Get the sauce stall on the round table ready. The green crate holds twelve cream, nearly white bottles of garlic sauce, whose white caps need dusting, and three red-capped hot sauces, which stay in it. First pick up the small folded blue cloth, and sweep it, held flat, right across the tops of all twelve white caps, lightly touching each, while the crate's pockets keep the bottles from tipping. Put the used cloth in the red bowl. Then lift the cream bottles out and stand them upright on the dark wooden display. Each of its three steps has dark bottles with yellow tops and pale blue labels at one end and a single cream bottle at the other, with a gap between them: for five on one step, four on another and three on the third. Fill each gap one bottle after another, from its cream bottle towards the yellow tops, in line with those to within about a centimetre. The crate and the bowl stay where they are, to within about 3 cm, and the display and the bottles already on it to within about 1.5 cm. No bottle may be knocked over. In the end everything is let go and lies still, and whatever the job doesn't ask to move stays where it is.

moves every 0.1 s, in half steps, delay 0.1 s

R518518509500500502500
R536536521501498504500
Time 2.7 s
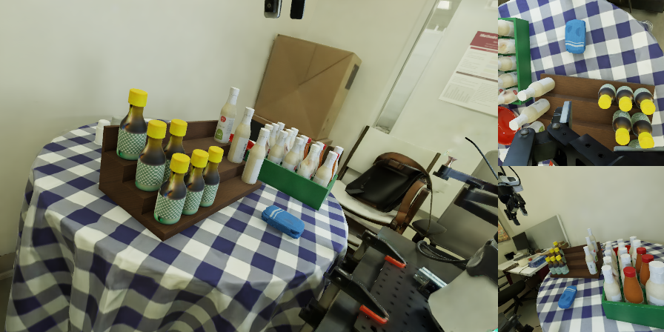C521 R509484361524596515454525415087e608402317

R558568533499498508500
R578590544500498510500
R593616550496498515500
R601634551493498517500
R600648545489498522500
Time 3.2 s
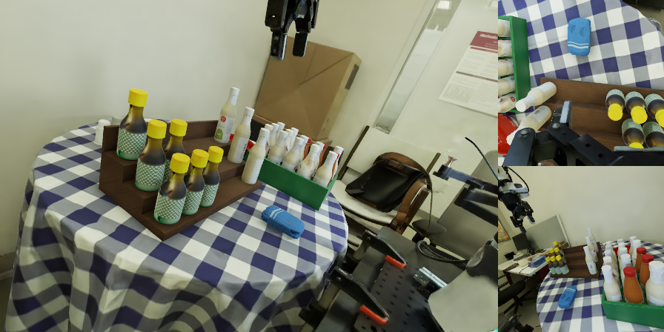C521 R518501369520597514453521414087e611402316

R594654542487498522500
R587658537487498522500
R579658536487498522500
R572662535487498522500
R567666538487498520500
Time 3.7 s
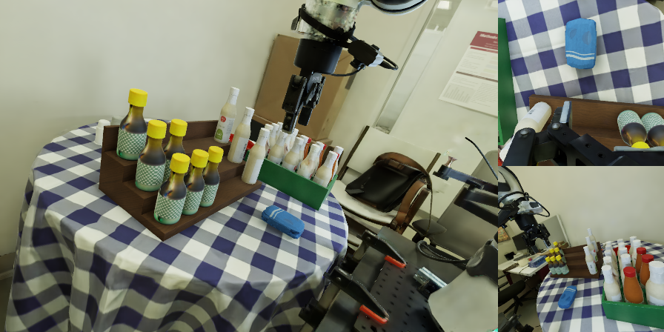C521 R534531378507600506452509413087e611402320

R563670539490500516500
R561672539492500511500
R550658533493500505500
R543644528
R530614522
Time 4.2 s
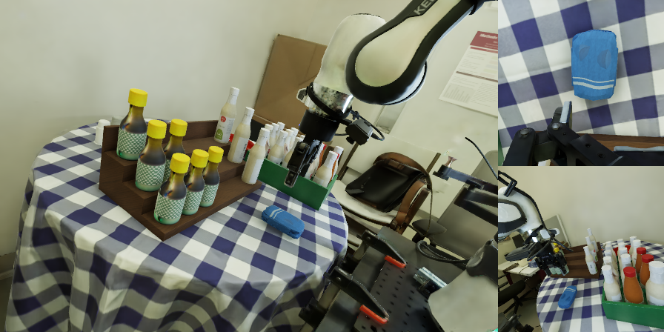C521 R545561383500600501451501413087e599405335

R519588517
R510556515
R504532514
R500514514
R500504514
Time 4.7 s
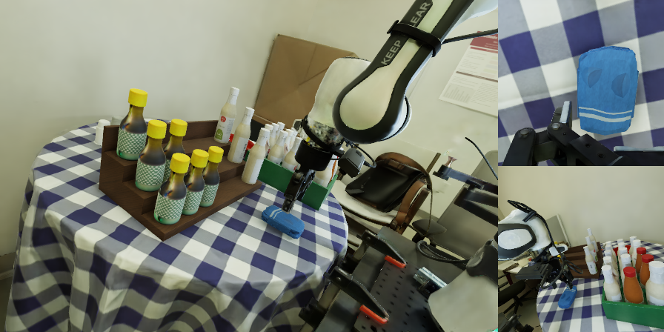C521 R548573384501600500451500413087e589411345

R500500514
R500498512
R502498512
R502500510
R501500508
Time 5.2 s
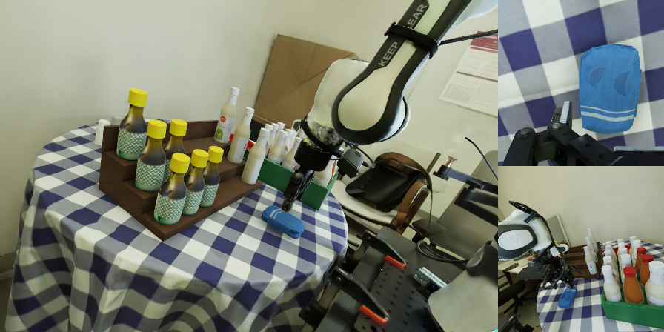C521 R548573385500600500451500413087e589411346

hold
hold
hold
hold
R498532500
R496562501
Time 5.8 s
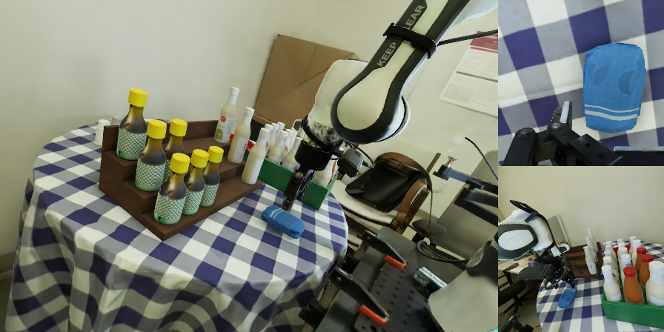C521 R548573386500600500451500413087e587413347

R496574499
R498576498
R498558498
R498536498
R498516500
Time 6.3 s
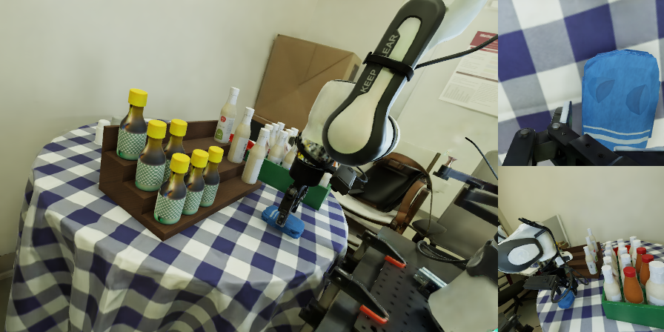C521 R548584385500600500452500413087e581418354

R498504500
hold
R498496498
hold
hold
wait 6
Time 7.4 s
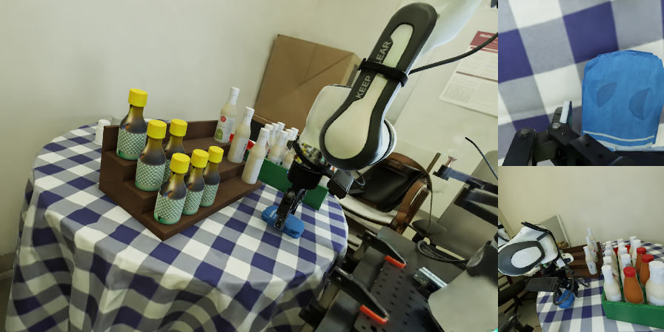C521 R548585385500600500452500412087e579420355

hold
hold
hold
hold
hold
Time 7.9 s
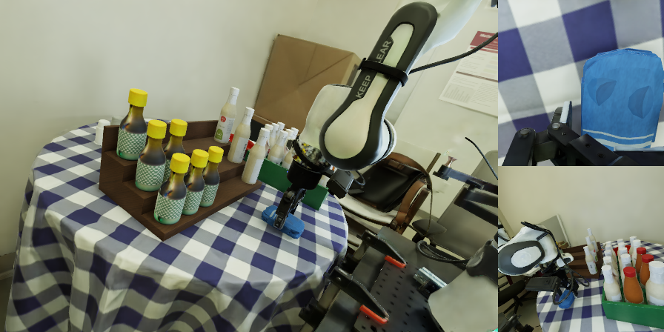C521 R547585385500600500451500413087e579420355

hold
hold
R504500497500502498460
R504500497500502498460
R504500497500500498460
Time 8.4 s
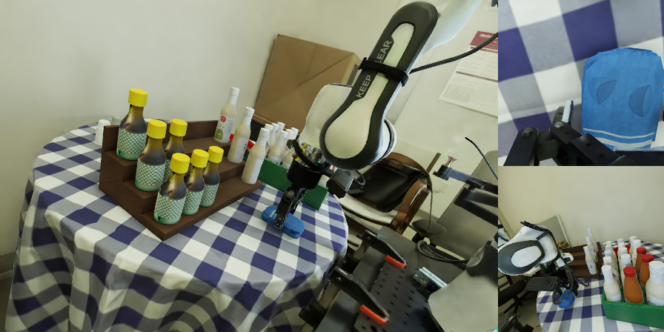C521 R547585385500600501451500413075e579419354

R502500498500500500460
R505492495498500500460
R507486493498500498460
R511456494498500498460
R511428494
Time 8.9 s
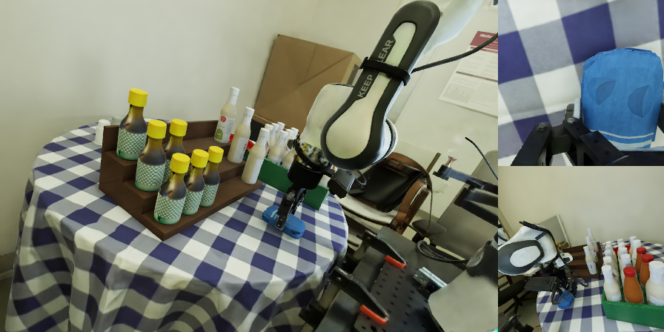C521 R548584384501600500451500413069e582417351

R524386500500498500490
R537354506
R562332519
R582322532503496504490
R597330547503494504490
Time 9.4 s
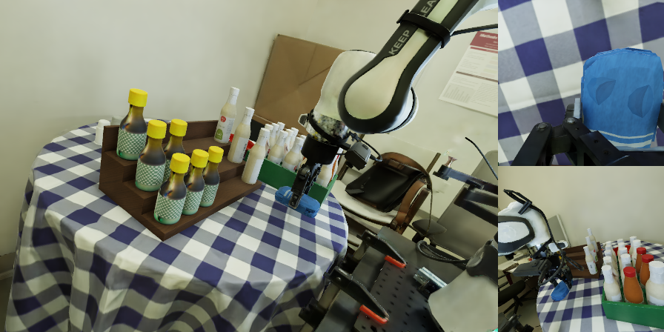C521 R553562387502600499450500413069e598407337

R604342556503494504490
R610364570500494502490
R612380579500494502490
R613412600500494500490
R610434620498494500490
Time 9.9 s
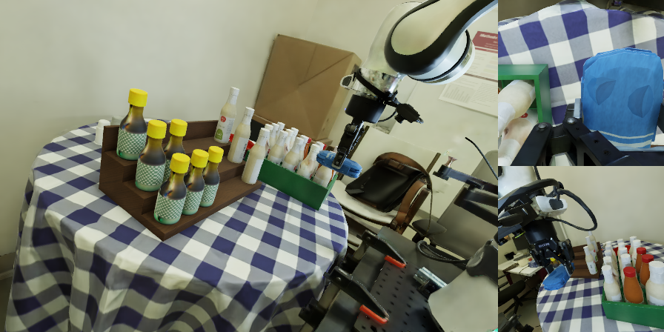C521 R574537399501600500451500413069e620402320

R594476631
R576510636500496500490
R553534617
R534546602
R518538576
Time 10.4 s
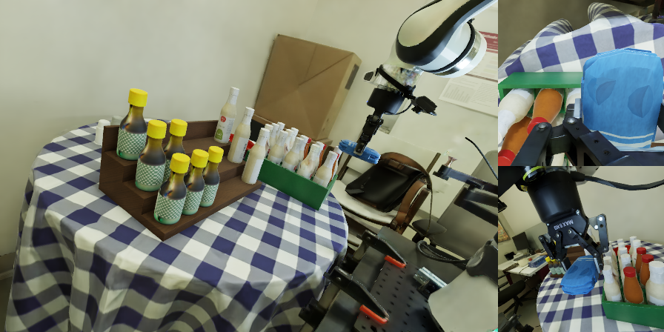C521 R589535416500600500451500413069e621402323

R511526557
R505514544
R502506536
R501502532
R500502528
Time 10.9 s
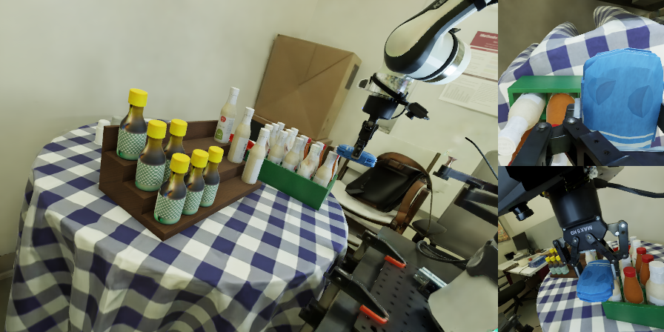C521 R590538420501600499451499413069e617403330

R500504528
R500504524
R499506518
R498504511
R496502503
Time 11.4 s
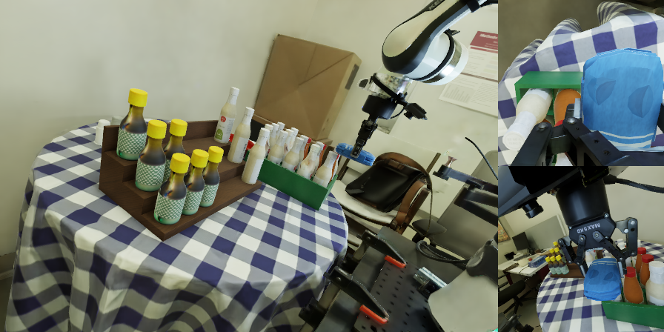C521 R590538423500600500452500412069e616403332

R496500499
R497498496
R499496496
R499496496
R499498496
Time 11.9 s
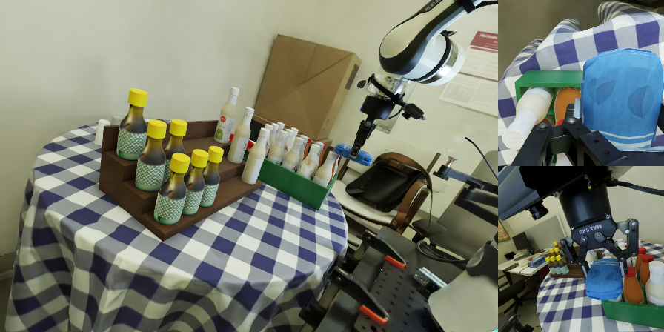C521 R590538424500600500453500412069e615403332

R499498496
R499498496
R499498496
R499498496
R499498496
R499498496
R499498496
R501500496
R501500496
R501500496
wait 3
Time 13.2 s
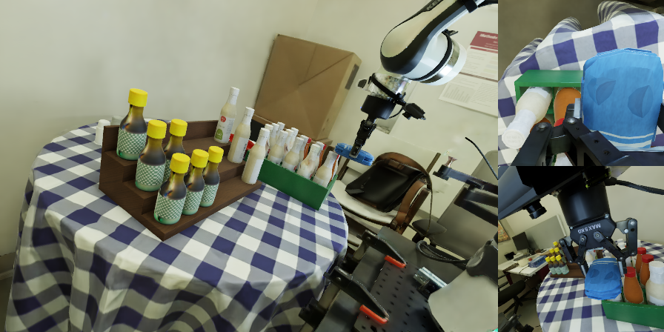C521 R590538423500600500452500412069e615403332

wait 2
R478512516500504500490
R454524532
R441526540
R436528545498502498490
R435526547
R433522551495500495490
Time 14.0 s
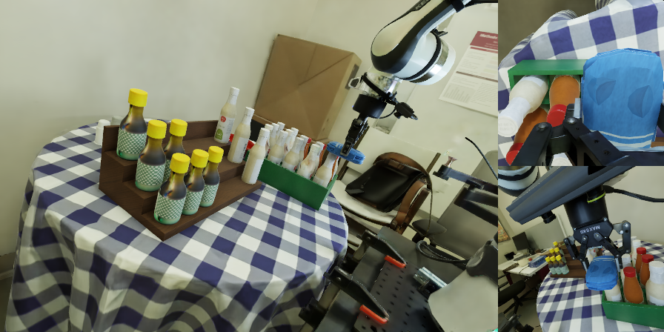C521 R582540426499600500450499413069e612404336

R429518552495500495490
R423518553495500495490
R419518553495500497490
R417518554495500497490
R417518554495500497490
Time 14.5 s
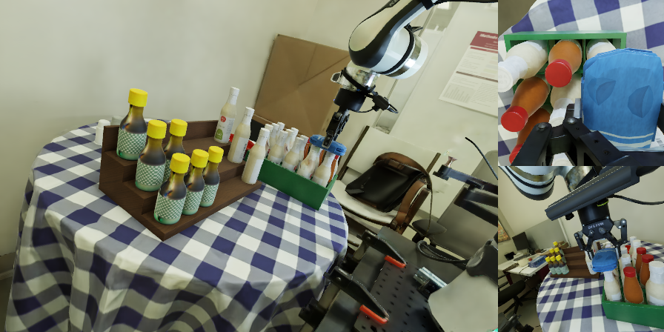C521 R570540434499600501450500413069e605406343

R417518554495498495490
R417520552495498495490
R415520552495498495490
R415520552495500495490
R415520554495500497490
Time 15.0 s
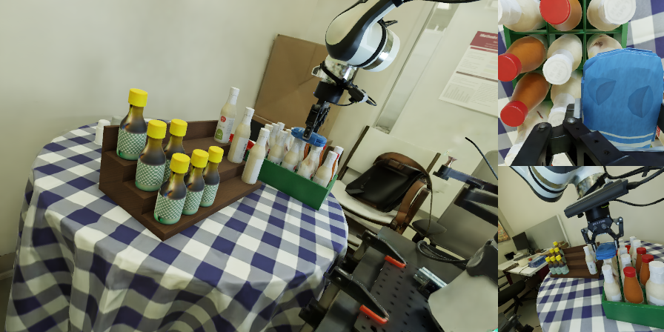C521 R556540441499600501450500413069e598410350

R415520554495500497490
R415520554495500497490
R415520554495498495490
R413520552495498495490
R413520552495498495490
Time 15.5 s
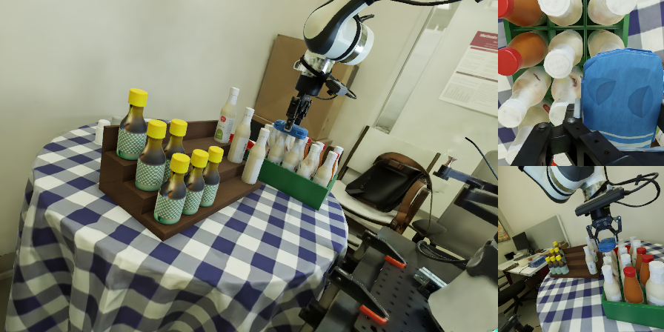C521 R543539449499600501450500413069e591416356

R413520552495500497490
R417520552
R419520549
R429518548495498497490
R437518548495496497490
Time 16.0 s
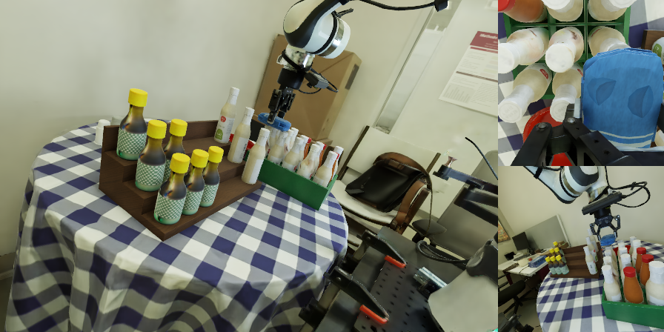C521 R530539457499600500450500413069e584422362

R454512552495496497490
R468506554495496497490
R485504547498496498490
R498502539500498498490
R502508526
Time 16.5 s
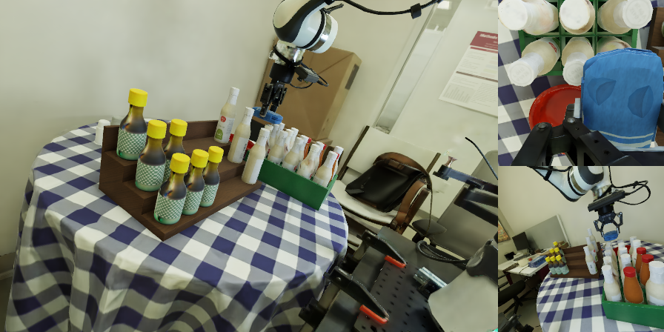C521 R526537465499600501450500413069e581427367

R500512514
R495516507497496496490
R492518503497494496490
R492518501497494496490
R492518503497494496490
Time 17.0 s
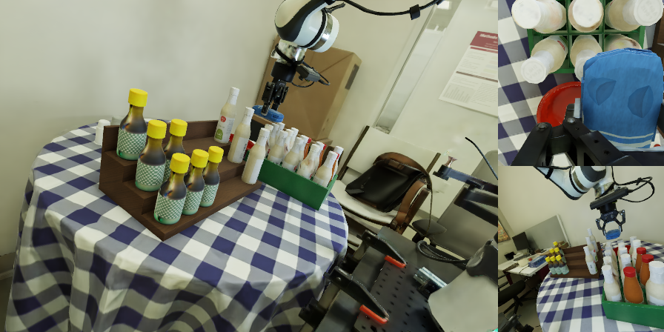C521 R526537466499600501450500413069e581428368

R494512503
R496506503
hold
R502496502
R504496499
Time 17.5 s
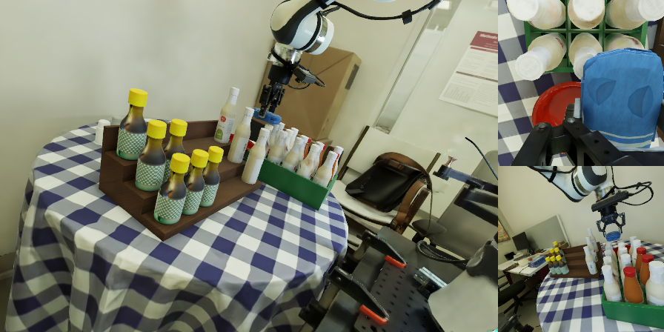C521 R525539467500600500452500412069e580430369

R504498499
R504498497
R501498496
R501498496
R501500496
R501500496
R501500496
R501500496
R501500496
R501500496
R501500496
R501500496
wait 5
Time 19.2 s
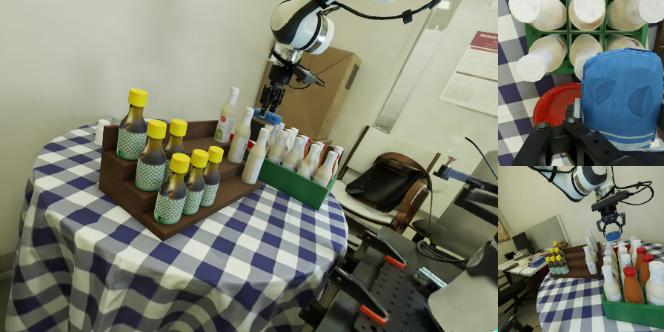C521 R526539466500600500452500412069e580429369

hold
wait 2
R513508516
R527516528501500504490
R546516523
R561516515503498504490
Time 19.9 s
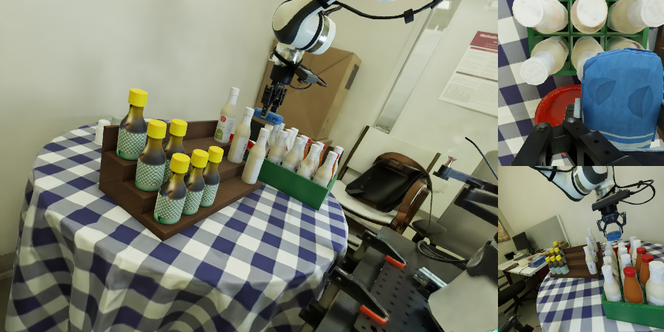C521 R528539467500600500452500412069e581428368

R568512497
R568506479
R571504464502498502490
R578504457
R582506453
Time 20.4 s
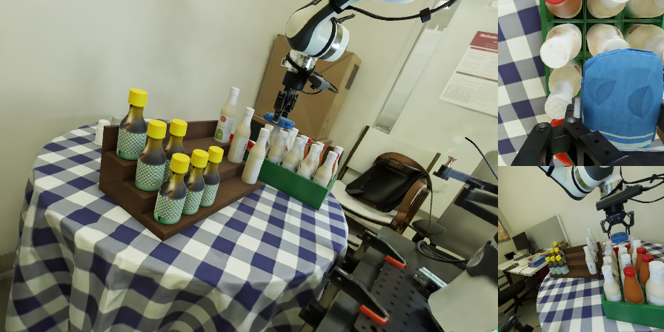C521 R540540466499600501452500412069e586424366

R584506452
R584504452
R584504452502498498490
R584504454
R584504454
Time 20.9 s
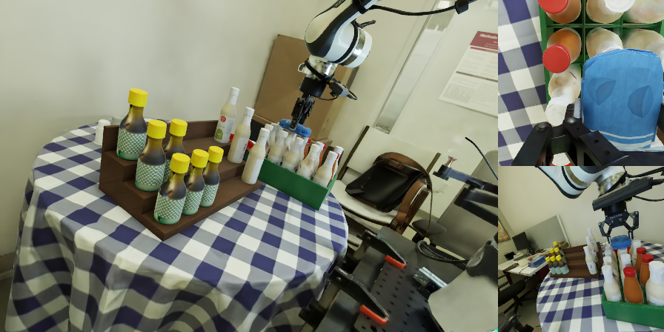C521 R554540458498600501451500413069e593417360

R586504456
R586504458504496497490
R586504458504496497490
R585504460504496497490
R579502463503496495490
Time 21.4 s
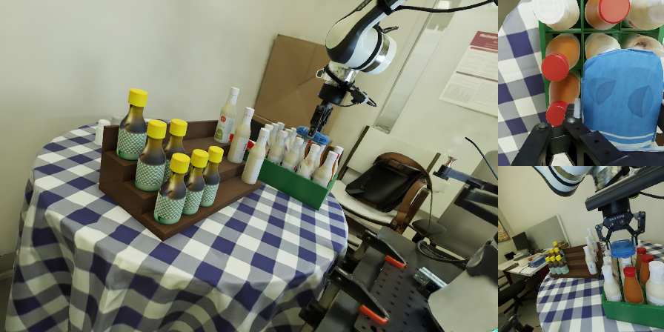C521 R568540450498600501451500413069e599412353

R576502466503496495490
R570498467501496496490
R568494469
R566488471
R565484476501496496490
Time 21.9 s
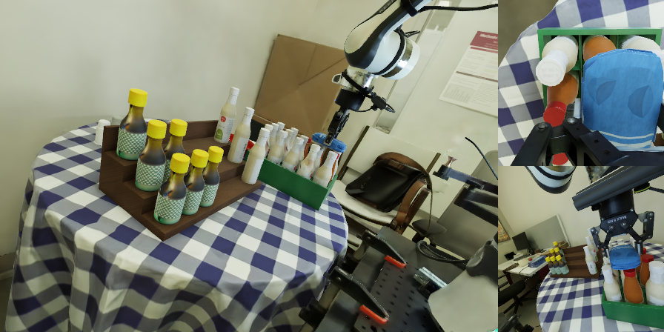C521 R580540442499600500451499413069e605408348

R564484482504496497490
R565486490504496497490
R566492510
R567498528500498498490
R557496538
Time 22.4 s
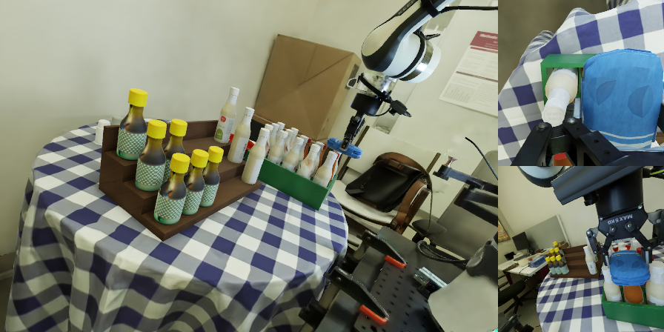C521 R591539438499600499451498413069e609406344

R545494539504498497490
R526494536
R514494534
R507494533
R505494534
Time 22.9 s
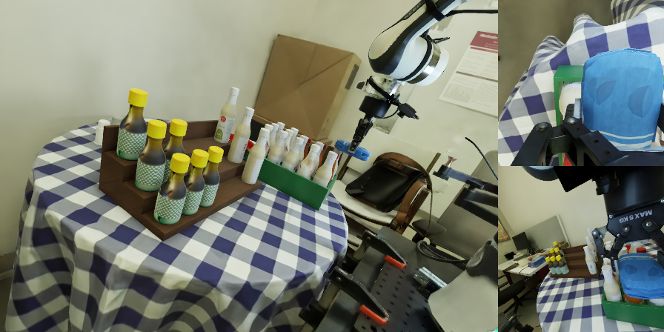C521 R596539440499600499451499413069e610406344

R507496529
R505500521
R504504512
R501504504
hold
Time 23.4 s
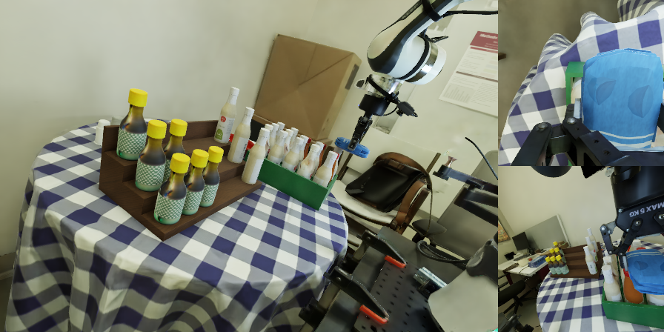C521 R597538444500600501452500412069e610407346

R497500496
R499496496
R501496496
R501496496
R501496496
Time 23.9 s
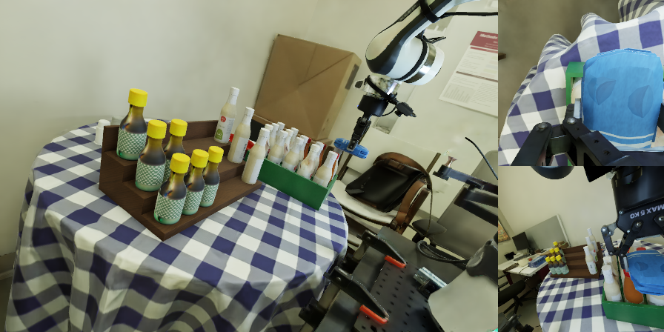C521 R597539444500600501452501412069e609407346

R499496496
R499496496
R499496496
R499496496
R499496494
R499498494
R499500494
R499500494
R499502496
R499502496
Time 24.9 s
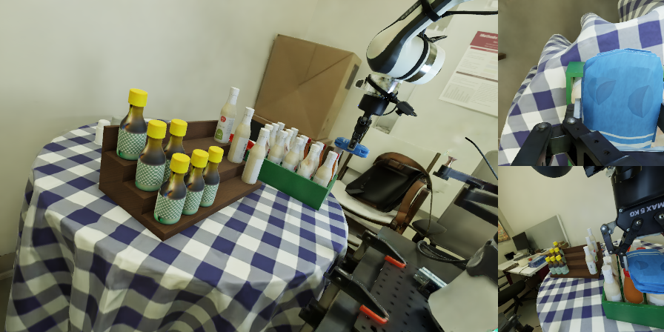C521 R596538444500600500452500412069e609407346

hold
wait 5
R500512528498500500490
R503524554
R493526568496502501490
R479528574
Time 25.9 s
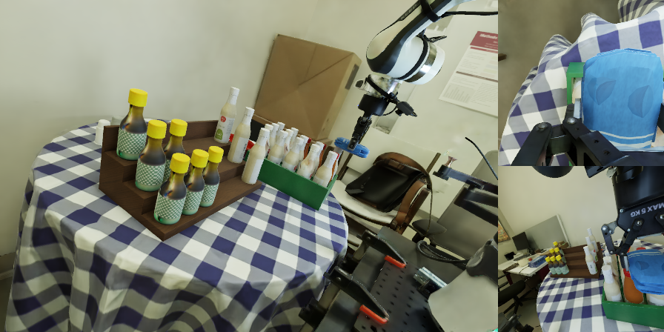C521 R597539446500600501451501413069e609408348

R462526567
R449522561496500501490
R442514554
R439510550
R437506548
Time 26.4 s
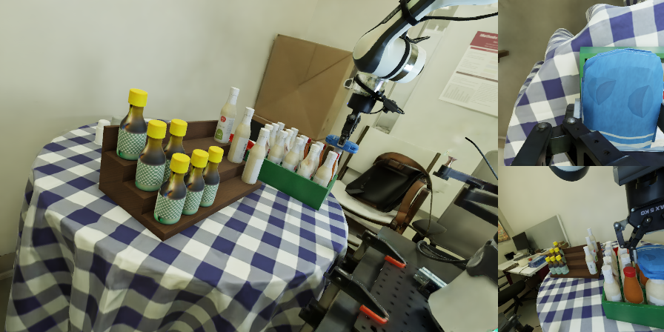C521 R590540454501600500451501413069e605411354

R437502548496502499490
R433502551
R432502553
R426508556
R420512559
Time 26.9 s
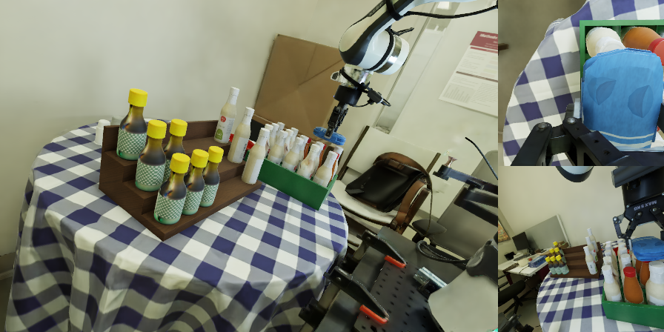C521 R579537460501600500451501413069e601414359

R418516558
R416520558
R422526555496500503490
R427532552
R433534549
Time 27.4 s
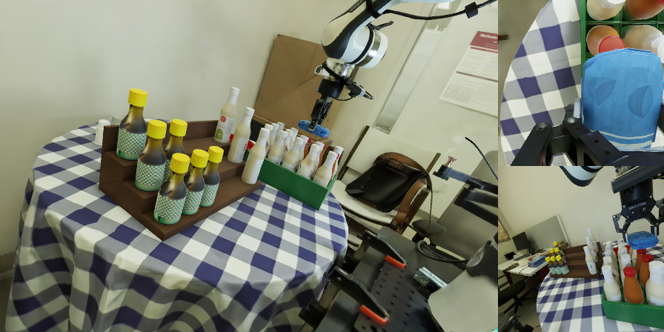C521 R566537467501600500451501413069e596419364

R435536547
R429532550
R425528552
R418524556
R412522557
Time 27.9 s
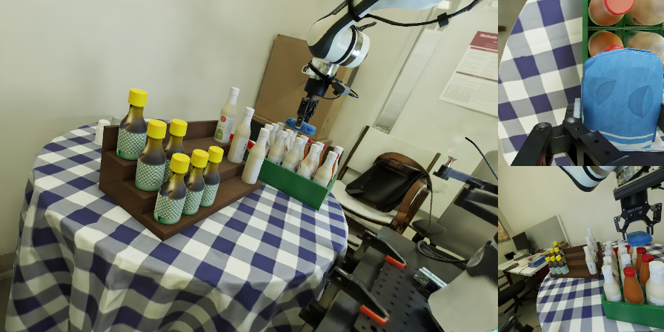C521 R556539474501600500451500413069e591425370

R410520557
R407520555
R413520552498500500490
R417522552
R423518549
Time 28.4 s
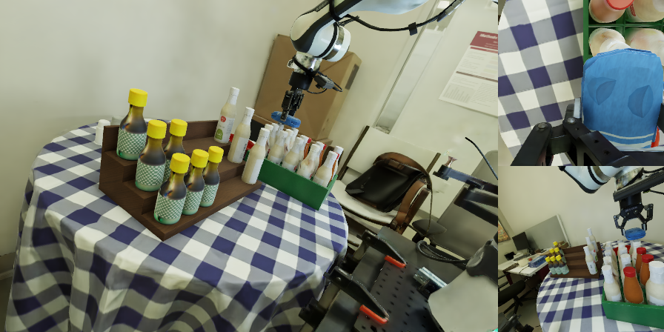C521 R543539481501600500451501413069e586434376

R426514546
R424506546
R423500549498502498490
R417492539502514500490
R414488532504524499490
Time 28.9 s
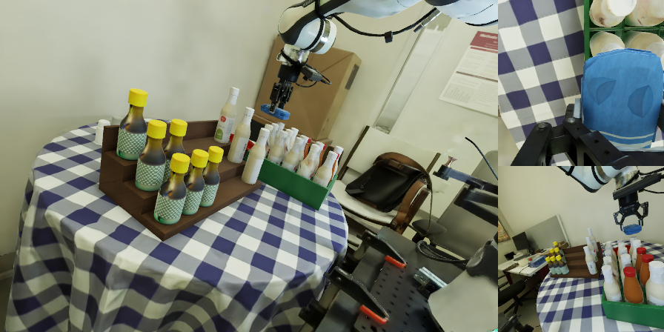C521 R533535488501600500448501415069e581442380

R416502519509546505490
R421516511511566506490
R432532507513578508490
R440542505515582508490
R450552506515584508490
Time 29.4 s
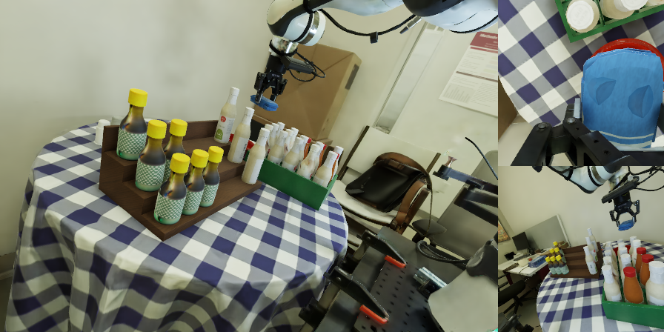C521 R521532490499600508418504442069e576446380

R456558505515584508490
R460562506515586508490
R460562506515586506490
R457570513515586508490
R452576518517586507490
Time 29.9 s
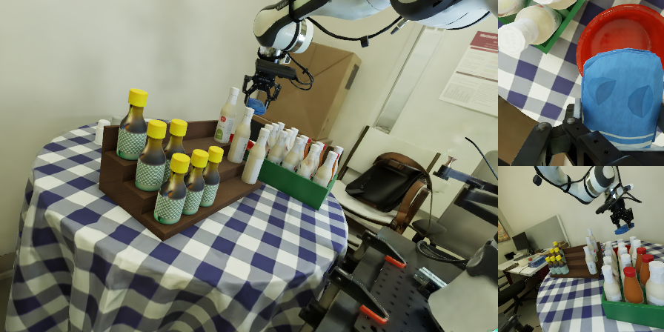C521 R515539491502599517400503496069e570450377

R452588514515568506490
R451596508511548504490
R461594498507520503490
R472584490500502500490
R481560493
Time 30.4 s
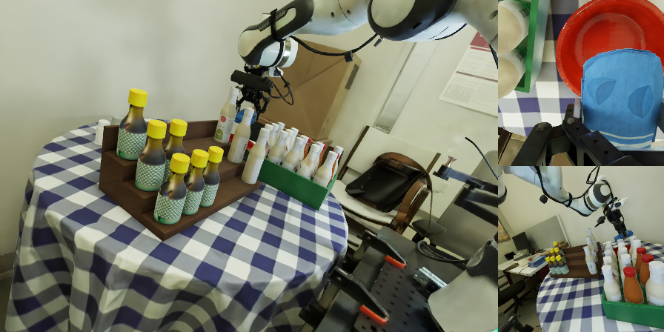C521 R510552491506598520404501526069e565456377

R483538497
R482522499
R480518501
R480518499
R484520501
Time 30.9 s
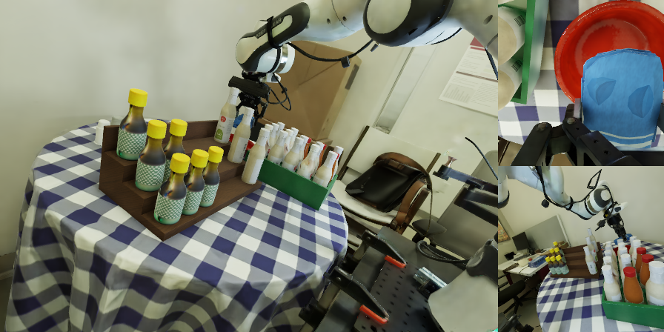C521 R510555490506598519404501526069e564459377

R490516502
R494510503
R499504504
hold
R502496502
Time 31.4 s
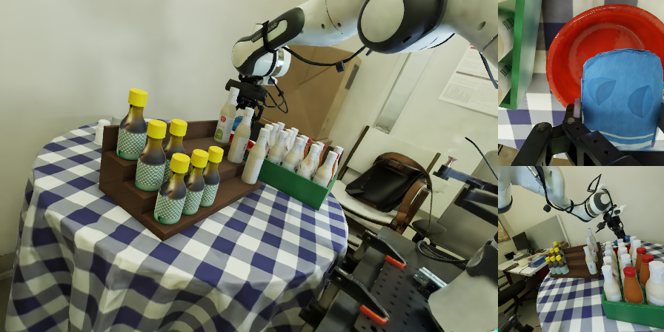C521 R508557490506598520403501524069e563461377

R502496500
R502498498
R501500496
R503500495
R503500495
R503500495
R503500495
R503500495
R503500495
R503500495
R503500495
R501500496
R501498496
R499498496
R499496496
R494524501500500502490
R489554506501500504490
R489582508
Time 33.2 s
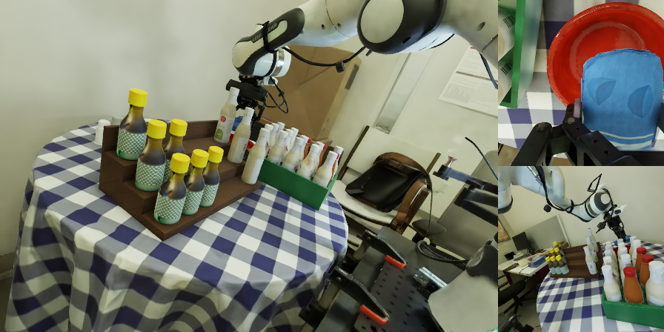C521 R508559490506598519403501524069e563463377

R490602516
R491596518
R489580520506500501490
R488554516506500501490
R490540512
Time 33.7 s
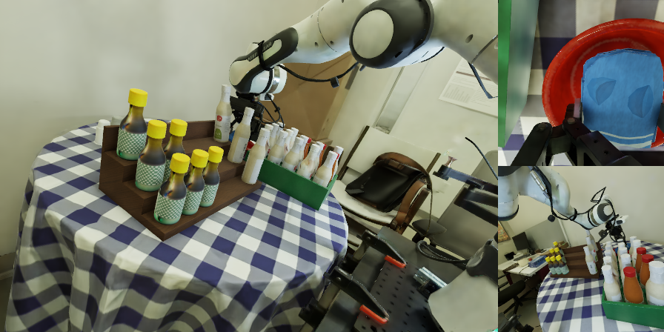C521 R509573488506598518403501524069e562468379

R488524512
R488512514
R488508514
R490508514
R490508514
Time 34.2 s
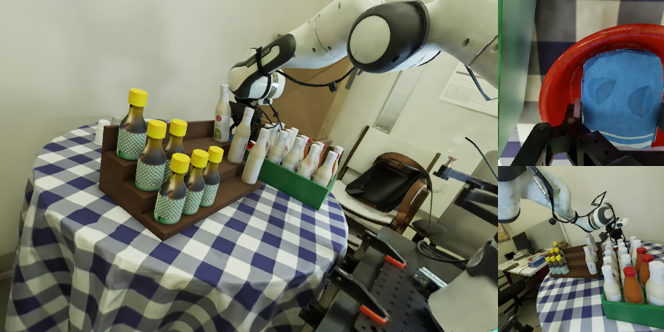C521 R509575489505598518403501524069e562470379

R490510512
R491510509
R495506507
R499502506
R501498506
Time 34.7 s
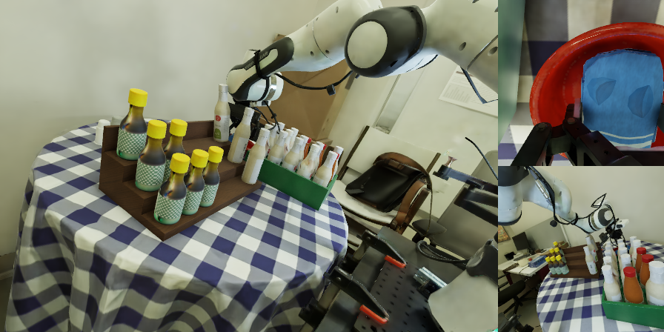C521 R507576489505598520403500524069e562472379

R503496504
R505496503
R506498501
R506500499
R504500497
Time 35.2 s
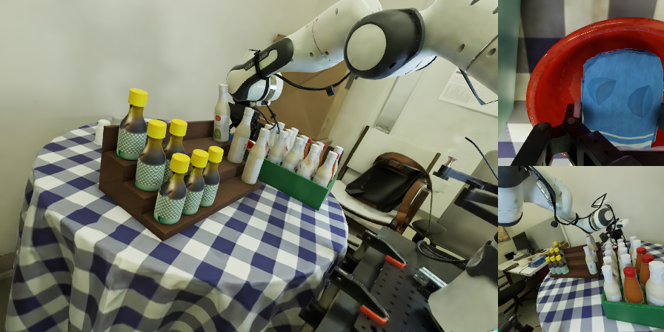C521 R507576490504598521403499524069e562472379

R504500497
R504500497
R504500497
R504500497
R501500496
R501500496
R501500496
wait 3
R500498498498500498514
R500498500498500498513
R500496500500500498512
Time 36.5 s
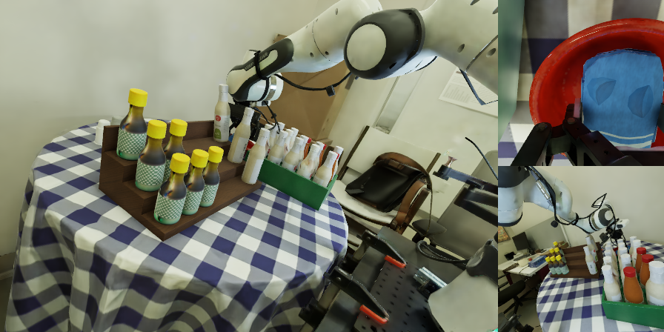C521 R508576490506598520403501524074e562472379

R498496502500500500507
R500494500
R500492498
R502486500
R502482500
R504476499
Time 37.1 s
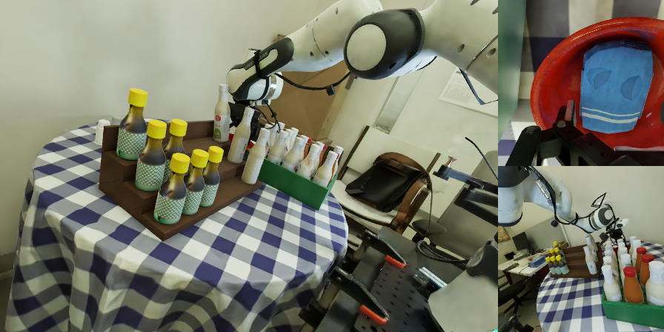C521 R508575490506598520403501524081e562472379

R504472499
R504472499
R506472499
R506474499
R508474497
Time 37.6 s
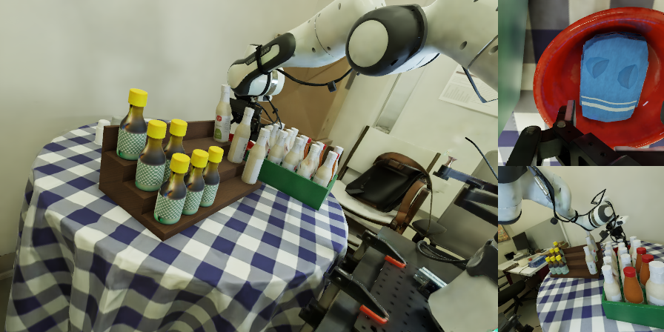C521 R508571491506598521403501524081e562470379

R505474495
R505474493
R507476493
R507476491
R507476491
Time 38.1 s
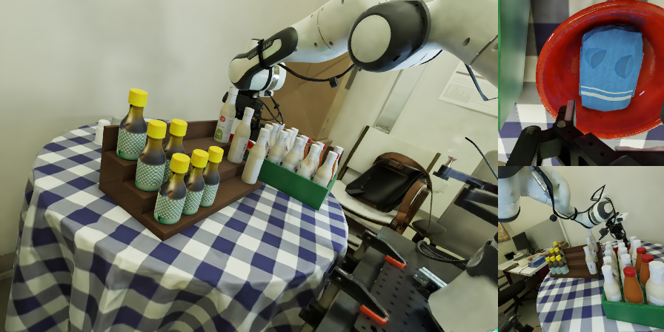C521 R508567492506598521403500525081e563469379

R508476489
R508474489
R508472487
R510470486
R510468486
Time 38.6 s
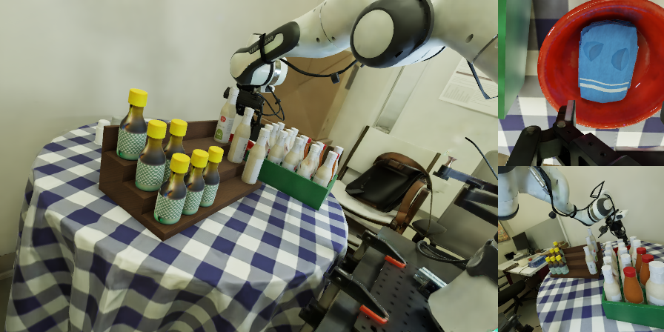C521 R508563492506598521403500525081e563467379

R510466484
R510464484
R510466484
R508468485
R508478487
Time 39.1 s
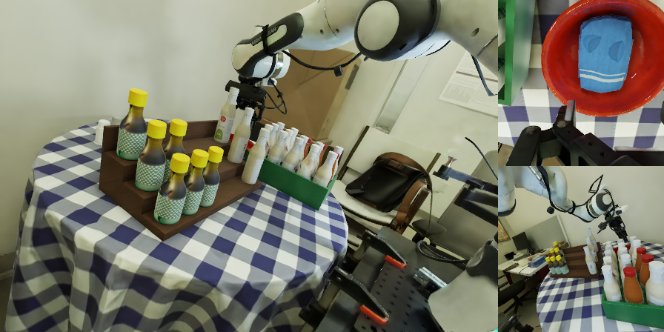C521 R508557493506598521403500525081e563464378

R506484489
R506492489
R507496491
R507496491
R505496491
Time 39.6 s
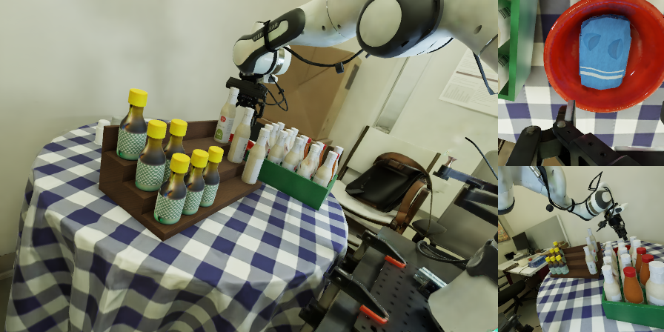C521 R508556492506598520403500525081e564463378

R505496491
R505496491
R505496491
R505498491
R503498493
R501500494
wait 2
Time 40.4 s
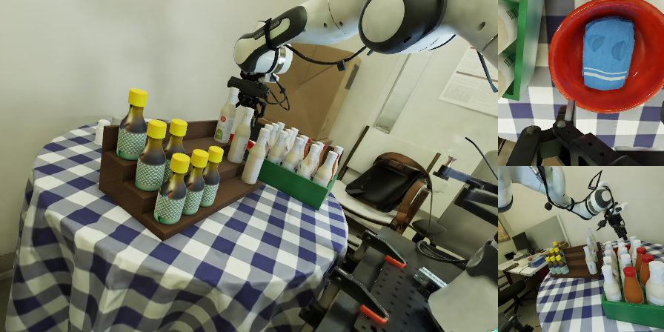C521 R509555491506598520403501524081e564461378

hold
R496502503
R496500503
R497500505
R497500505
R497500505
R499500504
R499500504
R499500504
hold
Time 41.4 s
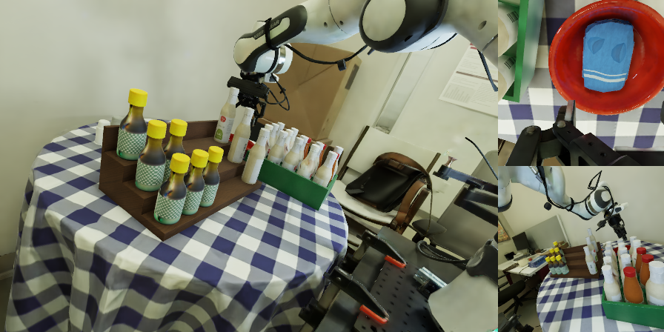C521 R509555491506598520403501524081e564461377

hold
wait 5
R504466489500494500460
R511434478498486498460
R523404456493460497463
R534386432487436494473
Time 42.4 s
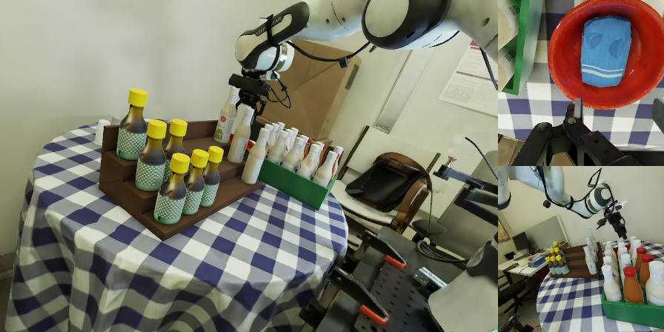C521 R509549491504598521401501517059e566456376

R542400418485422492483
R547418414483416493492
R553442411480414491500
R555460412480414491500
R557472412482414491500
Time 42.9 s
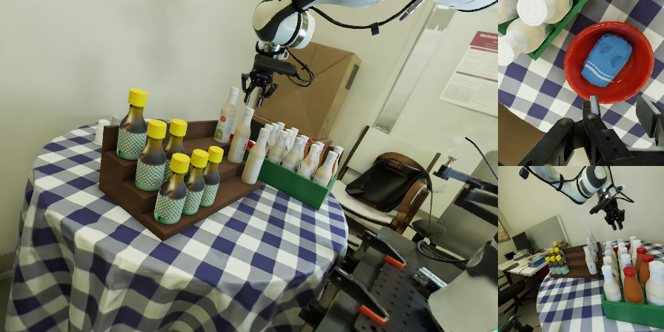C521 R513533481498599514406503465041e573438371

R559478412482414491500
R564486403484414490500
R571494398484414490500
R578518388487428492500
R581538384489442494500
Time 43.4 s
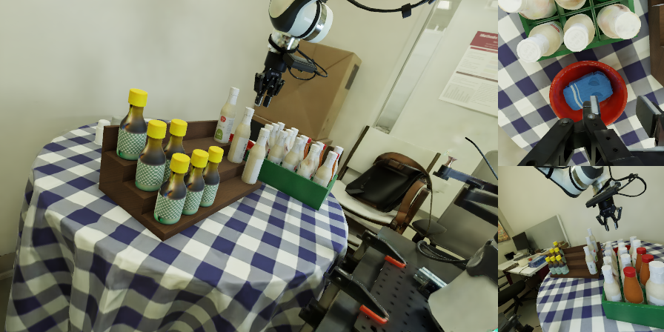C521 R521531467498600504439502421041e581428367

R567562410493470495500
R549580442497494496500
R530580471
R519574493
R512554502
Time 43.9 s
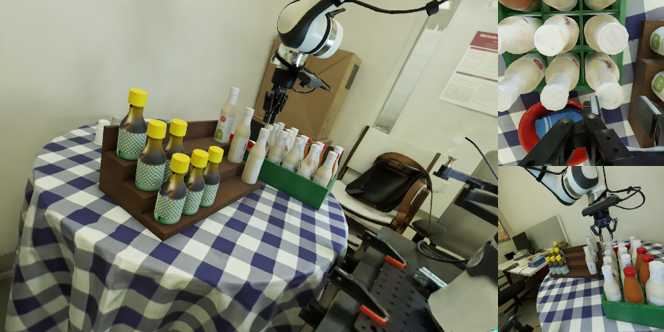C521 R528543455500600500450500414041e584423364

R511540506
R509526509
R509516509
R509512509
R509510509
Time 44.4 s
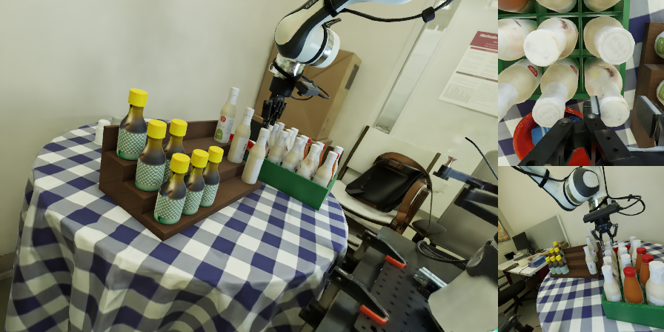C521 R528547455500600500449500414041e583425365

R509510509
R509510507
R507508505
R505506503
hold
hold
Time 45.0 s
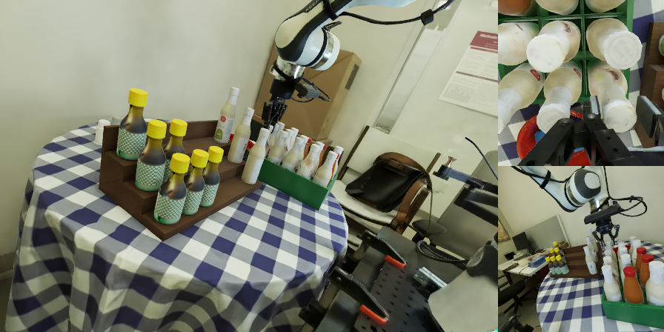C521 R529548456500600501447500415041e583425366

hold
hold
R500498500498500500460
R500498500498500500460
R500498500498500500461
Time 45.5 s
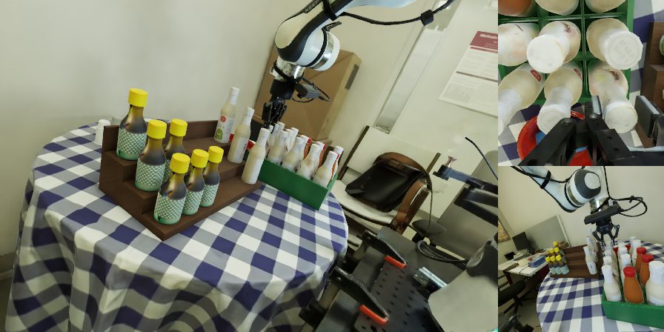C521 R529548456500600501447501415029e583425366

R500498500498500500471
R500492500498500500471
R500488498498500500471
R502468498
R502450498498500498490
R502422498
R500398498
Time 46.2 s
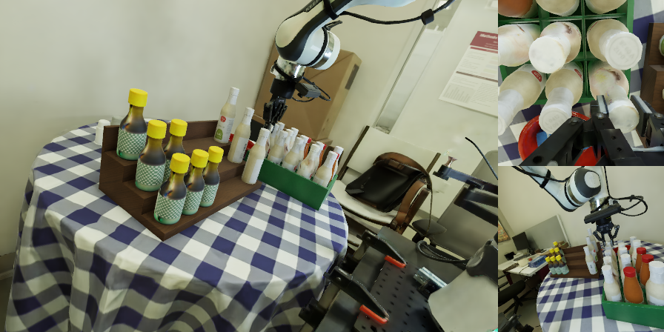C521 R529546456500600500447500415029e584424365

R500372498
R499356496
R495340493
R490330489
R471320480
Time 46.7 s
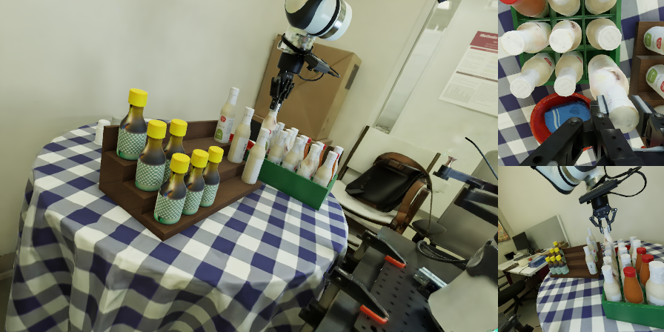C521 R529523457500600500447500415029e588419360

R455318471
R431322458
R415330451499500496490
R396346444
R381362442
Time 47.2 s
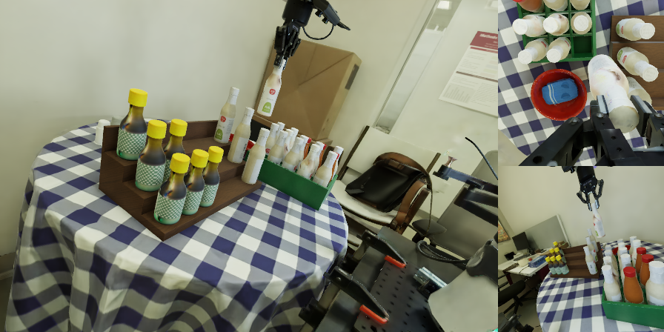C521 R518492450501600500447500415029e588415354

R369396438
R360424435500500500490
R369476442
R384512445500500502490
R419560464
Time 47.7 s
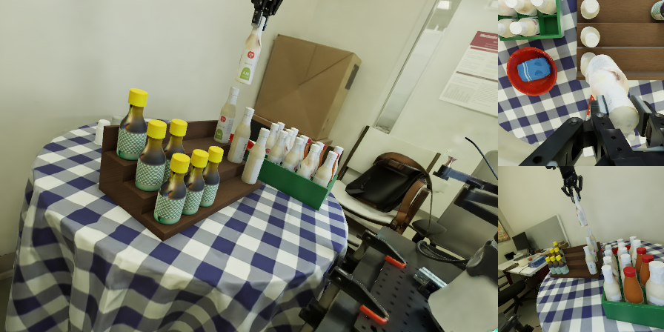C521 R494479435500600500447500415029e582417352

R447590482502500502490
R469622497
R486642500
R495644497
R499634494
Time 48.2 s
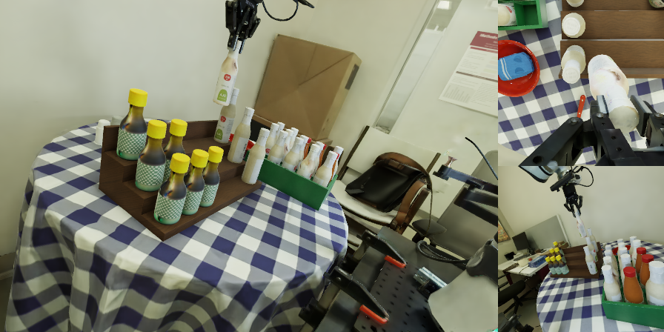C521 R487502434500600500447500415029e577421354

R499608494
R499586494502498500490
R499560496
R497544496
R495532497
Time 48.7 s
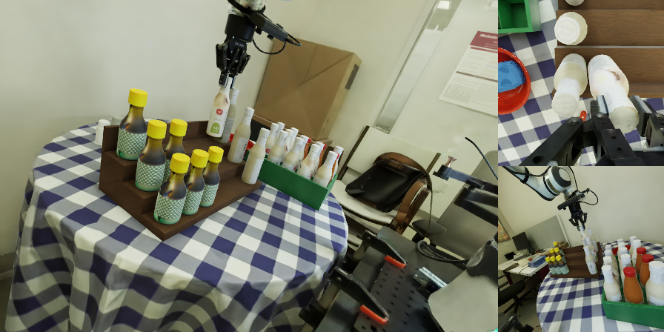C521 R488522434501600500447500415029e574424356

R495524497
R495516497
R495510497
R495504497
R495498497
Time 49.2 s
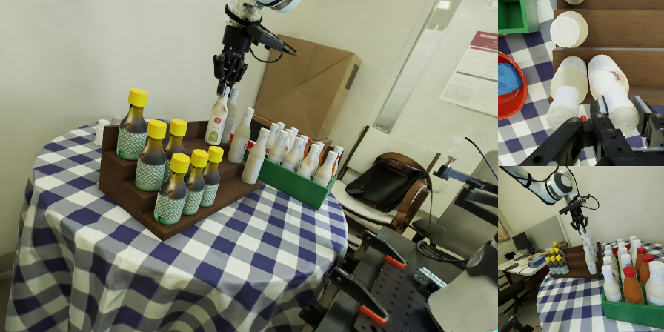C521 R488526433501600500448500415029e574425357

R495494497
R495494497
R495494497
R495494497
R499494496
R502494498
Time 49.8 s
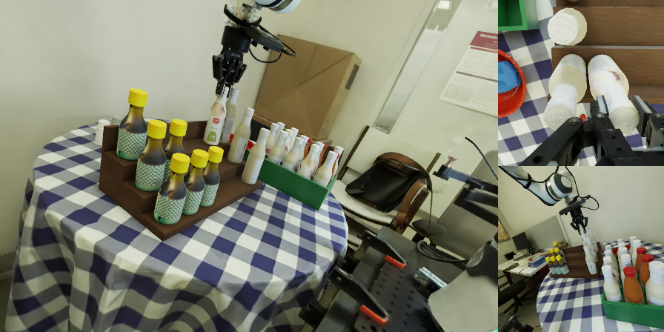C521 R487526433500600501448501415029e574425357

R504494499
R504496499
R504496497
R502498498
hold
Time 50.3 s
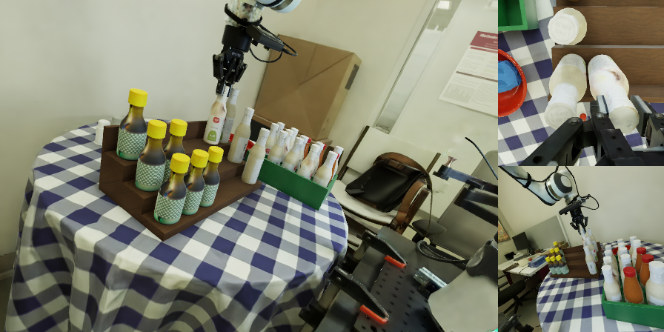C521 R487526433500600501448501415029e574424357

hold
hold
hold
R500500500498500500514
R500500500498500500513
R500496500498500500513
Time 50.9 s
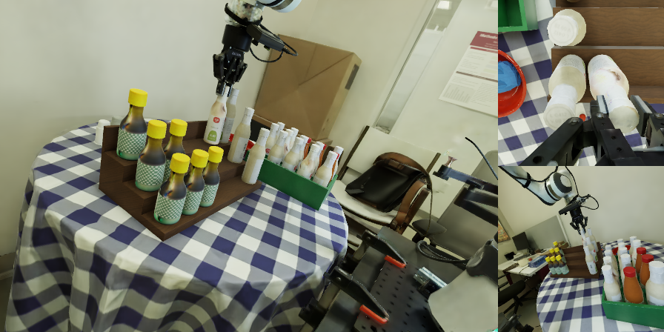C521 R488526433500600501448501415035e574424357

R500494500498500500507
R502472500
R504450497
R522426509
R535410519
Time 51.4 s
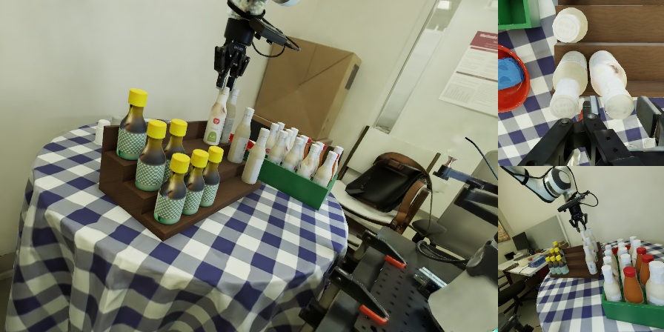C521 R488519434499600502447501415042e577422356

R573420549
R605436573496496499500
R628480591496496499500
R637518600496496499500
R634560594494496499500
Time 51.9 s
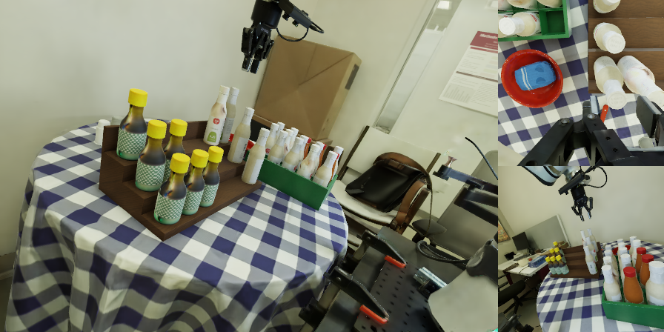C521 R507506448500600503446502416042e584418356

R625586587494494499500
R608610582494494503500
R596626580496496503500
R580640570
R566648560
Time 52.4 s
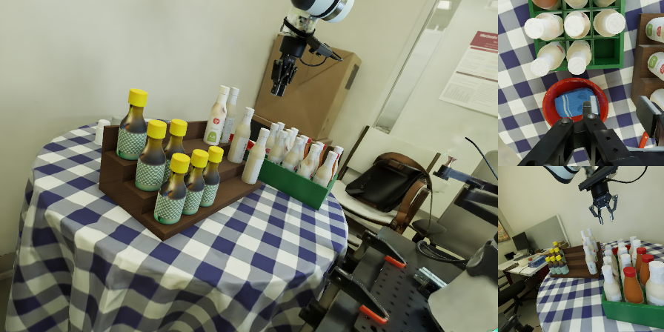C521 R531522464501600502447502416042e588421363

R537638541
R514626524
R498600511
R490578504
R490556502
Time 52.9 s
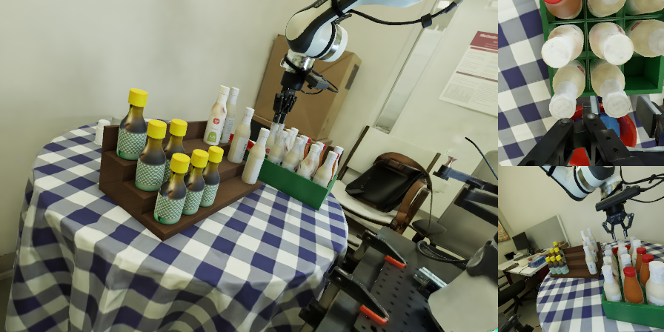C521 R537543468501600502447502415042e587427370

R490542502
R490530502
R492522501
R492520501
R492520501
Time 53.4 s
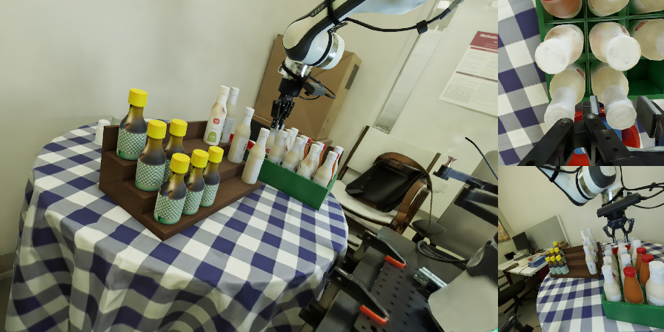C521 R537546469501600502447502415042e587429372

R492520501
R492520499
R494518501
R496512503
R497506505
R499500506
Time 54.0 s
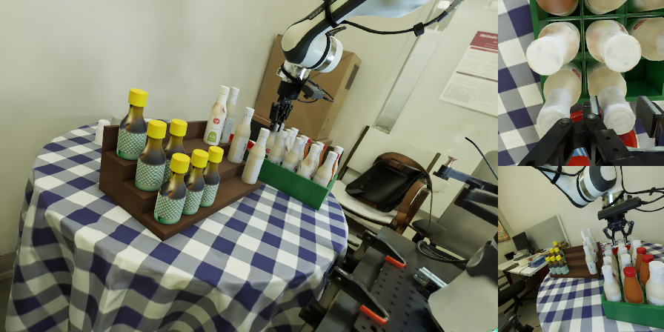C521 R536548468499600500448500415042e586430372

R499496506
R499496506
R499496504
hold
hold
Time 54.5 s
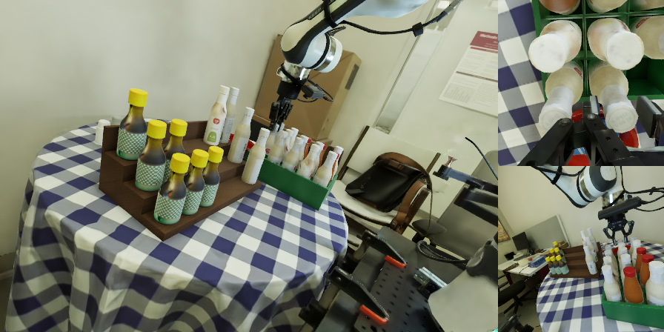C521 R536548469499600501448501415042e586430372

hold
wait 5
R502500498498500498460
R500500498498502498460
R500500500498500498461
R498500502500500500471
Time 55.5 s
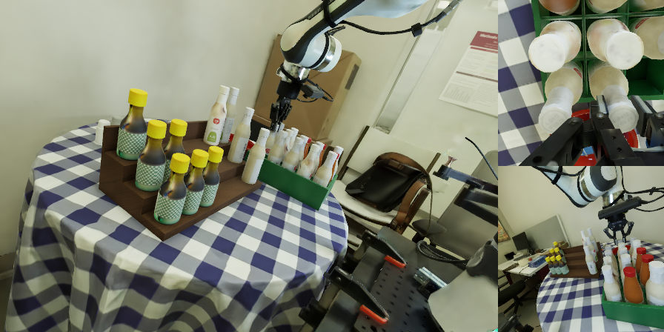C521 R536548468500600500448500415029e586430373

R500496500500500500471
R500490500500500500471
R500472498
R500452498
R500422500500502498490
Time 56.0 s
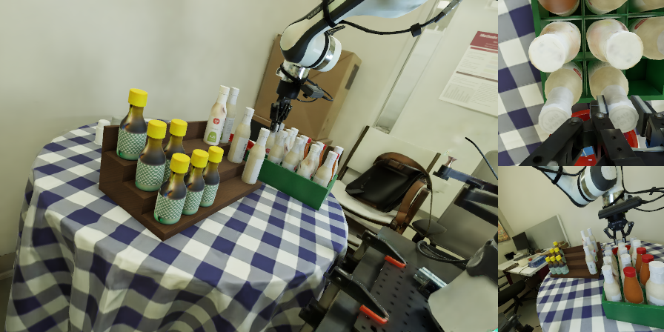C521 R536547469500600499448500415029e586430372

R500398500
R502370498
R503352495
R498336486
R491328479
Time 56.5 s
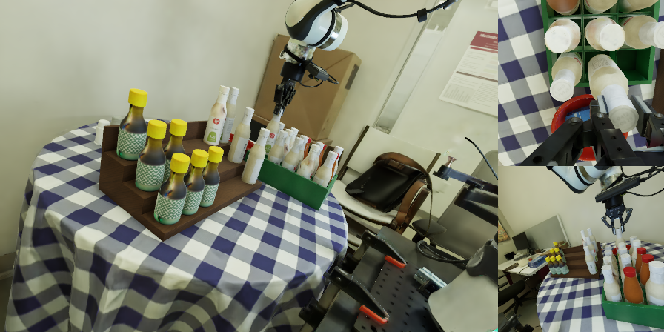C521 R535528469500600498448499414022e587425368

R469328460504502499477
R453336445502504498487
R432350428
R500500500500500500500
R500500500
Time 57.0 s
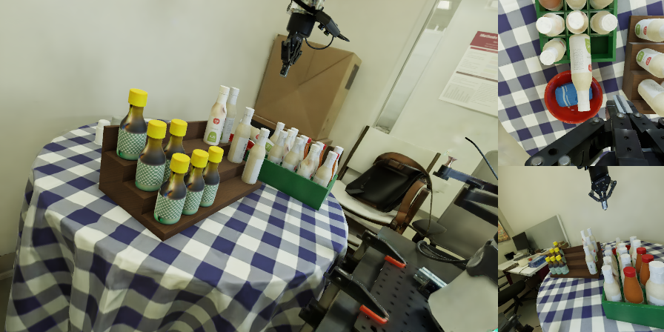C521 R525499461499600499449498414000e589419361

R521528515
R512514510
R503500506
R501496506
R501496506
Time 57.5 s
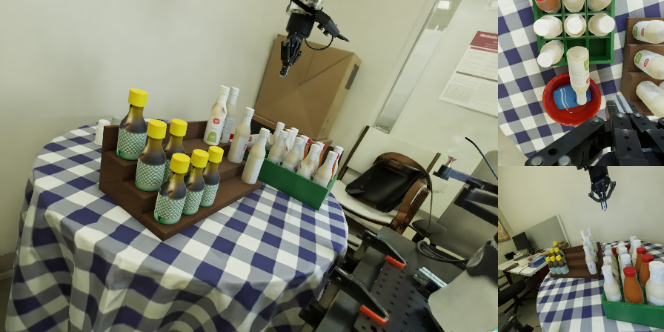C521 R527502462500600497448497415000e589419362

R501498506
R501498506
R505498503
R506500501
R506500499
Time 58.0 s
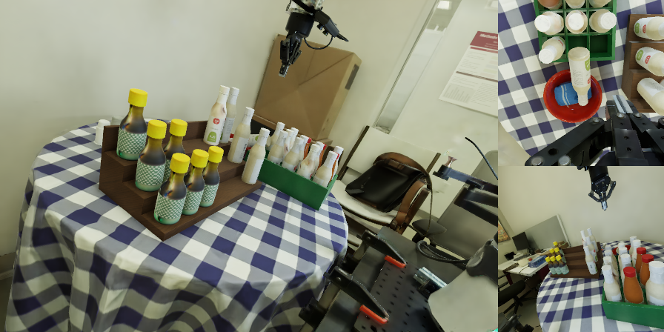C521 R527502463499600498448498414000e589419362

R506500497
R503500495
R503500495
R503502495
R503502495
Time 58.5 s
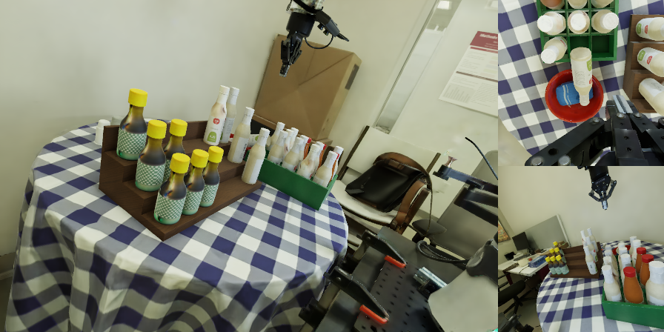C521 R527502463500600499449499414000e589419362

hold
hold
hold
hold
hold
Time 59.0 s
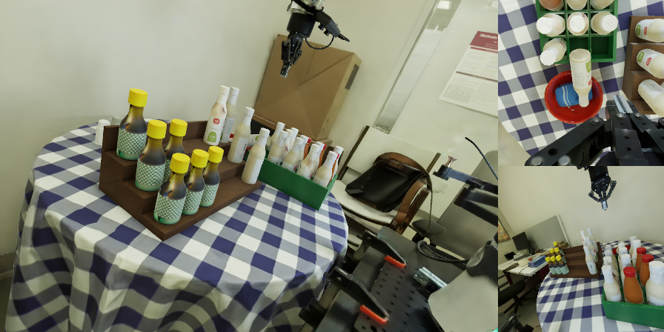C521 R528502463500600499449499414000e589419362

R492532515497498496540
R484564529495496493540
R473612545494494487540
R461650561491492483540
R451676575491492481540
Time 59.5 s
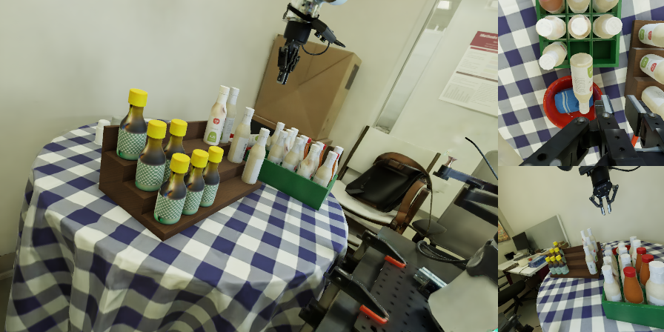C521 R527513464504600496451499413029e586426366

R444690582493492481538
R447690575493492481529
R452684566493492481520
R468662543496494485511
R484642525496496490500
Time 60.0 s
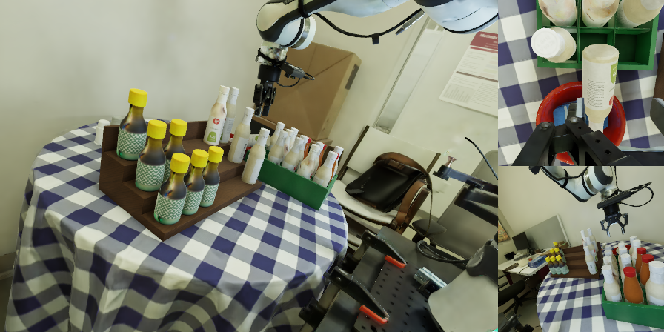C521 R521547474515599492455499411068e576447380

R496610511499498494500
R501582504
R503558506
R505546503
R506536501
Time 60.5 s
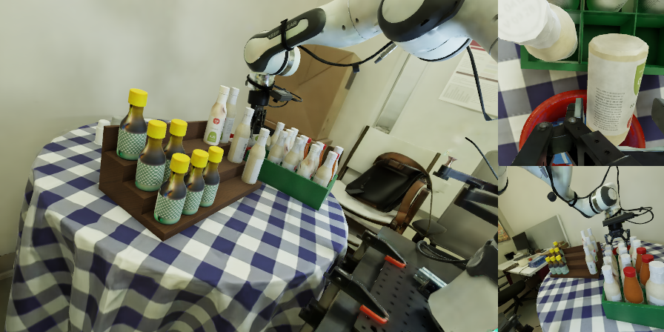C521 R521563474516598491456499410068e573459384

R506532501
R504524501
R504518501
R502514502
R502512502
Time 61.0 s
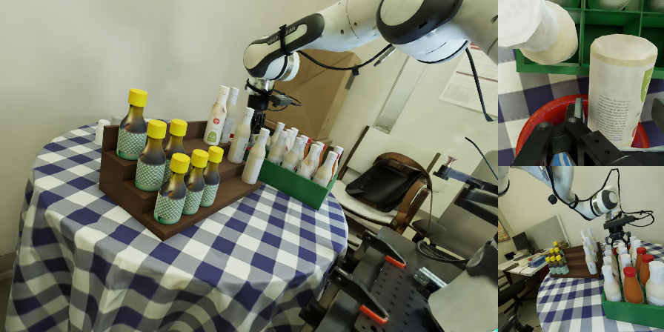C521 R522566474516598491456499410068e573460384

R502512502
R502512502
R502510502
R500508502
R498504502
R496500503
R494498503
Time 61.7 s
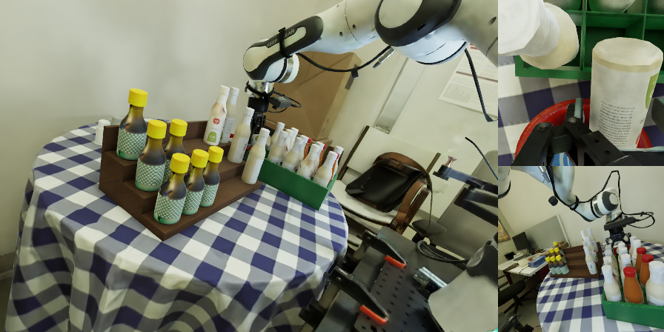C521 R523567474517598491456500410068e573461384

R496498503
R497498505
hold
hold
hold
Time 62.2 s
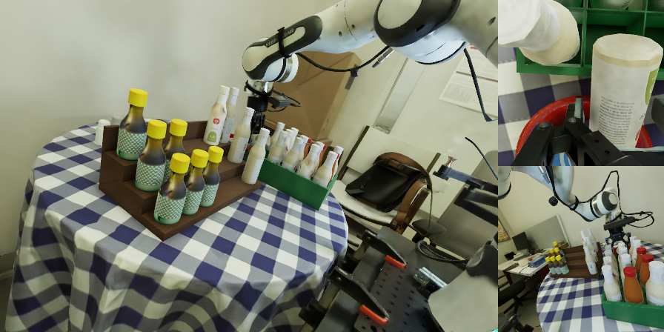C521 R522567474517598492456501410068e572461384

hold
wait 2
R501498496
R501498496
R501498496
R501498496
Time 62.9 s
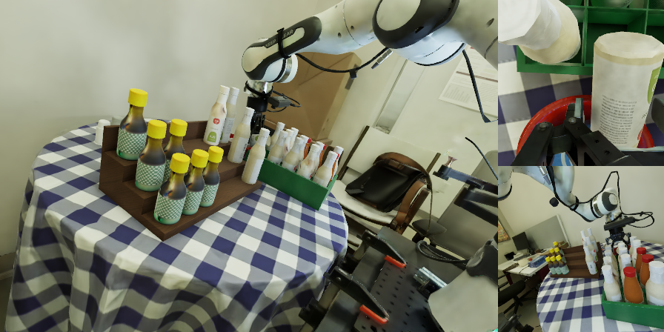C521 R522567474517598492456501410068e572461384

hold
hold
hold
R500498498498500500460
R500498498498500500460
R500498500498500500460
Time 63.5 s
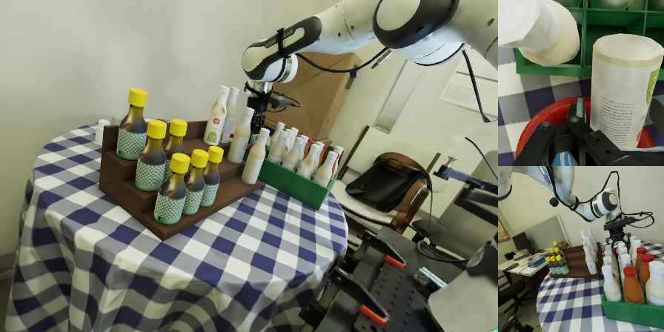C521 R522567474518598492456500410055e572461384

R498500500500500500460
R500496498498500500460
R500490498498500500460
R502472498498500500460
R500454498
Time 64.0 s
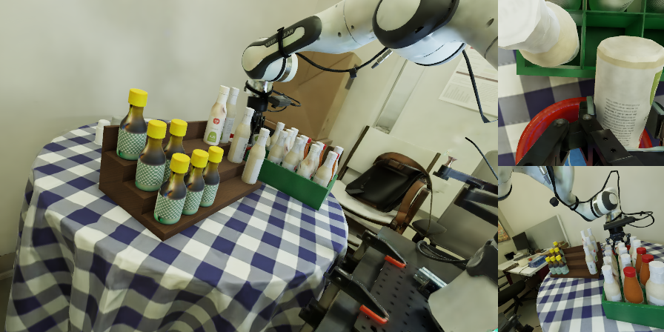C521 R523567474518598491455500411048e572461384

R500420498
R500390498
R500356498
R499336496
R510326476
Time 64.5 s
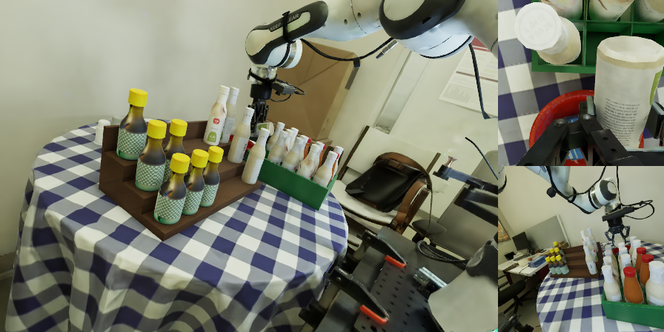C521 R522550475518598491454500411048e574454382

R519326456
R536346423501496504490
R552366393503496506490
R567394360503494508490
R574416338506494511490
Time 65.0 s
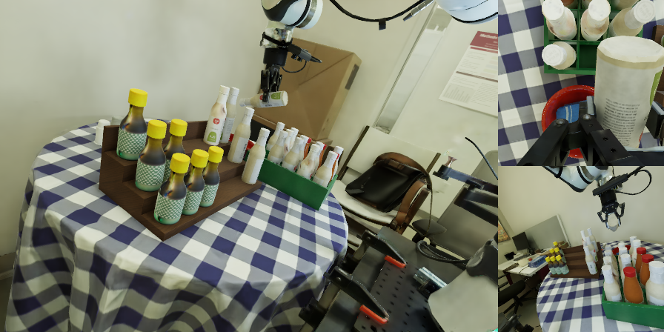C521 R526523467516598492454500411048e580435372

R581440319506494513490
R588468300506494513490
R595504282502496514490
R598532276502496512490
R592560277502496512490
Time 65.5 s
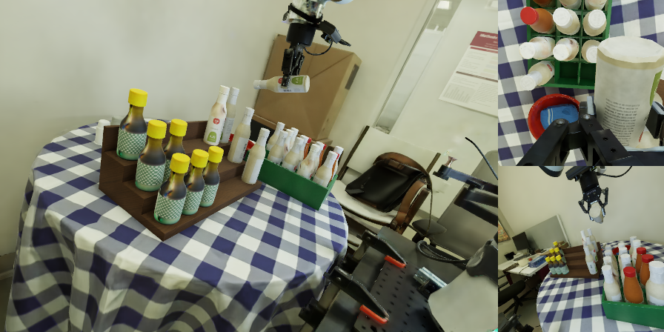C521 R535511443508600498457501410048e595412350

R582566291506496515490
R565568311509496517490
R554568327511498519490
R544580343511498517490
R536592355510498515490
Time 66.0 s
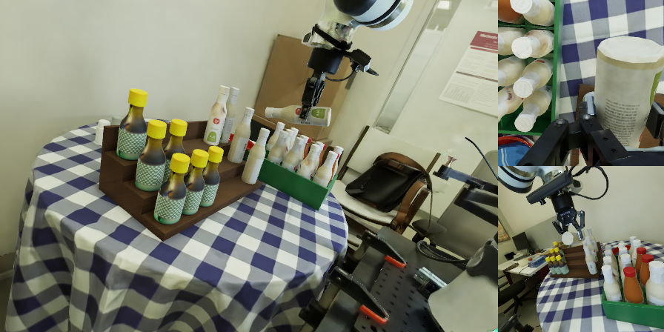C521 R545527410502600497459499409048e606403331

R528606368508500511490
R522618381507500509490
R516628398505502505490
R510638411505502505490
R505638430505502503490
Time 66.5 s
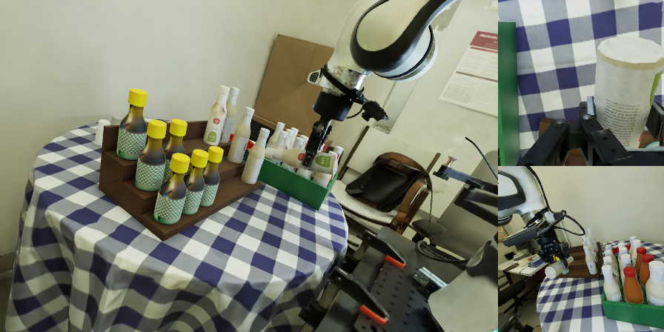C521 R550550388500600499460499409048e605404329

R501636445
R499618466
R497602478503498504490
R497578492
R496562501
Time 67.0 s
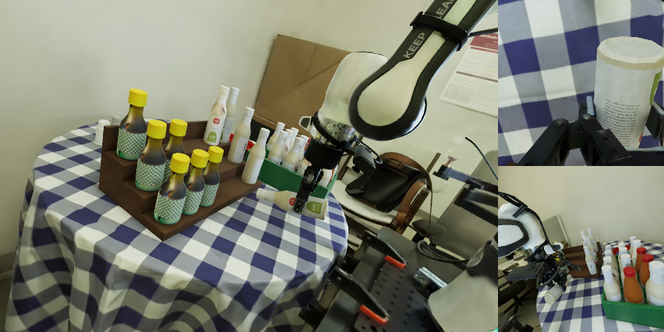C521 R552572379500600499459499409048e593409343

R493544507505500505490
R491534509505500505490
R491522507505498503490
R491514506
R491506506
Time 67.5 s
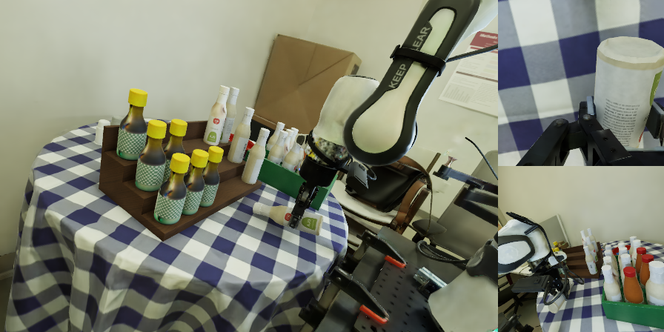C521 R552580379500600498459499409048e587414351

R491498506505498505490
R493494505505500505490
R495494505
R495494505
R495494505
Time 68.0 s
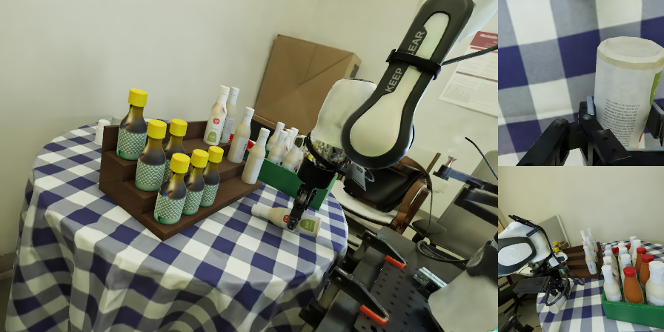C521 R551580380500600499459499409048e585415351

R496494503
R500494500
R502496498
R503496495
R503496495
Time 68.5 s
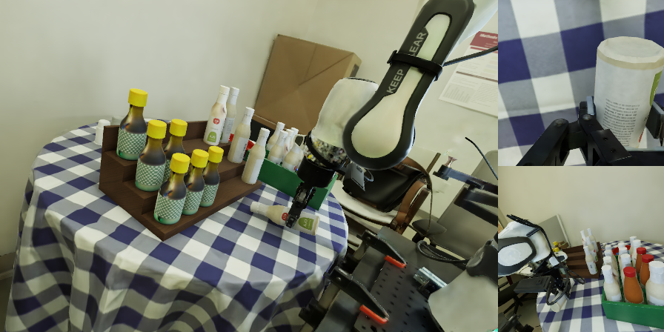C521 R551580380498600501459500409048e585415351

R504496497
R502496500
R500496500
R500496500
R500496500
R500500502500498500514
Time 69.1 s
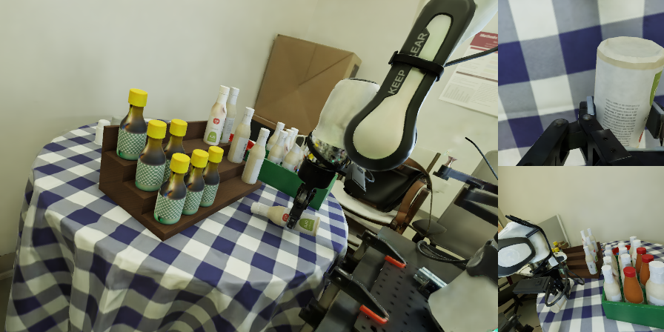C521 R551580380498600501459500409048e585415351

R500504502500498500510
R500506502500500500510
R502506500
R500508498498500498500
R500510498497500496500
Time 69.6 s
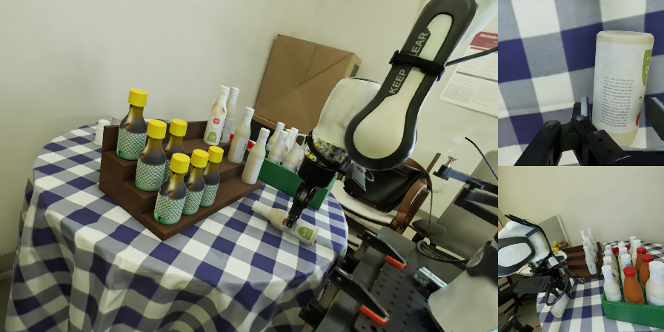C521 R551579381498600501459500409058e585415351

R488514504494500491500
R477518510492500485500
R465520520485502470500
R455522525481502458500
R446524531475502445500
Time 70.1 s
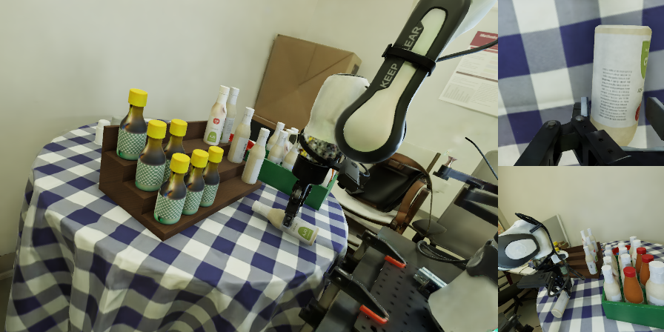C521 R548579382508600497459500409058e583416351

R442528531472502438500
R440532530470502436500
R438536530470502438500
R439540526471502448500
R440544520475502455500
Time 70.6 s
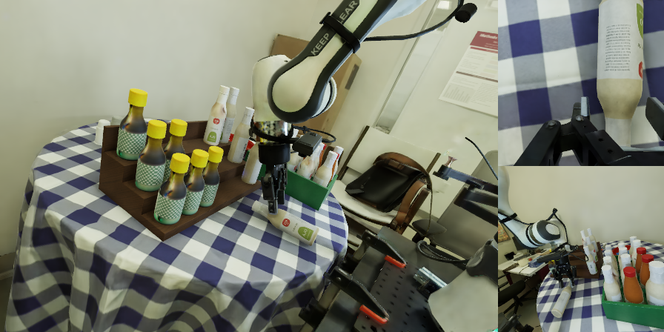C521 R540576388543589484460502408058e572423353

R447544512481504471500
R454540505485504482500
R465534495489504492500
R476526490489504496500
R483522484491504497500
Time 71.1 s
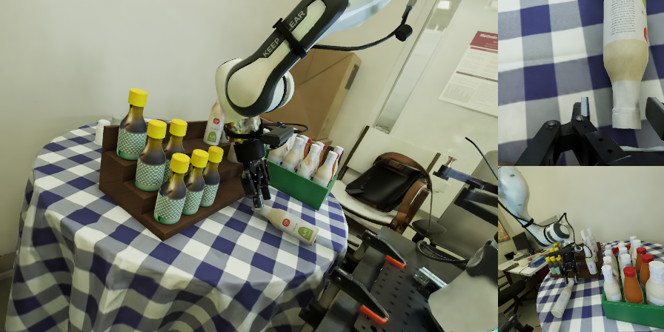C521 R533579392552583481461503408058e564433357

R489522481489504498500
R491522479489504498500
R493522479489504498500
R493522479489504498500
R493522483491502497500
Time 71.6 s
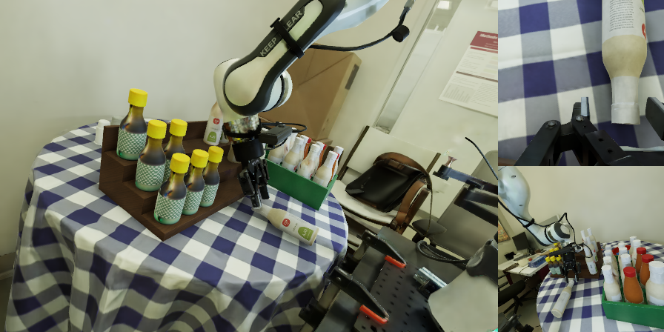C521 R532579391552583479459502409058e563434358

R494518489494500499500
R495512495
R498504500
hold
R500494502
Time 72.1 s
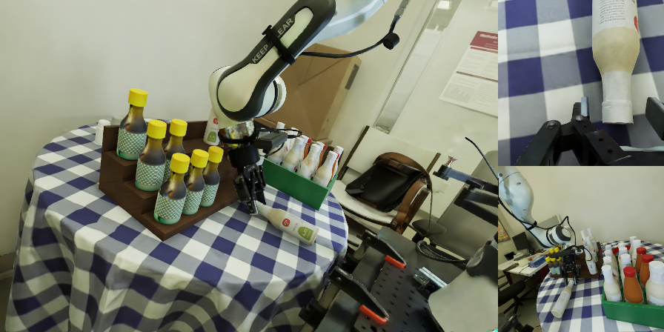C521 R531582389553582477459500409058e561437359

R502494502
R502494500
R504494497
R502494498
R502494498
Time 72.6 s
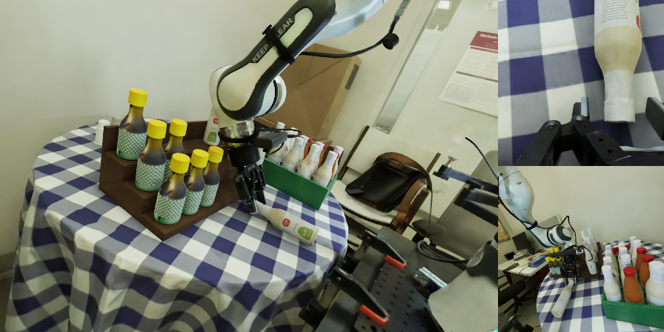C521 R531582390552582476459500409058e562437359

R502494498
R504496497
R504496497
R506498497
R506500497
R504500497
hold
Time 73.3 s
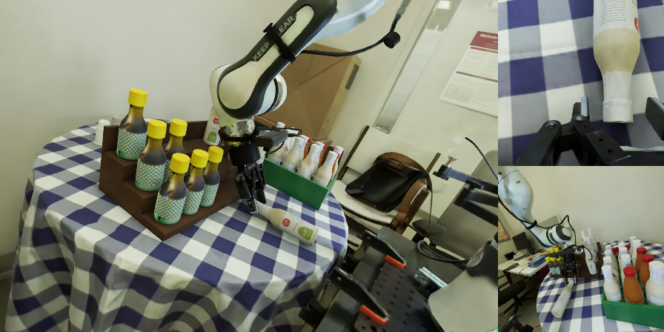C521 R532581389553582476459500409058e562437359

hold
hold
hold
R500506502500500500479
R500510500500500500479
R498512500500500500482
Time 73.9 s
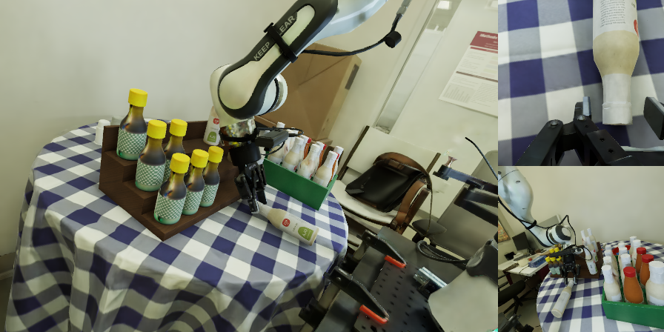C521 R532581389553582476459500409045e562436359

R498514502500500500492
R496514503
R496514503
R496514503
R496514503
R496514503
R494512503
R495508505
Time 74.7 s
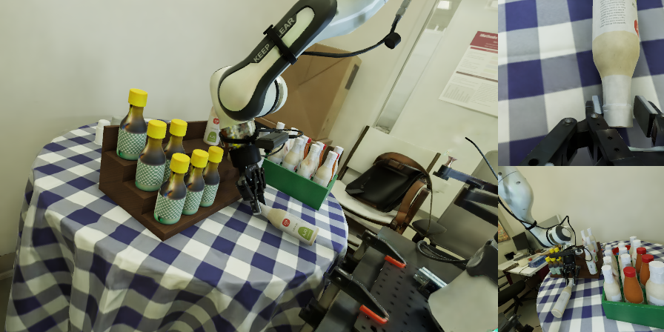C521 R532582389553581476459499409037e562437359

R495504505
R495500505
R495500505
R497500505
R500500502
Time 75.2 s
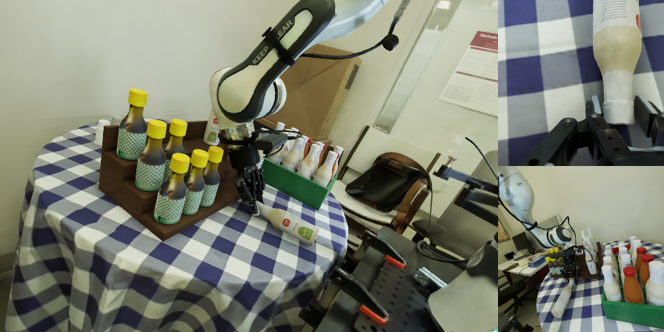C521 R531583389552582476459500409037e561438359

hold
hold
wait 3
R502498500500500500462
R502498500500500500462
R502498500500500500465
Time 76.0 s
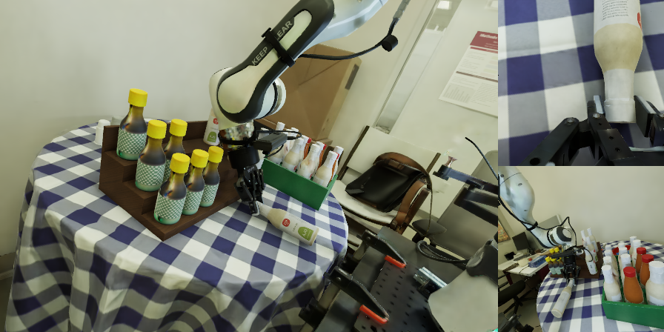C521 R531583390552582476459500409029e561438359

R502498498500500500471
R502494498502500502471
R503490495503500504471
R505480495506500511490
R507472493509500519490
R509458493512500526490
R513446490513500532490
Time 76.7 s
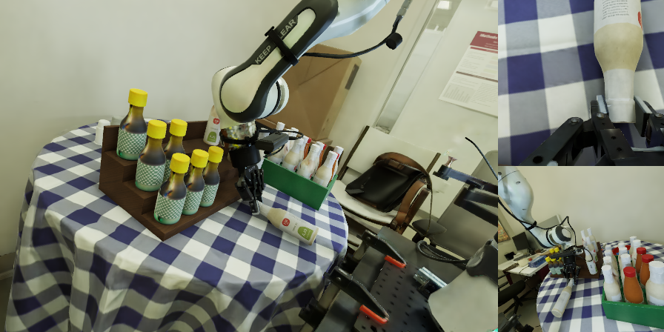C521 R531582390548585478459500409029e564434358

R521432491518506538490
R529424489519512544490
R543418501523530545490
R554414510525546545490
R562410523529562540490
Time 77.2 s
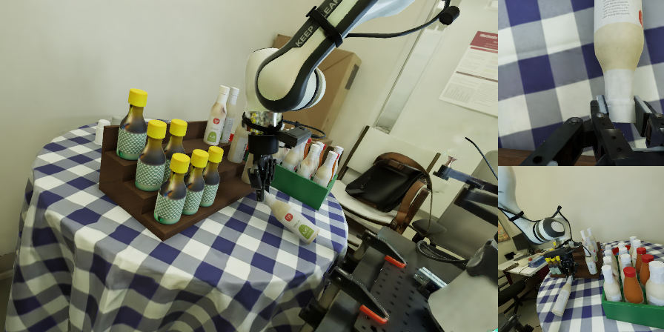C521 R533573393524596485449500414029e577421353

R566410530530570536490
R550402533533574531490
R531396531535576531490
R508390523537574529490
R490388514537572527490
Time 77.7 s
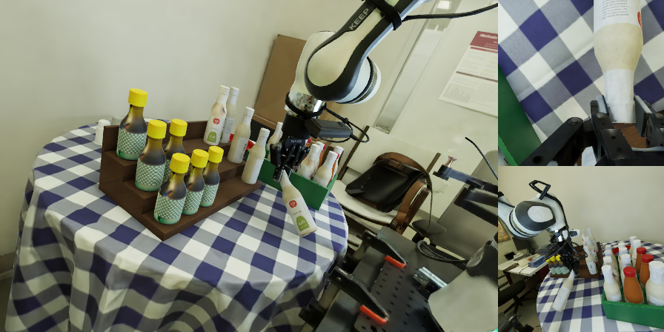C521 R540559403502600500416501446029e592410344

R474390502538558524490
R458396492538548522490
R447404486537530518490
R439410483535520515490
R432416482532508513490
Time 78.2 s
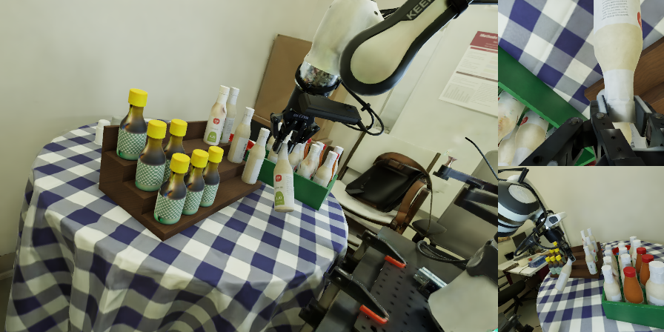C521 R532543405495597525404502471029e601405334

R426418481532502513490
R426422483530500513490
R427424487530500511490
R438434490526502510490
R446442492521502507490
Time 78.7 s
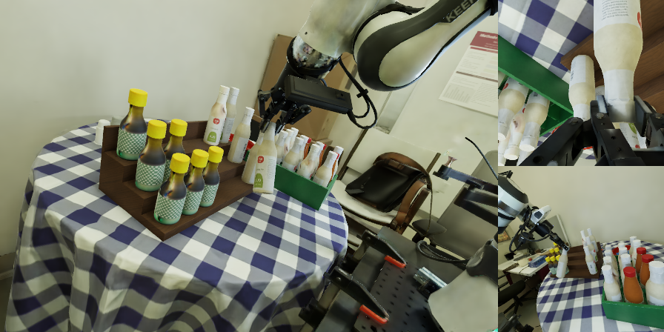C521 R519532402488590542404501472029e604403329

R460454492515500506490
R470464493511500504490
R483472495509500503490
R489476498507500503490
R493478497506500501490
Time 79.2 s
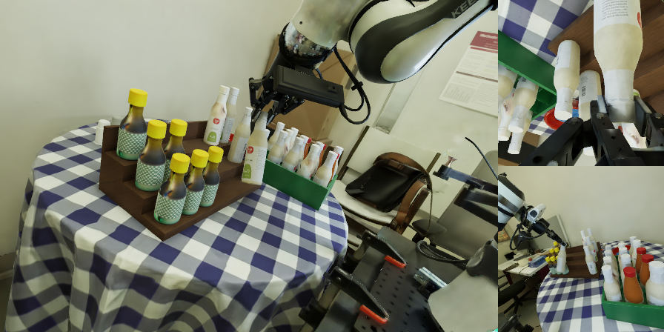C521 R514529401487588546404500472029e604403328

R493480497
R493480497
R493480497
R496482499
R498486498
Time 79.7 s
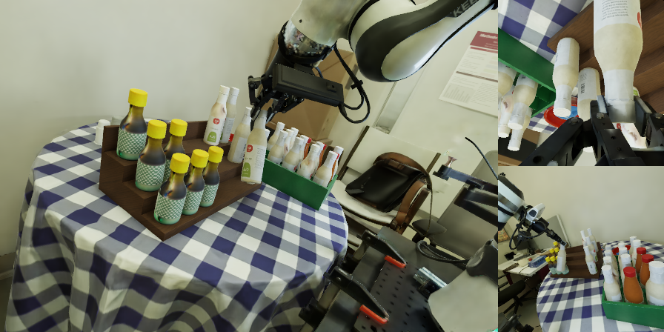C521 R514527400487587548404500472029e604403327

R500492500
hold
R504502499
R504504499
R504506499
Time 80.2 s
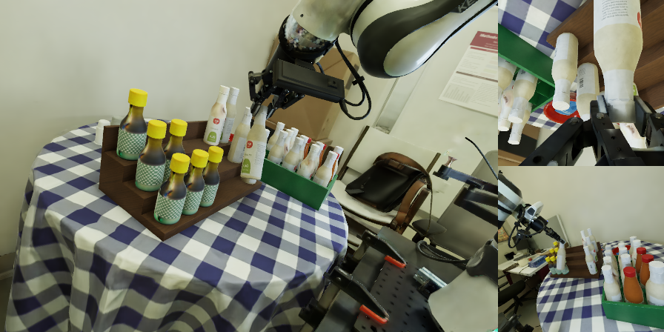C521 R513525401486586549404501472029e605403326

R490492512506500501490
R473478524513502504490
R457462537521504505490
R441448548525504506490
R424444555532504507490
R408444559534504509490
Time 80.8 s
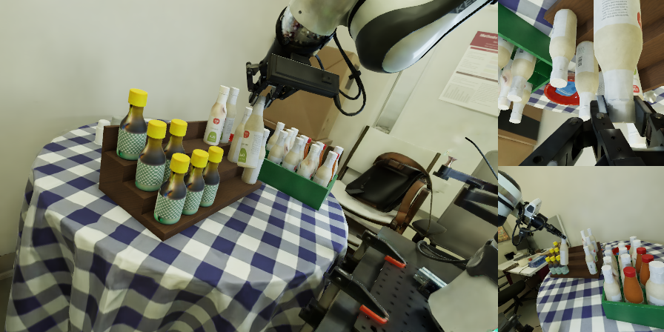C521 R509518407485578560404502474029e603403327

R394458561534504509490
R384472563532504509490
R380496560530504509490
R378514558526502508490
R390534550521502507490
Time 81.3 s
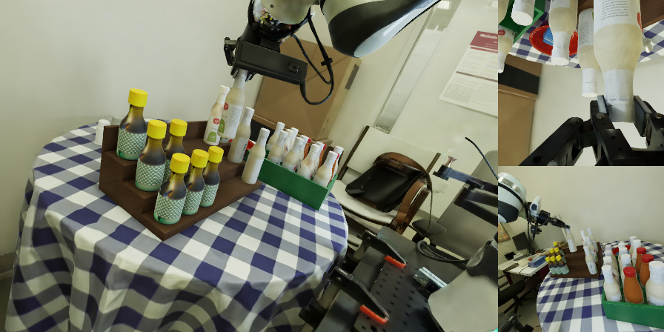C521 R492509417482561577403501477029e595406332

R404544546517500505490
R429556536509500503490
R448564529
R467562521
R476556516
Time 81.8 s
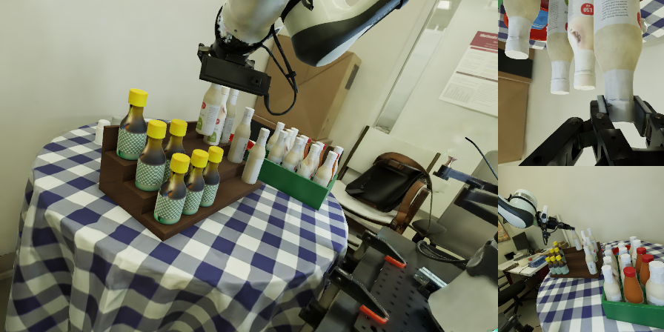C521 R482515423481555582403500478029e583411339

R484548513
R490542512
R493536509
R497532509
R497526507
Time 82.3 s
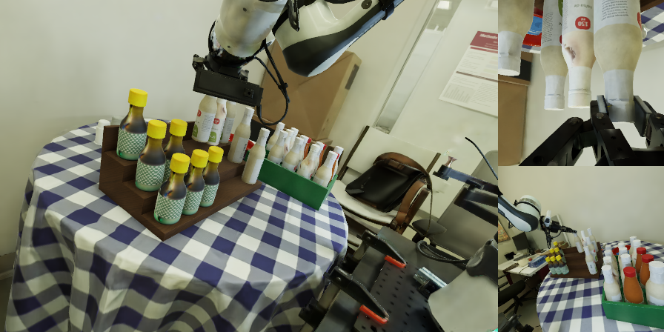C521 R481520424481554582403500478029e580413341

R495522507
R495520505
R495520505
R497518505
R497514505
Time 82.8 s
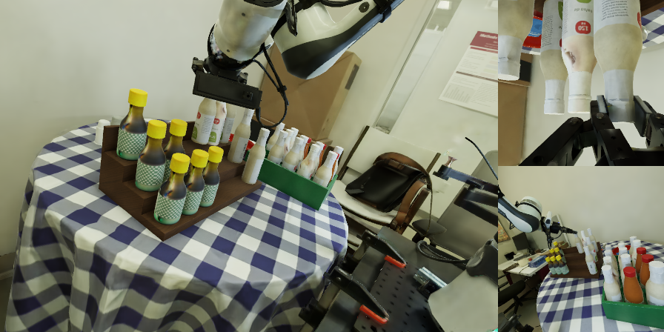C521 R480522424482555582403501478029e579414342

R497508505
R498502500
hold
R499498496
R499498496
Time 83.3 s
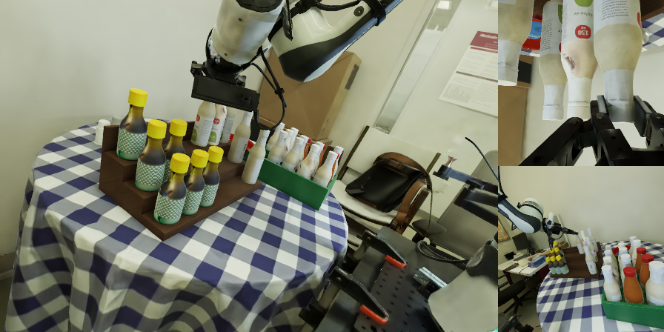C521 R480523425482555581402501478029e578415343

R499498496
R499498496498498498514
R499498496498498498513
R502496498498498498513
R504500497498500498507
R509504494
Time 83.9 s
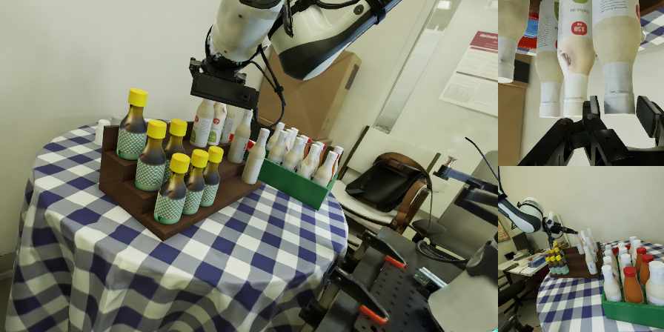C521 R479522425481555581403500477042e578415343

R511504492
R516488485
R521472476497500496500
R532448471493498493500
R545432465488494490500
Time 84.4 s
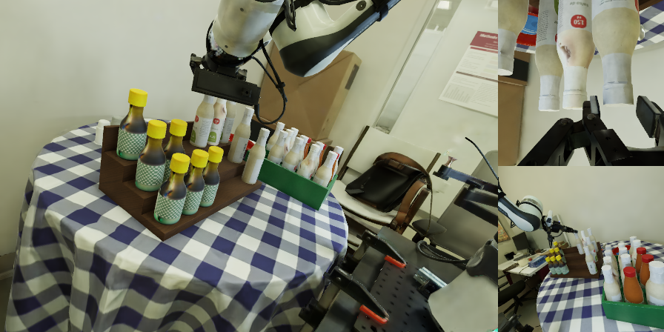C521 R479518424481556581403501476042e582413341

R566426479484488486500
R583426497479484485500
R594440516477482483500
R597452527477482481500
R590470532477482481500
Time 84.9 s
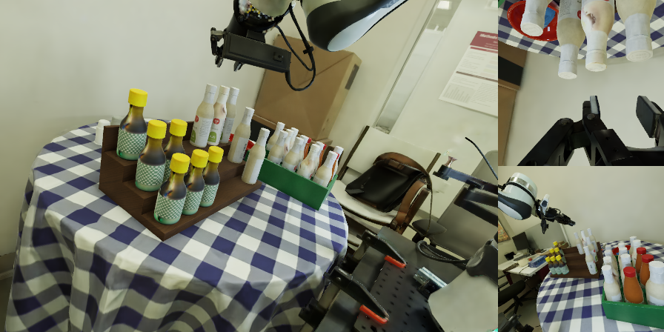C521 R489504426478566572406506465042e593407336

R582484532477482483500
R573500537477482483500
R569510542475480484500
R566520548475480482500
R565524550475480482500
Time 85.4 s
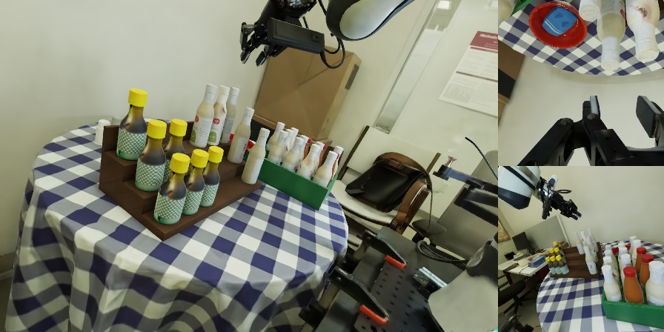C521 R502500436477578559412510453042e600405335

R561528551475478480500
R557532552473478480500
R554534558470478478500
R553536565470478476500
R552538575466474475500
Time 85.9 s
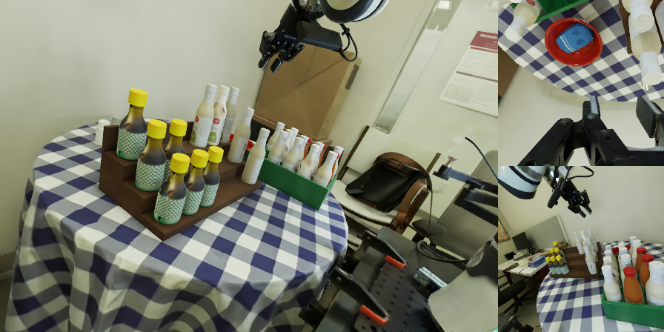C521 R515501447479588543421512439042e600406339

R554540583461472474500
R560550596457468472500
R564560607453464471500
R562584612453466473500
R558604612455468475500
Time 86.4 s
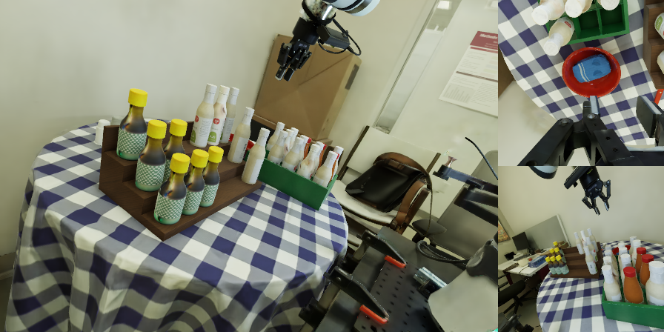C521 R531506464490598519437509423042e597412352

R551624603460474478500
R547632594465478481500
R534642574476486488500
R525646555485494494500
R508638525491500497500
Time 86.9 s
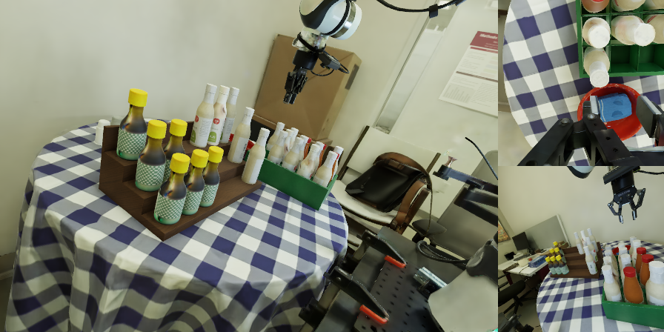C521 R543528480499600502448502414042e592427372

R495624507
R489598496
R489578492
R490558489
R492546487
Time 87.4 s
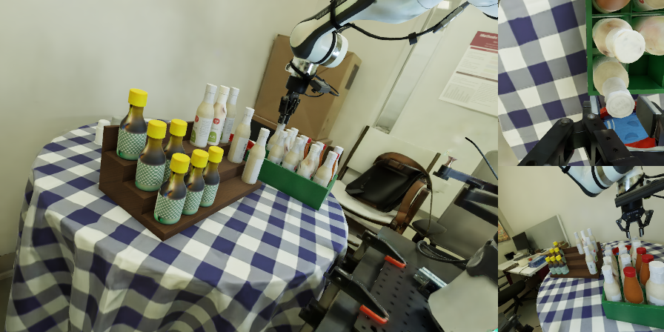C521 R544544483499600502448501414042e590435379

R492534485
R494526485
R494522485
R494522485
R494522485
R494520487
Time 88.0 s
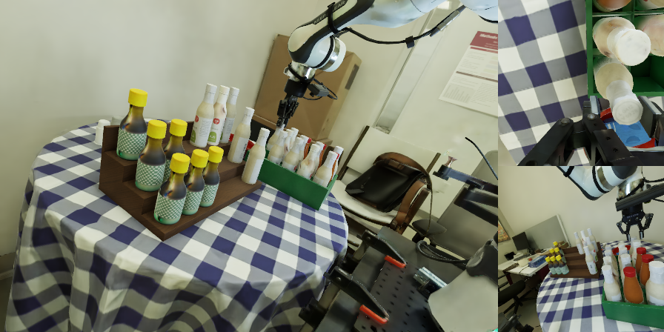C521 R543546482499600501449501414042e590436380

R496516488
R499508494
hold
hold
R502496500
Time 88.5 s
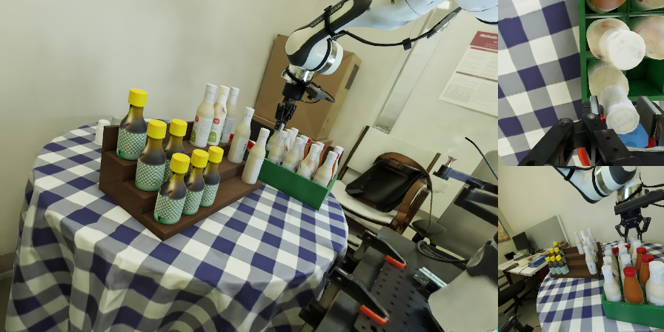C521 R543549481500600500448500414042e589437380

R500496500
hold
hold
hold
hold
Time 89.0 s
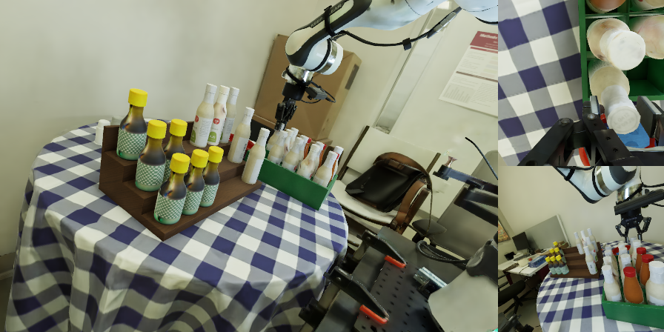C521 R543548481500600500448500415042e589437380

hold
hold
hold
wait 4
R502500498500500498460
R502500498500500498460
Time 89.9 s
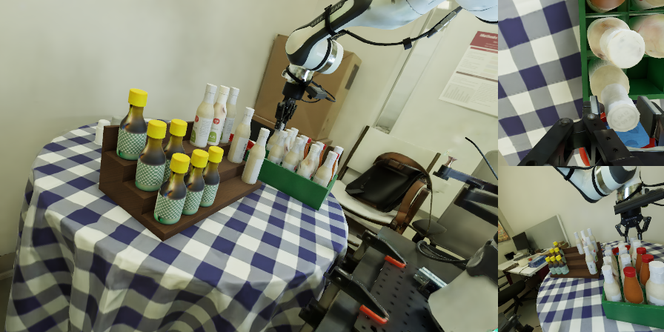C521 R543548481500600500448500415039e589437380

R502500498500500498461
R502500500500500498471
R502496498498500498471
R504492497498500498471
R504472497
R503454495
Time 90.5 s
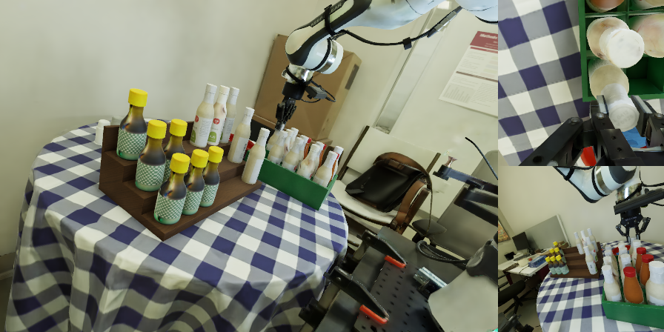C521 R543548481500600500448500415029e589436379

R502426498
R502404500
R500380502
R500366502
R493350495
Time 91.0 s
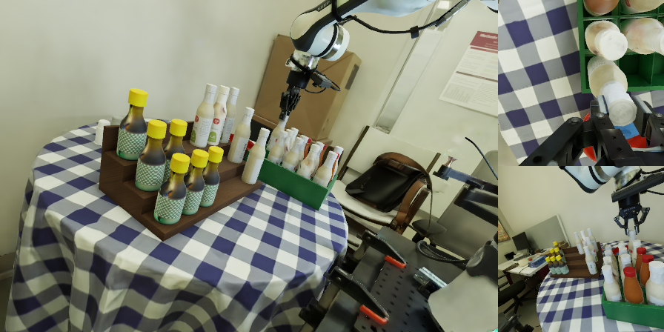C521 R543533480500600500448500415019e590431375

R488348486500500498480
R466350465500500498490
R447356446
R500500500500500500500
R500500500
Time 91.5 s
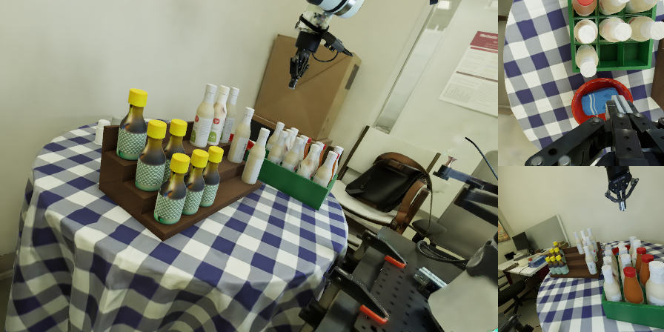C521 R537506474500600501448500415000e592424369

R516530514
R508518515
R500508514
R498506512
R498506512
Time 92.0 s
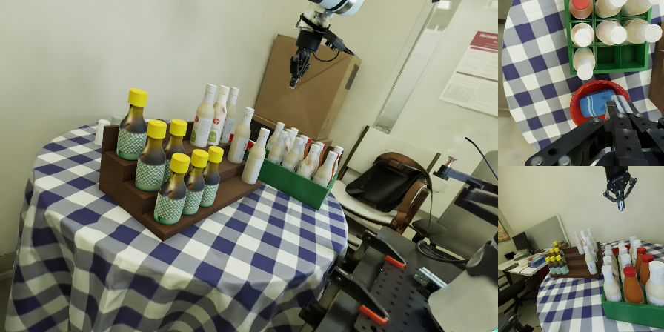C521 R540509475500600499446500416000e592423368

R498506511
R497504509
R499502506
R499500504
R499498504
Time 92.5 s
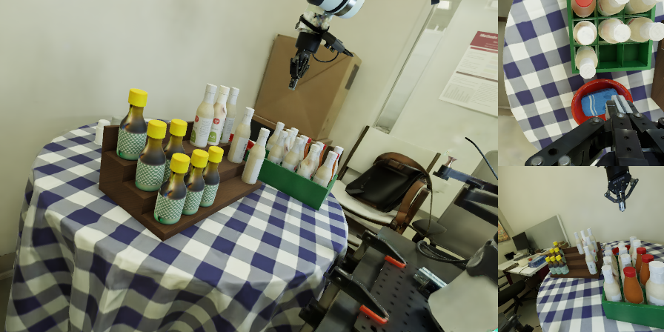C521 R540510476500600500447500415000e592424369

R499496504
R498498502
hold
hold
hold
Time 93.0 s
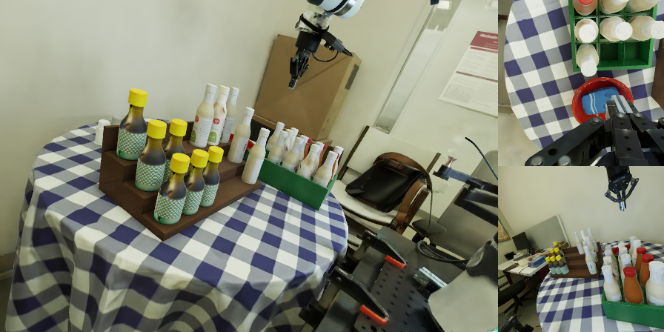C521 R539510476500600500447500415000e592424369

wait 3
R503522504500500500540
R506546509500500500540
R509584519500500500539
R510612527502500500530
R515638528502500500521
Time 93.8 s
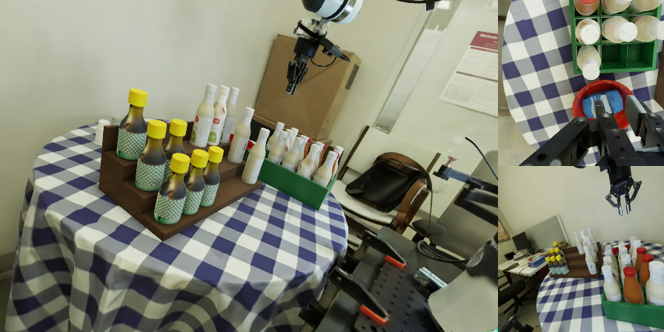C521 R540518478500600500447500415030e591427372

R516652526502500500511
R513636516
R509614507
R506580501
R503554495
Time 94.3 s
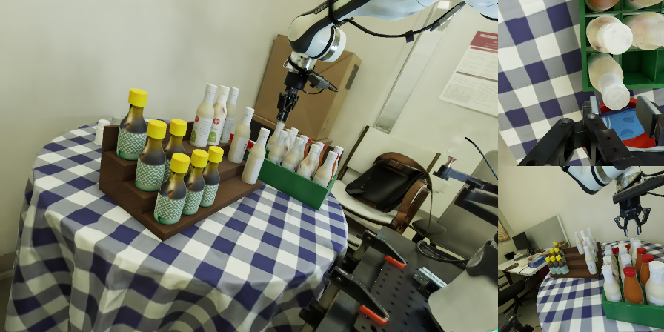C521 R542543482501600499447500415041e589436379

R505532493
R505520493
R505510493
R505506493
R505504493
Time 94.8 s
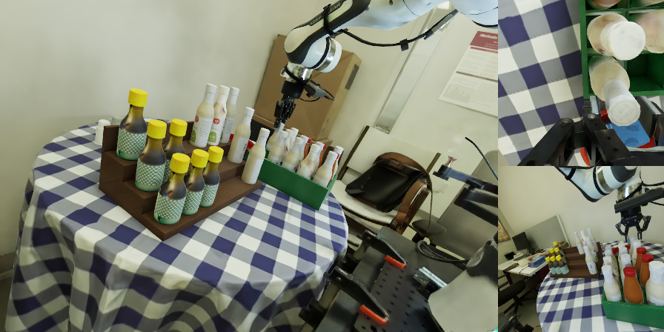C521 R542547482500600499447500415041e589438381

R505504493
R505504493
R505502493
R507502493
R507498493
R505494493
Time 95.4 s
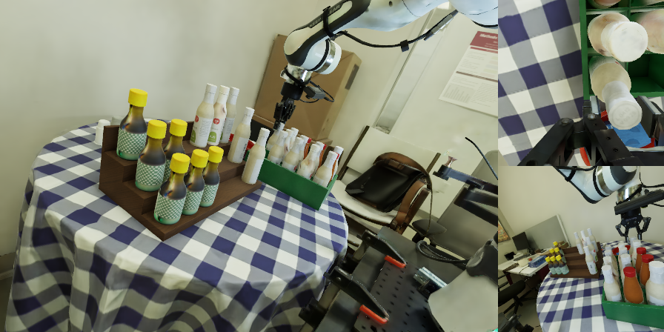C521 R542549482500600500448500415041e589438381

R505490495
R505490495
R504494497
hold
hold
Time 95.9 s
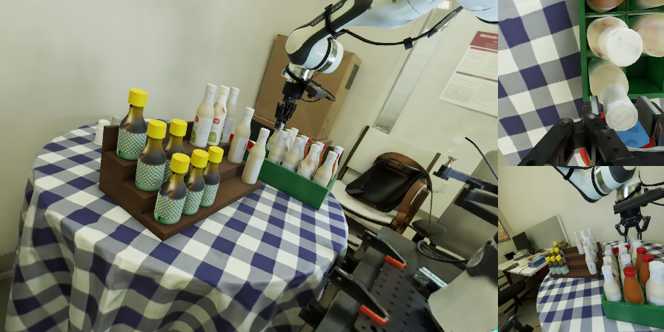C521 R543547481500600501447501415041e589436380

R498504500
R498504502
R496502503
R496502503
R496502503
R498502502
R499502504
R499502504
R499502504
R499502504
R498502502
R498502502498500500460
R498502502498500500460
R498502502498500500461
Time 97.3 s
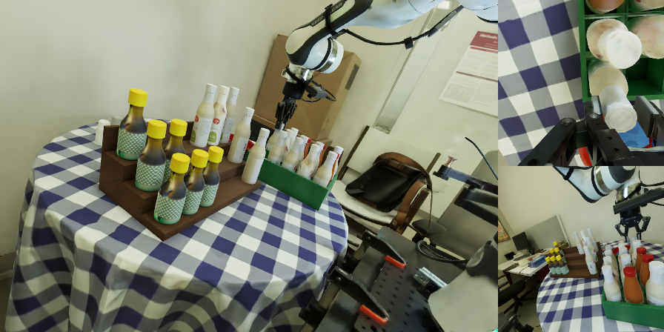C521 R543548481500600500448501415029e589436380

R498500502498500500471
R498496502498500500471
R498492502498500500471
R500472498
R501454496
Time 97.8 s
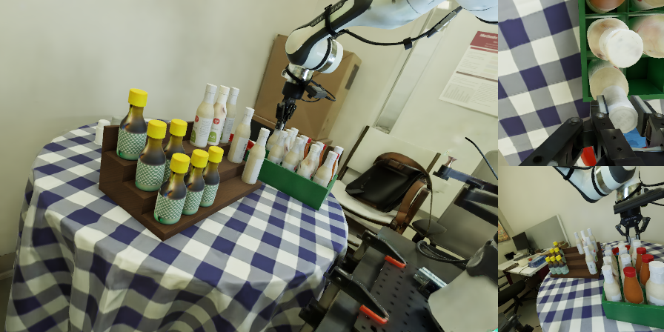C521 R543548481501600500447501415029e589436379

R501426496
R501402496
R501372494
R501352492
R495336483
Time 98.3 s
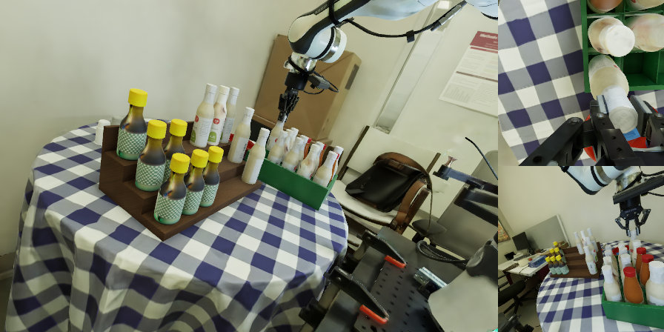C521 R542535482501600500447500415029e590433377

R490326473
R468326450
R448332429
R424346405
R412358390
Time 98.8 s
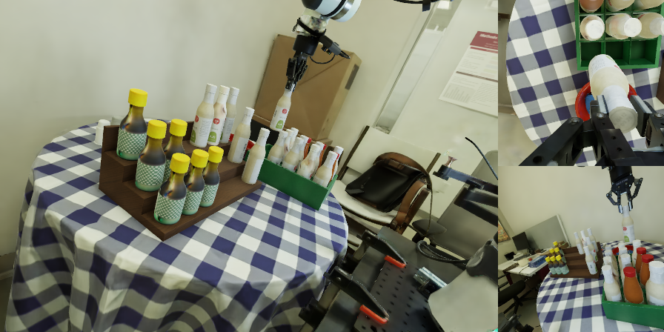C521 R536507476500600501449501414029e590425370

R404372380
R401380376
R401390374
R401398374
R399408374
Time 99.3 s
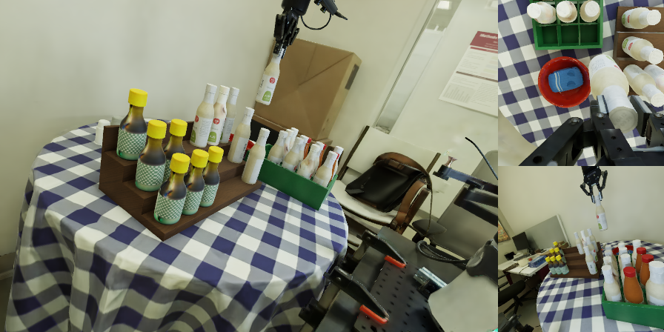C521 R514487455499600499449499414029e587419360

R397414375501506496490
R395426373501506496490
R391436374
R391458374
R391476375
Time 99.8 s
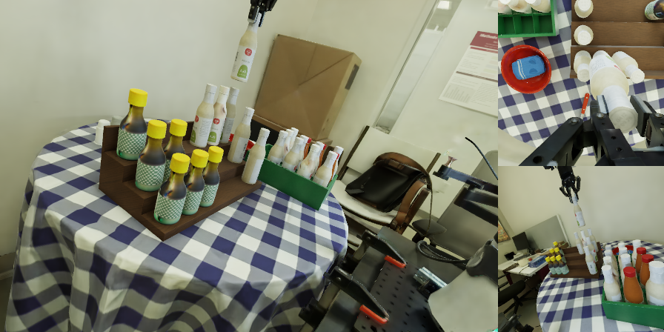C521 R491476430500600499448499414029e582417353

R403510388502504500490
R413536398
R439572433
R461600458504502501490
R485628482
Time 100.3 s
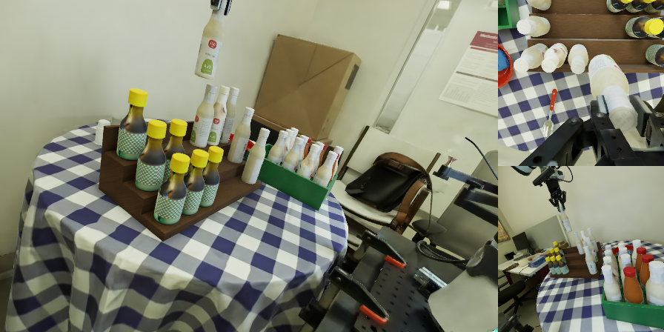C521 R474484412500600499448499414029e576419349

R501646494
R511642494
R515634494
R515608496
R515586496
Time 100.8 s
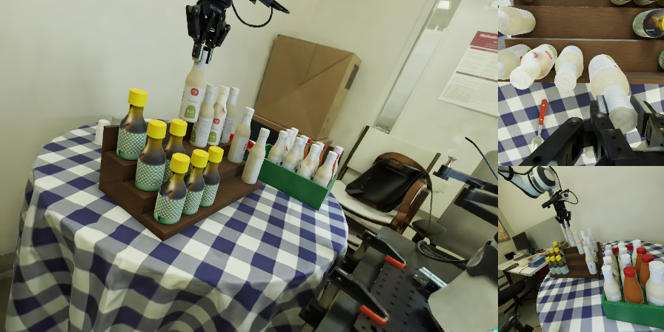C521 R472513411500600499449499414029e574421351

R514560498
R514542498
R512528498
R512520498
R512512498502502500490
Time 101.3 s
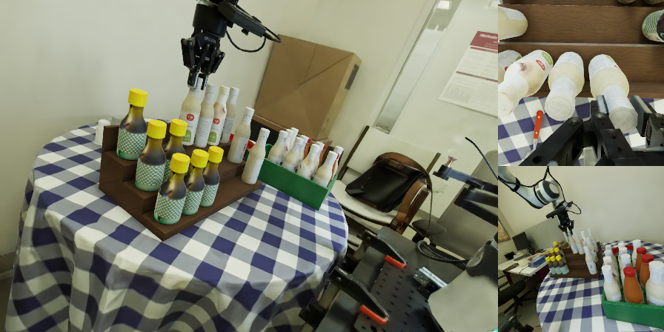C521 R472524411500600499449499414029e572423353

R510508498
R510500500
R508494501
R508492501
R508492501
R508492501
R508492501
R508492501
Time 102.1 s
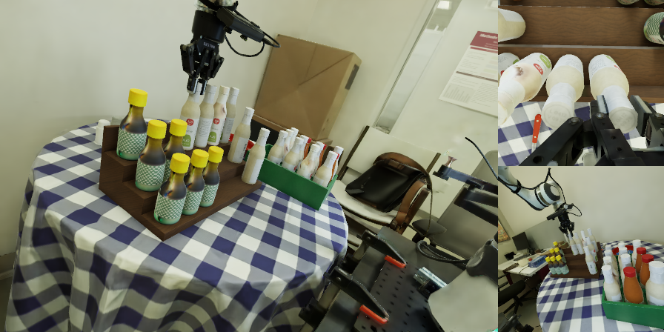C521 R473526411500600499449499414029e572424353

R508492499
R507492495
R507492493
R505492493
R501494496
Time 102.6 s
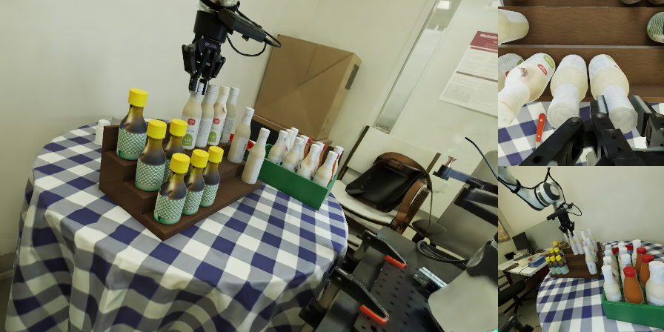C521 R474525411500600500448500415029e573423353

hold
hold
hold
hold
R498502500500502500514
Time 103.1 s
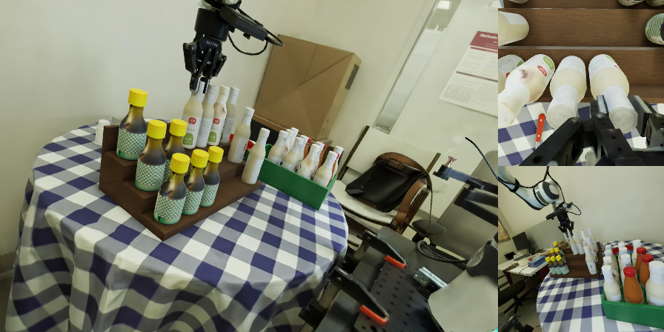C521 R474525411500600500448500415029e573422353

R498502500500502500513
R498498500500500500513
R500496500500500500507
R502470500
R506444499
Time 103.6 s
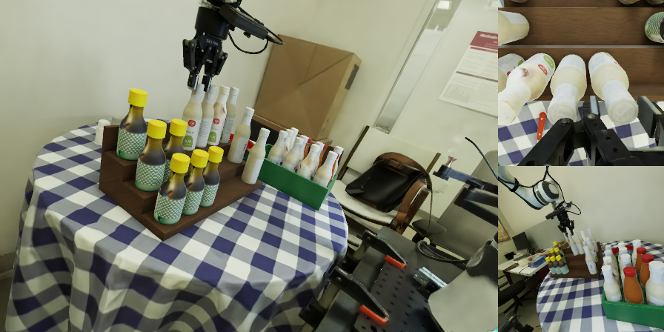C521 R474523411499600500447500415042e574421352

R528418508
R549400517
R591408540
R626426557496496499500
R651468571494494499500
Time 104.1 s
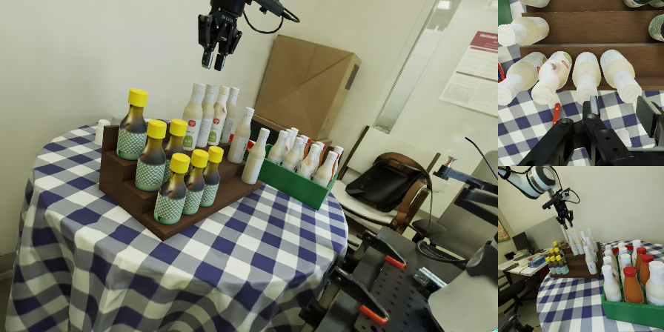C521 R483506418499600503446502416042e581416349

R666502575494494499500
R663536571492496499500
R655556571494496501500
R642572569494496503500
R636582568496496503500
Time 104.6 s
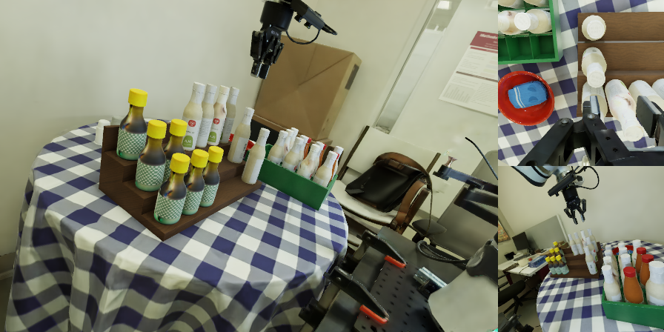C521 R513510435501600502446502416042e592412349

R628594565497496505500
R622602566497496505500
R606616558497496505500
R590628555496496503500
R554630536496496503500
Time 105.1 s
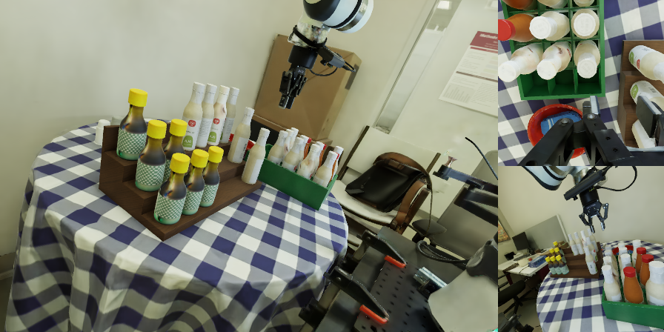C521 R538527448501600502446503416042e595413354

R524624523496496503500
R502602510496496503500
R491580506
R492554503
R494538503
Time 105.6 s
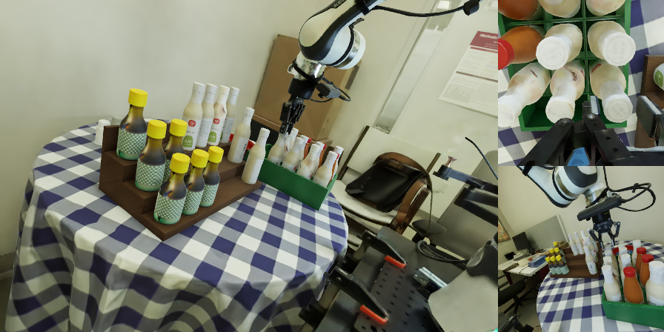C521 R542545449501600501446501416042e594417361

R494524503
R496516503
R497514505
R497512505
R497512505
R496512503
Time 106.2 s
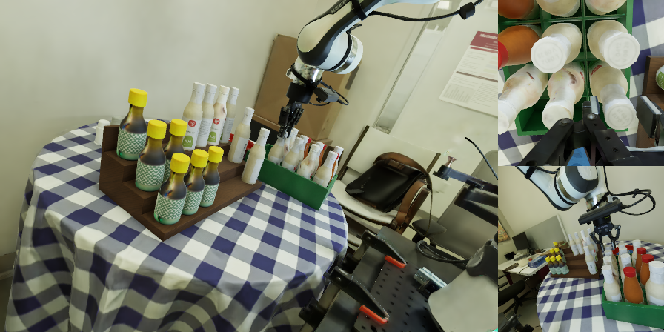C521 R542546449501600501447501415042e593418362

R497512505
R497510505
R497506505
R495502505
R495498505
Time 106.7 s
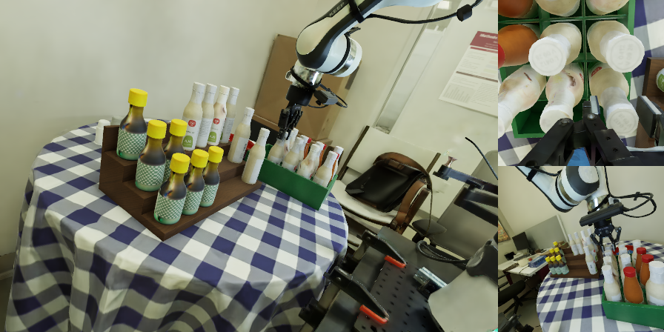C521 R542548449500600500448500415042e593419363

R497496505
R498498502
hold
hold
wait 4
R500498500498500498460
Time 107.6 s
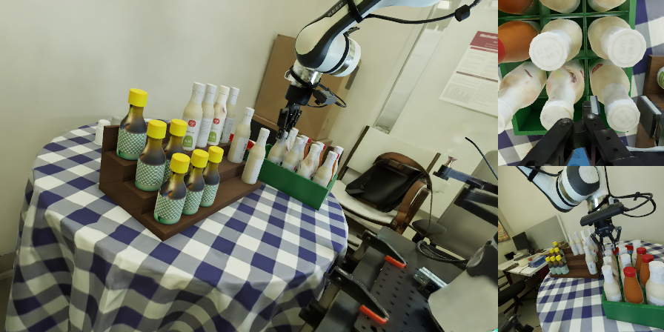C521 R541548450500600501448501415042e592419363

R500498500498500498460
R500498500498500498461
R498500500500500500471
R500494500500500500471
R500490498500500500471
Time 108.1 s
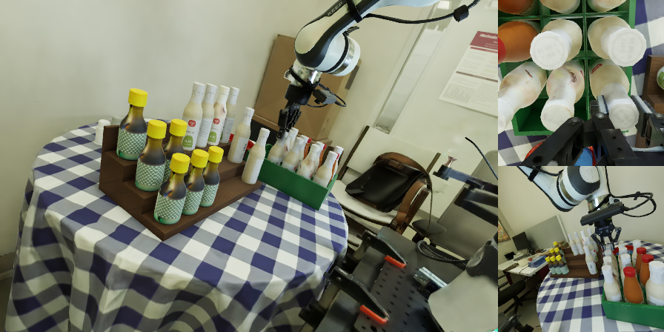C521 R541548450500600500448500415029e592419363

R499472496
R499452496498500500490
R499426496
R498404498
R499378496
R499364494
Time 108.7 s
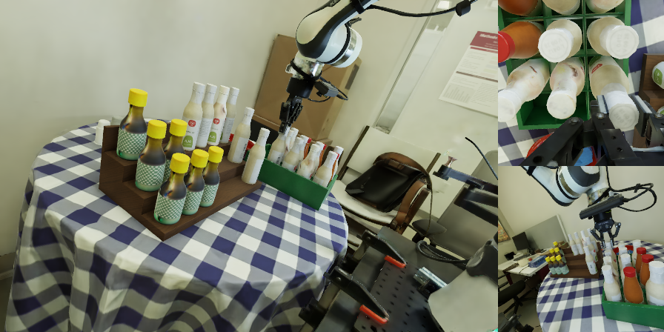C521 R541539451501600499447499415029e593417360

R494348487
R487340482
R467334469502500500490
R449332458
R424340443
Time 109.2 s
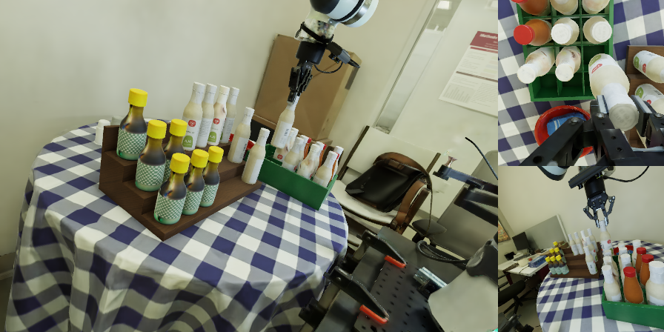C521 R537513449501600498448499414029e596412352

R408350434
R395364427
R389376424
R381390424502506500490
R376398422502506500490
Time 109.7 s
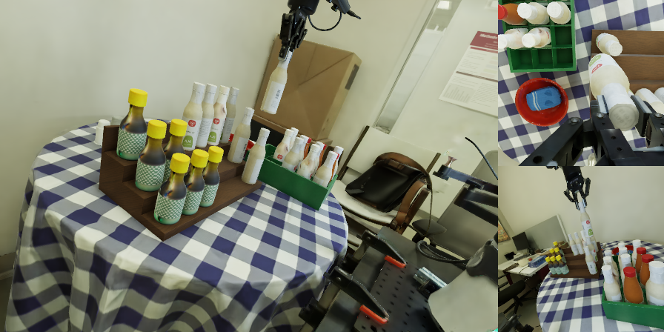C521 R517488434501600498449499414029e595409345

R370412421502506498490
R364424424502506498490
R357444428504506497490
R351458430504506497490
R354480432506506499490
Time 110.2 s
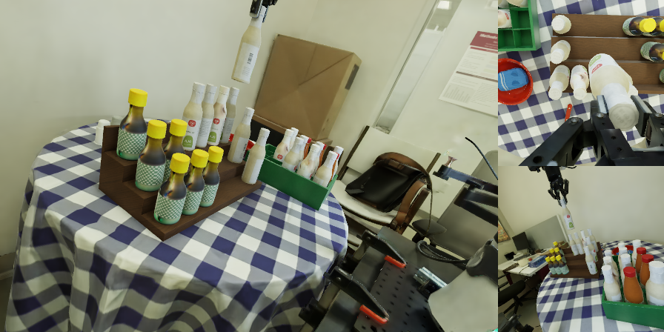C521 R491475415500600497449498414029e587412344

R356496432506506499490
R379526442506506501490
R399548449506506501490
R433582472506506501490
R454606493509506503490
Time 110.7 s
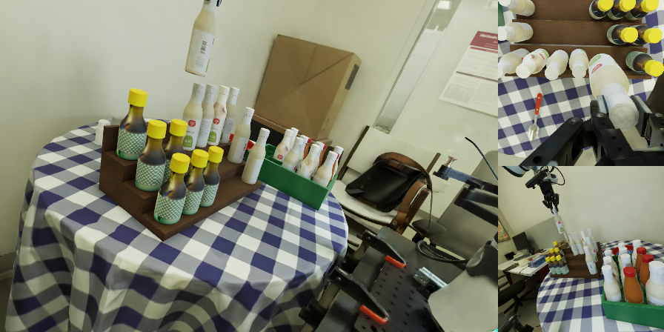C521 R469481399501600497450498414029e576418347

R477630508509506503490
R492646511509506503490
R502642510509504503490
R507630509506504501490
R512604510506504501490
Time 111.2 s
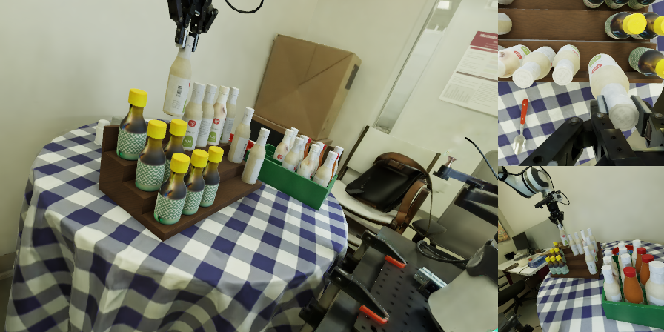C521 R465509399501600497449498414029e572422349

R512582510507504503490
R510558511509504503490
R508542511509504503490
R507530509509504503490
R506522509509504503490
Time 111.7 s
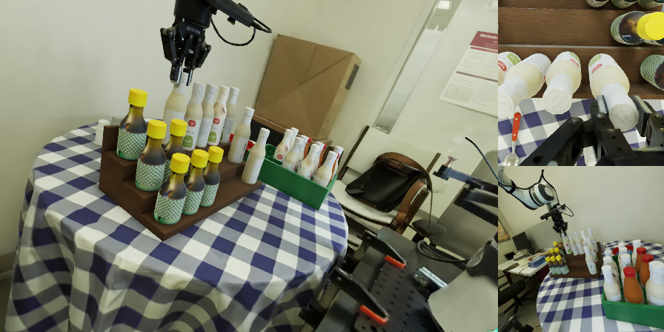C521 R465523399501600497449498414029e569424351

R506516511507504503490
R506510511507504503490
R506504511507504503490
R506498511507504503490
R504496510509504503490
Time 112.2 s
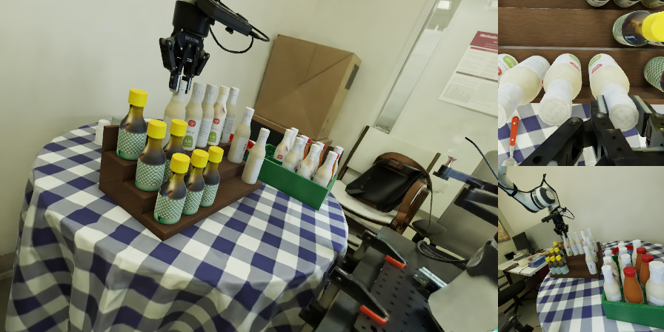C521 R466526399502600496449498414029e569425352

R504494510509504503490
R504494510509504503490
R504494510507504503490
R505494505507502503490
R509494503
R510494500
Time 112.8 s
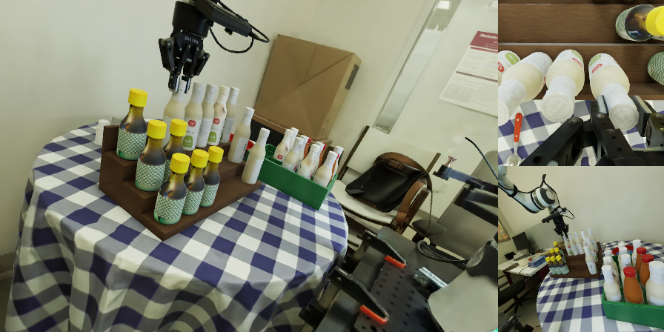C521 R465526400500600500448500415029e569425351

R510494498
R506494497
R502494498
R498496498
R496500499
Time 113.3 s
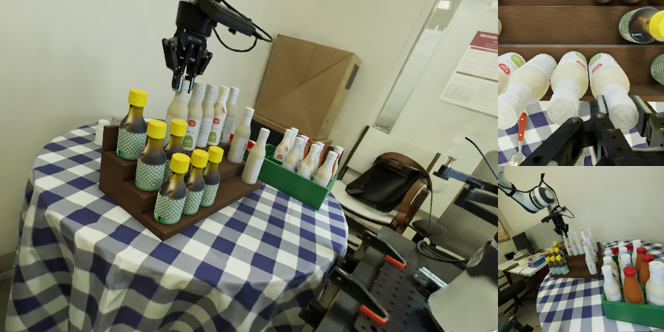C521 R467525400500600501448501415029e570423351

hold
hold
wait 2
R498502500498500500514
R496502501498500498513
R498498500498500498513
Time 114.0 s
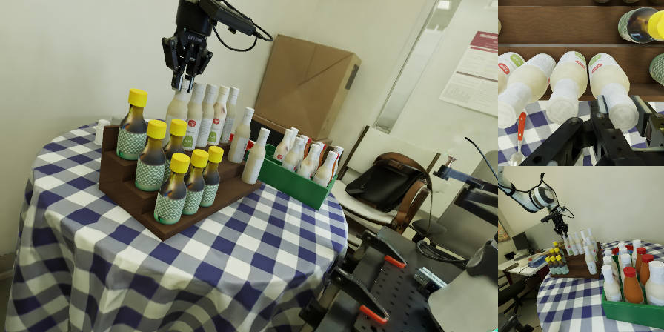C521 R466525400500600500448500415035e571423351

R498496500498500498507
R500470500
R504444499
R522418509
R539400516
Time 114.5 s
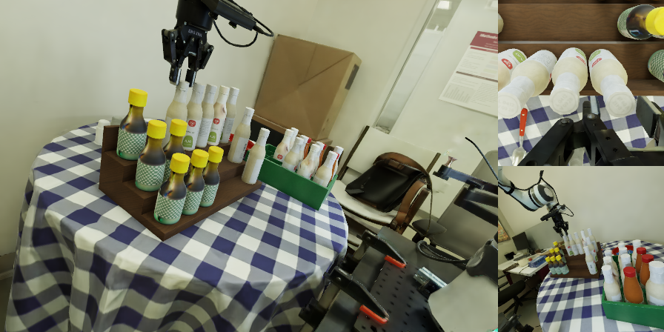C521 R466519401499600501447501415042e573422350

R578410542
R611428563496496499500
R636458582496496501500
R654484591494496499500
R658506590494496499500
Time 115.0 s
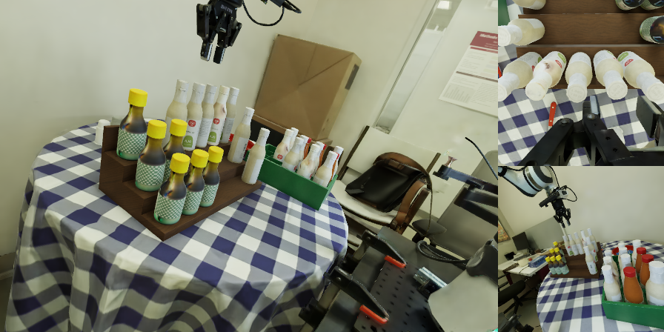C521 R483505416500600502447502415042e582416349

R652518589496496501500
R646528588
R639534587
R637542588
R633546588496496503500
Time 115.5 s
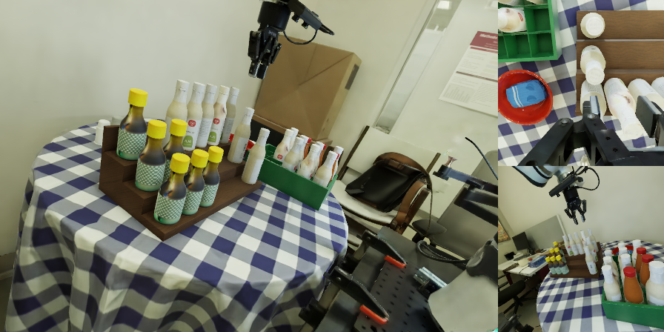C521 R512509436501600501447502415042e591413351

R629558589496496503500
R625566587496496503500
R615584587497496505500
R609598588497496505500
R593618578
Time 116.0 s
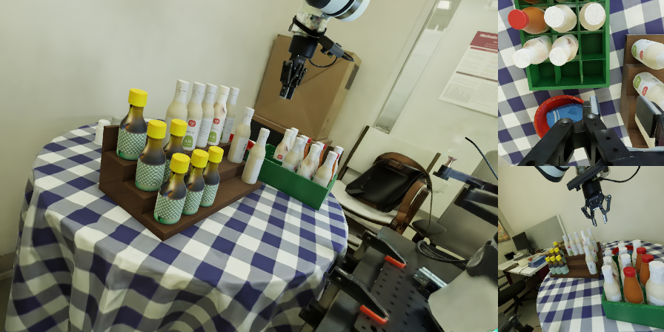C521 R538520454502600501447502415042e595414357

R580630570
R548628545
R520620525498498502500
R499594508
R492574499
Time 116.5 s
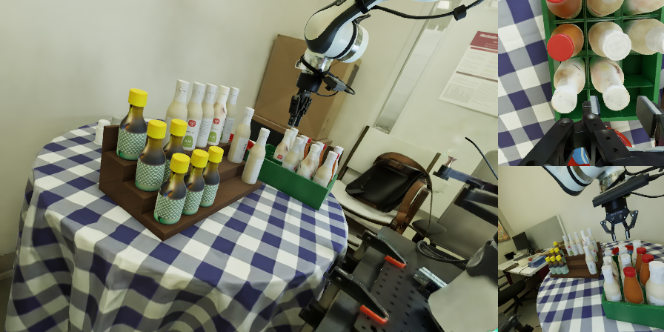C521 R549541462501600500447500415042e596420366

R494550499
R495534497
R496520499
R496514499
R496510499
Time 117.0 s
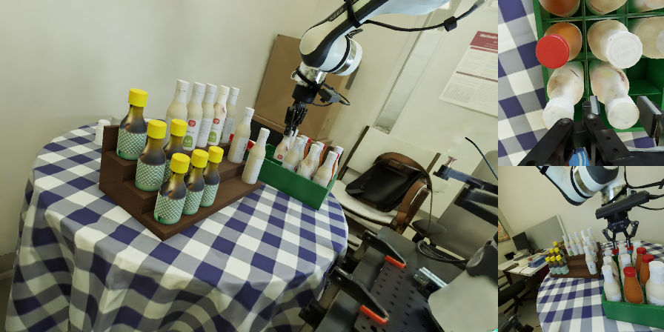C521 R549547462501600500447500415042e594423369

R498510498
R498510498
R498510498
R498510500
R498508500
R500506502
hold
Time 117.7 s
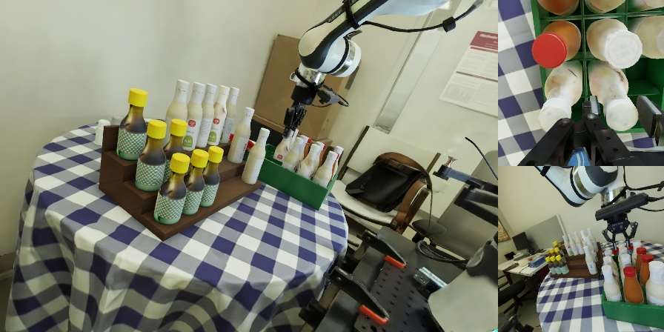C521 R548548462501600500447500415042e594423369

hold
hold
hold
hold
R498498500500500500460
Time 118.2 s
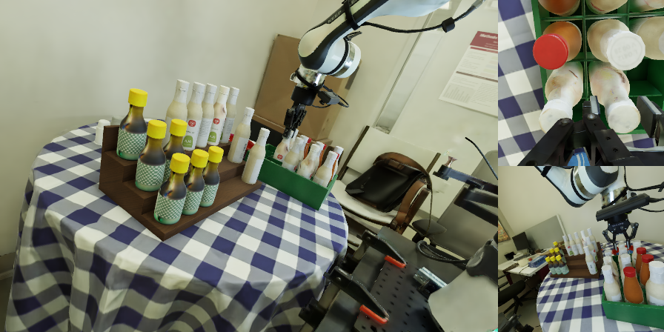C521 R548548462500600500448500415042e594423369

R498498500500500500460
R498498500500500500461
R500498500500500500471
R500494500500500500471
R500488500500500500471
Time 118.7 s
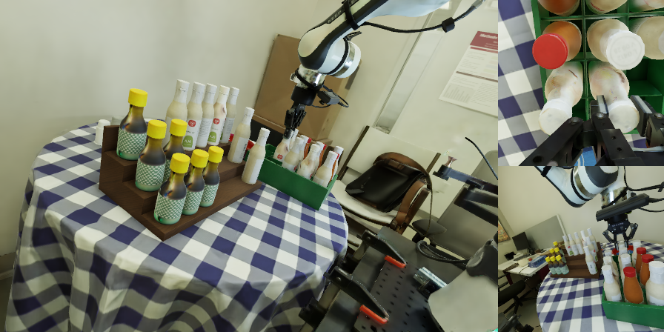C521 R548548462500600500448500415029e594423369

R502470498
R501450496498500500490
R501422496
R501400496
R503374493
R503358493
R496344485
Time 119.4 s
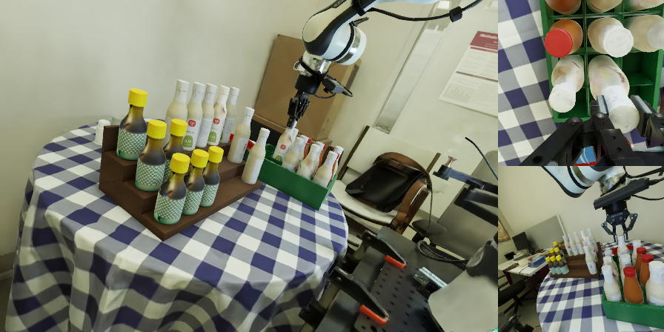C521 R548535463500600500447500415029e595419364

R489334480
R465334459
R446338442498502498490
R420354419
R404368406500506498490
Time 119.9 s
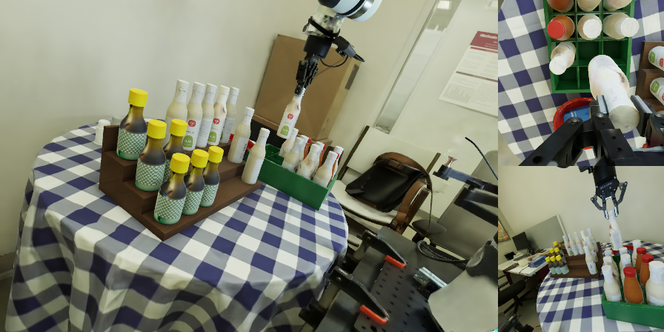C521 R541507457500600500449500414029e597413355

R390384396499506496490
R386396393499506496490
R384408393499506496490
R384414397499506496490
R383422399499506496490
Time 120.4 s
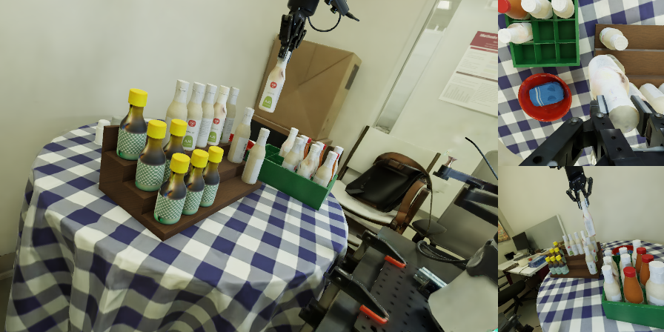C521 R516490436499600499449499414029e595409346

R381426401499506494490
R377432402501508494490
R374438405501508494490
R368448410503506493490
R365456412503506493490
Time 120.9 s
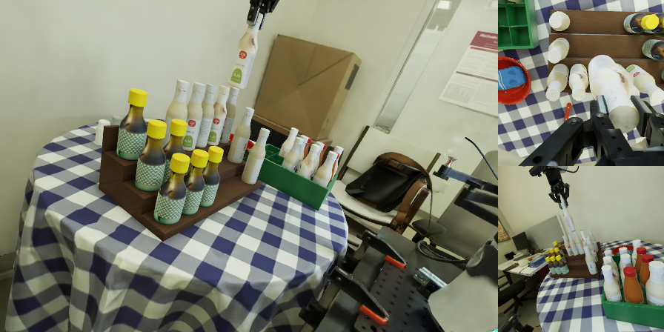C521 R491479414499600498449498414029e588411343

R365472414503508493490
R365484416503508495490
R383510425504508497490
R398530433504508497490
R433566458504508497490
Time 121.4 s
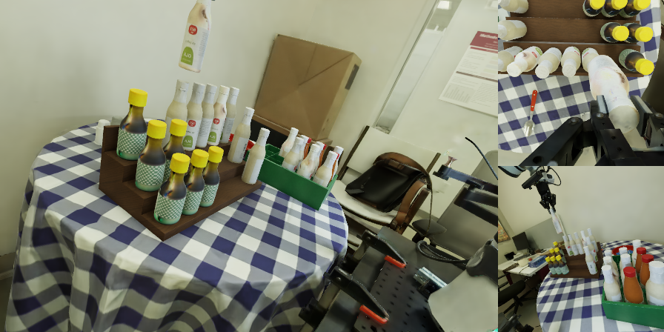C521 R467479393499600498450498414029e577416344

R452592479506506499490
R474622500506506499490
R491644507506506499490
R501644508506506499490
R507634507506506499490
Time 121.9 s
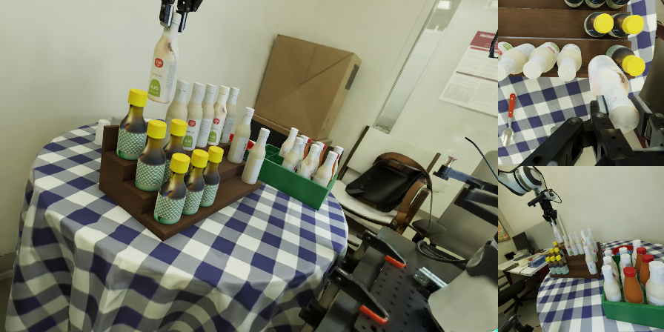C521 R458502388499600498450497414029e571421346

R511608508506506497490
R514584510506506497490
R512560512506506499490
R510544511506506499490
R510532511506506499490
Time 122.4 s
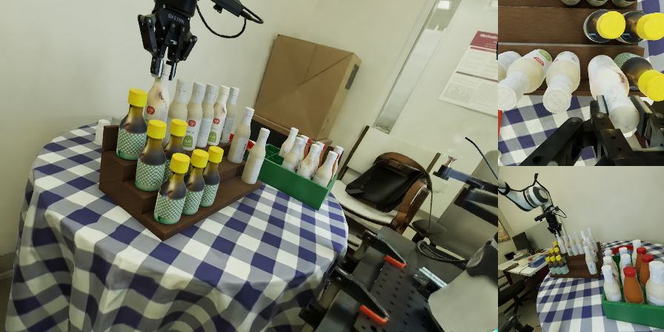C521 R459522387500600497449497414029e568424348

R510524511506506499490
R508516513506506499490
R508510513506504499490
R508502513506504499490
R508496513506504499490
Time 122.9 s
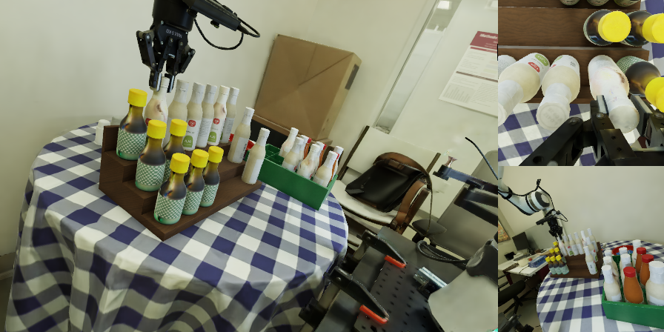C521 R459526387500600497449497414029e567425349

R508494513506504499490
R508492513506504499490
R508492511506504499490
R507492507
R504492501
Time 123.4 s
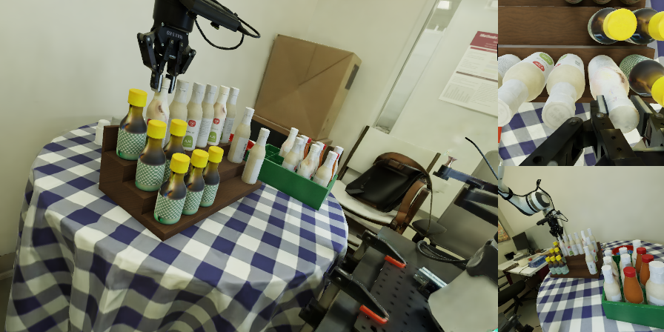C521 R459526389501600500448500415029e567425349

R504494497
R503496495
R503498495
R503500495
hold
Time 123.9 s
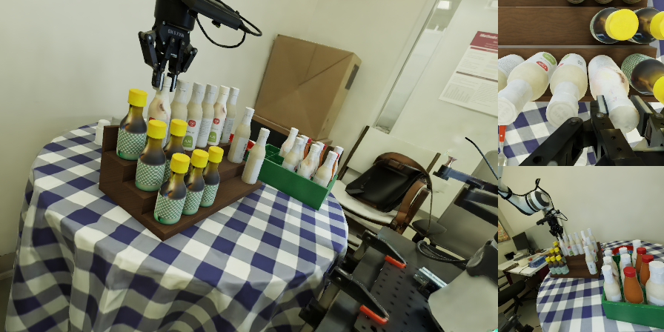C521 R460526389501600500447500415029e568424349

hold
hold
hold
hold
R498500500500500502514
R498500500500500502513
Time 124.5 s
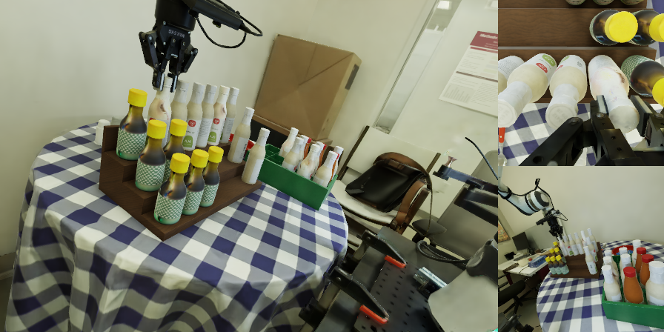C521 R460526389500600500447500415029e568424349

R500496500500500500513
R502494500500500498507
R506468499
R510444500
R531414515
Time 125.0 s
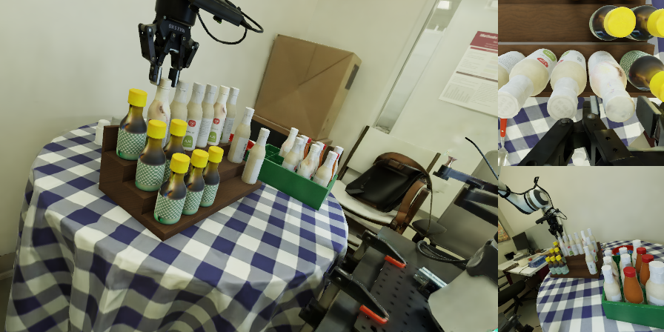C521 R460522389499600501447501415042e570422348

R549394529
R585404562495498497500
R613420585494496499500
R634456604492496499500
R645486611492496499500
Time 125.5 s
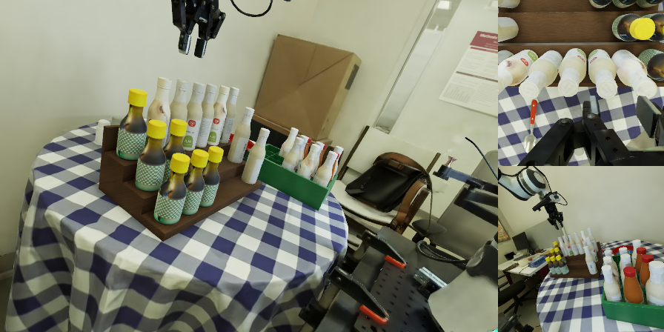C521 R473503403499600504446502416042e579416346

R647510610491496497500
R643522607492494499500
R634530606494494501500
R629534609494494503500
R627540610494496503500
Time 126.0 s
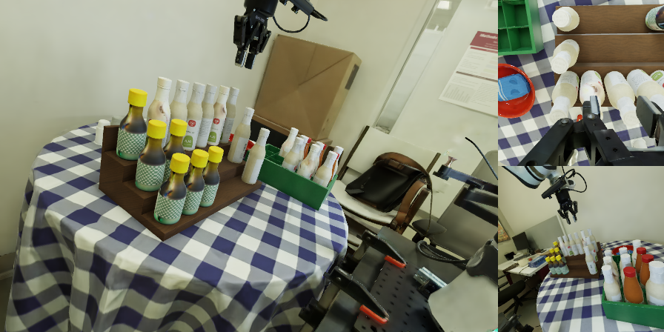C521 R502505427501600502446503416042e589412348

R623544610494496503500
R621550612495496505500
R617554613495494505500
R612566616495494505500
R608574621495494505500
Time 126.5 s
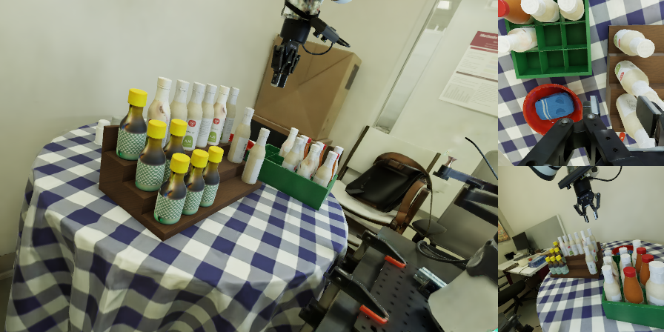C521 R529511449502600502446502416042e595413354

R604588621495496505500
R599596624497496505500
R588610618497496505500
R578622611497496505500
R547626582497496505500
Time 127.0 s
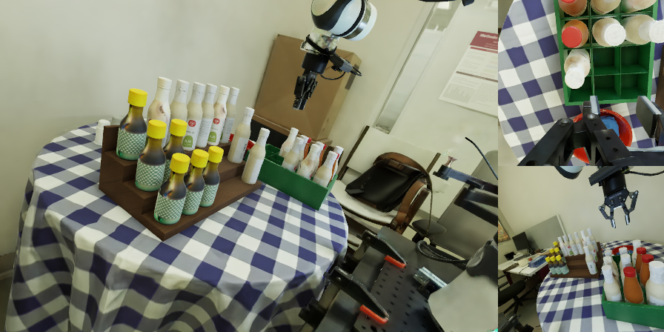C521 R553527468502600501446502416042e597419364

R519626556497496505500
R495606531499496504500
R481586519498496502500
R482558515
R484542513
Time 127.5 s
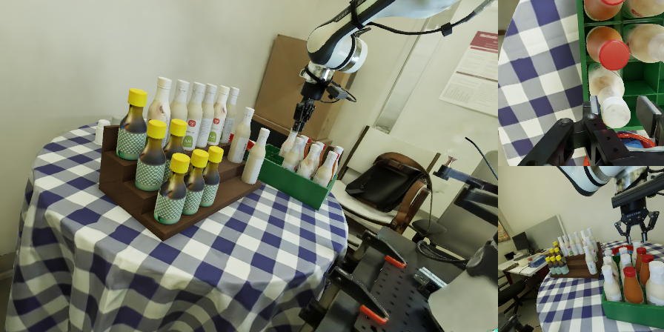C521 R557545473501600500446501416042e597425373

R486526512
R488520512
R488516512
R488516512
R488516512
R488516512
R490516514
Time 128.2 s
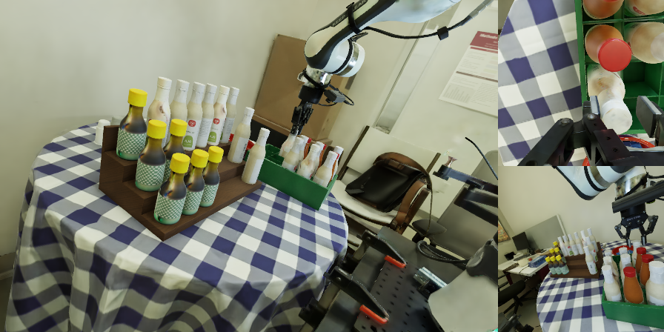C521 R556547473501600500446501416042e596427374

R494514511
R497508509
R499502506
hold
R500496500
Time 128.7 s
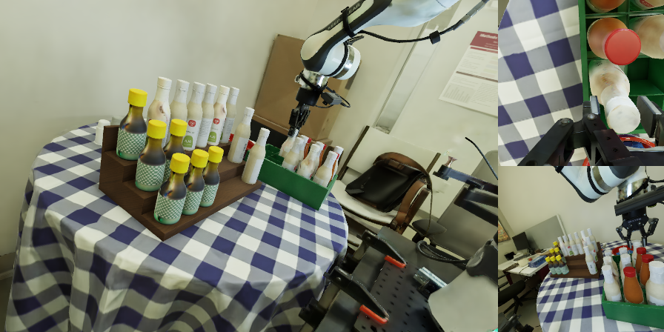C521 R555549475500600500447501415042e595429376

R501496496
R501498494
R501498494
R501498494
R503498493
R503498493
R503498493
R503498493
R503498493
R501498496
R501498496
R501498496
R501498496
R500498498500500500460
R500498498500500500460
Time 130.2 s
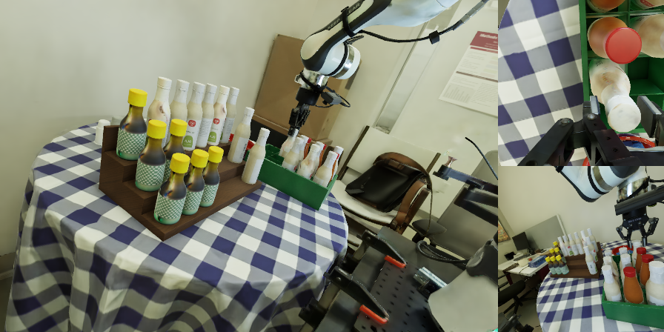C521 R555548475501600500447500415039e595429376

R500498498500500500461
R498498498500500500471
R500494498500500500471
R500490498500500500471
R499470496
R499452496498500500490
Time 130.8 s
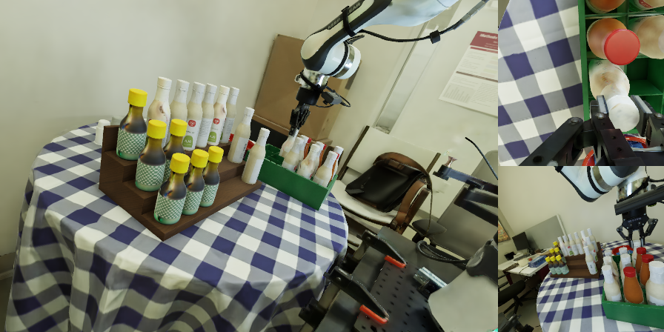C521 R555548474501600500447500415029e595428375

R500424498
R498406500
R496382503
R495368505
R488354500
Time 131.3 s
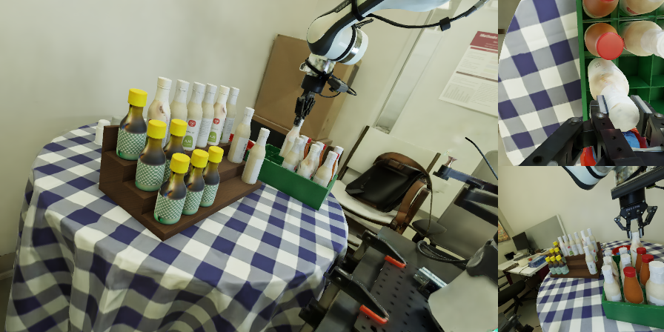C521 R556533473501600499447500415029e597423370

R479344495
R456344479
R435346462
R410360441
R393372428
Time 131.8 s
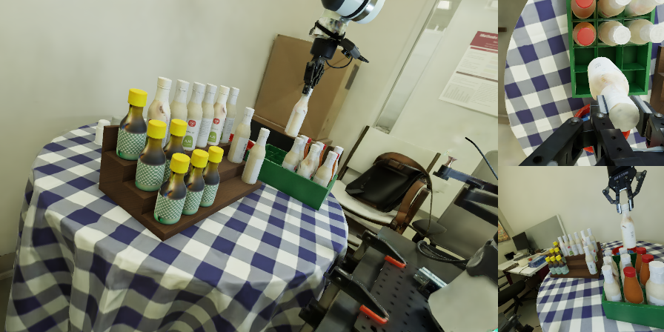C521 R549506466501600498448499414029e598416360

R382388418
R379400412504506499490
R376416408504506499490
R376426406504506499490
R377450404504504499490
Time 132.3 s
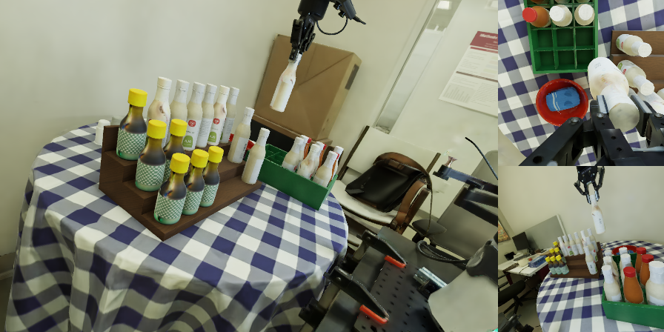C521 R525489446500600498448498414029e596411350

R377468404504504499490
R391504414506504501490
R403532422506504501490
R434572452506504501490
R454600479508504501490
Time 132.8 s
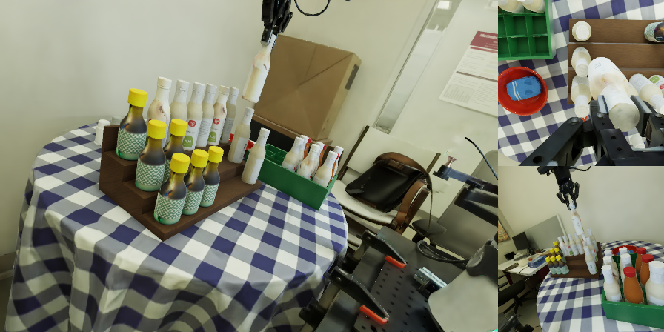C521 R504490425500600497449497414029e592410346

R476630504508504501490
R487650518508504501490
R489652522508504501490
R491644522506504501490
R490618524506504501490
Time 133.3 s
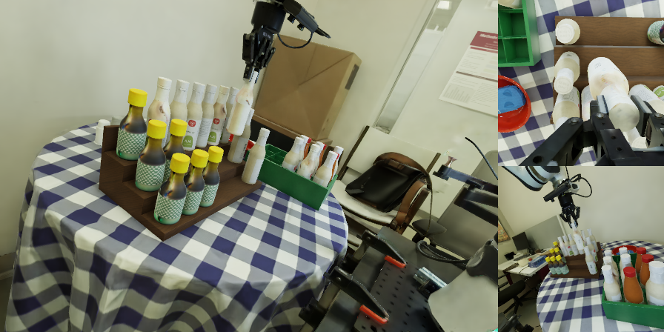C521 R503517422501600497448498414029e589412348

R490596524506502501490
R488570526509502503490
R488554526509502503490
R488538526509502503490
R488530524508502501490
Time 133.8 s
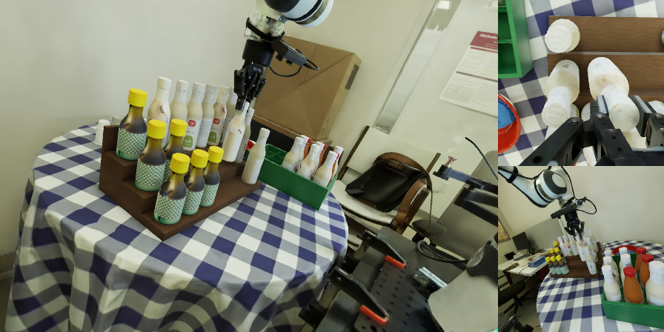C521 R503532422501600497448498414029e586416353

R488522524506504501490
R488516524506504501490
R486510525509502503490
R486504527509502503490
R486502525509502503490
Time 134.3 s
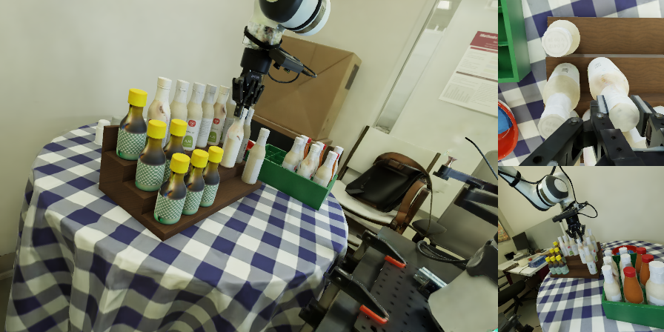C521 R503535422501600497448498415029e585417354

R488500524508502501490
R488500524506502501490
R487500520506502501490
R488500516
R490500512
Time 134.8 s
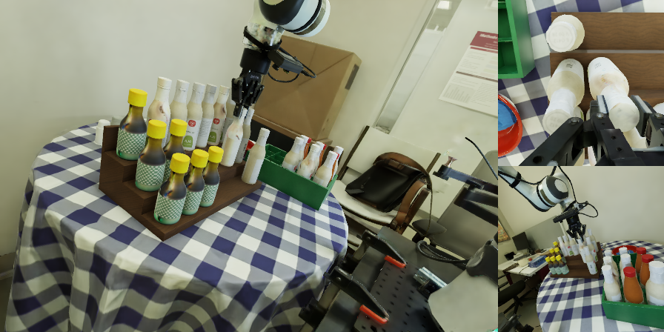C521 R503535424500600500447500415029e585417354

R493500507
R495500505
hold
hold
hold
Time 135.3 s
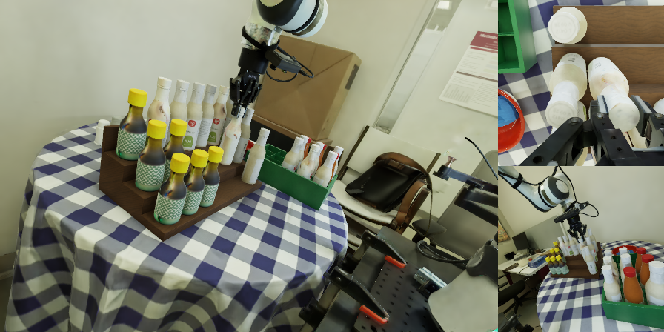C521 R501536425500600500447500415029e584418355

R502498498
R504498497
R504498497498500500514
R504498497498500500513
R503494495498500500513
R505492495498500498507
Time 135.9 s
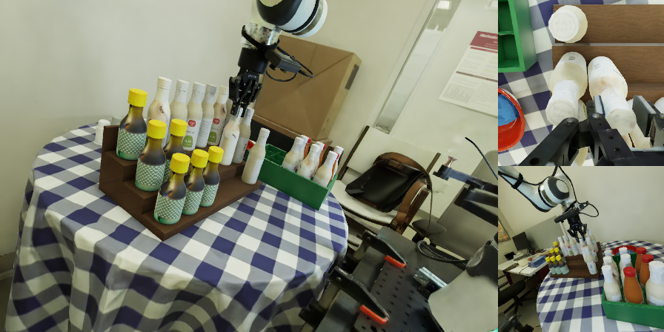C521 R501535425500600501447500415042e584417355

R511466492
R515438490
R538408496
R559388501498498500500
R605400514
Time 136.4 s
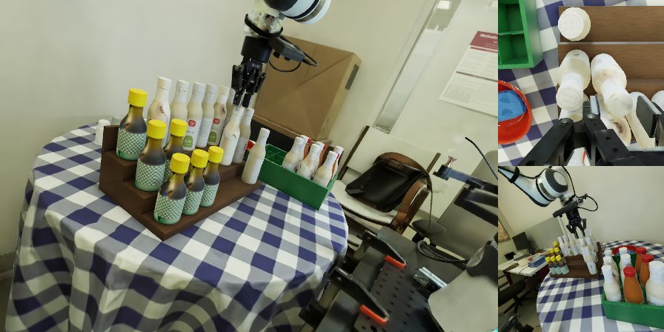C521 R503524427501600502447502416042e587415352

R646418527497496505500
R674470535497496505500
R686514537496496503500
R679562532496496503500
R661592531497496505500
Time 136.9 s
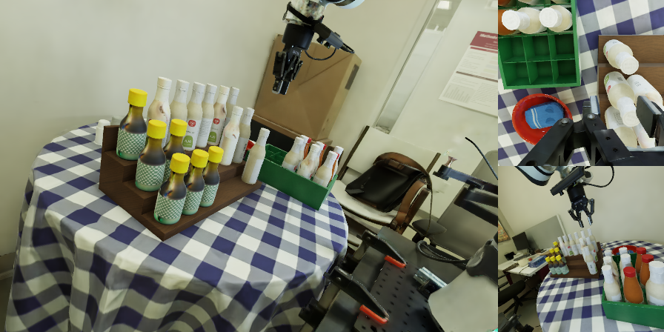C521 R532515438502600502446502416042e597409347

R636618527497496505500
R617632524497496505500
R575634512499496506500
R539630502499498506500
R511608492499498504500
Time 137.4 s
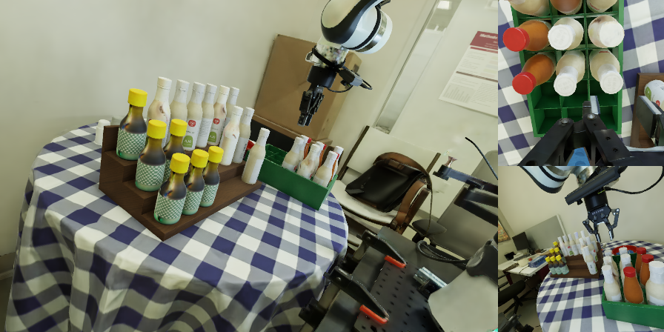C521 R554536444502600501446502416042e600411352

R498586488
R496558490
R498540490
R498524490
R500516490
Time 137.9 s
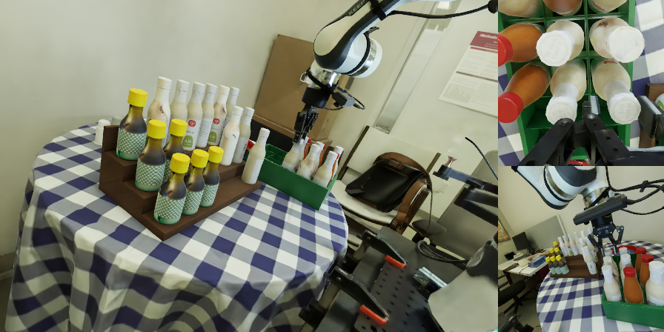C521 R554546444502600500446501416042e598414357

R500512490
R500512490
R500512490
R500512490
R500512490
R500508490
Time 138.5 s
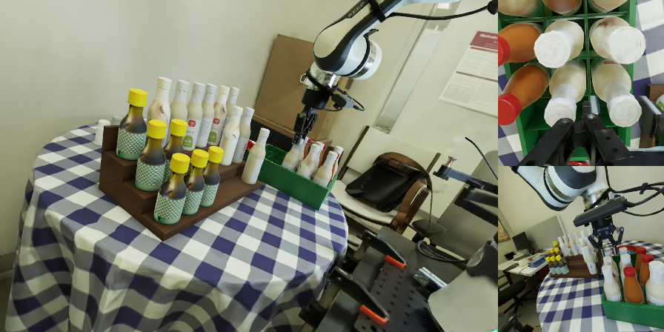C521 R554547444501600500447501415042e598414357

R499504494
hold
hold
hold
hold
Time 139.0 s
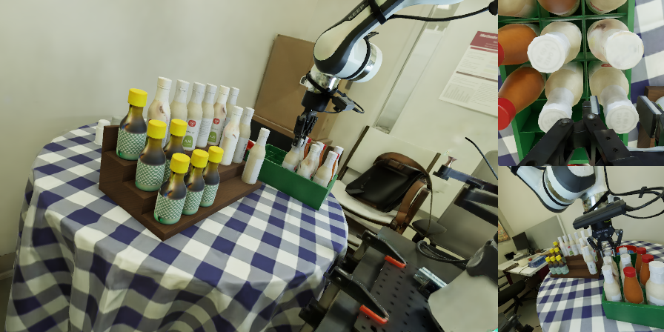C521 R554548443501600500447501415042e598414357

hold
hold
hold
hold
hold
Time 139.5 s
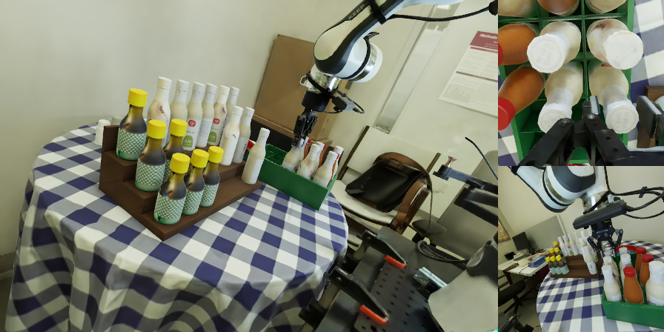C521 R554548443500600500447500415042e598414357

hold
R500498500498500500460
R500498500498500500460
R500498500498500500461
R500500500500500500471
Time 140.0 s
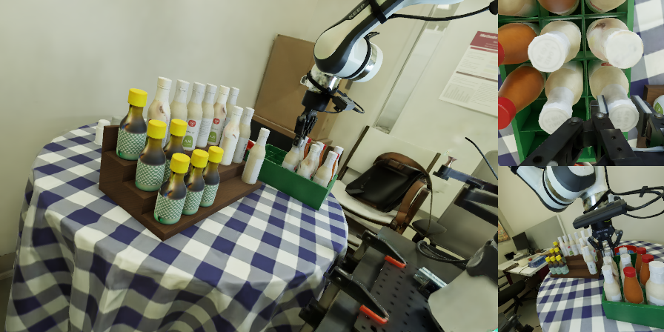C521 R554548443500600500447500415029e598414357

R500494498500500500471
R500490498500500500471
R501470496
R503452495498500498490
R503426495
R502406498
R500384500
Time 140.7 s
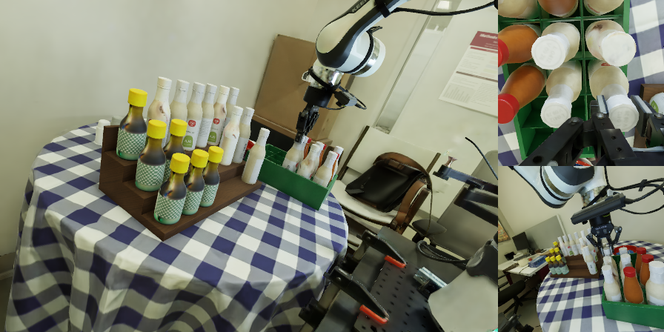C521 R554542442500600499447500415029e600412354

R500370500
R493356497
R487348496
R463344486
R442342477
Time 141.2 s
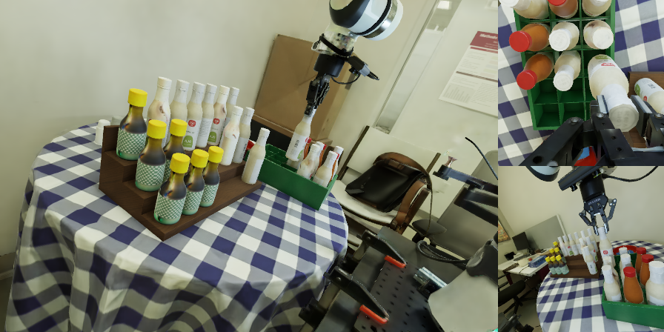C521 R552517442500600499448500415029e603407344

R413352463
R392364454
R372382445500506498490
R363396443500506498490
R355418440500508498490
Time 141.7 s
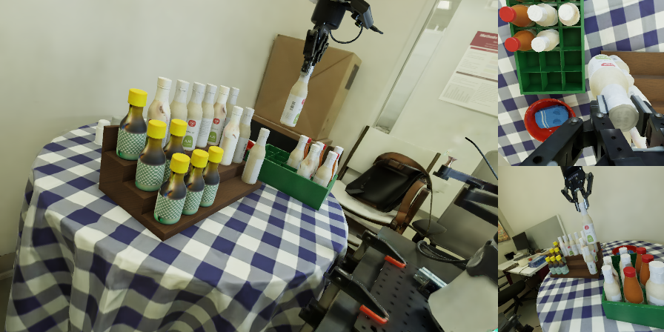C521 R533493432500600499450499414029e603405337

R349434441500508498490
R347464443500508498490
R346490447500506498490
R366528458502506498490
R387554467502506498490
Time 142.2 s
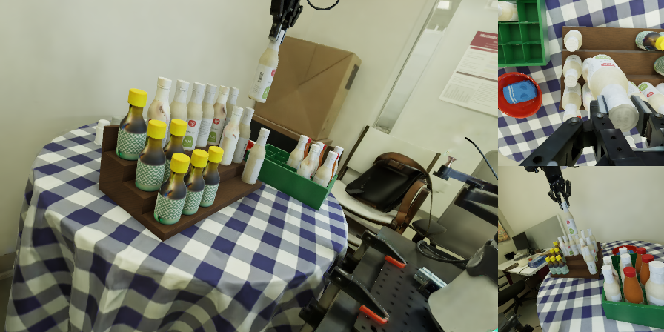C521 R506485416498600499450498414029e597406338

R423590490504506497490
R446614506506506499490
R471640519506506499490
R487656518506506497490
R494652515506506497490
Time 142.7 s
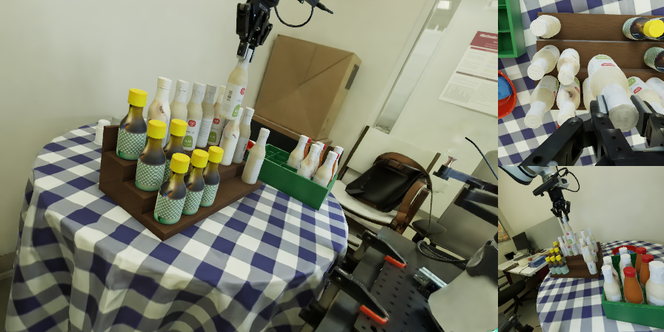C521 R496505412499600497449497414029e590410344

R498640511506506497490
R500614510508506499490
R500594510508504499490
R500570512508504499490
R500556512508504497490
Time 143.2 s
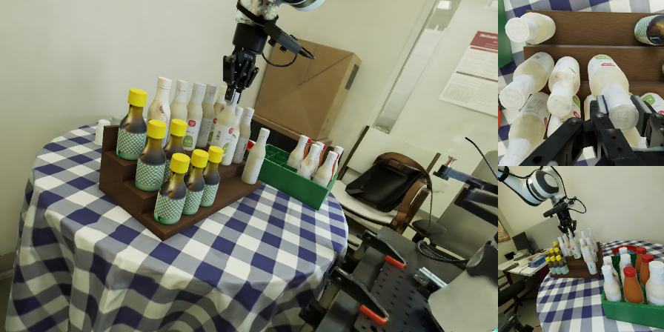C521 R496528412499600497449497414029e586414350

R500542512508504497490
R498536511508504499490
R498528511506504499490
R500524510506504499490
R500516510508504497490
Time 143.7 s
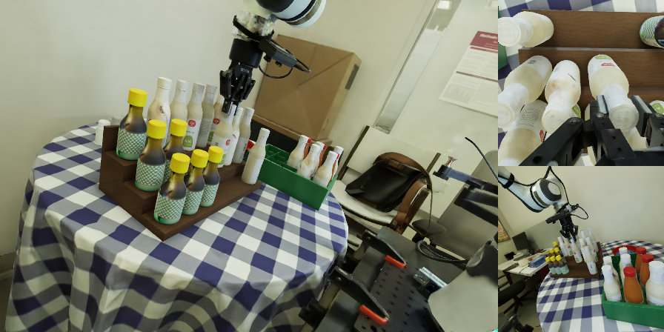C521 R496534412499600497449497414029e584416352

R498512511508504499490
R498508511508504499490
R498506511508504499490
R500506510508504497490
R500506510508504497490
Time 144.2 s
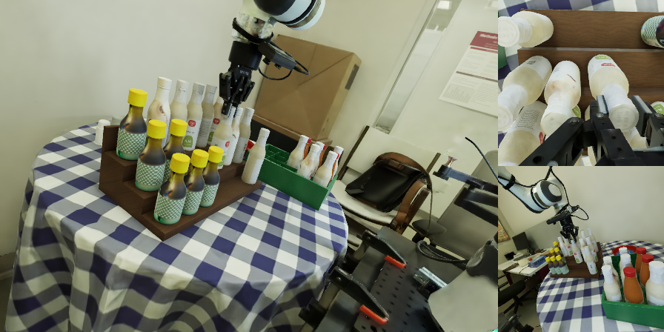C521 R496534413499600498449498414029e584416352

R499506508506504499490
R499506504
R500504502
hold
hold
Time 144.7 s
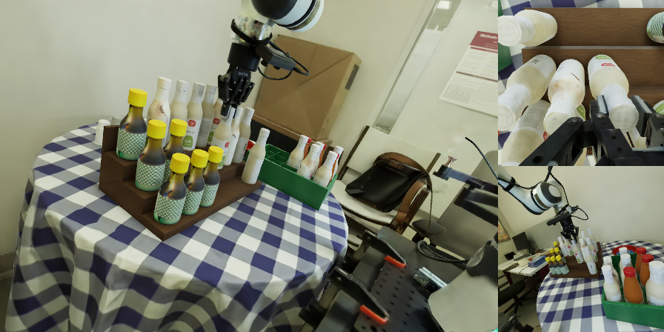C521 R496535413500600500447500415029e583416352

hold
hold
R500498500500500500514
R500498500500500500513
R500494500500500500513
R502492500498500498507
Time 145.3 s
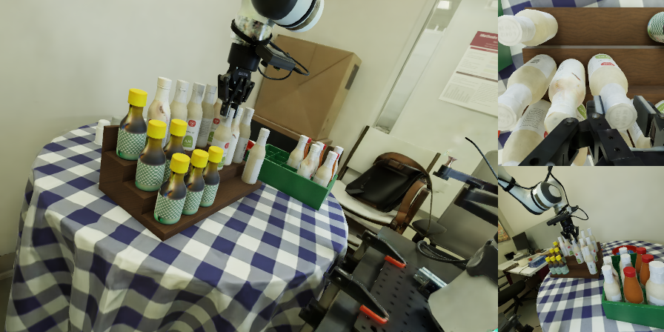C521 R495535414500600500447500415042e583416351

R504464499
R508438499
R527408506
R545388513
R585392537496498499500
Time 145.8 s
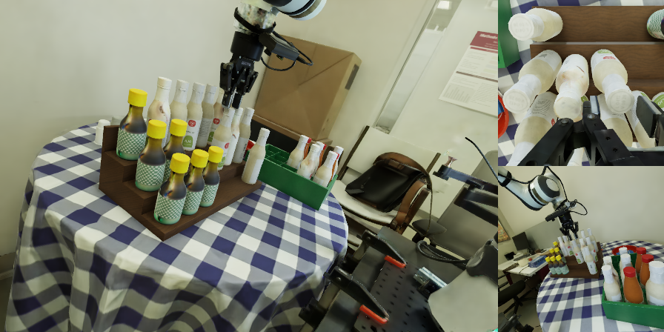C521 R497525416500600502447502416042e587413349

R616404556494496501500
R643440572492496501500
R656474579492496501500
R658508576492496499500
R651530573492494499500
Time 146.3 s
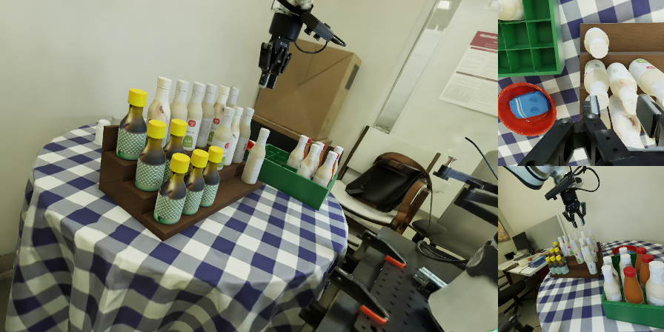C521 R521512433500600503446503416042e596409345

R643548571492494501500
R635558572492494503500
R627574573495496505500
R619588576495496505500
R602610569495496505500
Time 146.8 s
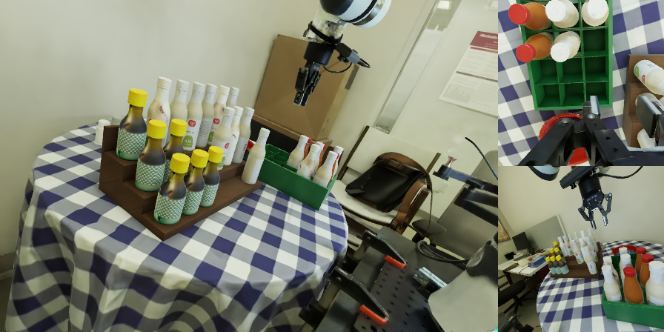C521 R549521448502600502446503416042e600410350

R586624559495496505500
R550626537495496505500
R521620517497496505500
R498596502497496505500
R491576495497496505500
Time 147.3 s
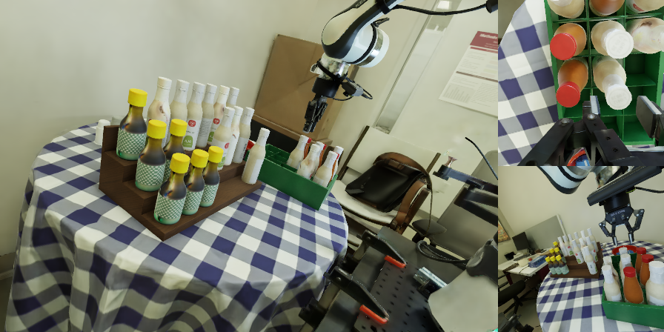C521 R561541456502600502446502416042e600415360

R493550493497496505500
R495534493497496505500
R495522493497496505500
R495516493496496503500
R495512493
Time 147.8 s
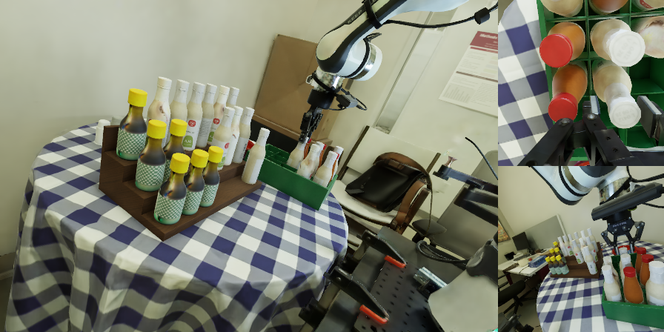C521 R561546456502600501446502416042e599417363

R495512495
R495512495
R495512495
R495512495
R495508495
R496504499
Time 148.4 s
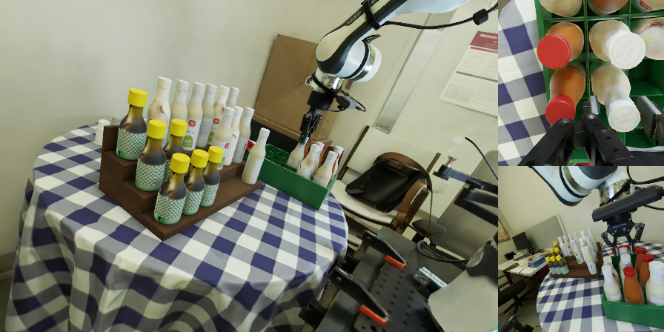C521 R561548455501600500448501415042e599417363

hold
hold
hold
hold
hold
hold
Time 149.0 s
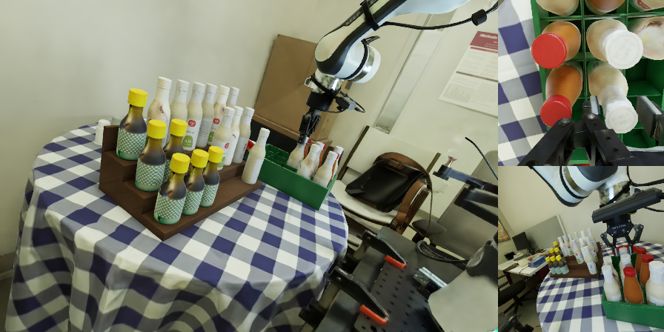C521 R561548455501600500448500415042e599418364

hold
hold
hold
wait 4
R500500498500500500460
R500500498500500500460
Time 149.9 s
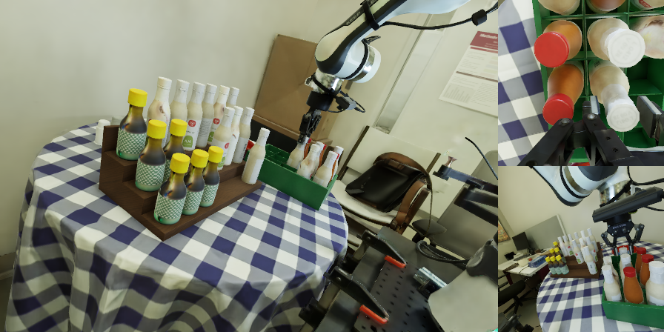C521 R561548455500600500448500415039e599418364

R502500498500500500461
R502500498500500500471
R502496498500500500471
R502490498500500500471
R503470495
R503450493
R503422493
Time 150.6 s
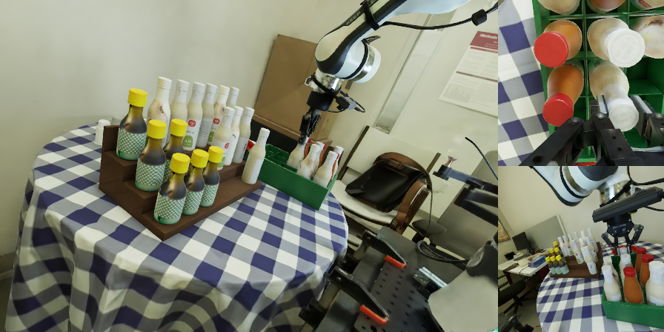C521 R560547455500600500448500415029e599417363

R503398493
R503372493498500500490
R503358491
R495344483
R486336476
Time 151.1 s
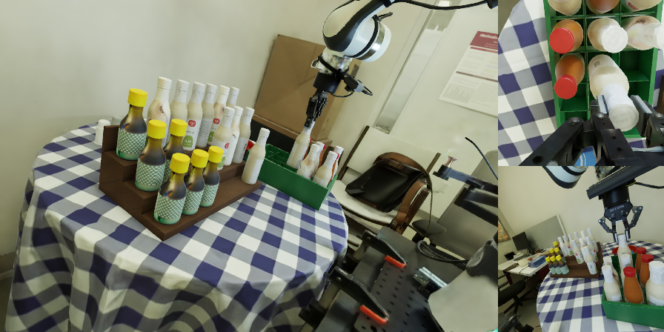C521 R560529456500600500448500415029e601412355

R461336456
R438340441500502500490
R411356421
R390370408500506498490
R377390400500506498490
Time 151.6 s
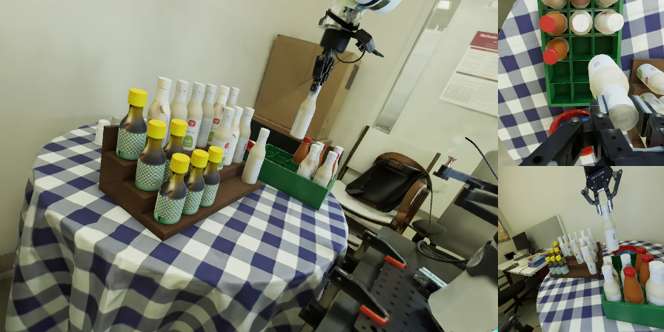C521 R548502447500600500449500414029e603407344

R370404397500508498490
R368418397500508498490
R367428400500508498490
R365440400500508498490
R363448400500508498490
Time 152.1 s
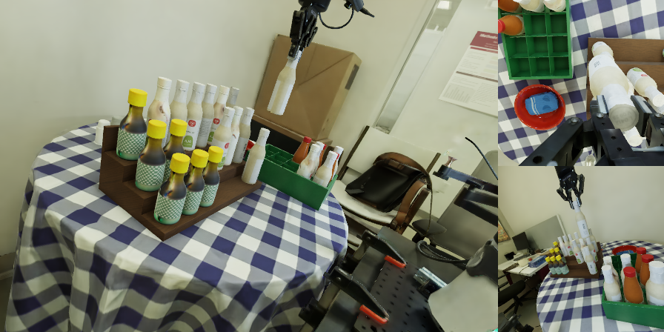C521 R521488427499600500449500414029e600406337

R361464403500506498490
R359478405499506496490
R373508417499506496490
R387534427502506498490
R420572456504506497490
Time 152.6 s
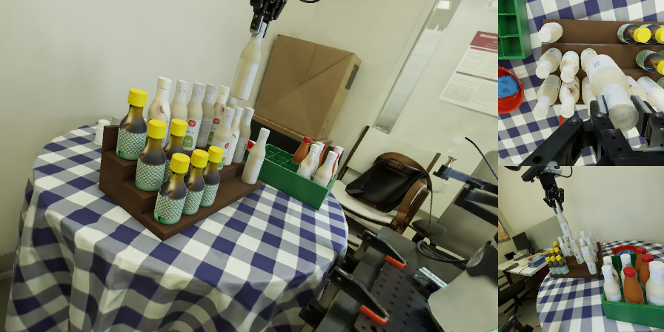C521 R495486405499600498449498414029e594407338

R444600479506506499490
R471630498506506499490
R489652506506506497490
R501652506506506497490
R505644503506504497490
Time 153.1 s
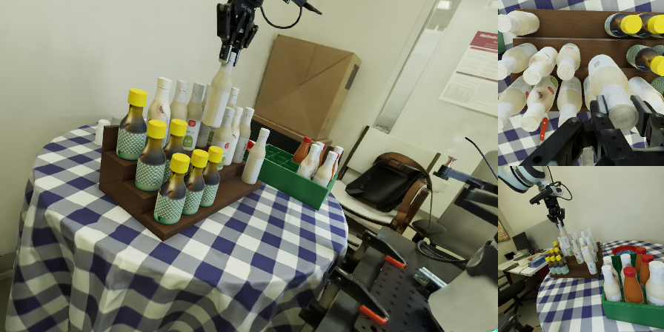C521 R488510402499600498449497414029e588411343

R507618503506504497490
R507596503506504497490
R507568505508506499490
R505552507508506499490
R505536505508504499490
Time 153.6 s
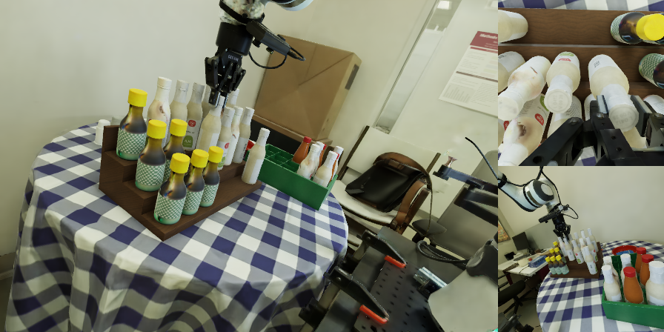C521 R488530402499600497449497414029e583415349

R505528505508504499490
R505520505508504497490
R505514505508504497490
R505508505508504497490
R505502505508504499490
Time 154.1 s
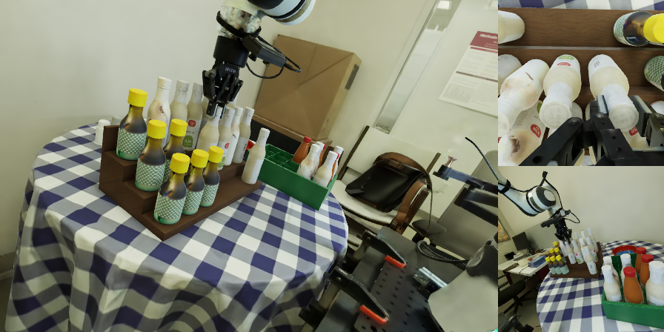C521 R488535401500600497449497414029e582416350

R505498505508504499490
R505496505508504499490
R505496505508504499490
R507496505508504499490
R507496503506504497490
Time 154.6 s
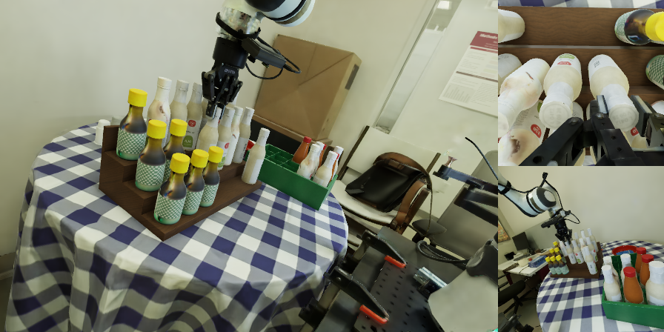C521 R488536402499600498448498415029e581416350

R506496501
R508494499
R508494499
R506494499
R504496499
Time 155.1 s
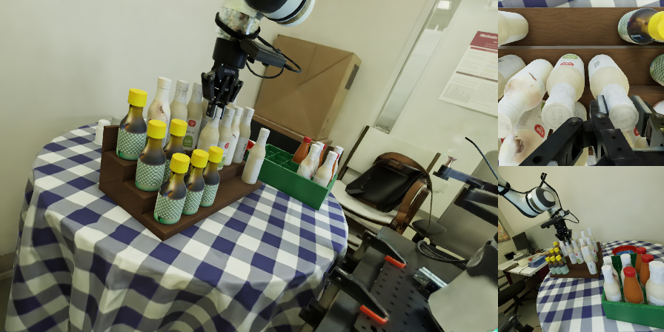C521 R488535402500600500447500415029e581416349

hold
hold
hold
hold
R500500500500498500514
R502500500500498500513
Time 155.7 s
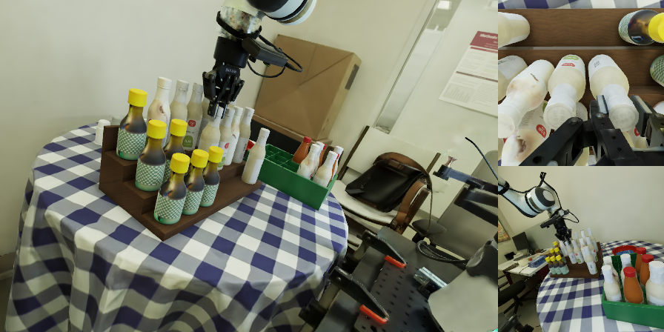C521 R489535402500600500447500415029e582416349

R500496500500498500513
R500494498498498500507
R506468497
R510442496
R533410503
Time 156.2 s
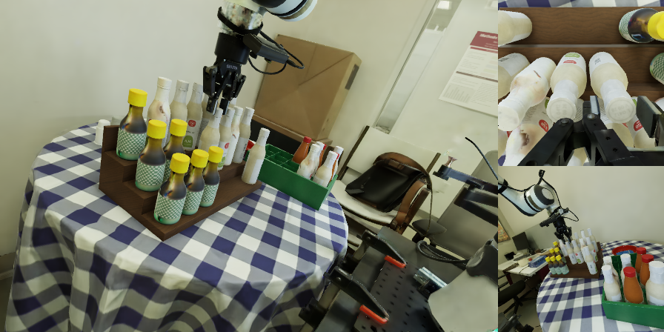C521 R489531403500600502447502415042e584414347

R553386512
R596392531
R633408548496496503500
R661450559496496503500
R674486562496496503500
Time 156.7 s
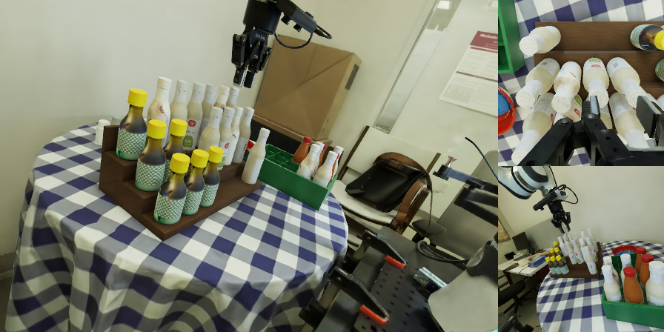C521 R505511411501600503447503415042e594408339

R673518560494496503500
R667536559494496503500
R658550562497496505500
R652560563499496506500
R646574564499496506500
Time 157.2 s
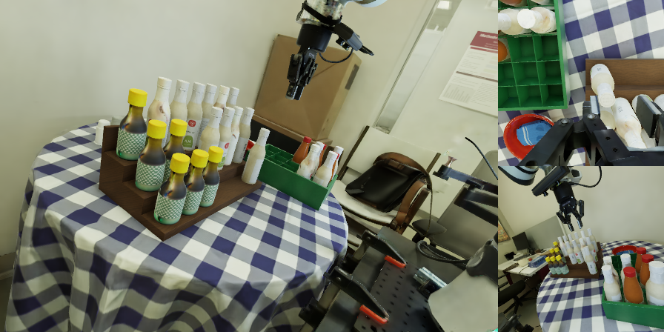C521 R539515425502600501447502415042e604404335

R640584563499496506500
R625602559499496506500
R610618557
R567628542499498504500
R533632529
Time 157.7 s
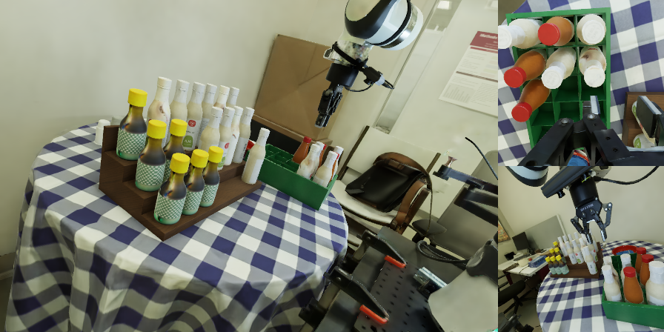C521 R566531435502600501447502416042e606405340

R503612516
R489592510
R489564508
R491544507
R493528507
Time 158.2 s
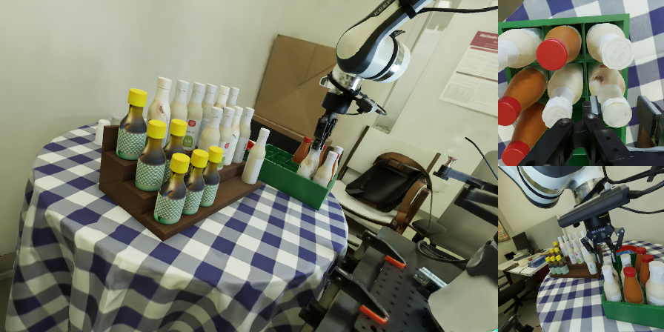C521 R567546435501600500446501416042e603408348

R493518507
R493516507
R493516507
R493516507
R493516507
R493514505
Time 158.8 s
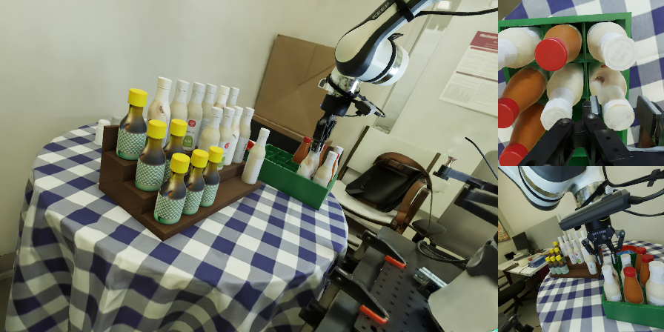C521 R567546436501600501447502415042e603409350

R495512505
R496506503
R496502503
R497498505
R499496504
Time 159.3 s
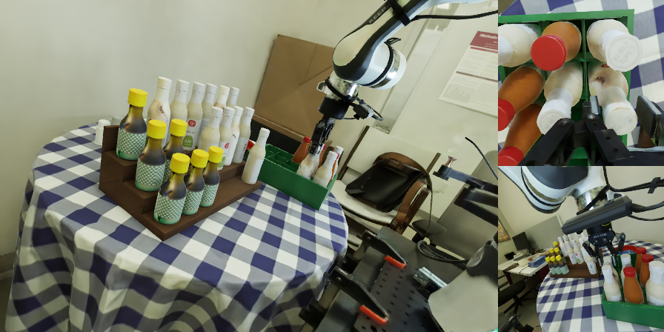C521 R566548436500600501448501415042e603410351

R499496504
R501496504
hold
hold
hold
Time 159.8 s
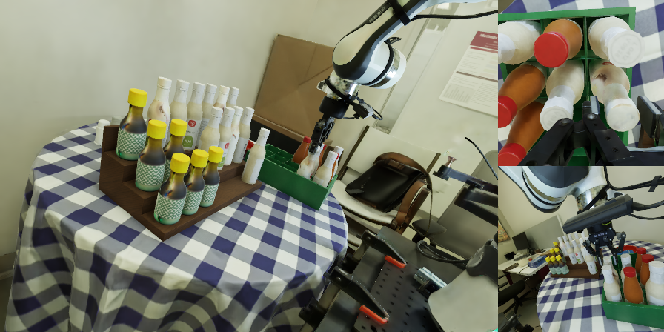C521 R566548436500600501447501415042e603410351

hold
hold
R500500498498500498460
R500500498498500498460
R500500498498500498461
R500500500498500500471
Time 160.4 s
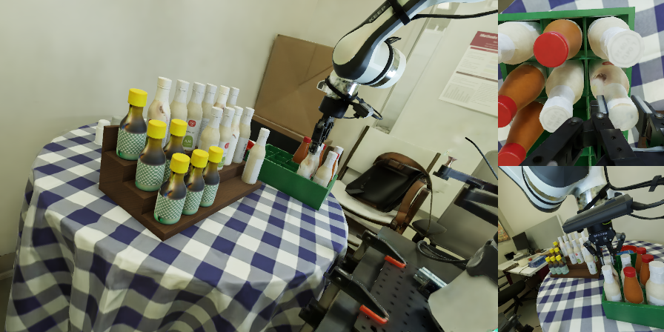C521 R566548436500600501447501415029e603410351

R500494498498500500471
R500490498498500500471
R500470498
R500448498
R498420500
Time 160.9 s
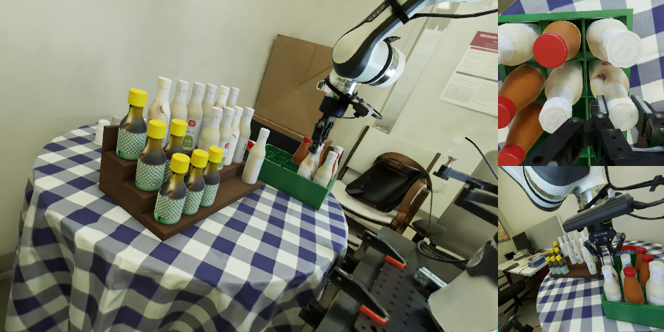C521 R566547436501600499447499415029e603409350

R498396498
R499368496
R499352494
R490336489502500500490
R480328487
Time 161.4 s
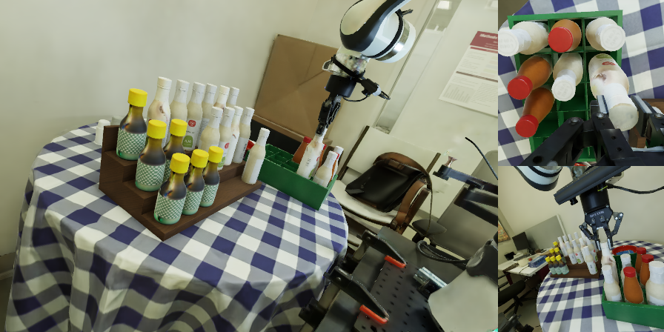C521 R565528437501600498448499415029e606406342

R449330474
R421336464
R389356449504506501490
R367374438504506501490
R353396430502506500490
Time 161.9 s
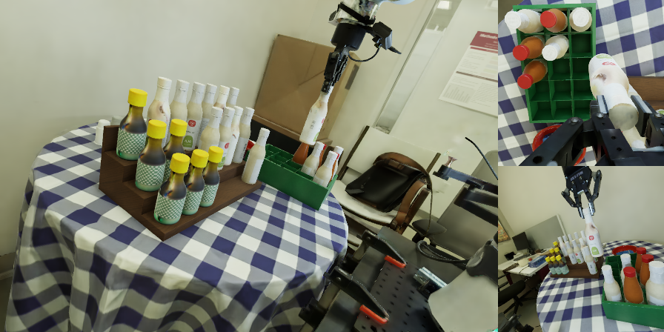C521 R550500430501600498449499414029e608403331

R349412427502506500490
R344426425502508500490
R342436426502508500490
R337450427500508500490
R333460429500506500490
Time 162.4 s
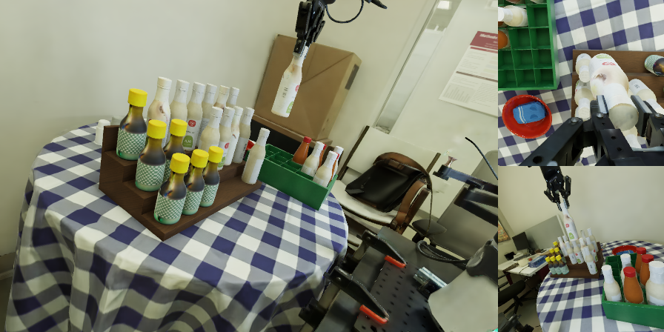C521 R521486413501600499449499414029e604404329

R331478430500506500490
R331490432502506500490
R346512435504506499490
R361530441506506499490
R396566460506506499490
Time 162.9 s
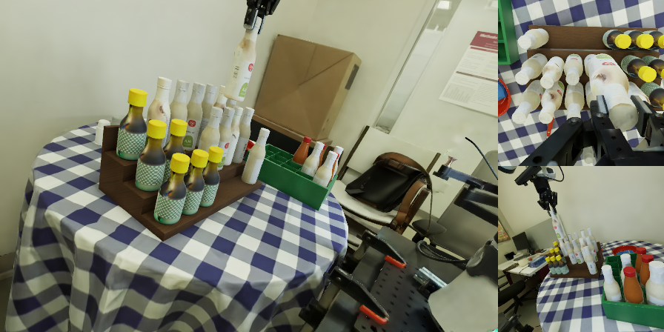C521 R491486396500600497449498414029e594407335

R422592478509506503490
R449626498509506503490
R471650507509506503490
R489656506508506501490
R496650503508504501490
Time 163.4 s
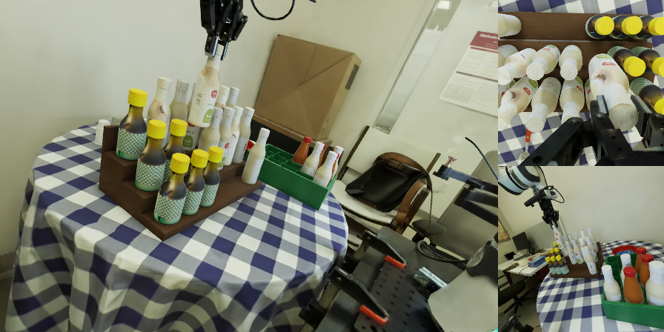C521 R481509392500600497449497414029e586411342

R500624500508504501490
R500600500508504501490
R500572502509504503490
R499554504511504502490
R501540506511504502490
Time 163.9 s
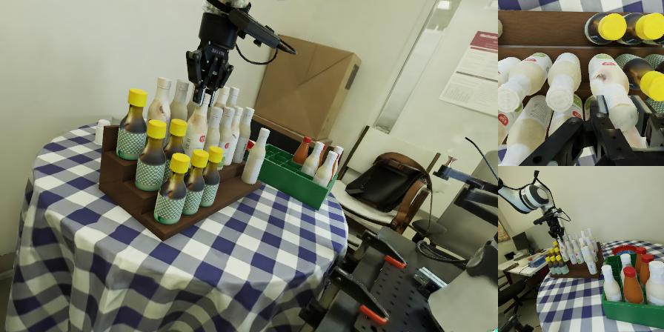C521 R481530391501600496449497414029e580415347

R501530506510504500490
R501522506510504500490
R501516506509504503490
R501508506509502503490
R501504508509502503490
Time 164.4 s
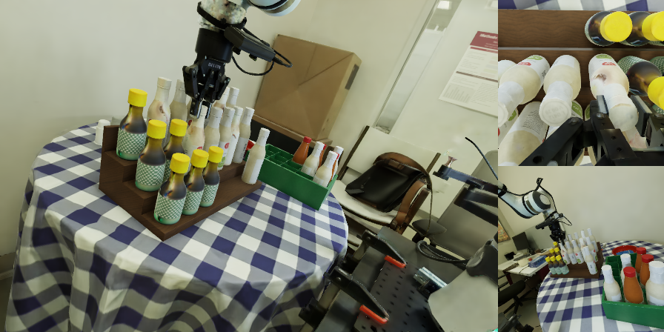C521 R481535390501600496448497414029e579417349

R503500508511502502490
R503498508511502502490
R503498506510502500490
R503496506508502501490
R505496503508504501490
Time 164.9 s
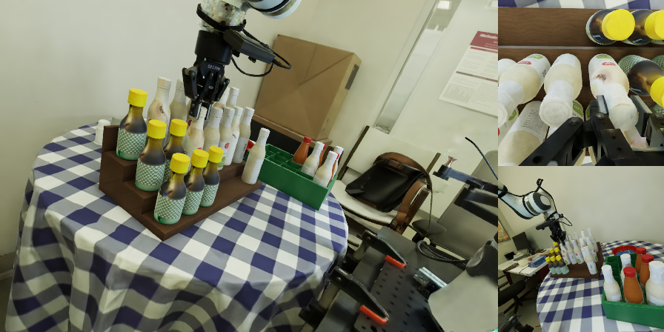C521 R480536391501600497448498414029e579417349

R505496503506502501490
R506496501
R508496501
R506494501
R502496500
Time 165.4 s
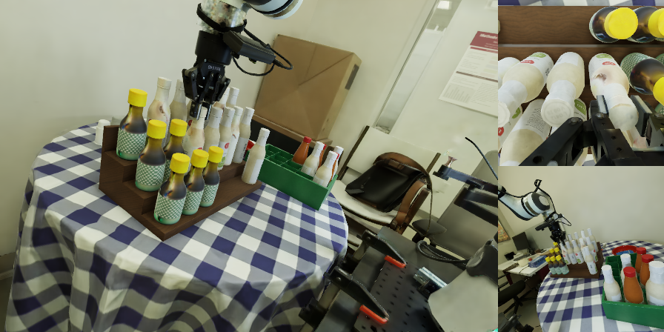C521 R481535391500600500447500415029e579416348

hold
hold
hold
hold
R498500498498500500514
R498502498498500500513
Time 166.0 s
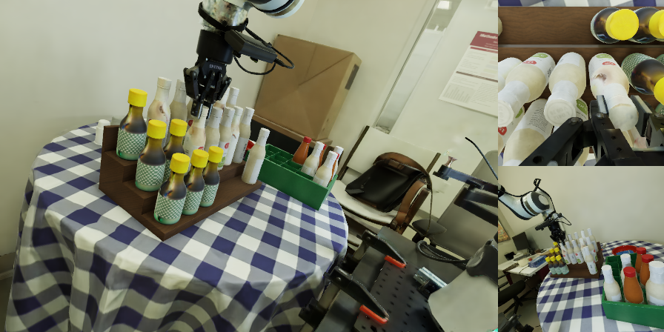C521 R481535391500600501447501415029e579416347

R500496498498500500513
R500494498498500500507
R504468497
R508442497
R529412504
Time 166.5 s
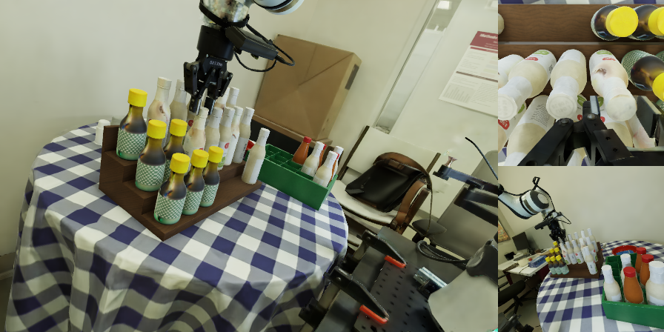C521 R481531392499600502447501415042e581414345

R547392513
R587396539496498499500
R623408560496496499500
R650442576494496499500
R665470581494496499500
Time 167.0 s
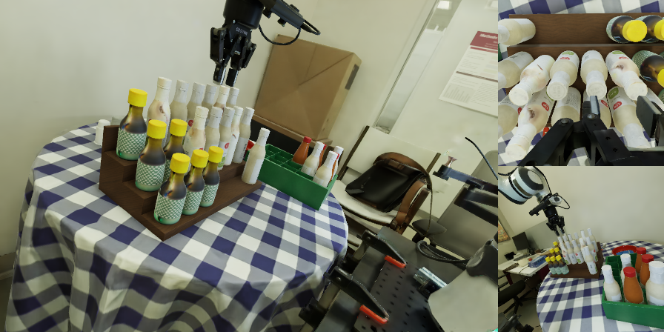C521 R494512401499600503446502416042e591408339

R667496583494496499500
R662510580494496499500
R656520579494494501500
R650526579494494501500
R645534584496496503500
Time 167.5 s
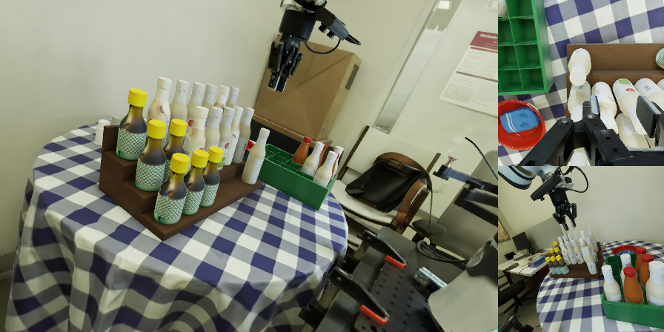C521 R526511419501600502446502416042e601405335

R641542587496496503500
R639550587497496505500
R637558588497496505500
R631572589497496505500
R626586589497496505500
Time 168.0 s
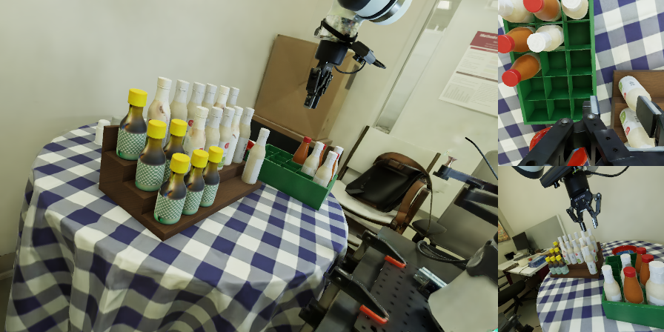C521 R555518436501600502446502416042e605405339

R610608584496496503500
R597624578496496503500
R561628553496496503500
R529626532496496503500
R503606516496496503500
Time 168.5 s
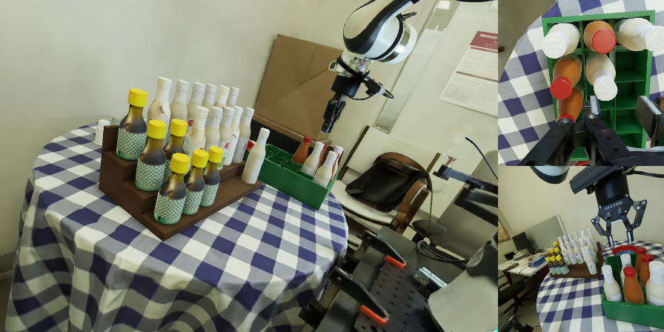C521 R574536448502600501446502416042e605409350

R491584507
R492560503
R492542503
R492528501
R492520501
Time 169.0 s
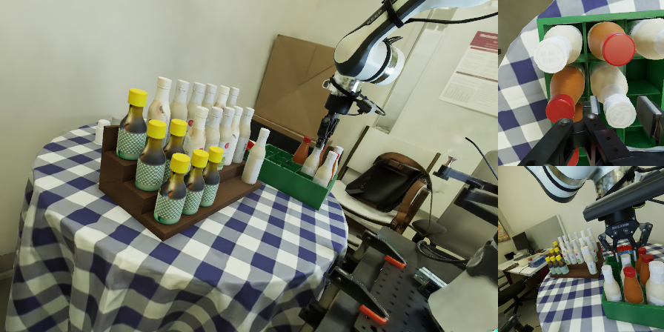C521 R574546448502600500446501416042e603412356

R494518501
R494516501
R494516501
R494516501
R494512503
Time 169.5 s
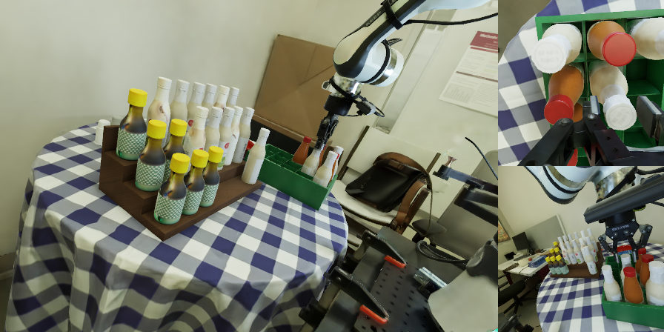C521 R573547448501600500447501415042e603413357

R496508503
R499502504
R499498504
R501496504
R501496504
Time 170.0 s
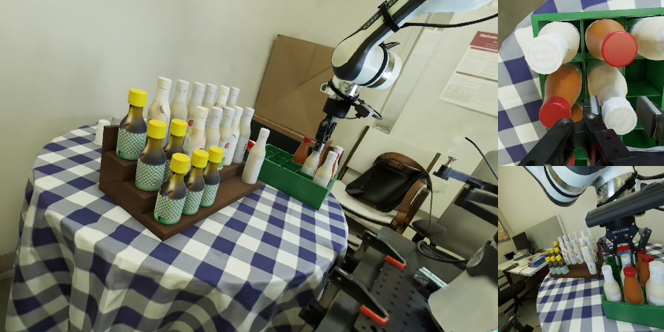C521 R573548448500600500447500415042e603413358

R501496504
R501498504
hold
hold
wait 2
R500500498500500500460
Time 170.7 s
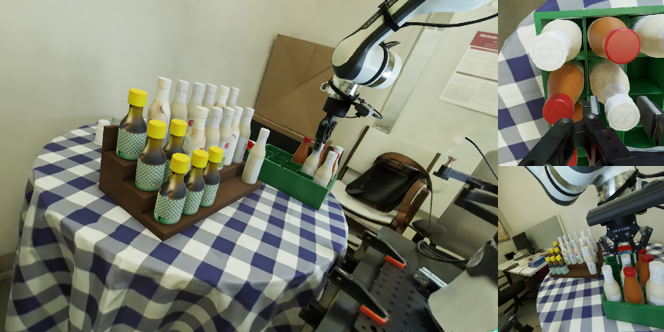C521 R573548449500600500447500415042e603413358

R500500498500500500460
R500500498500500500461
R500500500500500500471
R500494498500500500471
R500490498500500500471
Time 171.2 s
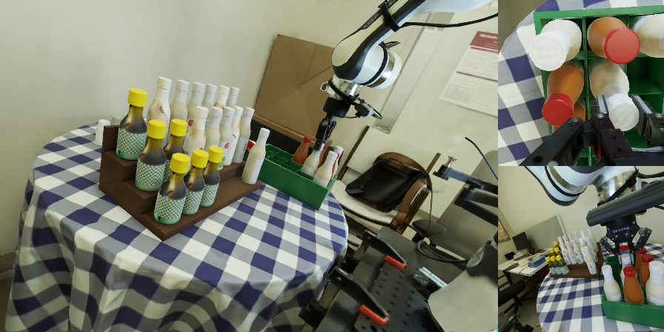C521 R573548449500600500447500415029e603413357

R500470498
R501450496
R501420496498500500490
R501396496
R501370496
R501354494
R490342485
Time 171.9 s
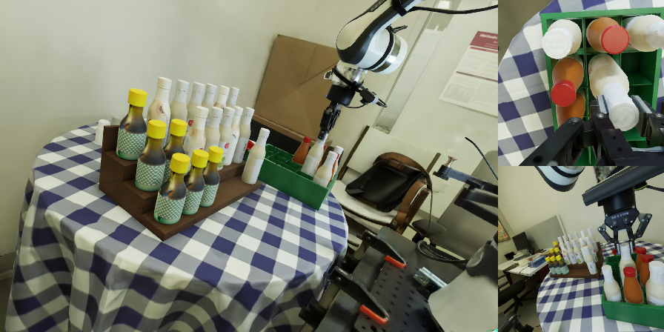C521 R572534449501600499447499415029e605410352

R480338479
R449340461
R425344449
R394362434502504500490
R374376423502506498490
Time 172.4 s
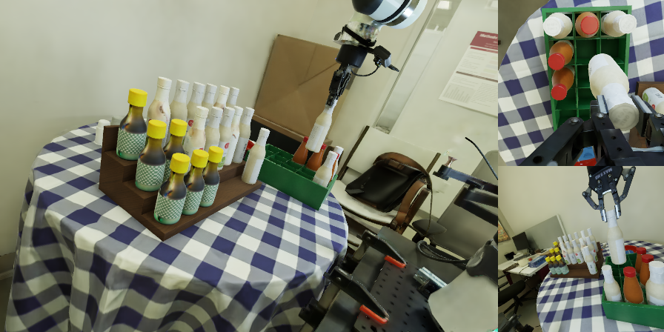C521 R563507444500600499449499414029e607405340

R361400415502506498490
R354418412502508498490
R352446412502508500490
R353468414502508500490
R366502418502506500490
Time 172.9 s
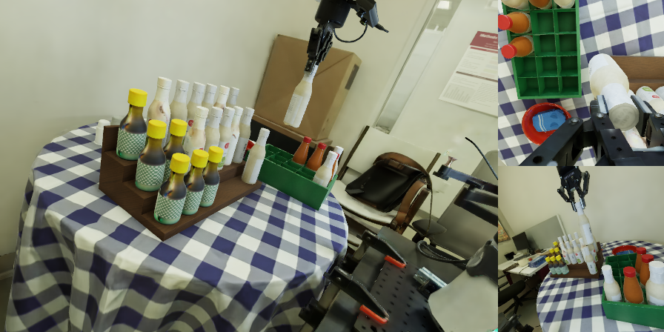C521 R534494427500600499449499414029e604404334

R377528424502506500490
R409568450502506502490
R433598474504506501490
R467632495506506501490
R489654506506506499490
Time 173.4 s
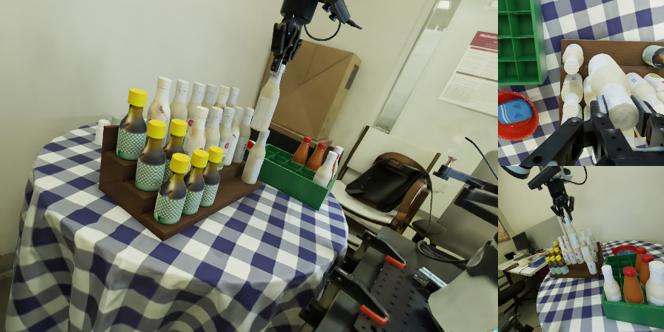C521 R516507415499600498449498414029e599406337

R501654506506504499490
R505646503506504499490
R505620503508504499490
R505596503508504499490
R505570505508504499490
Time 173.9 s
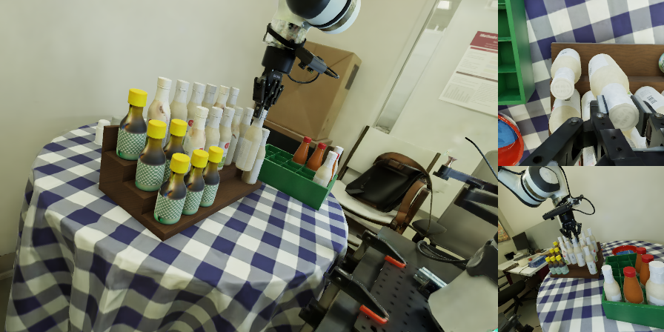C521 R515535415499600497449497414029e593410346

R505552505508504499490
R507536507508504499490
R507526505508504499490
R507518505508504499490
R507512505508502499490
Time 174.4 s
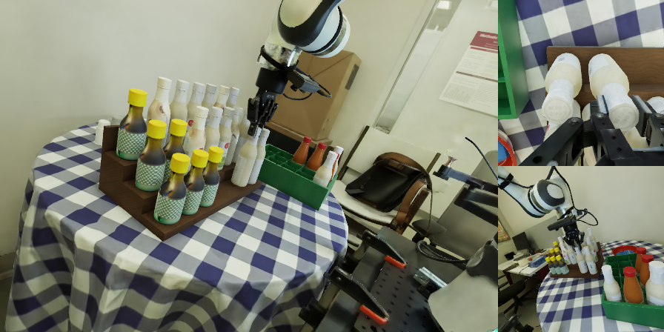C521 R515544415499600496448497414029e590413351

R505504505508502499490
R505498505508502499490
R505496505508502499490
R505494505508502499490
R505494505508502499490
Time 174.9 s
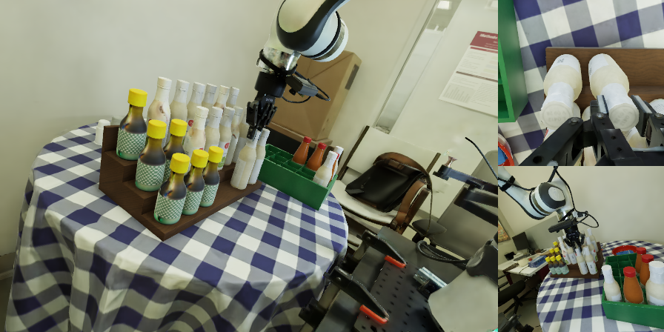C521 R515545415500600497448497414029e589414352

R506494501508502499490
R506494499506502499490
R506494497
R508492497
R506494499
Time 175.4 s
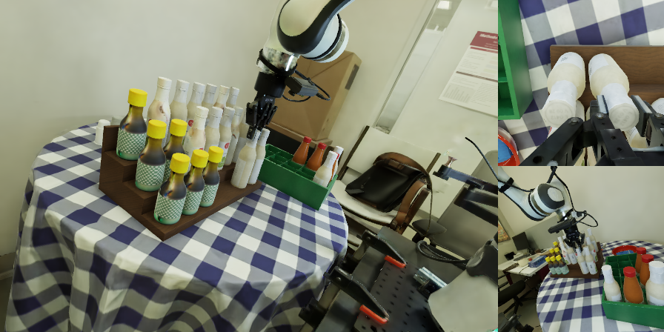C521 R516545416500600500448500415029e589413351

R504494499
hold
hold
hold
hold
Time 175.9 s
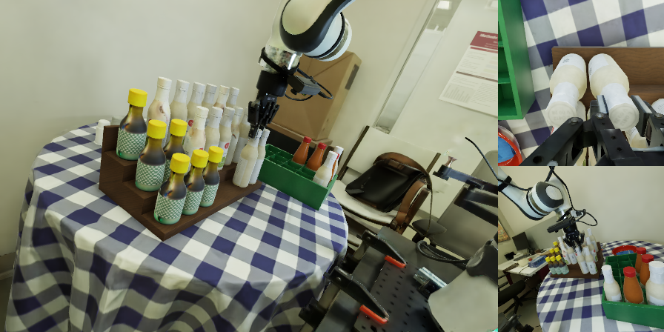C521 R516544416500600500447500415029e590413350

hold
R498502500498500500514
R498502500498500500513
R498498500498500500513
R500494498498500500507
R504468497
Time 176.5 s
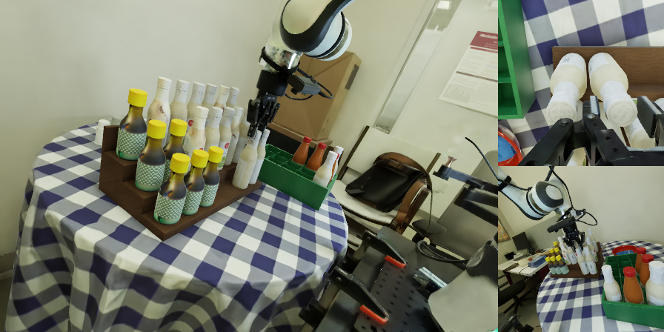C521 R516544416500600501447501415042e591412349

R507442495
R528410496
R546386495
R590384504
R625394511496496501500
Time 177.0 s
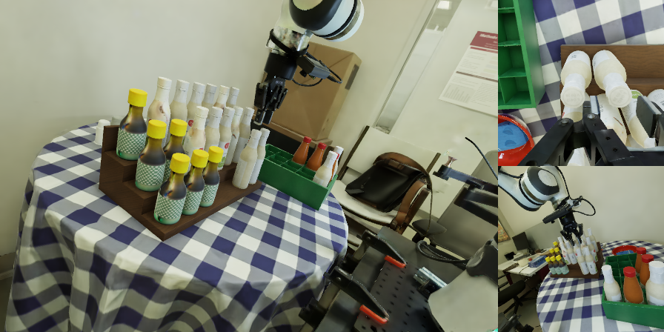C521 R520528417500600502446502416042e596408342

R659432519
R675468521
R677504520494496501500
R673528519494496501500
R661552521494496503500
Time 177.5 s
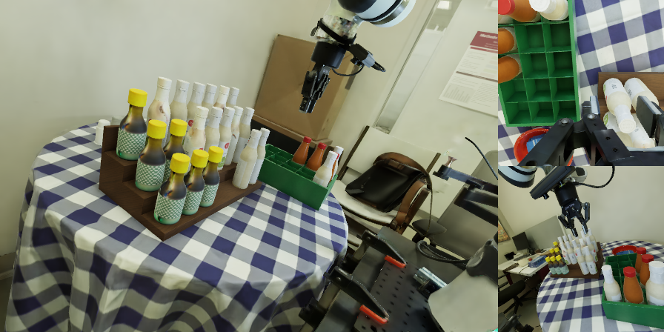C521 R552520425501600502447503415042e607403332

R652566525497496505500
R629588524
R611604523
R565612516496498503500
R530614511
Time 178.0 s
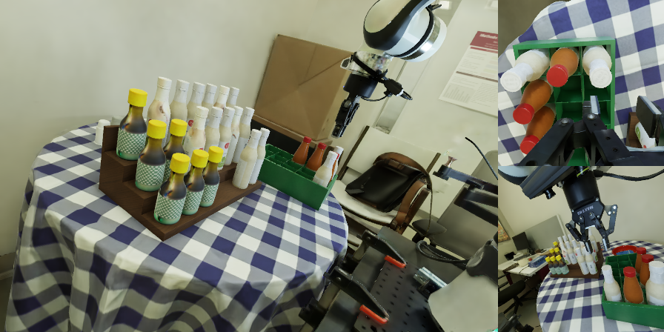C521 R578533429501600502446502416042e610404334

R503598508
R495582507
R495558505
R494540503
R496526503
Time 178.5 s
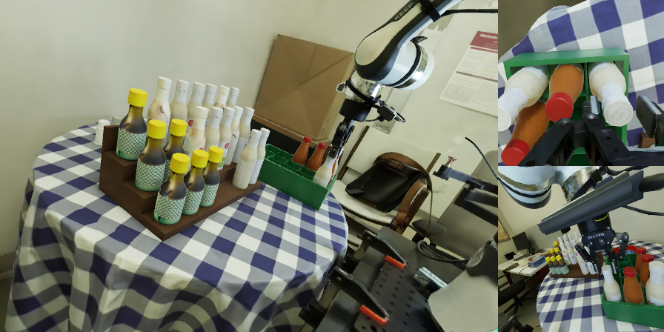C521 R579546429501600501446501416042e608406342

R496518503
R496514503
R496512503
R496514503
R496512503
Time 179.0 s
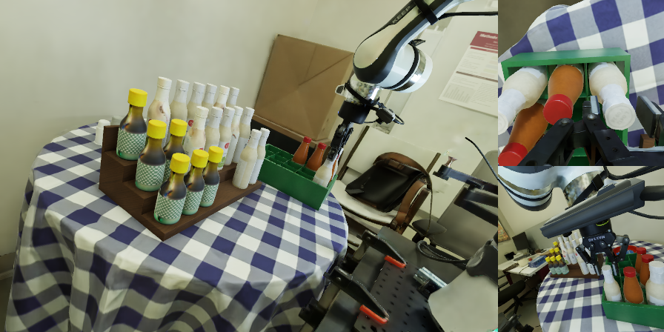C521 R579547429501600501447501415042e607406344

R498510502
R498506502
R499502504
R499498504
R499496504
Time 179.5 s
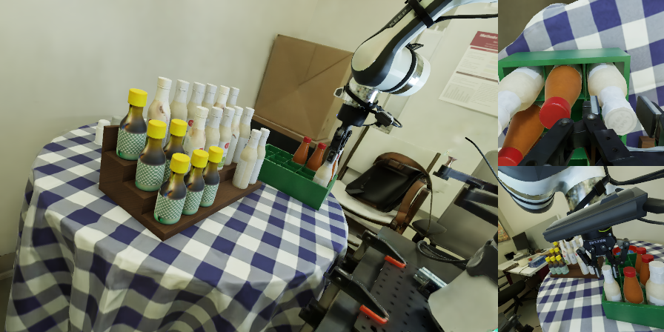C521 R578549429500600500447500415042e607407345

R499496504
R499496504
hold
hold
hold
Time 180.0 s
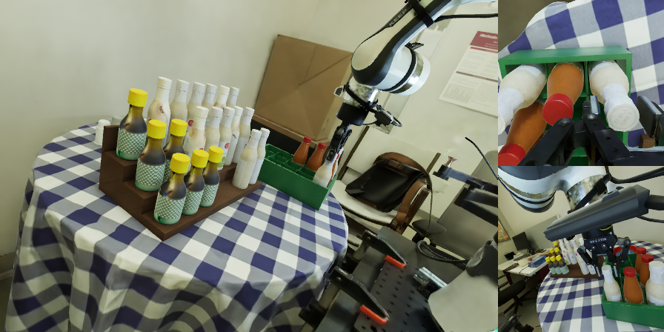C521 R578548430500600501447500415042e607407345

hold
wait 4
R500500498500500500460
R500500498500500500460
R500500500500500500461
R500500500500500500471
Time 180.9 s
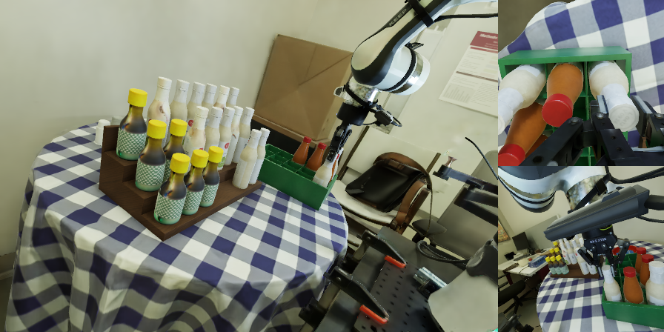C521 R578548429500600500447500415029e607407345

R500494500500500500471
R500490498500500500471
R500470498
R500450498
R500422498500500500490
R500400500
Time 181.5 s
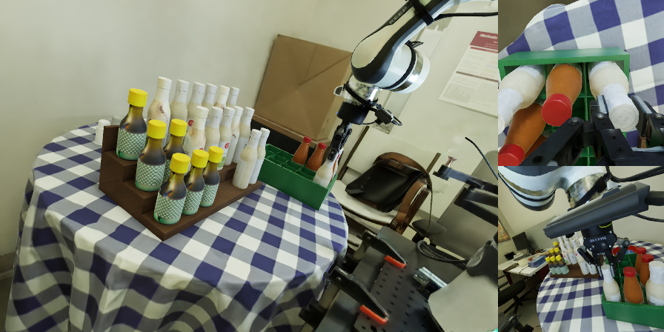C521 R578546429500600498447499415029e608406342

R500374498
R499360496
R493346491
R484338486
R456338477504502499490
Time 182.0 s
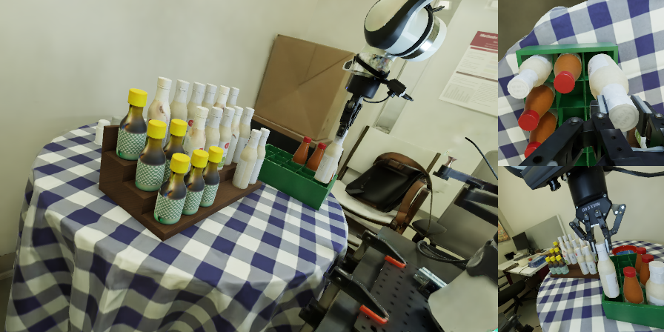C521 R577524429500600498448498415029e611403331

R430340469
R394360458
R371378452
R350404447
R342424448
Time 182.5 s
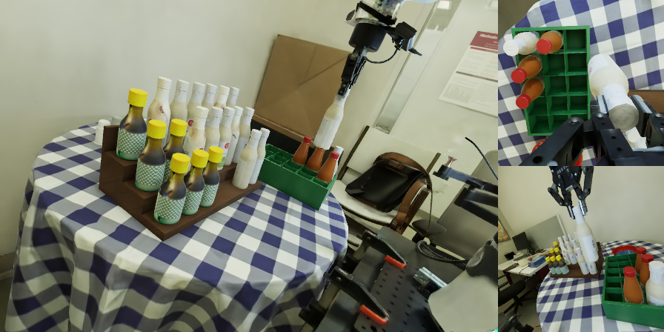C521 R559499422501600499449499414029e613402321

R336446449502506500490
R330462452500506500490
R329484456500506500490
R329502458500506500490
R348530463500506500490
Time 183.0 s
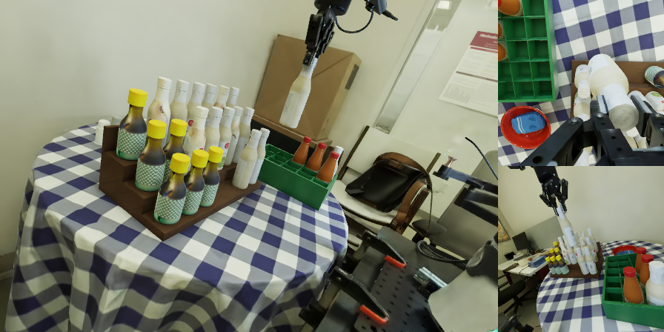C521 R527493410500600499449500414029e607403324

R368550470502506502490
R405582489504506501490
R436608504506506501490
R466634514508504501490
R484652515508504501490
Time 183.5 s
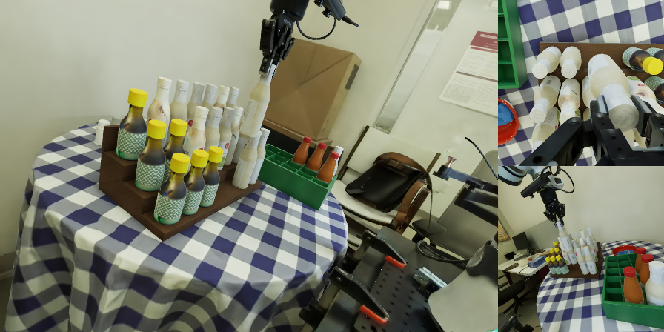C521 R509509404500600497449497414029e599405334

R495650509508504501490
R501640504508504501490
R501612504508502501490
R501590504508502501490
R501564506508502501490
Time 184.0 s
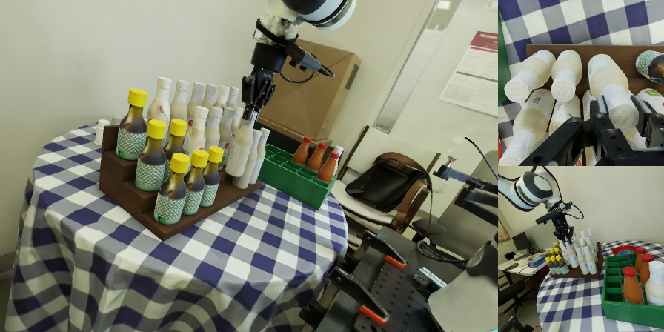C521 R509535404500600496448497414029e592409344

R501550506508504501490
R503536508508504501490
R503528506508502501490
R503518506508502501490
R503514506510502500490
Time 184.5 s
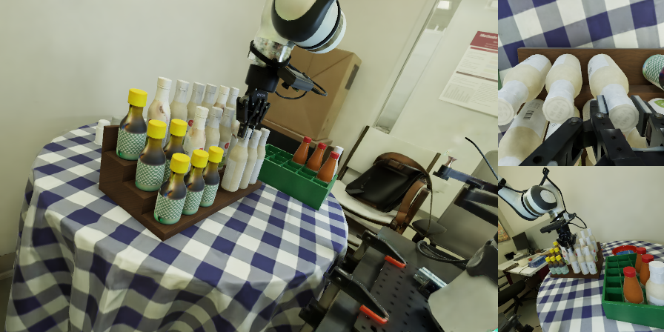C521 R509544404500600496448496415029e589412348

R503506506510502500490
R503502506510502500490
R503498504508502501490
R503496506508502501490
R503496506508502501490
R503496506508502501490
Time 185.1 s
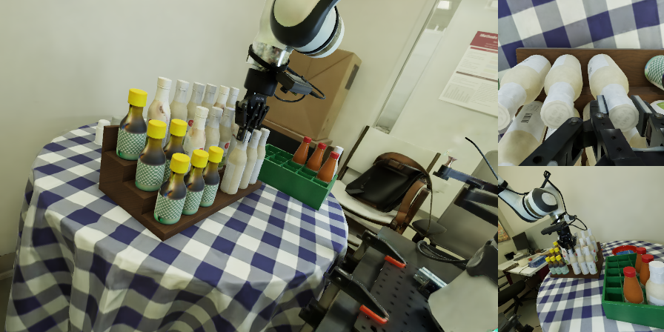C521 R509545404500600497448497415029e588413349

R505496503508502499490
R504494499
R506494499
R506494499
R506494499
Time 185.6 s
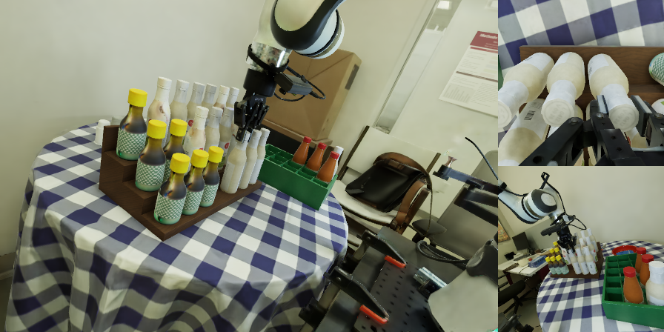C521 R509545405500600500447500415029e588412348

R504494499
R500496500
hold
hold
hold
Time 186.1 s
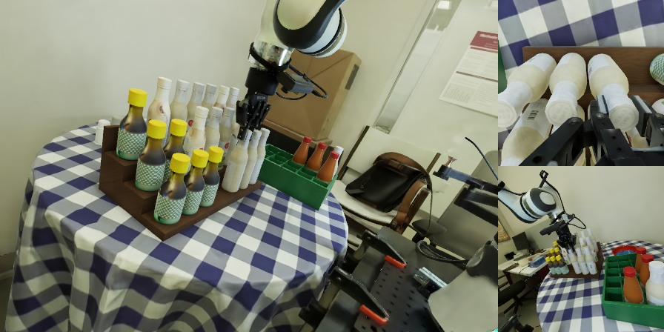C521 R509544405500600500447501415029e588412347

hold
R500502500500500500514
R500500500500500500513
R500498498500500500513
R500494498498500500507
R506466497
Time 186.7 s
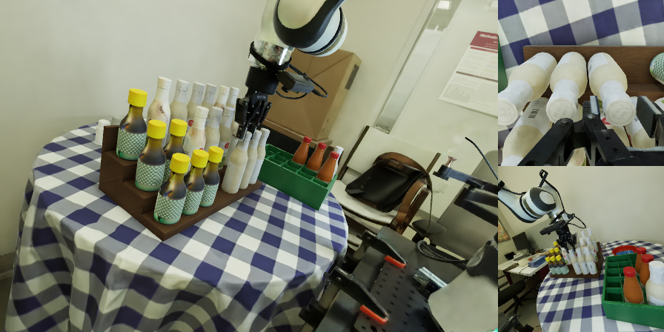C521 R509543405500600501447501415042e590411346

R510440496
R529404504
R545376513
R583378539
R613388559494496501500
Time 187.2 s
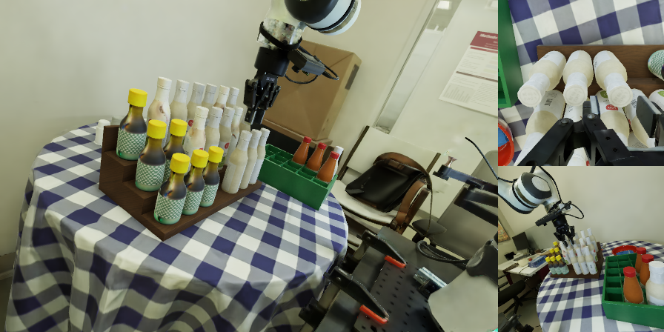C521 R514527408501600502446502416042e595407340

R638426577494496501500
R651458583494496501500
R655490581494496501500
R654508579492494503500
R650520577492494503500
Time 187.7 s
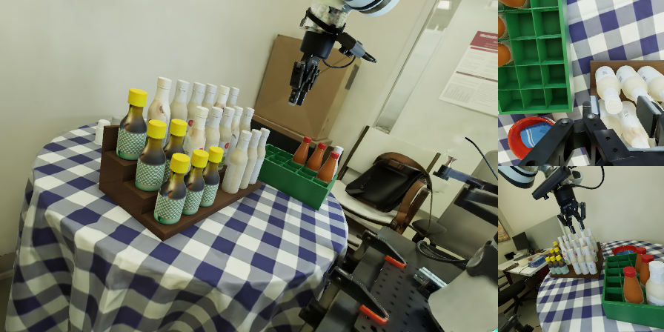C521 R542516426501600503446503416042e605404334

R648526580492494503500
R645536582494496503500
R639544587495496505500
R634562590495496505500
R631576597497496505500
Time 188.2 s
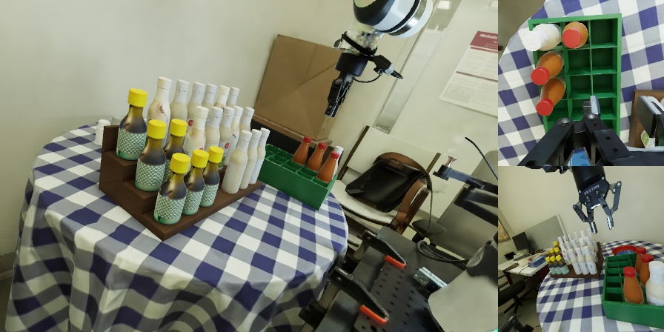C521 R573520441502600501446502416042e609405339

R616596593497496505500
R603612589497496505500
R565620567497496505500
R532622546
R505604530
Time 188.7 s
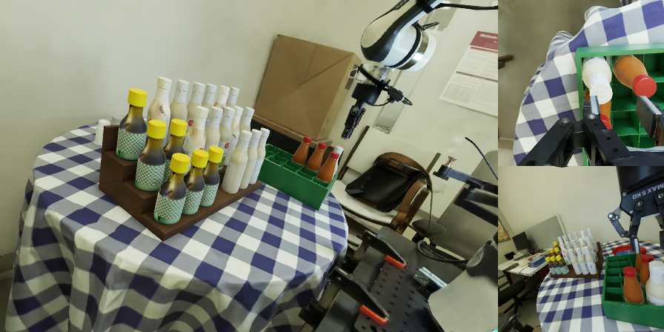C521 R593536452502600501446502416042e609409350

R491584520
R490560516
R490542514
R490528512
R490520512
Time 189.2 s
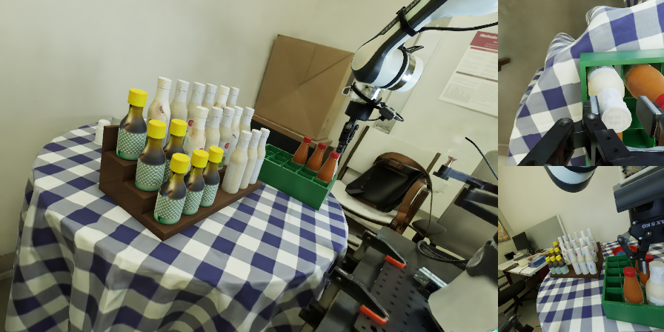C521 R593546452502600500446501416042e607412357

R490516512
R490516512
R490516512
R492516511
R495514509
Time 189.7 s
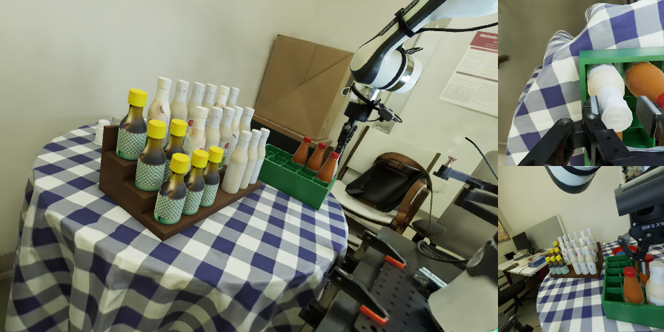C521 R592547453500600500447500415042e607413358

R499508506
R503502504
R502498502
R502496500
R502496498
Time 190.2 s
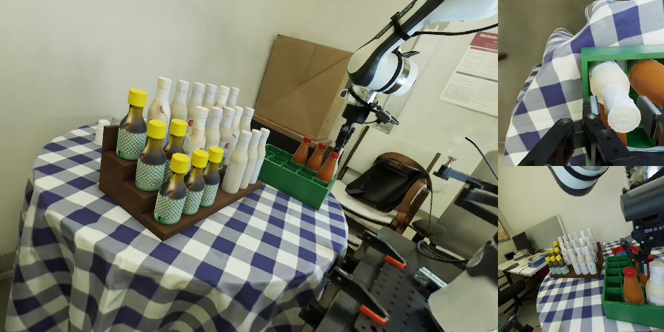C521 R592549454500600500448500415042e607414360

R501498496
R501498496
R501498496
R499498496
R499498496
R501498496
R501498496
R501498496
R501498496
R501498496
R501498496
R501498496
R501498496
R499498496500502500460
R500498498500502500460
R500500498500502500461
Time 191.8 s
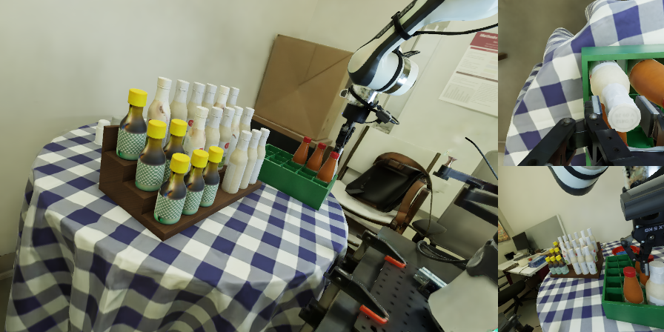C521 R592548454500600500448500415029e607414360

R498500500500502500471
R498494500500502500471
R498490498500502500471
R498470498
R499450496500502498490
R498424498
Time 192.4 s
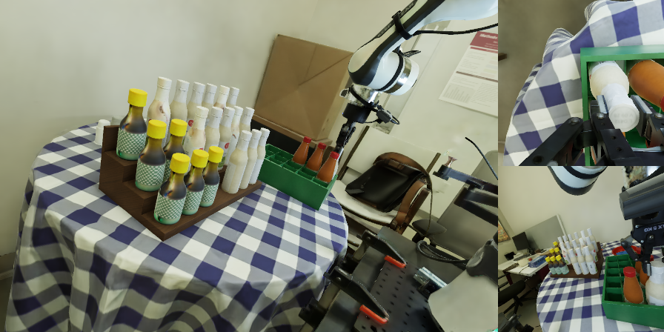C521 R592547454500600500448500415029e607413358

R498404500
R500382502
R501366504
R501350504
R499340506499500496490
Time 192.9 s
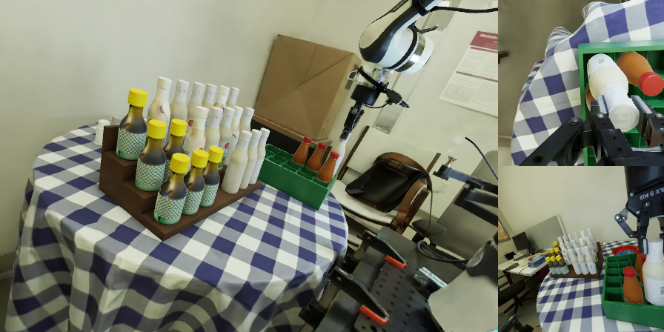C521 R591528453499600499447499415029e610408349

R490334502
R481334497
R452350477
R425364461503502495490
R396390442503504495490
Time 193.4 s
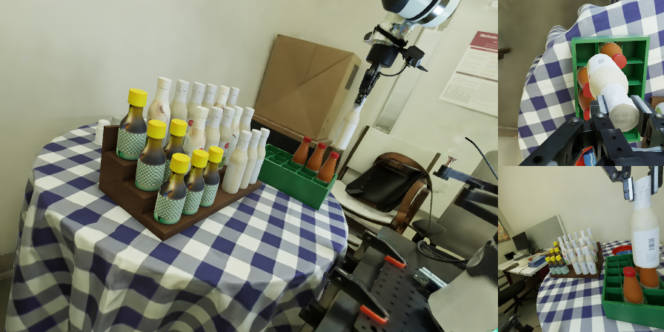C521 R586500448498600499448498415029e612404336

R377410428503504495490
R366430420503504493490
R361444417503502493490
R361460413503502495490
R361470413
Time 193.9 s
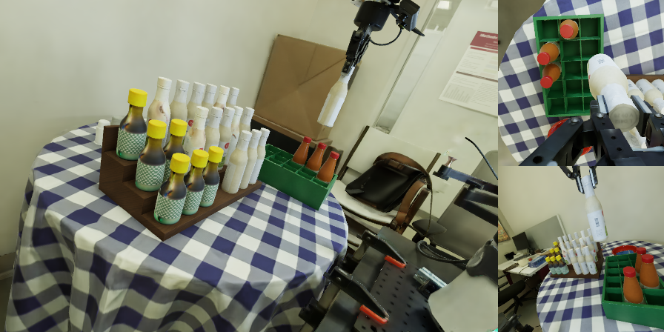C521 R559487432499600499448499415029e612402326

R359482413
R356488411
R352498412
R348506413
R347522415
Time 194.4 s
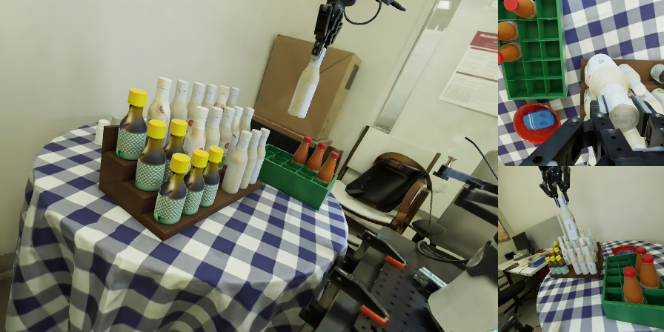C521 R532486413501600500448501414029e609402322

R344536421
R352560434
R362578445
R392604469
R419626487
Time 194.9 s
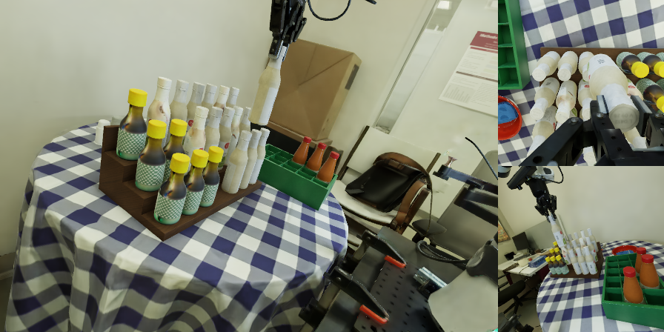C521 R509497395501600499448500415029e603403326

R450648504
R467662509
R477654510
R481644507
R481616505
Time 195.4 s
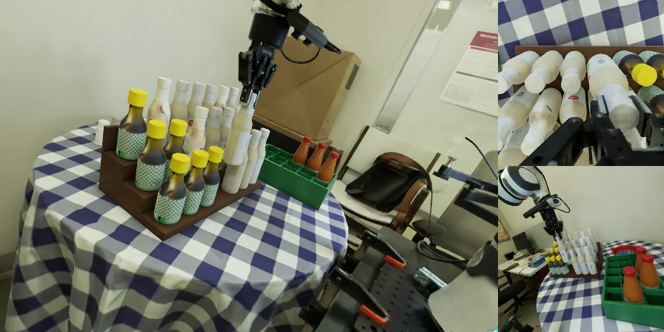C521 R505526393501600498447499415029e595407336

R481594507
R479570507
R481556509
R481542511
R484534513
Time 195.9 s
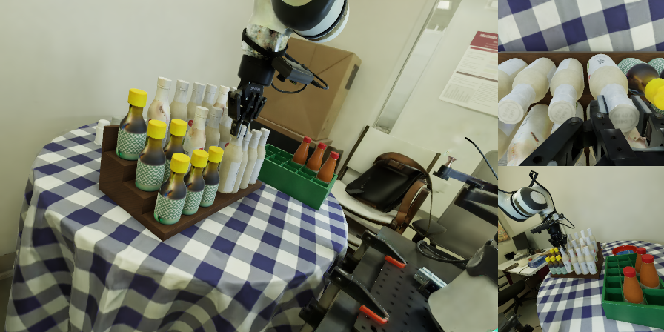C521 R504541392501600498447499415029e589410343

R484526513
R484520513
R484512513
R484508513
R486504512
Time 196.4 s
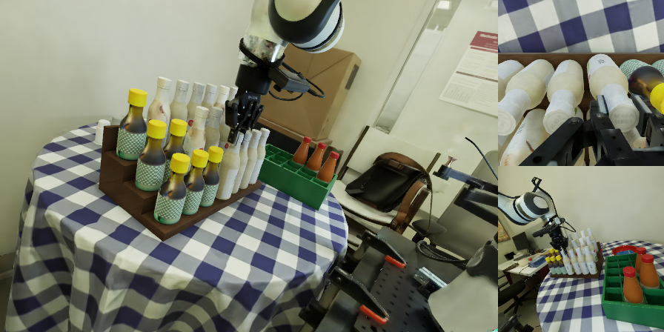C521 R504544392501600498447499415029e588411345

R486502512
R486502512
R486502512
R487502510
R489502506
R491502506
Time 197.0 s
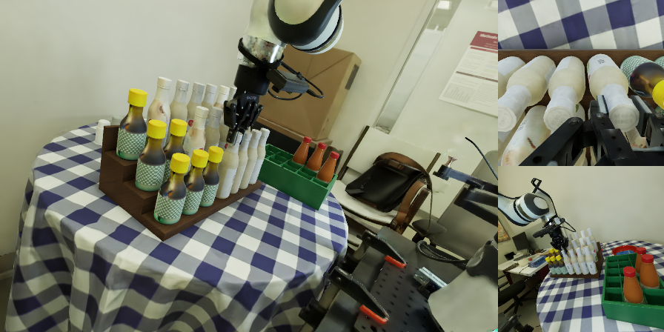C521 R503545393500600500447500415029e587411345

R493500505
R495500505
R496500503
hold
hold
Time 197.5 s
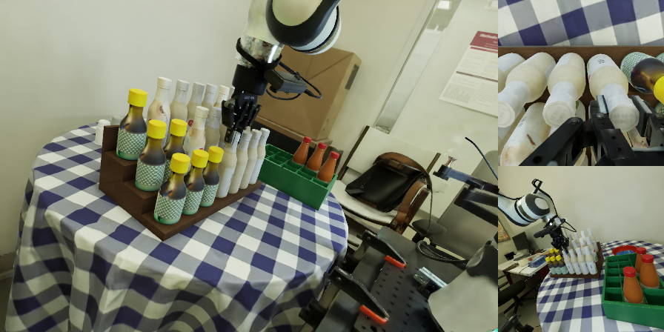C521 R502545394500600501447500415029e587412345

hold
hold
R502498500500498498514
R502498498500498498513
R504494497498498498513
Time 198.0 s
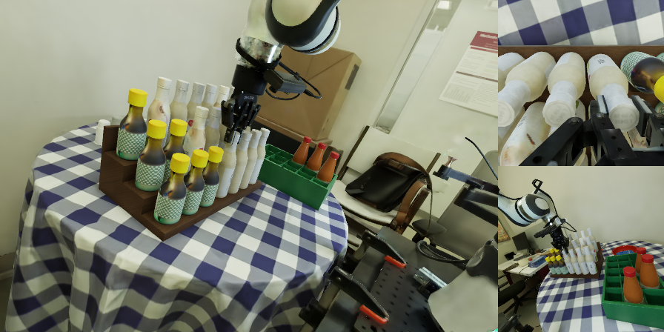C521 R502545394500600501447501415035e587412345

R505490495498500498507
R511456492
R515422490
R523380482
R532350473
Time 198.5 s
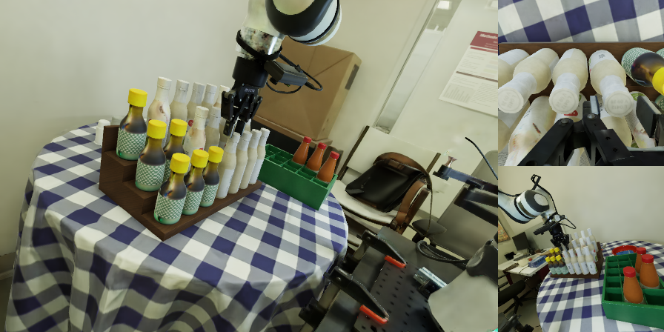C521 R502537395501600501446501416042e590410341

R556356457
R574374444498496502500
R569416449
R558452458
R542484471
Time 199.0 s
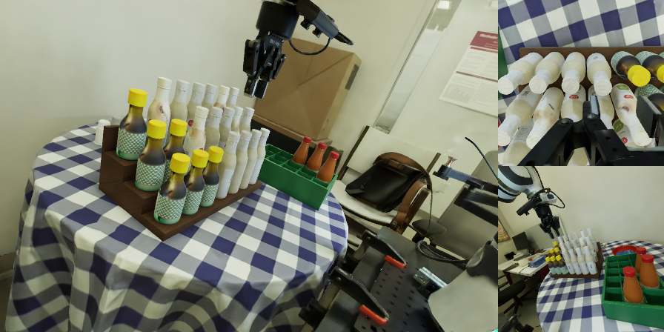C521 R508513390500600502446502416042e600404328

R527502480494498499500
R520512485494498499500
R516514487494498499500
R514512488494498501500
R514512488494498501500
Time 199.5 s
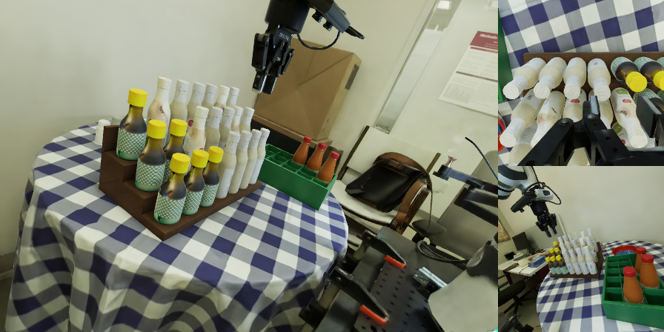C521 R510512389500600502446502416042e603403325

R513510490
R509504494
R505500495
R502496498
R500496498
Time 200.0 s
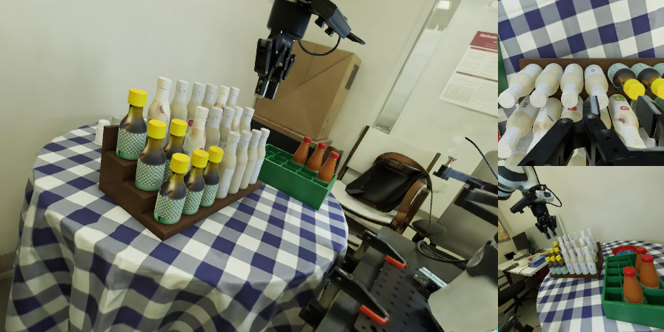C521 R512514387500600499447500415042e603403324

hold
hold
hold
R498502502
R496502503
R496502503
R496502503
R496502503
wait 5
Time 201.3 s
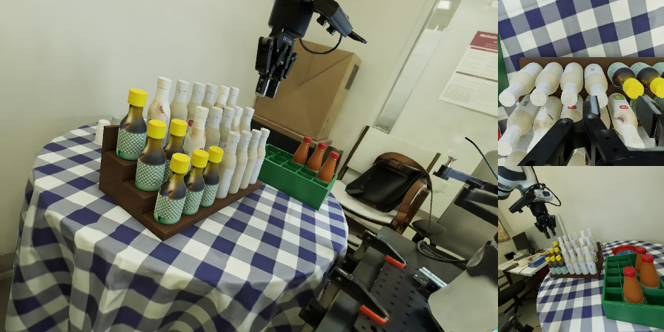C521 R512513387500600500447500415042e604403324

hold
hold
hold
hold
hold
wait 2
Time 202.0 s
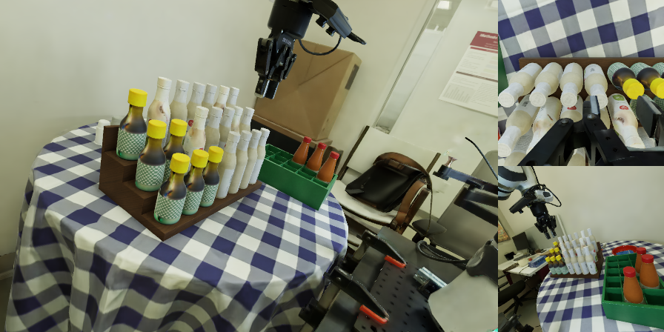C521 R512514387500600500447500415042e603403324

hold
hold
hold
hold
hold
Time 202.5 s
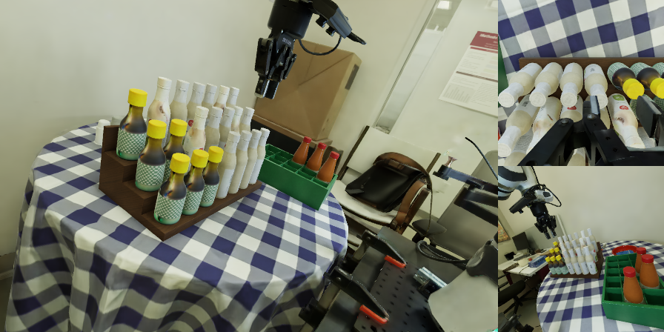C521 R512514387500600500447500415042e603403324

done
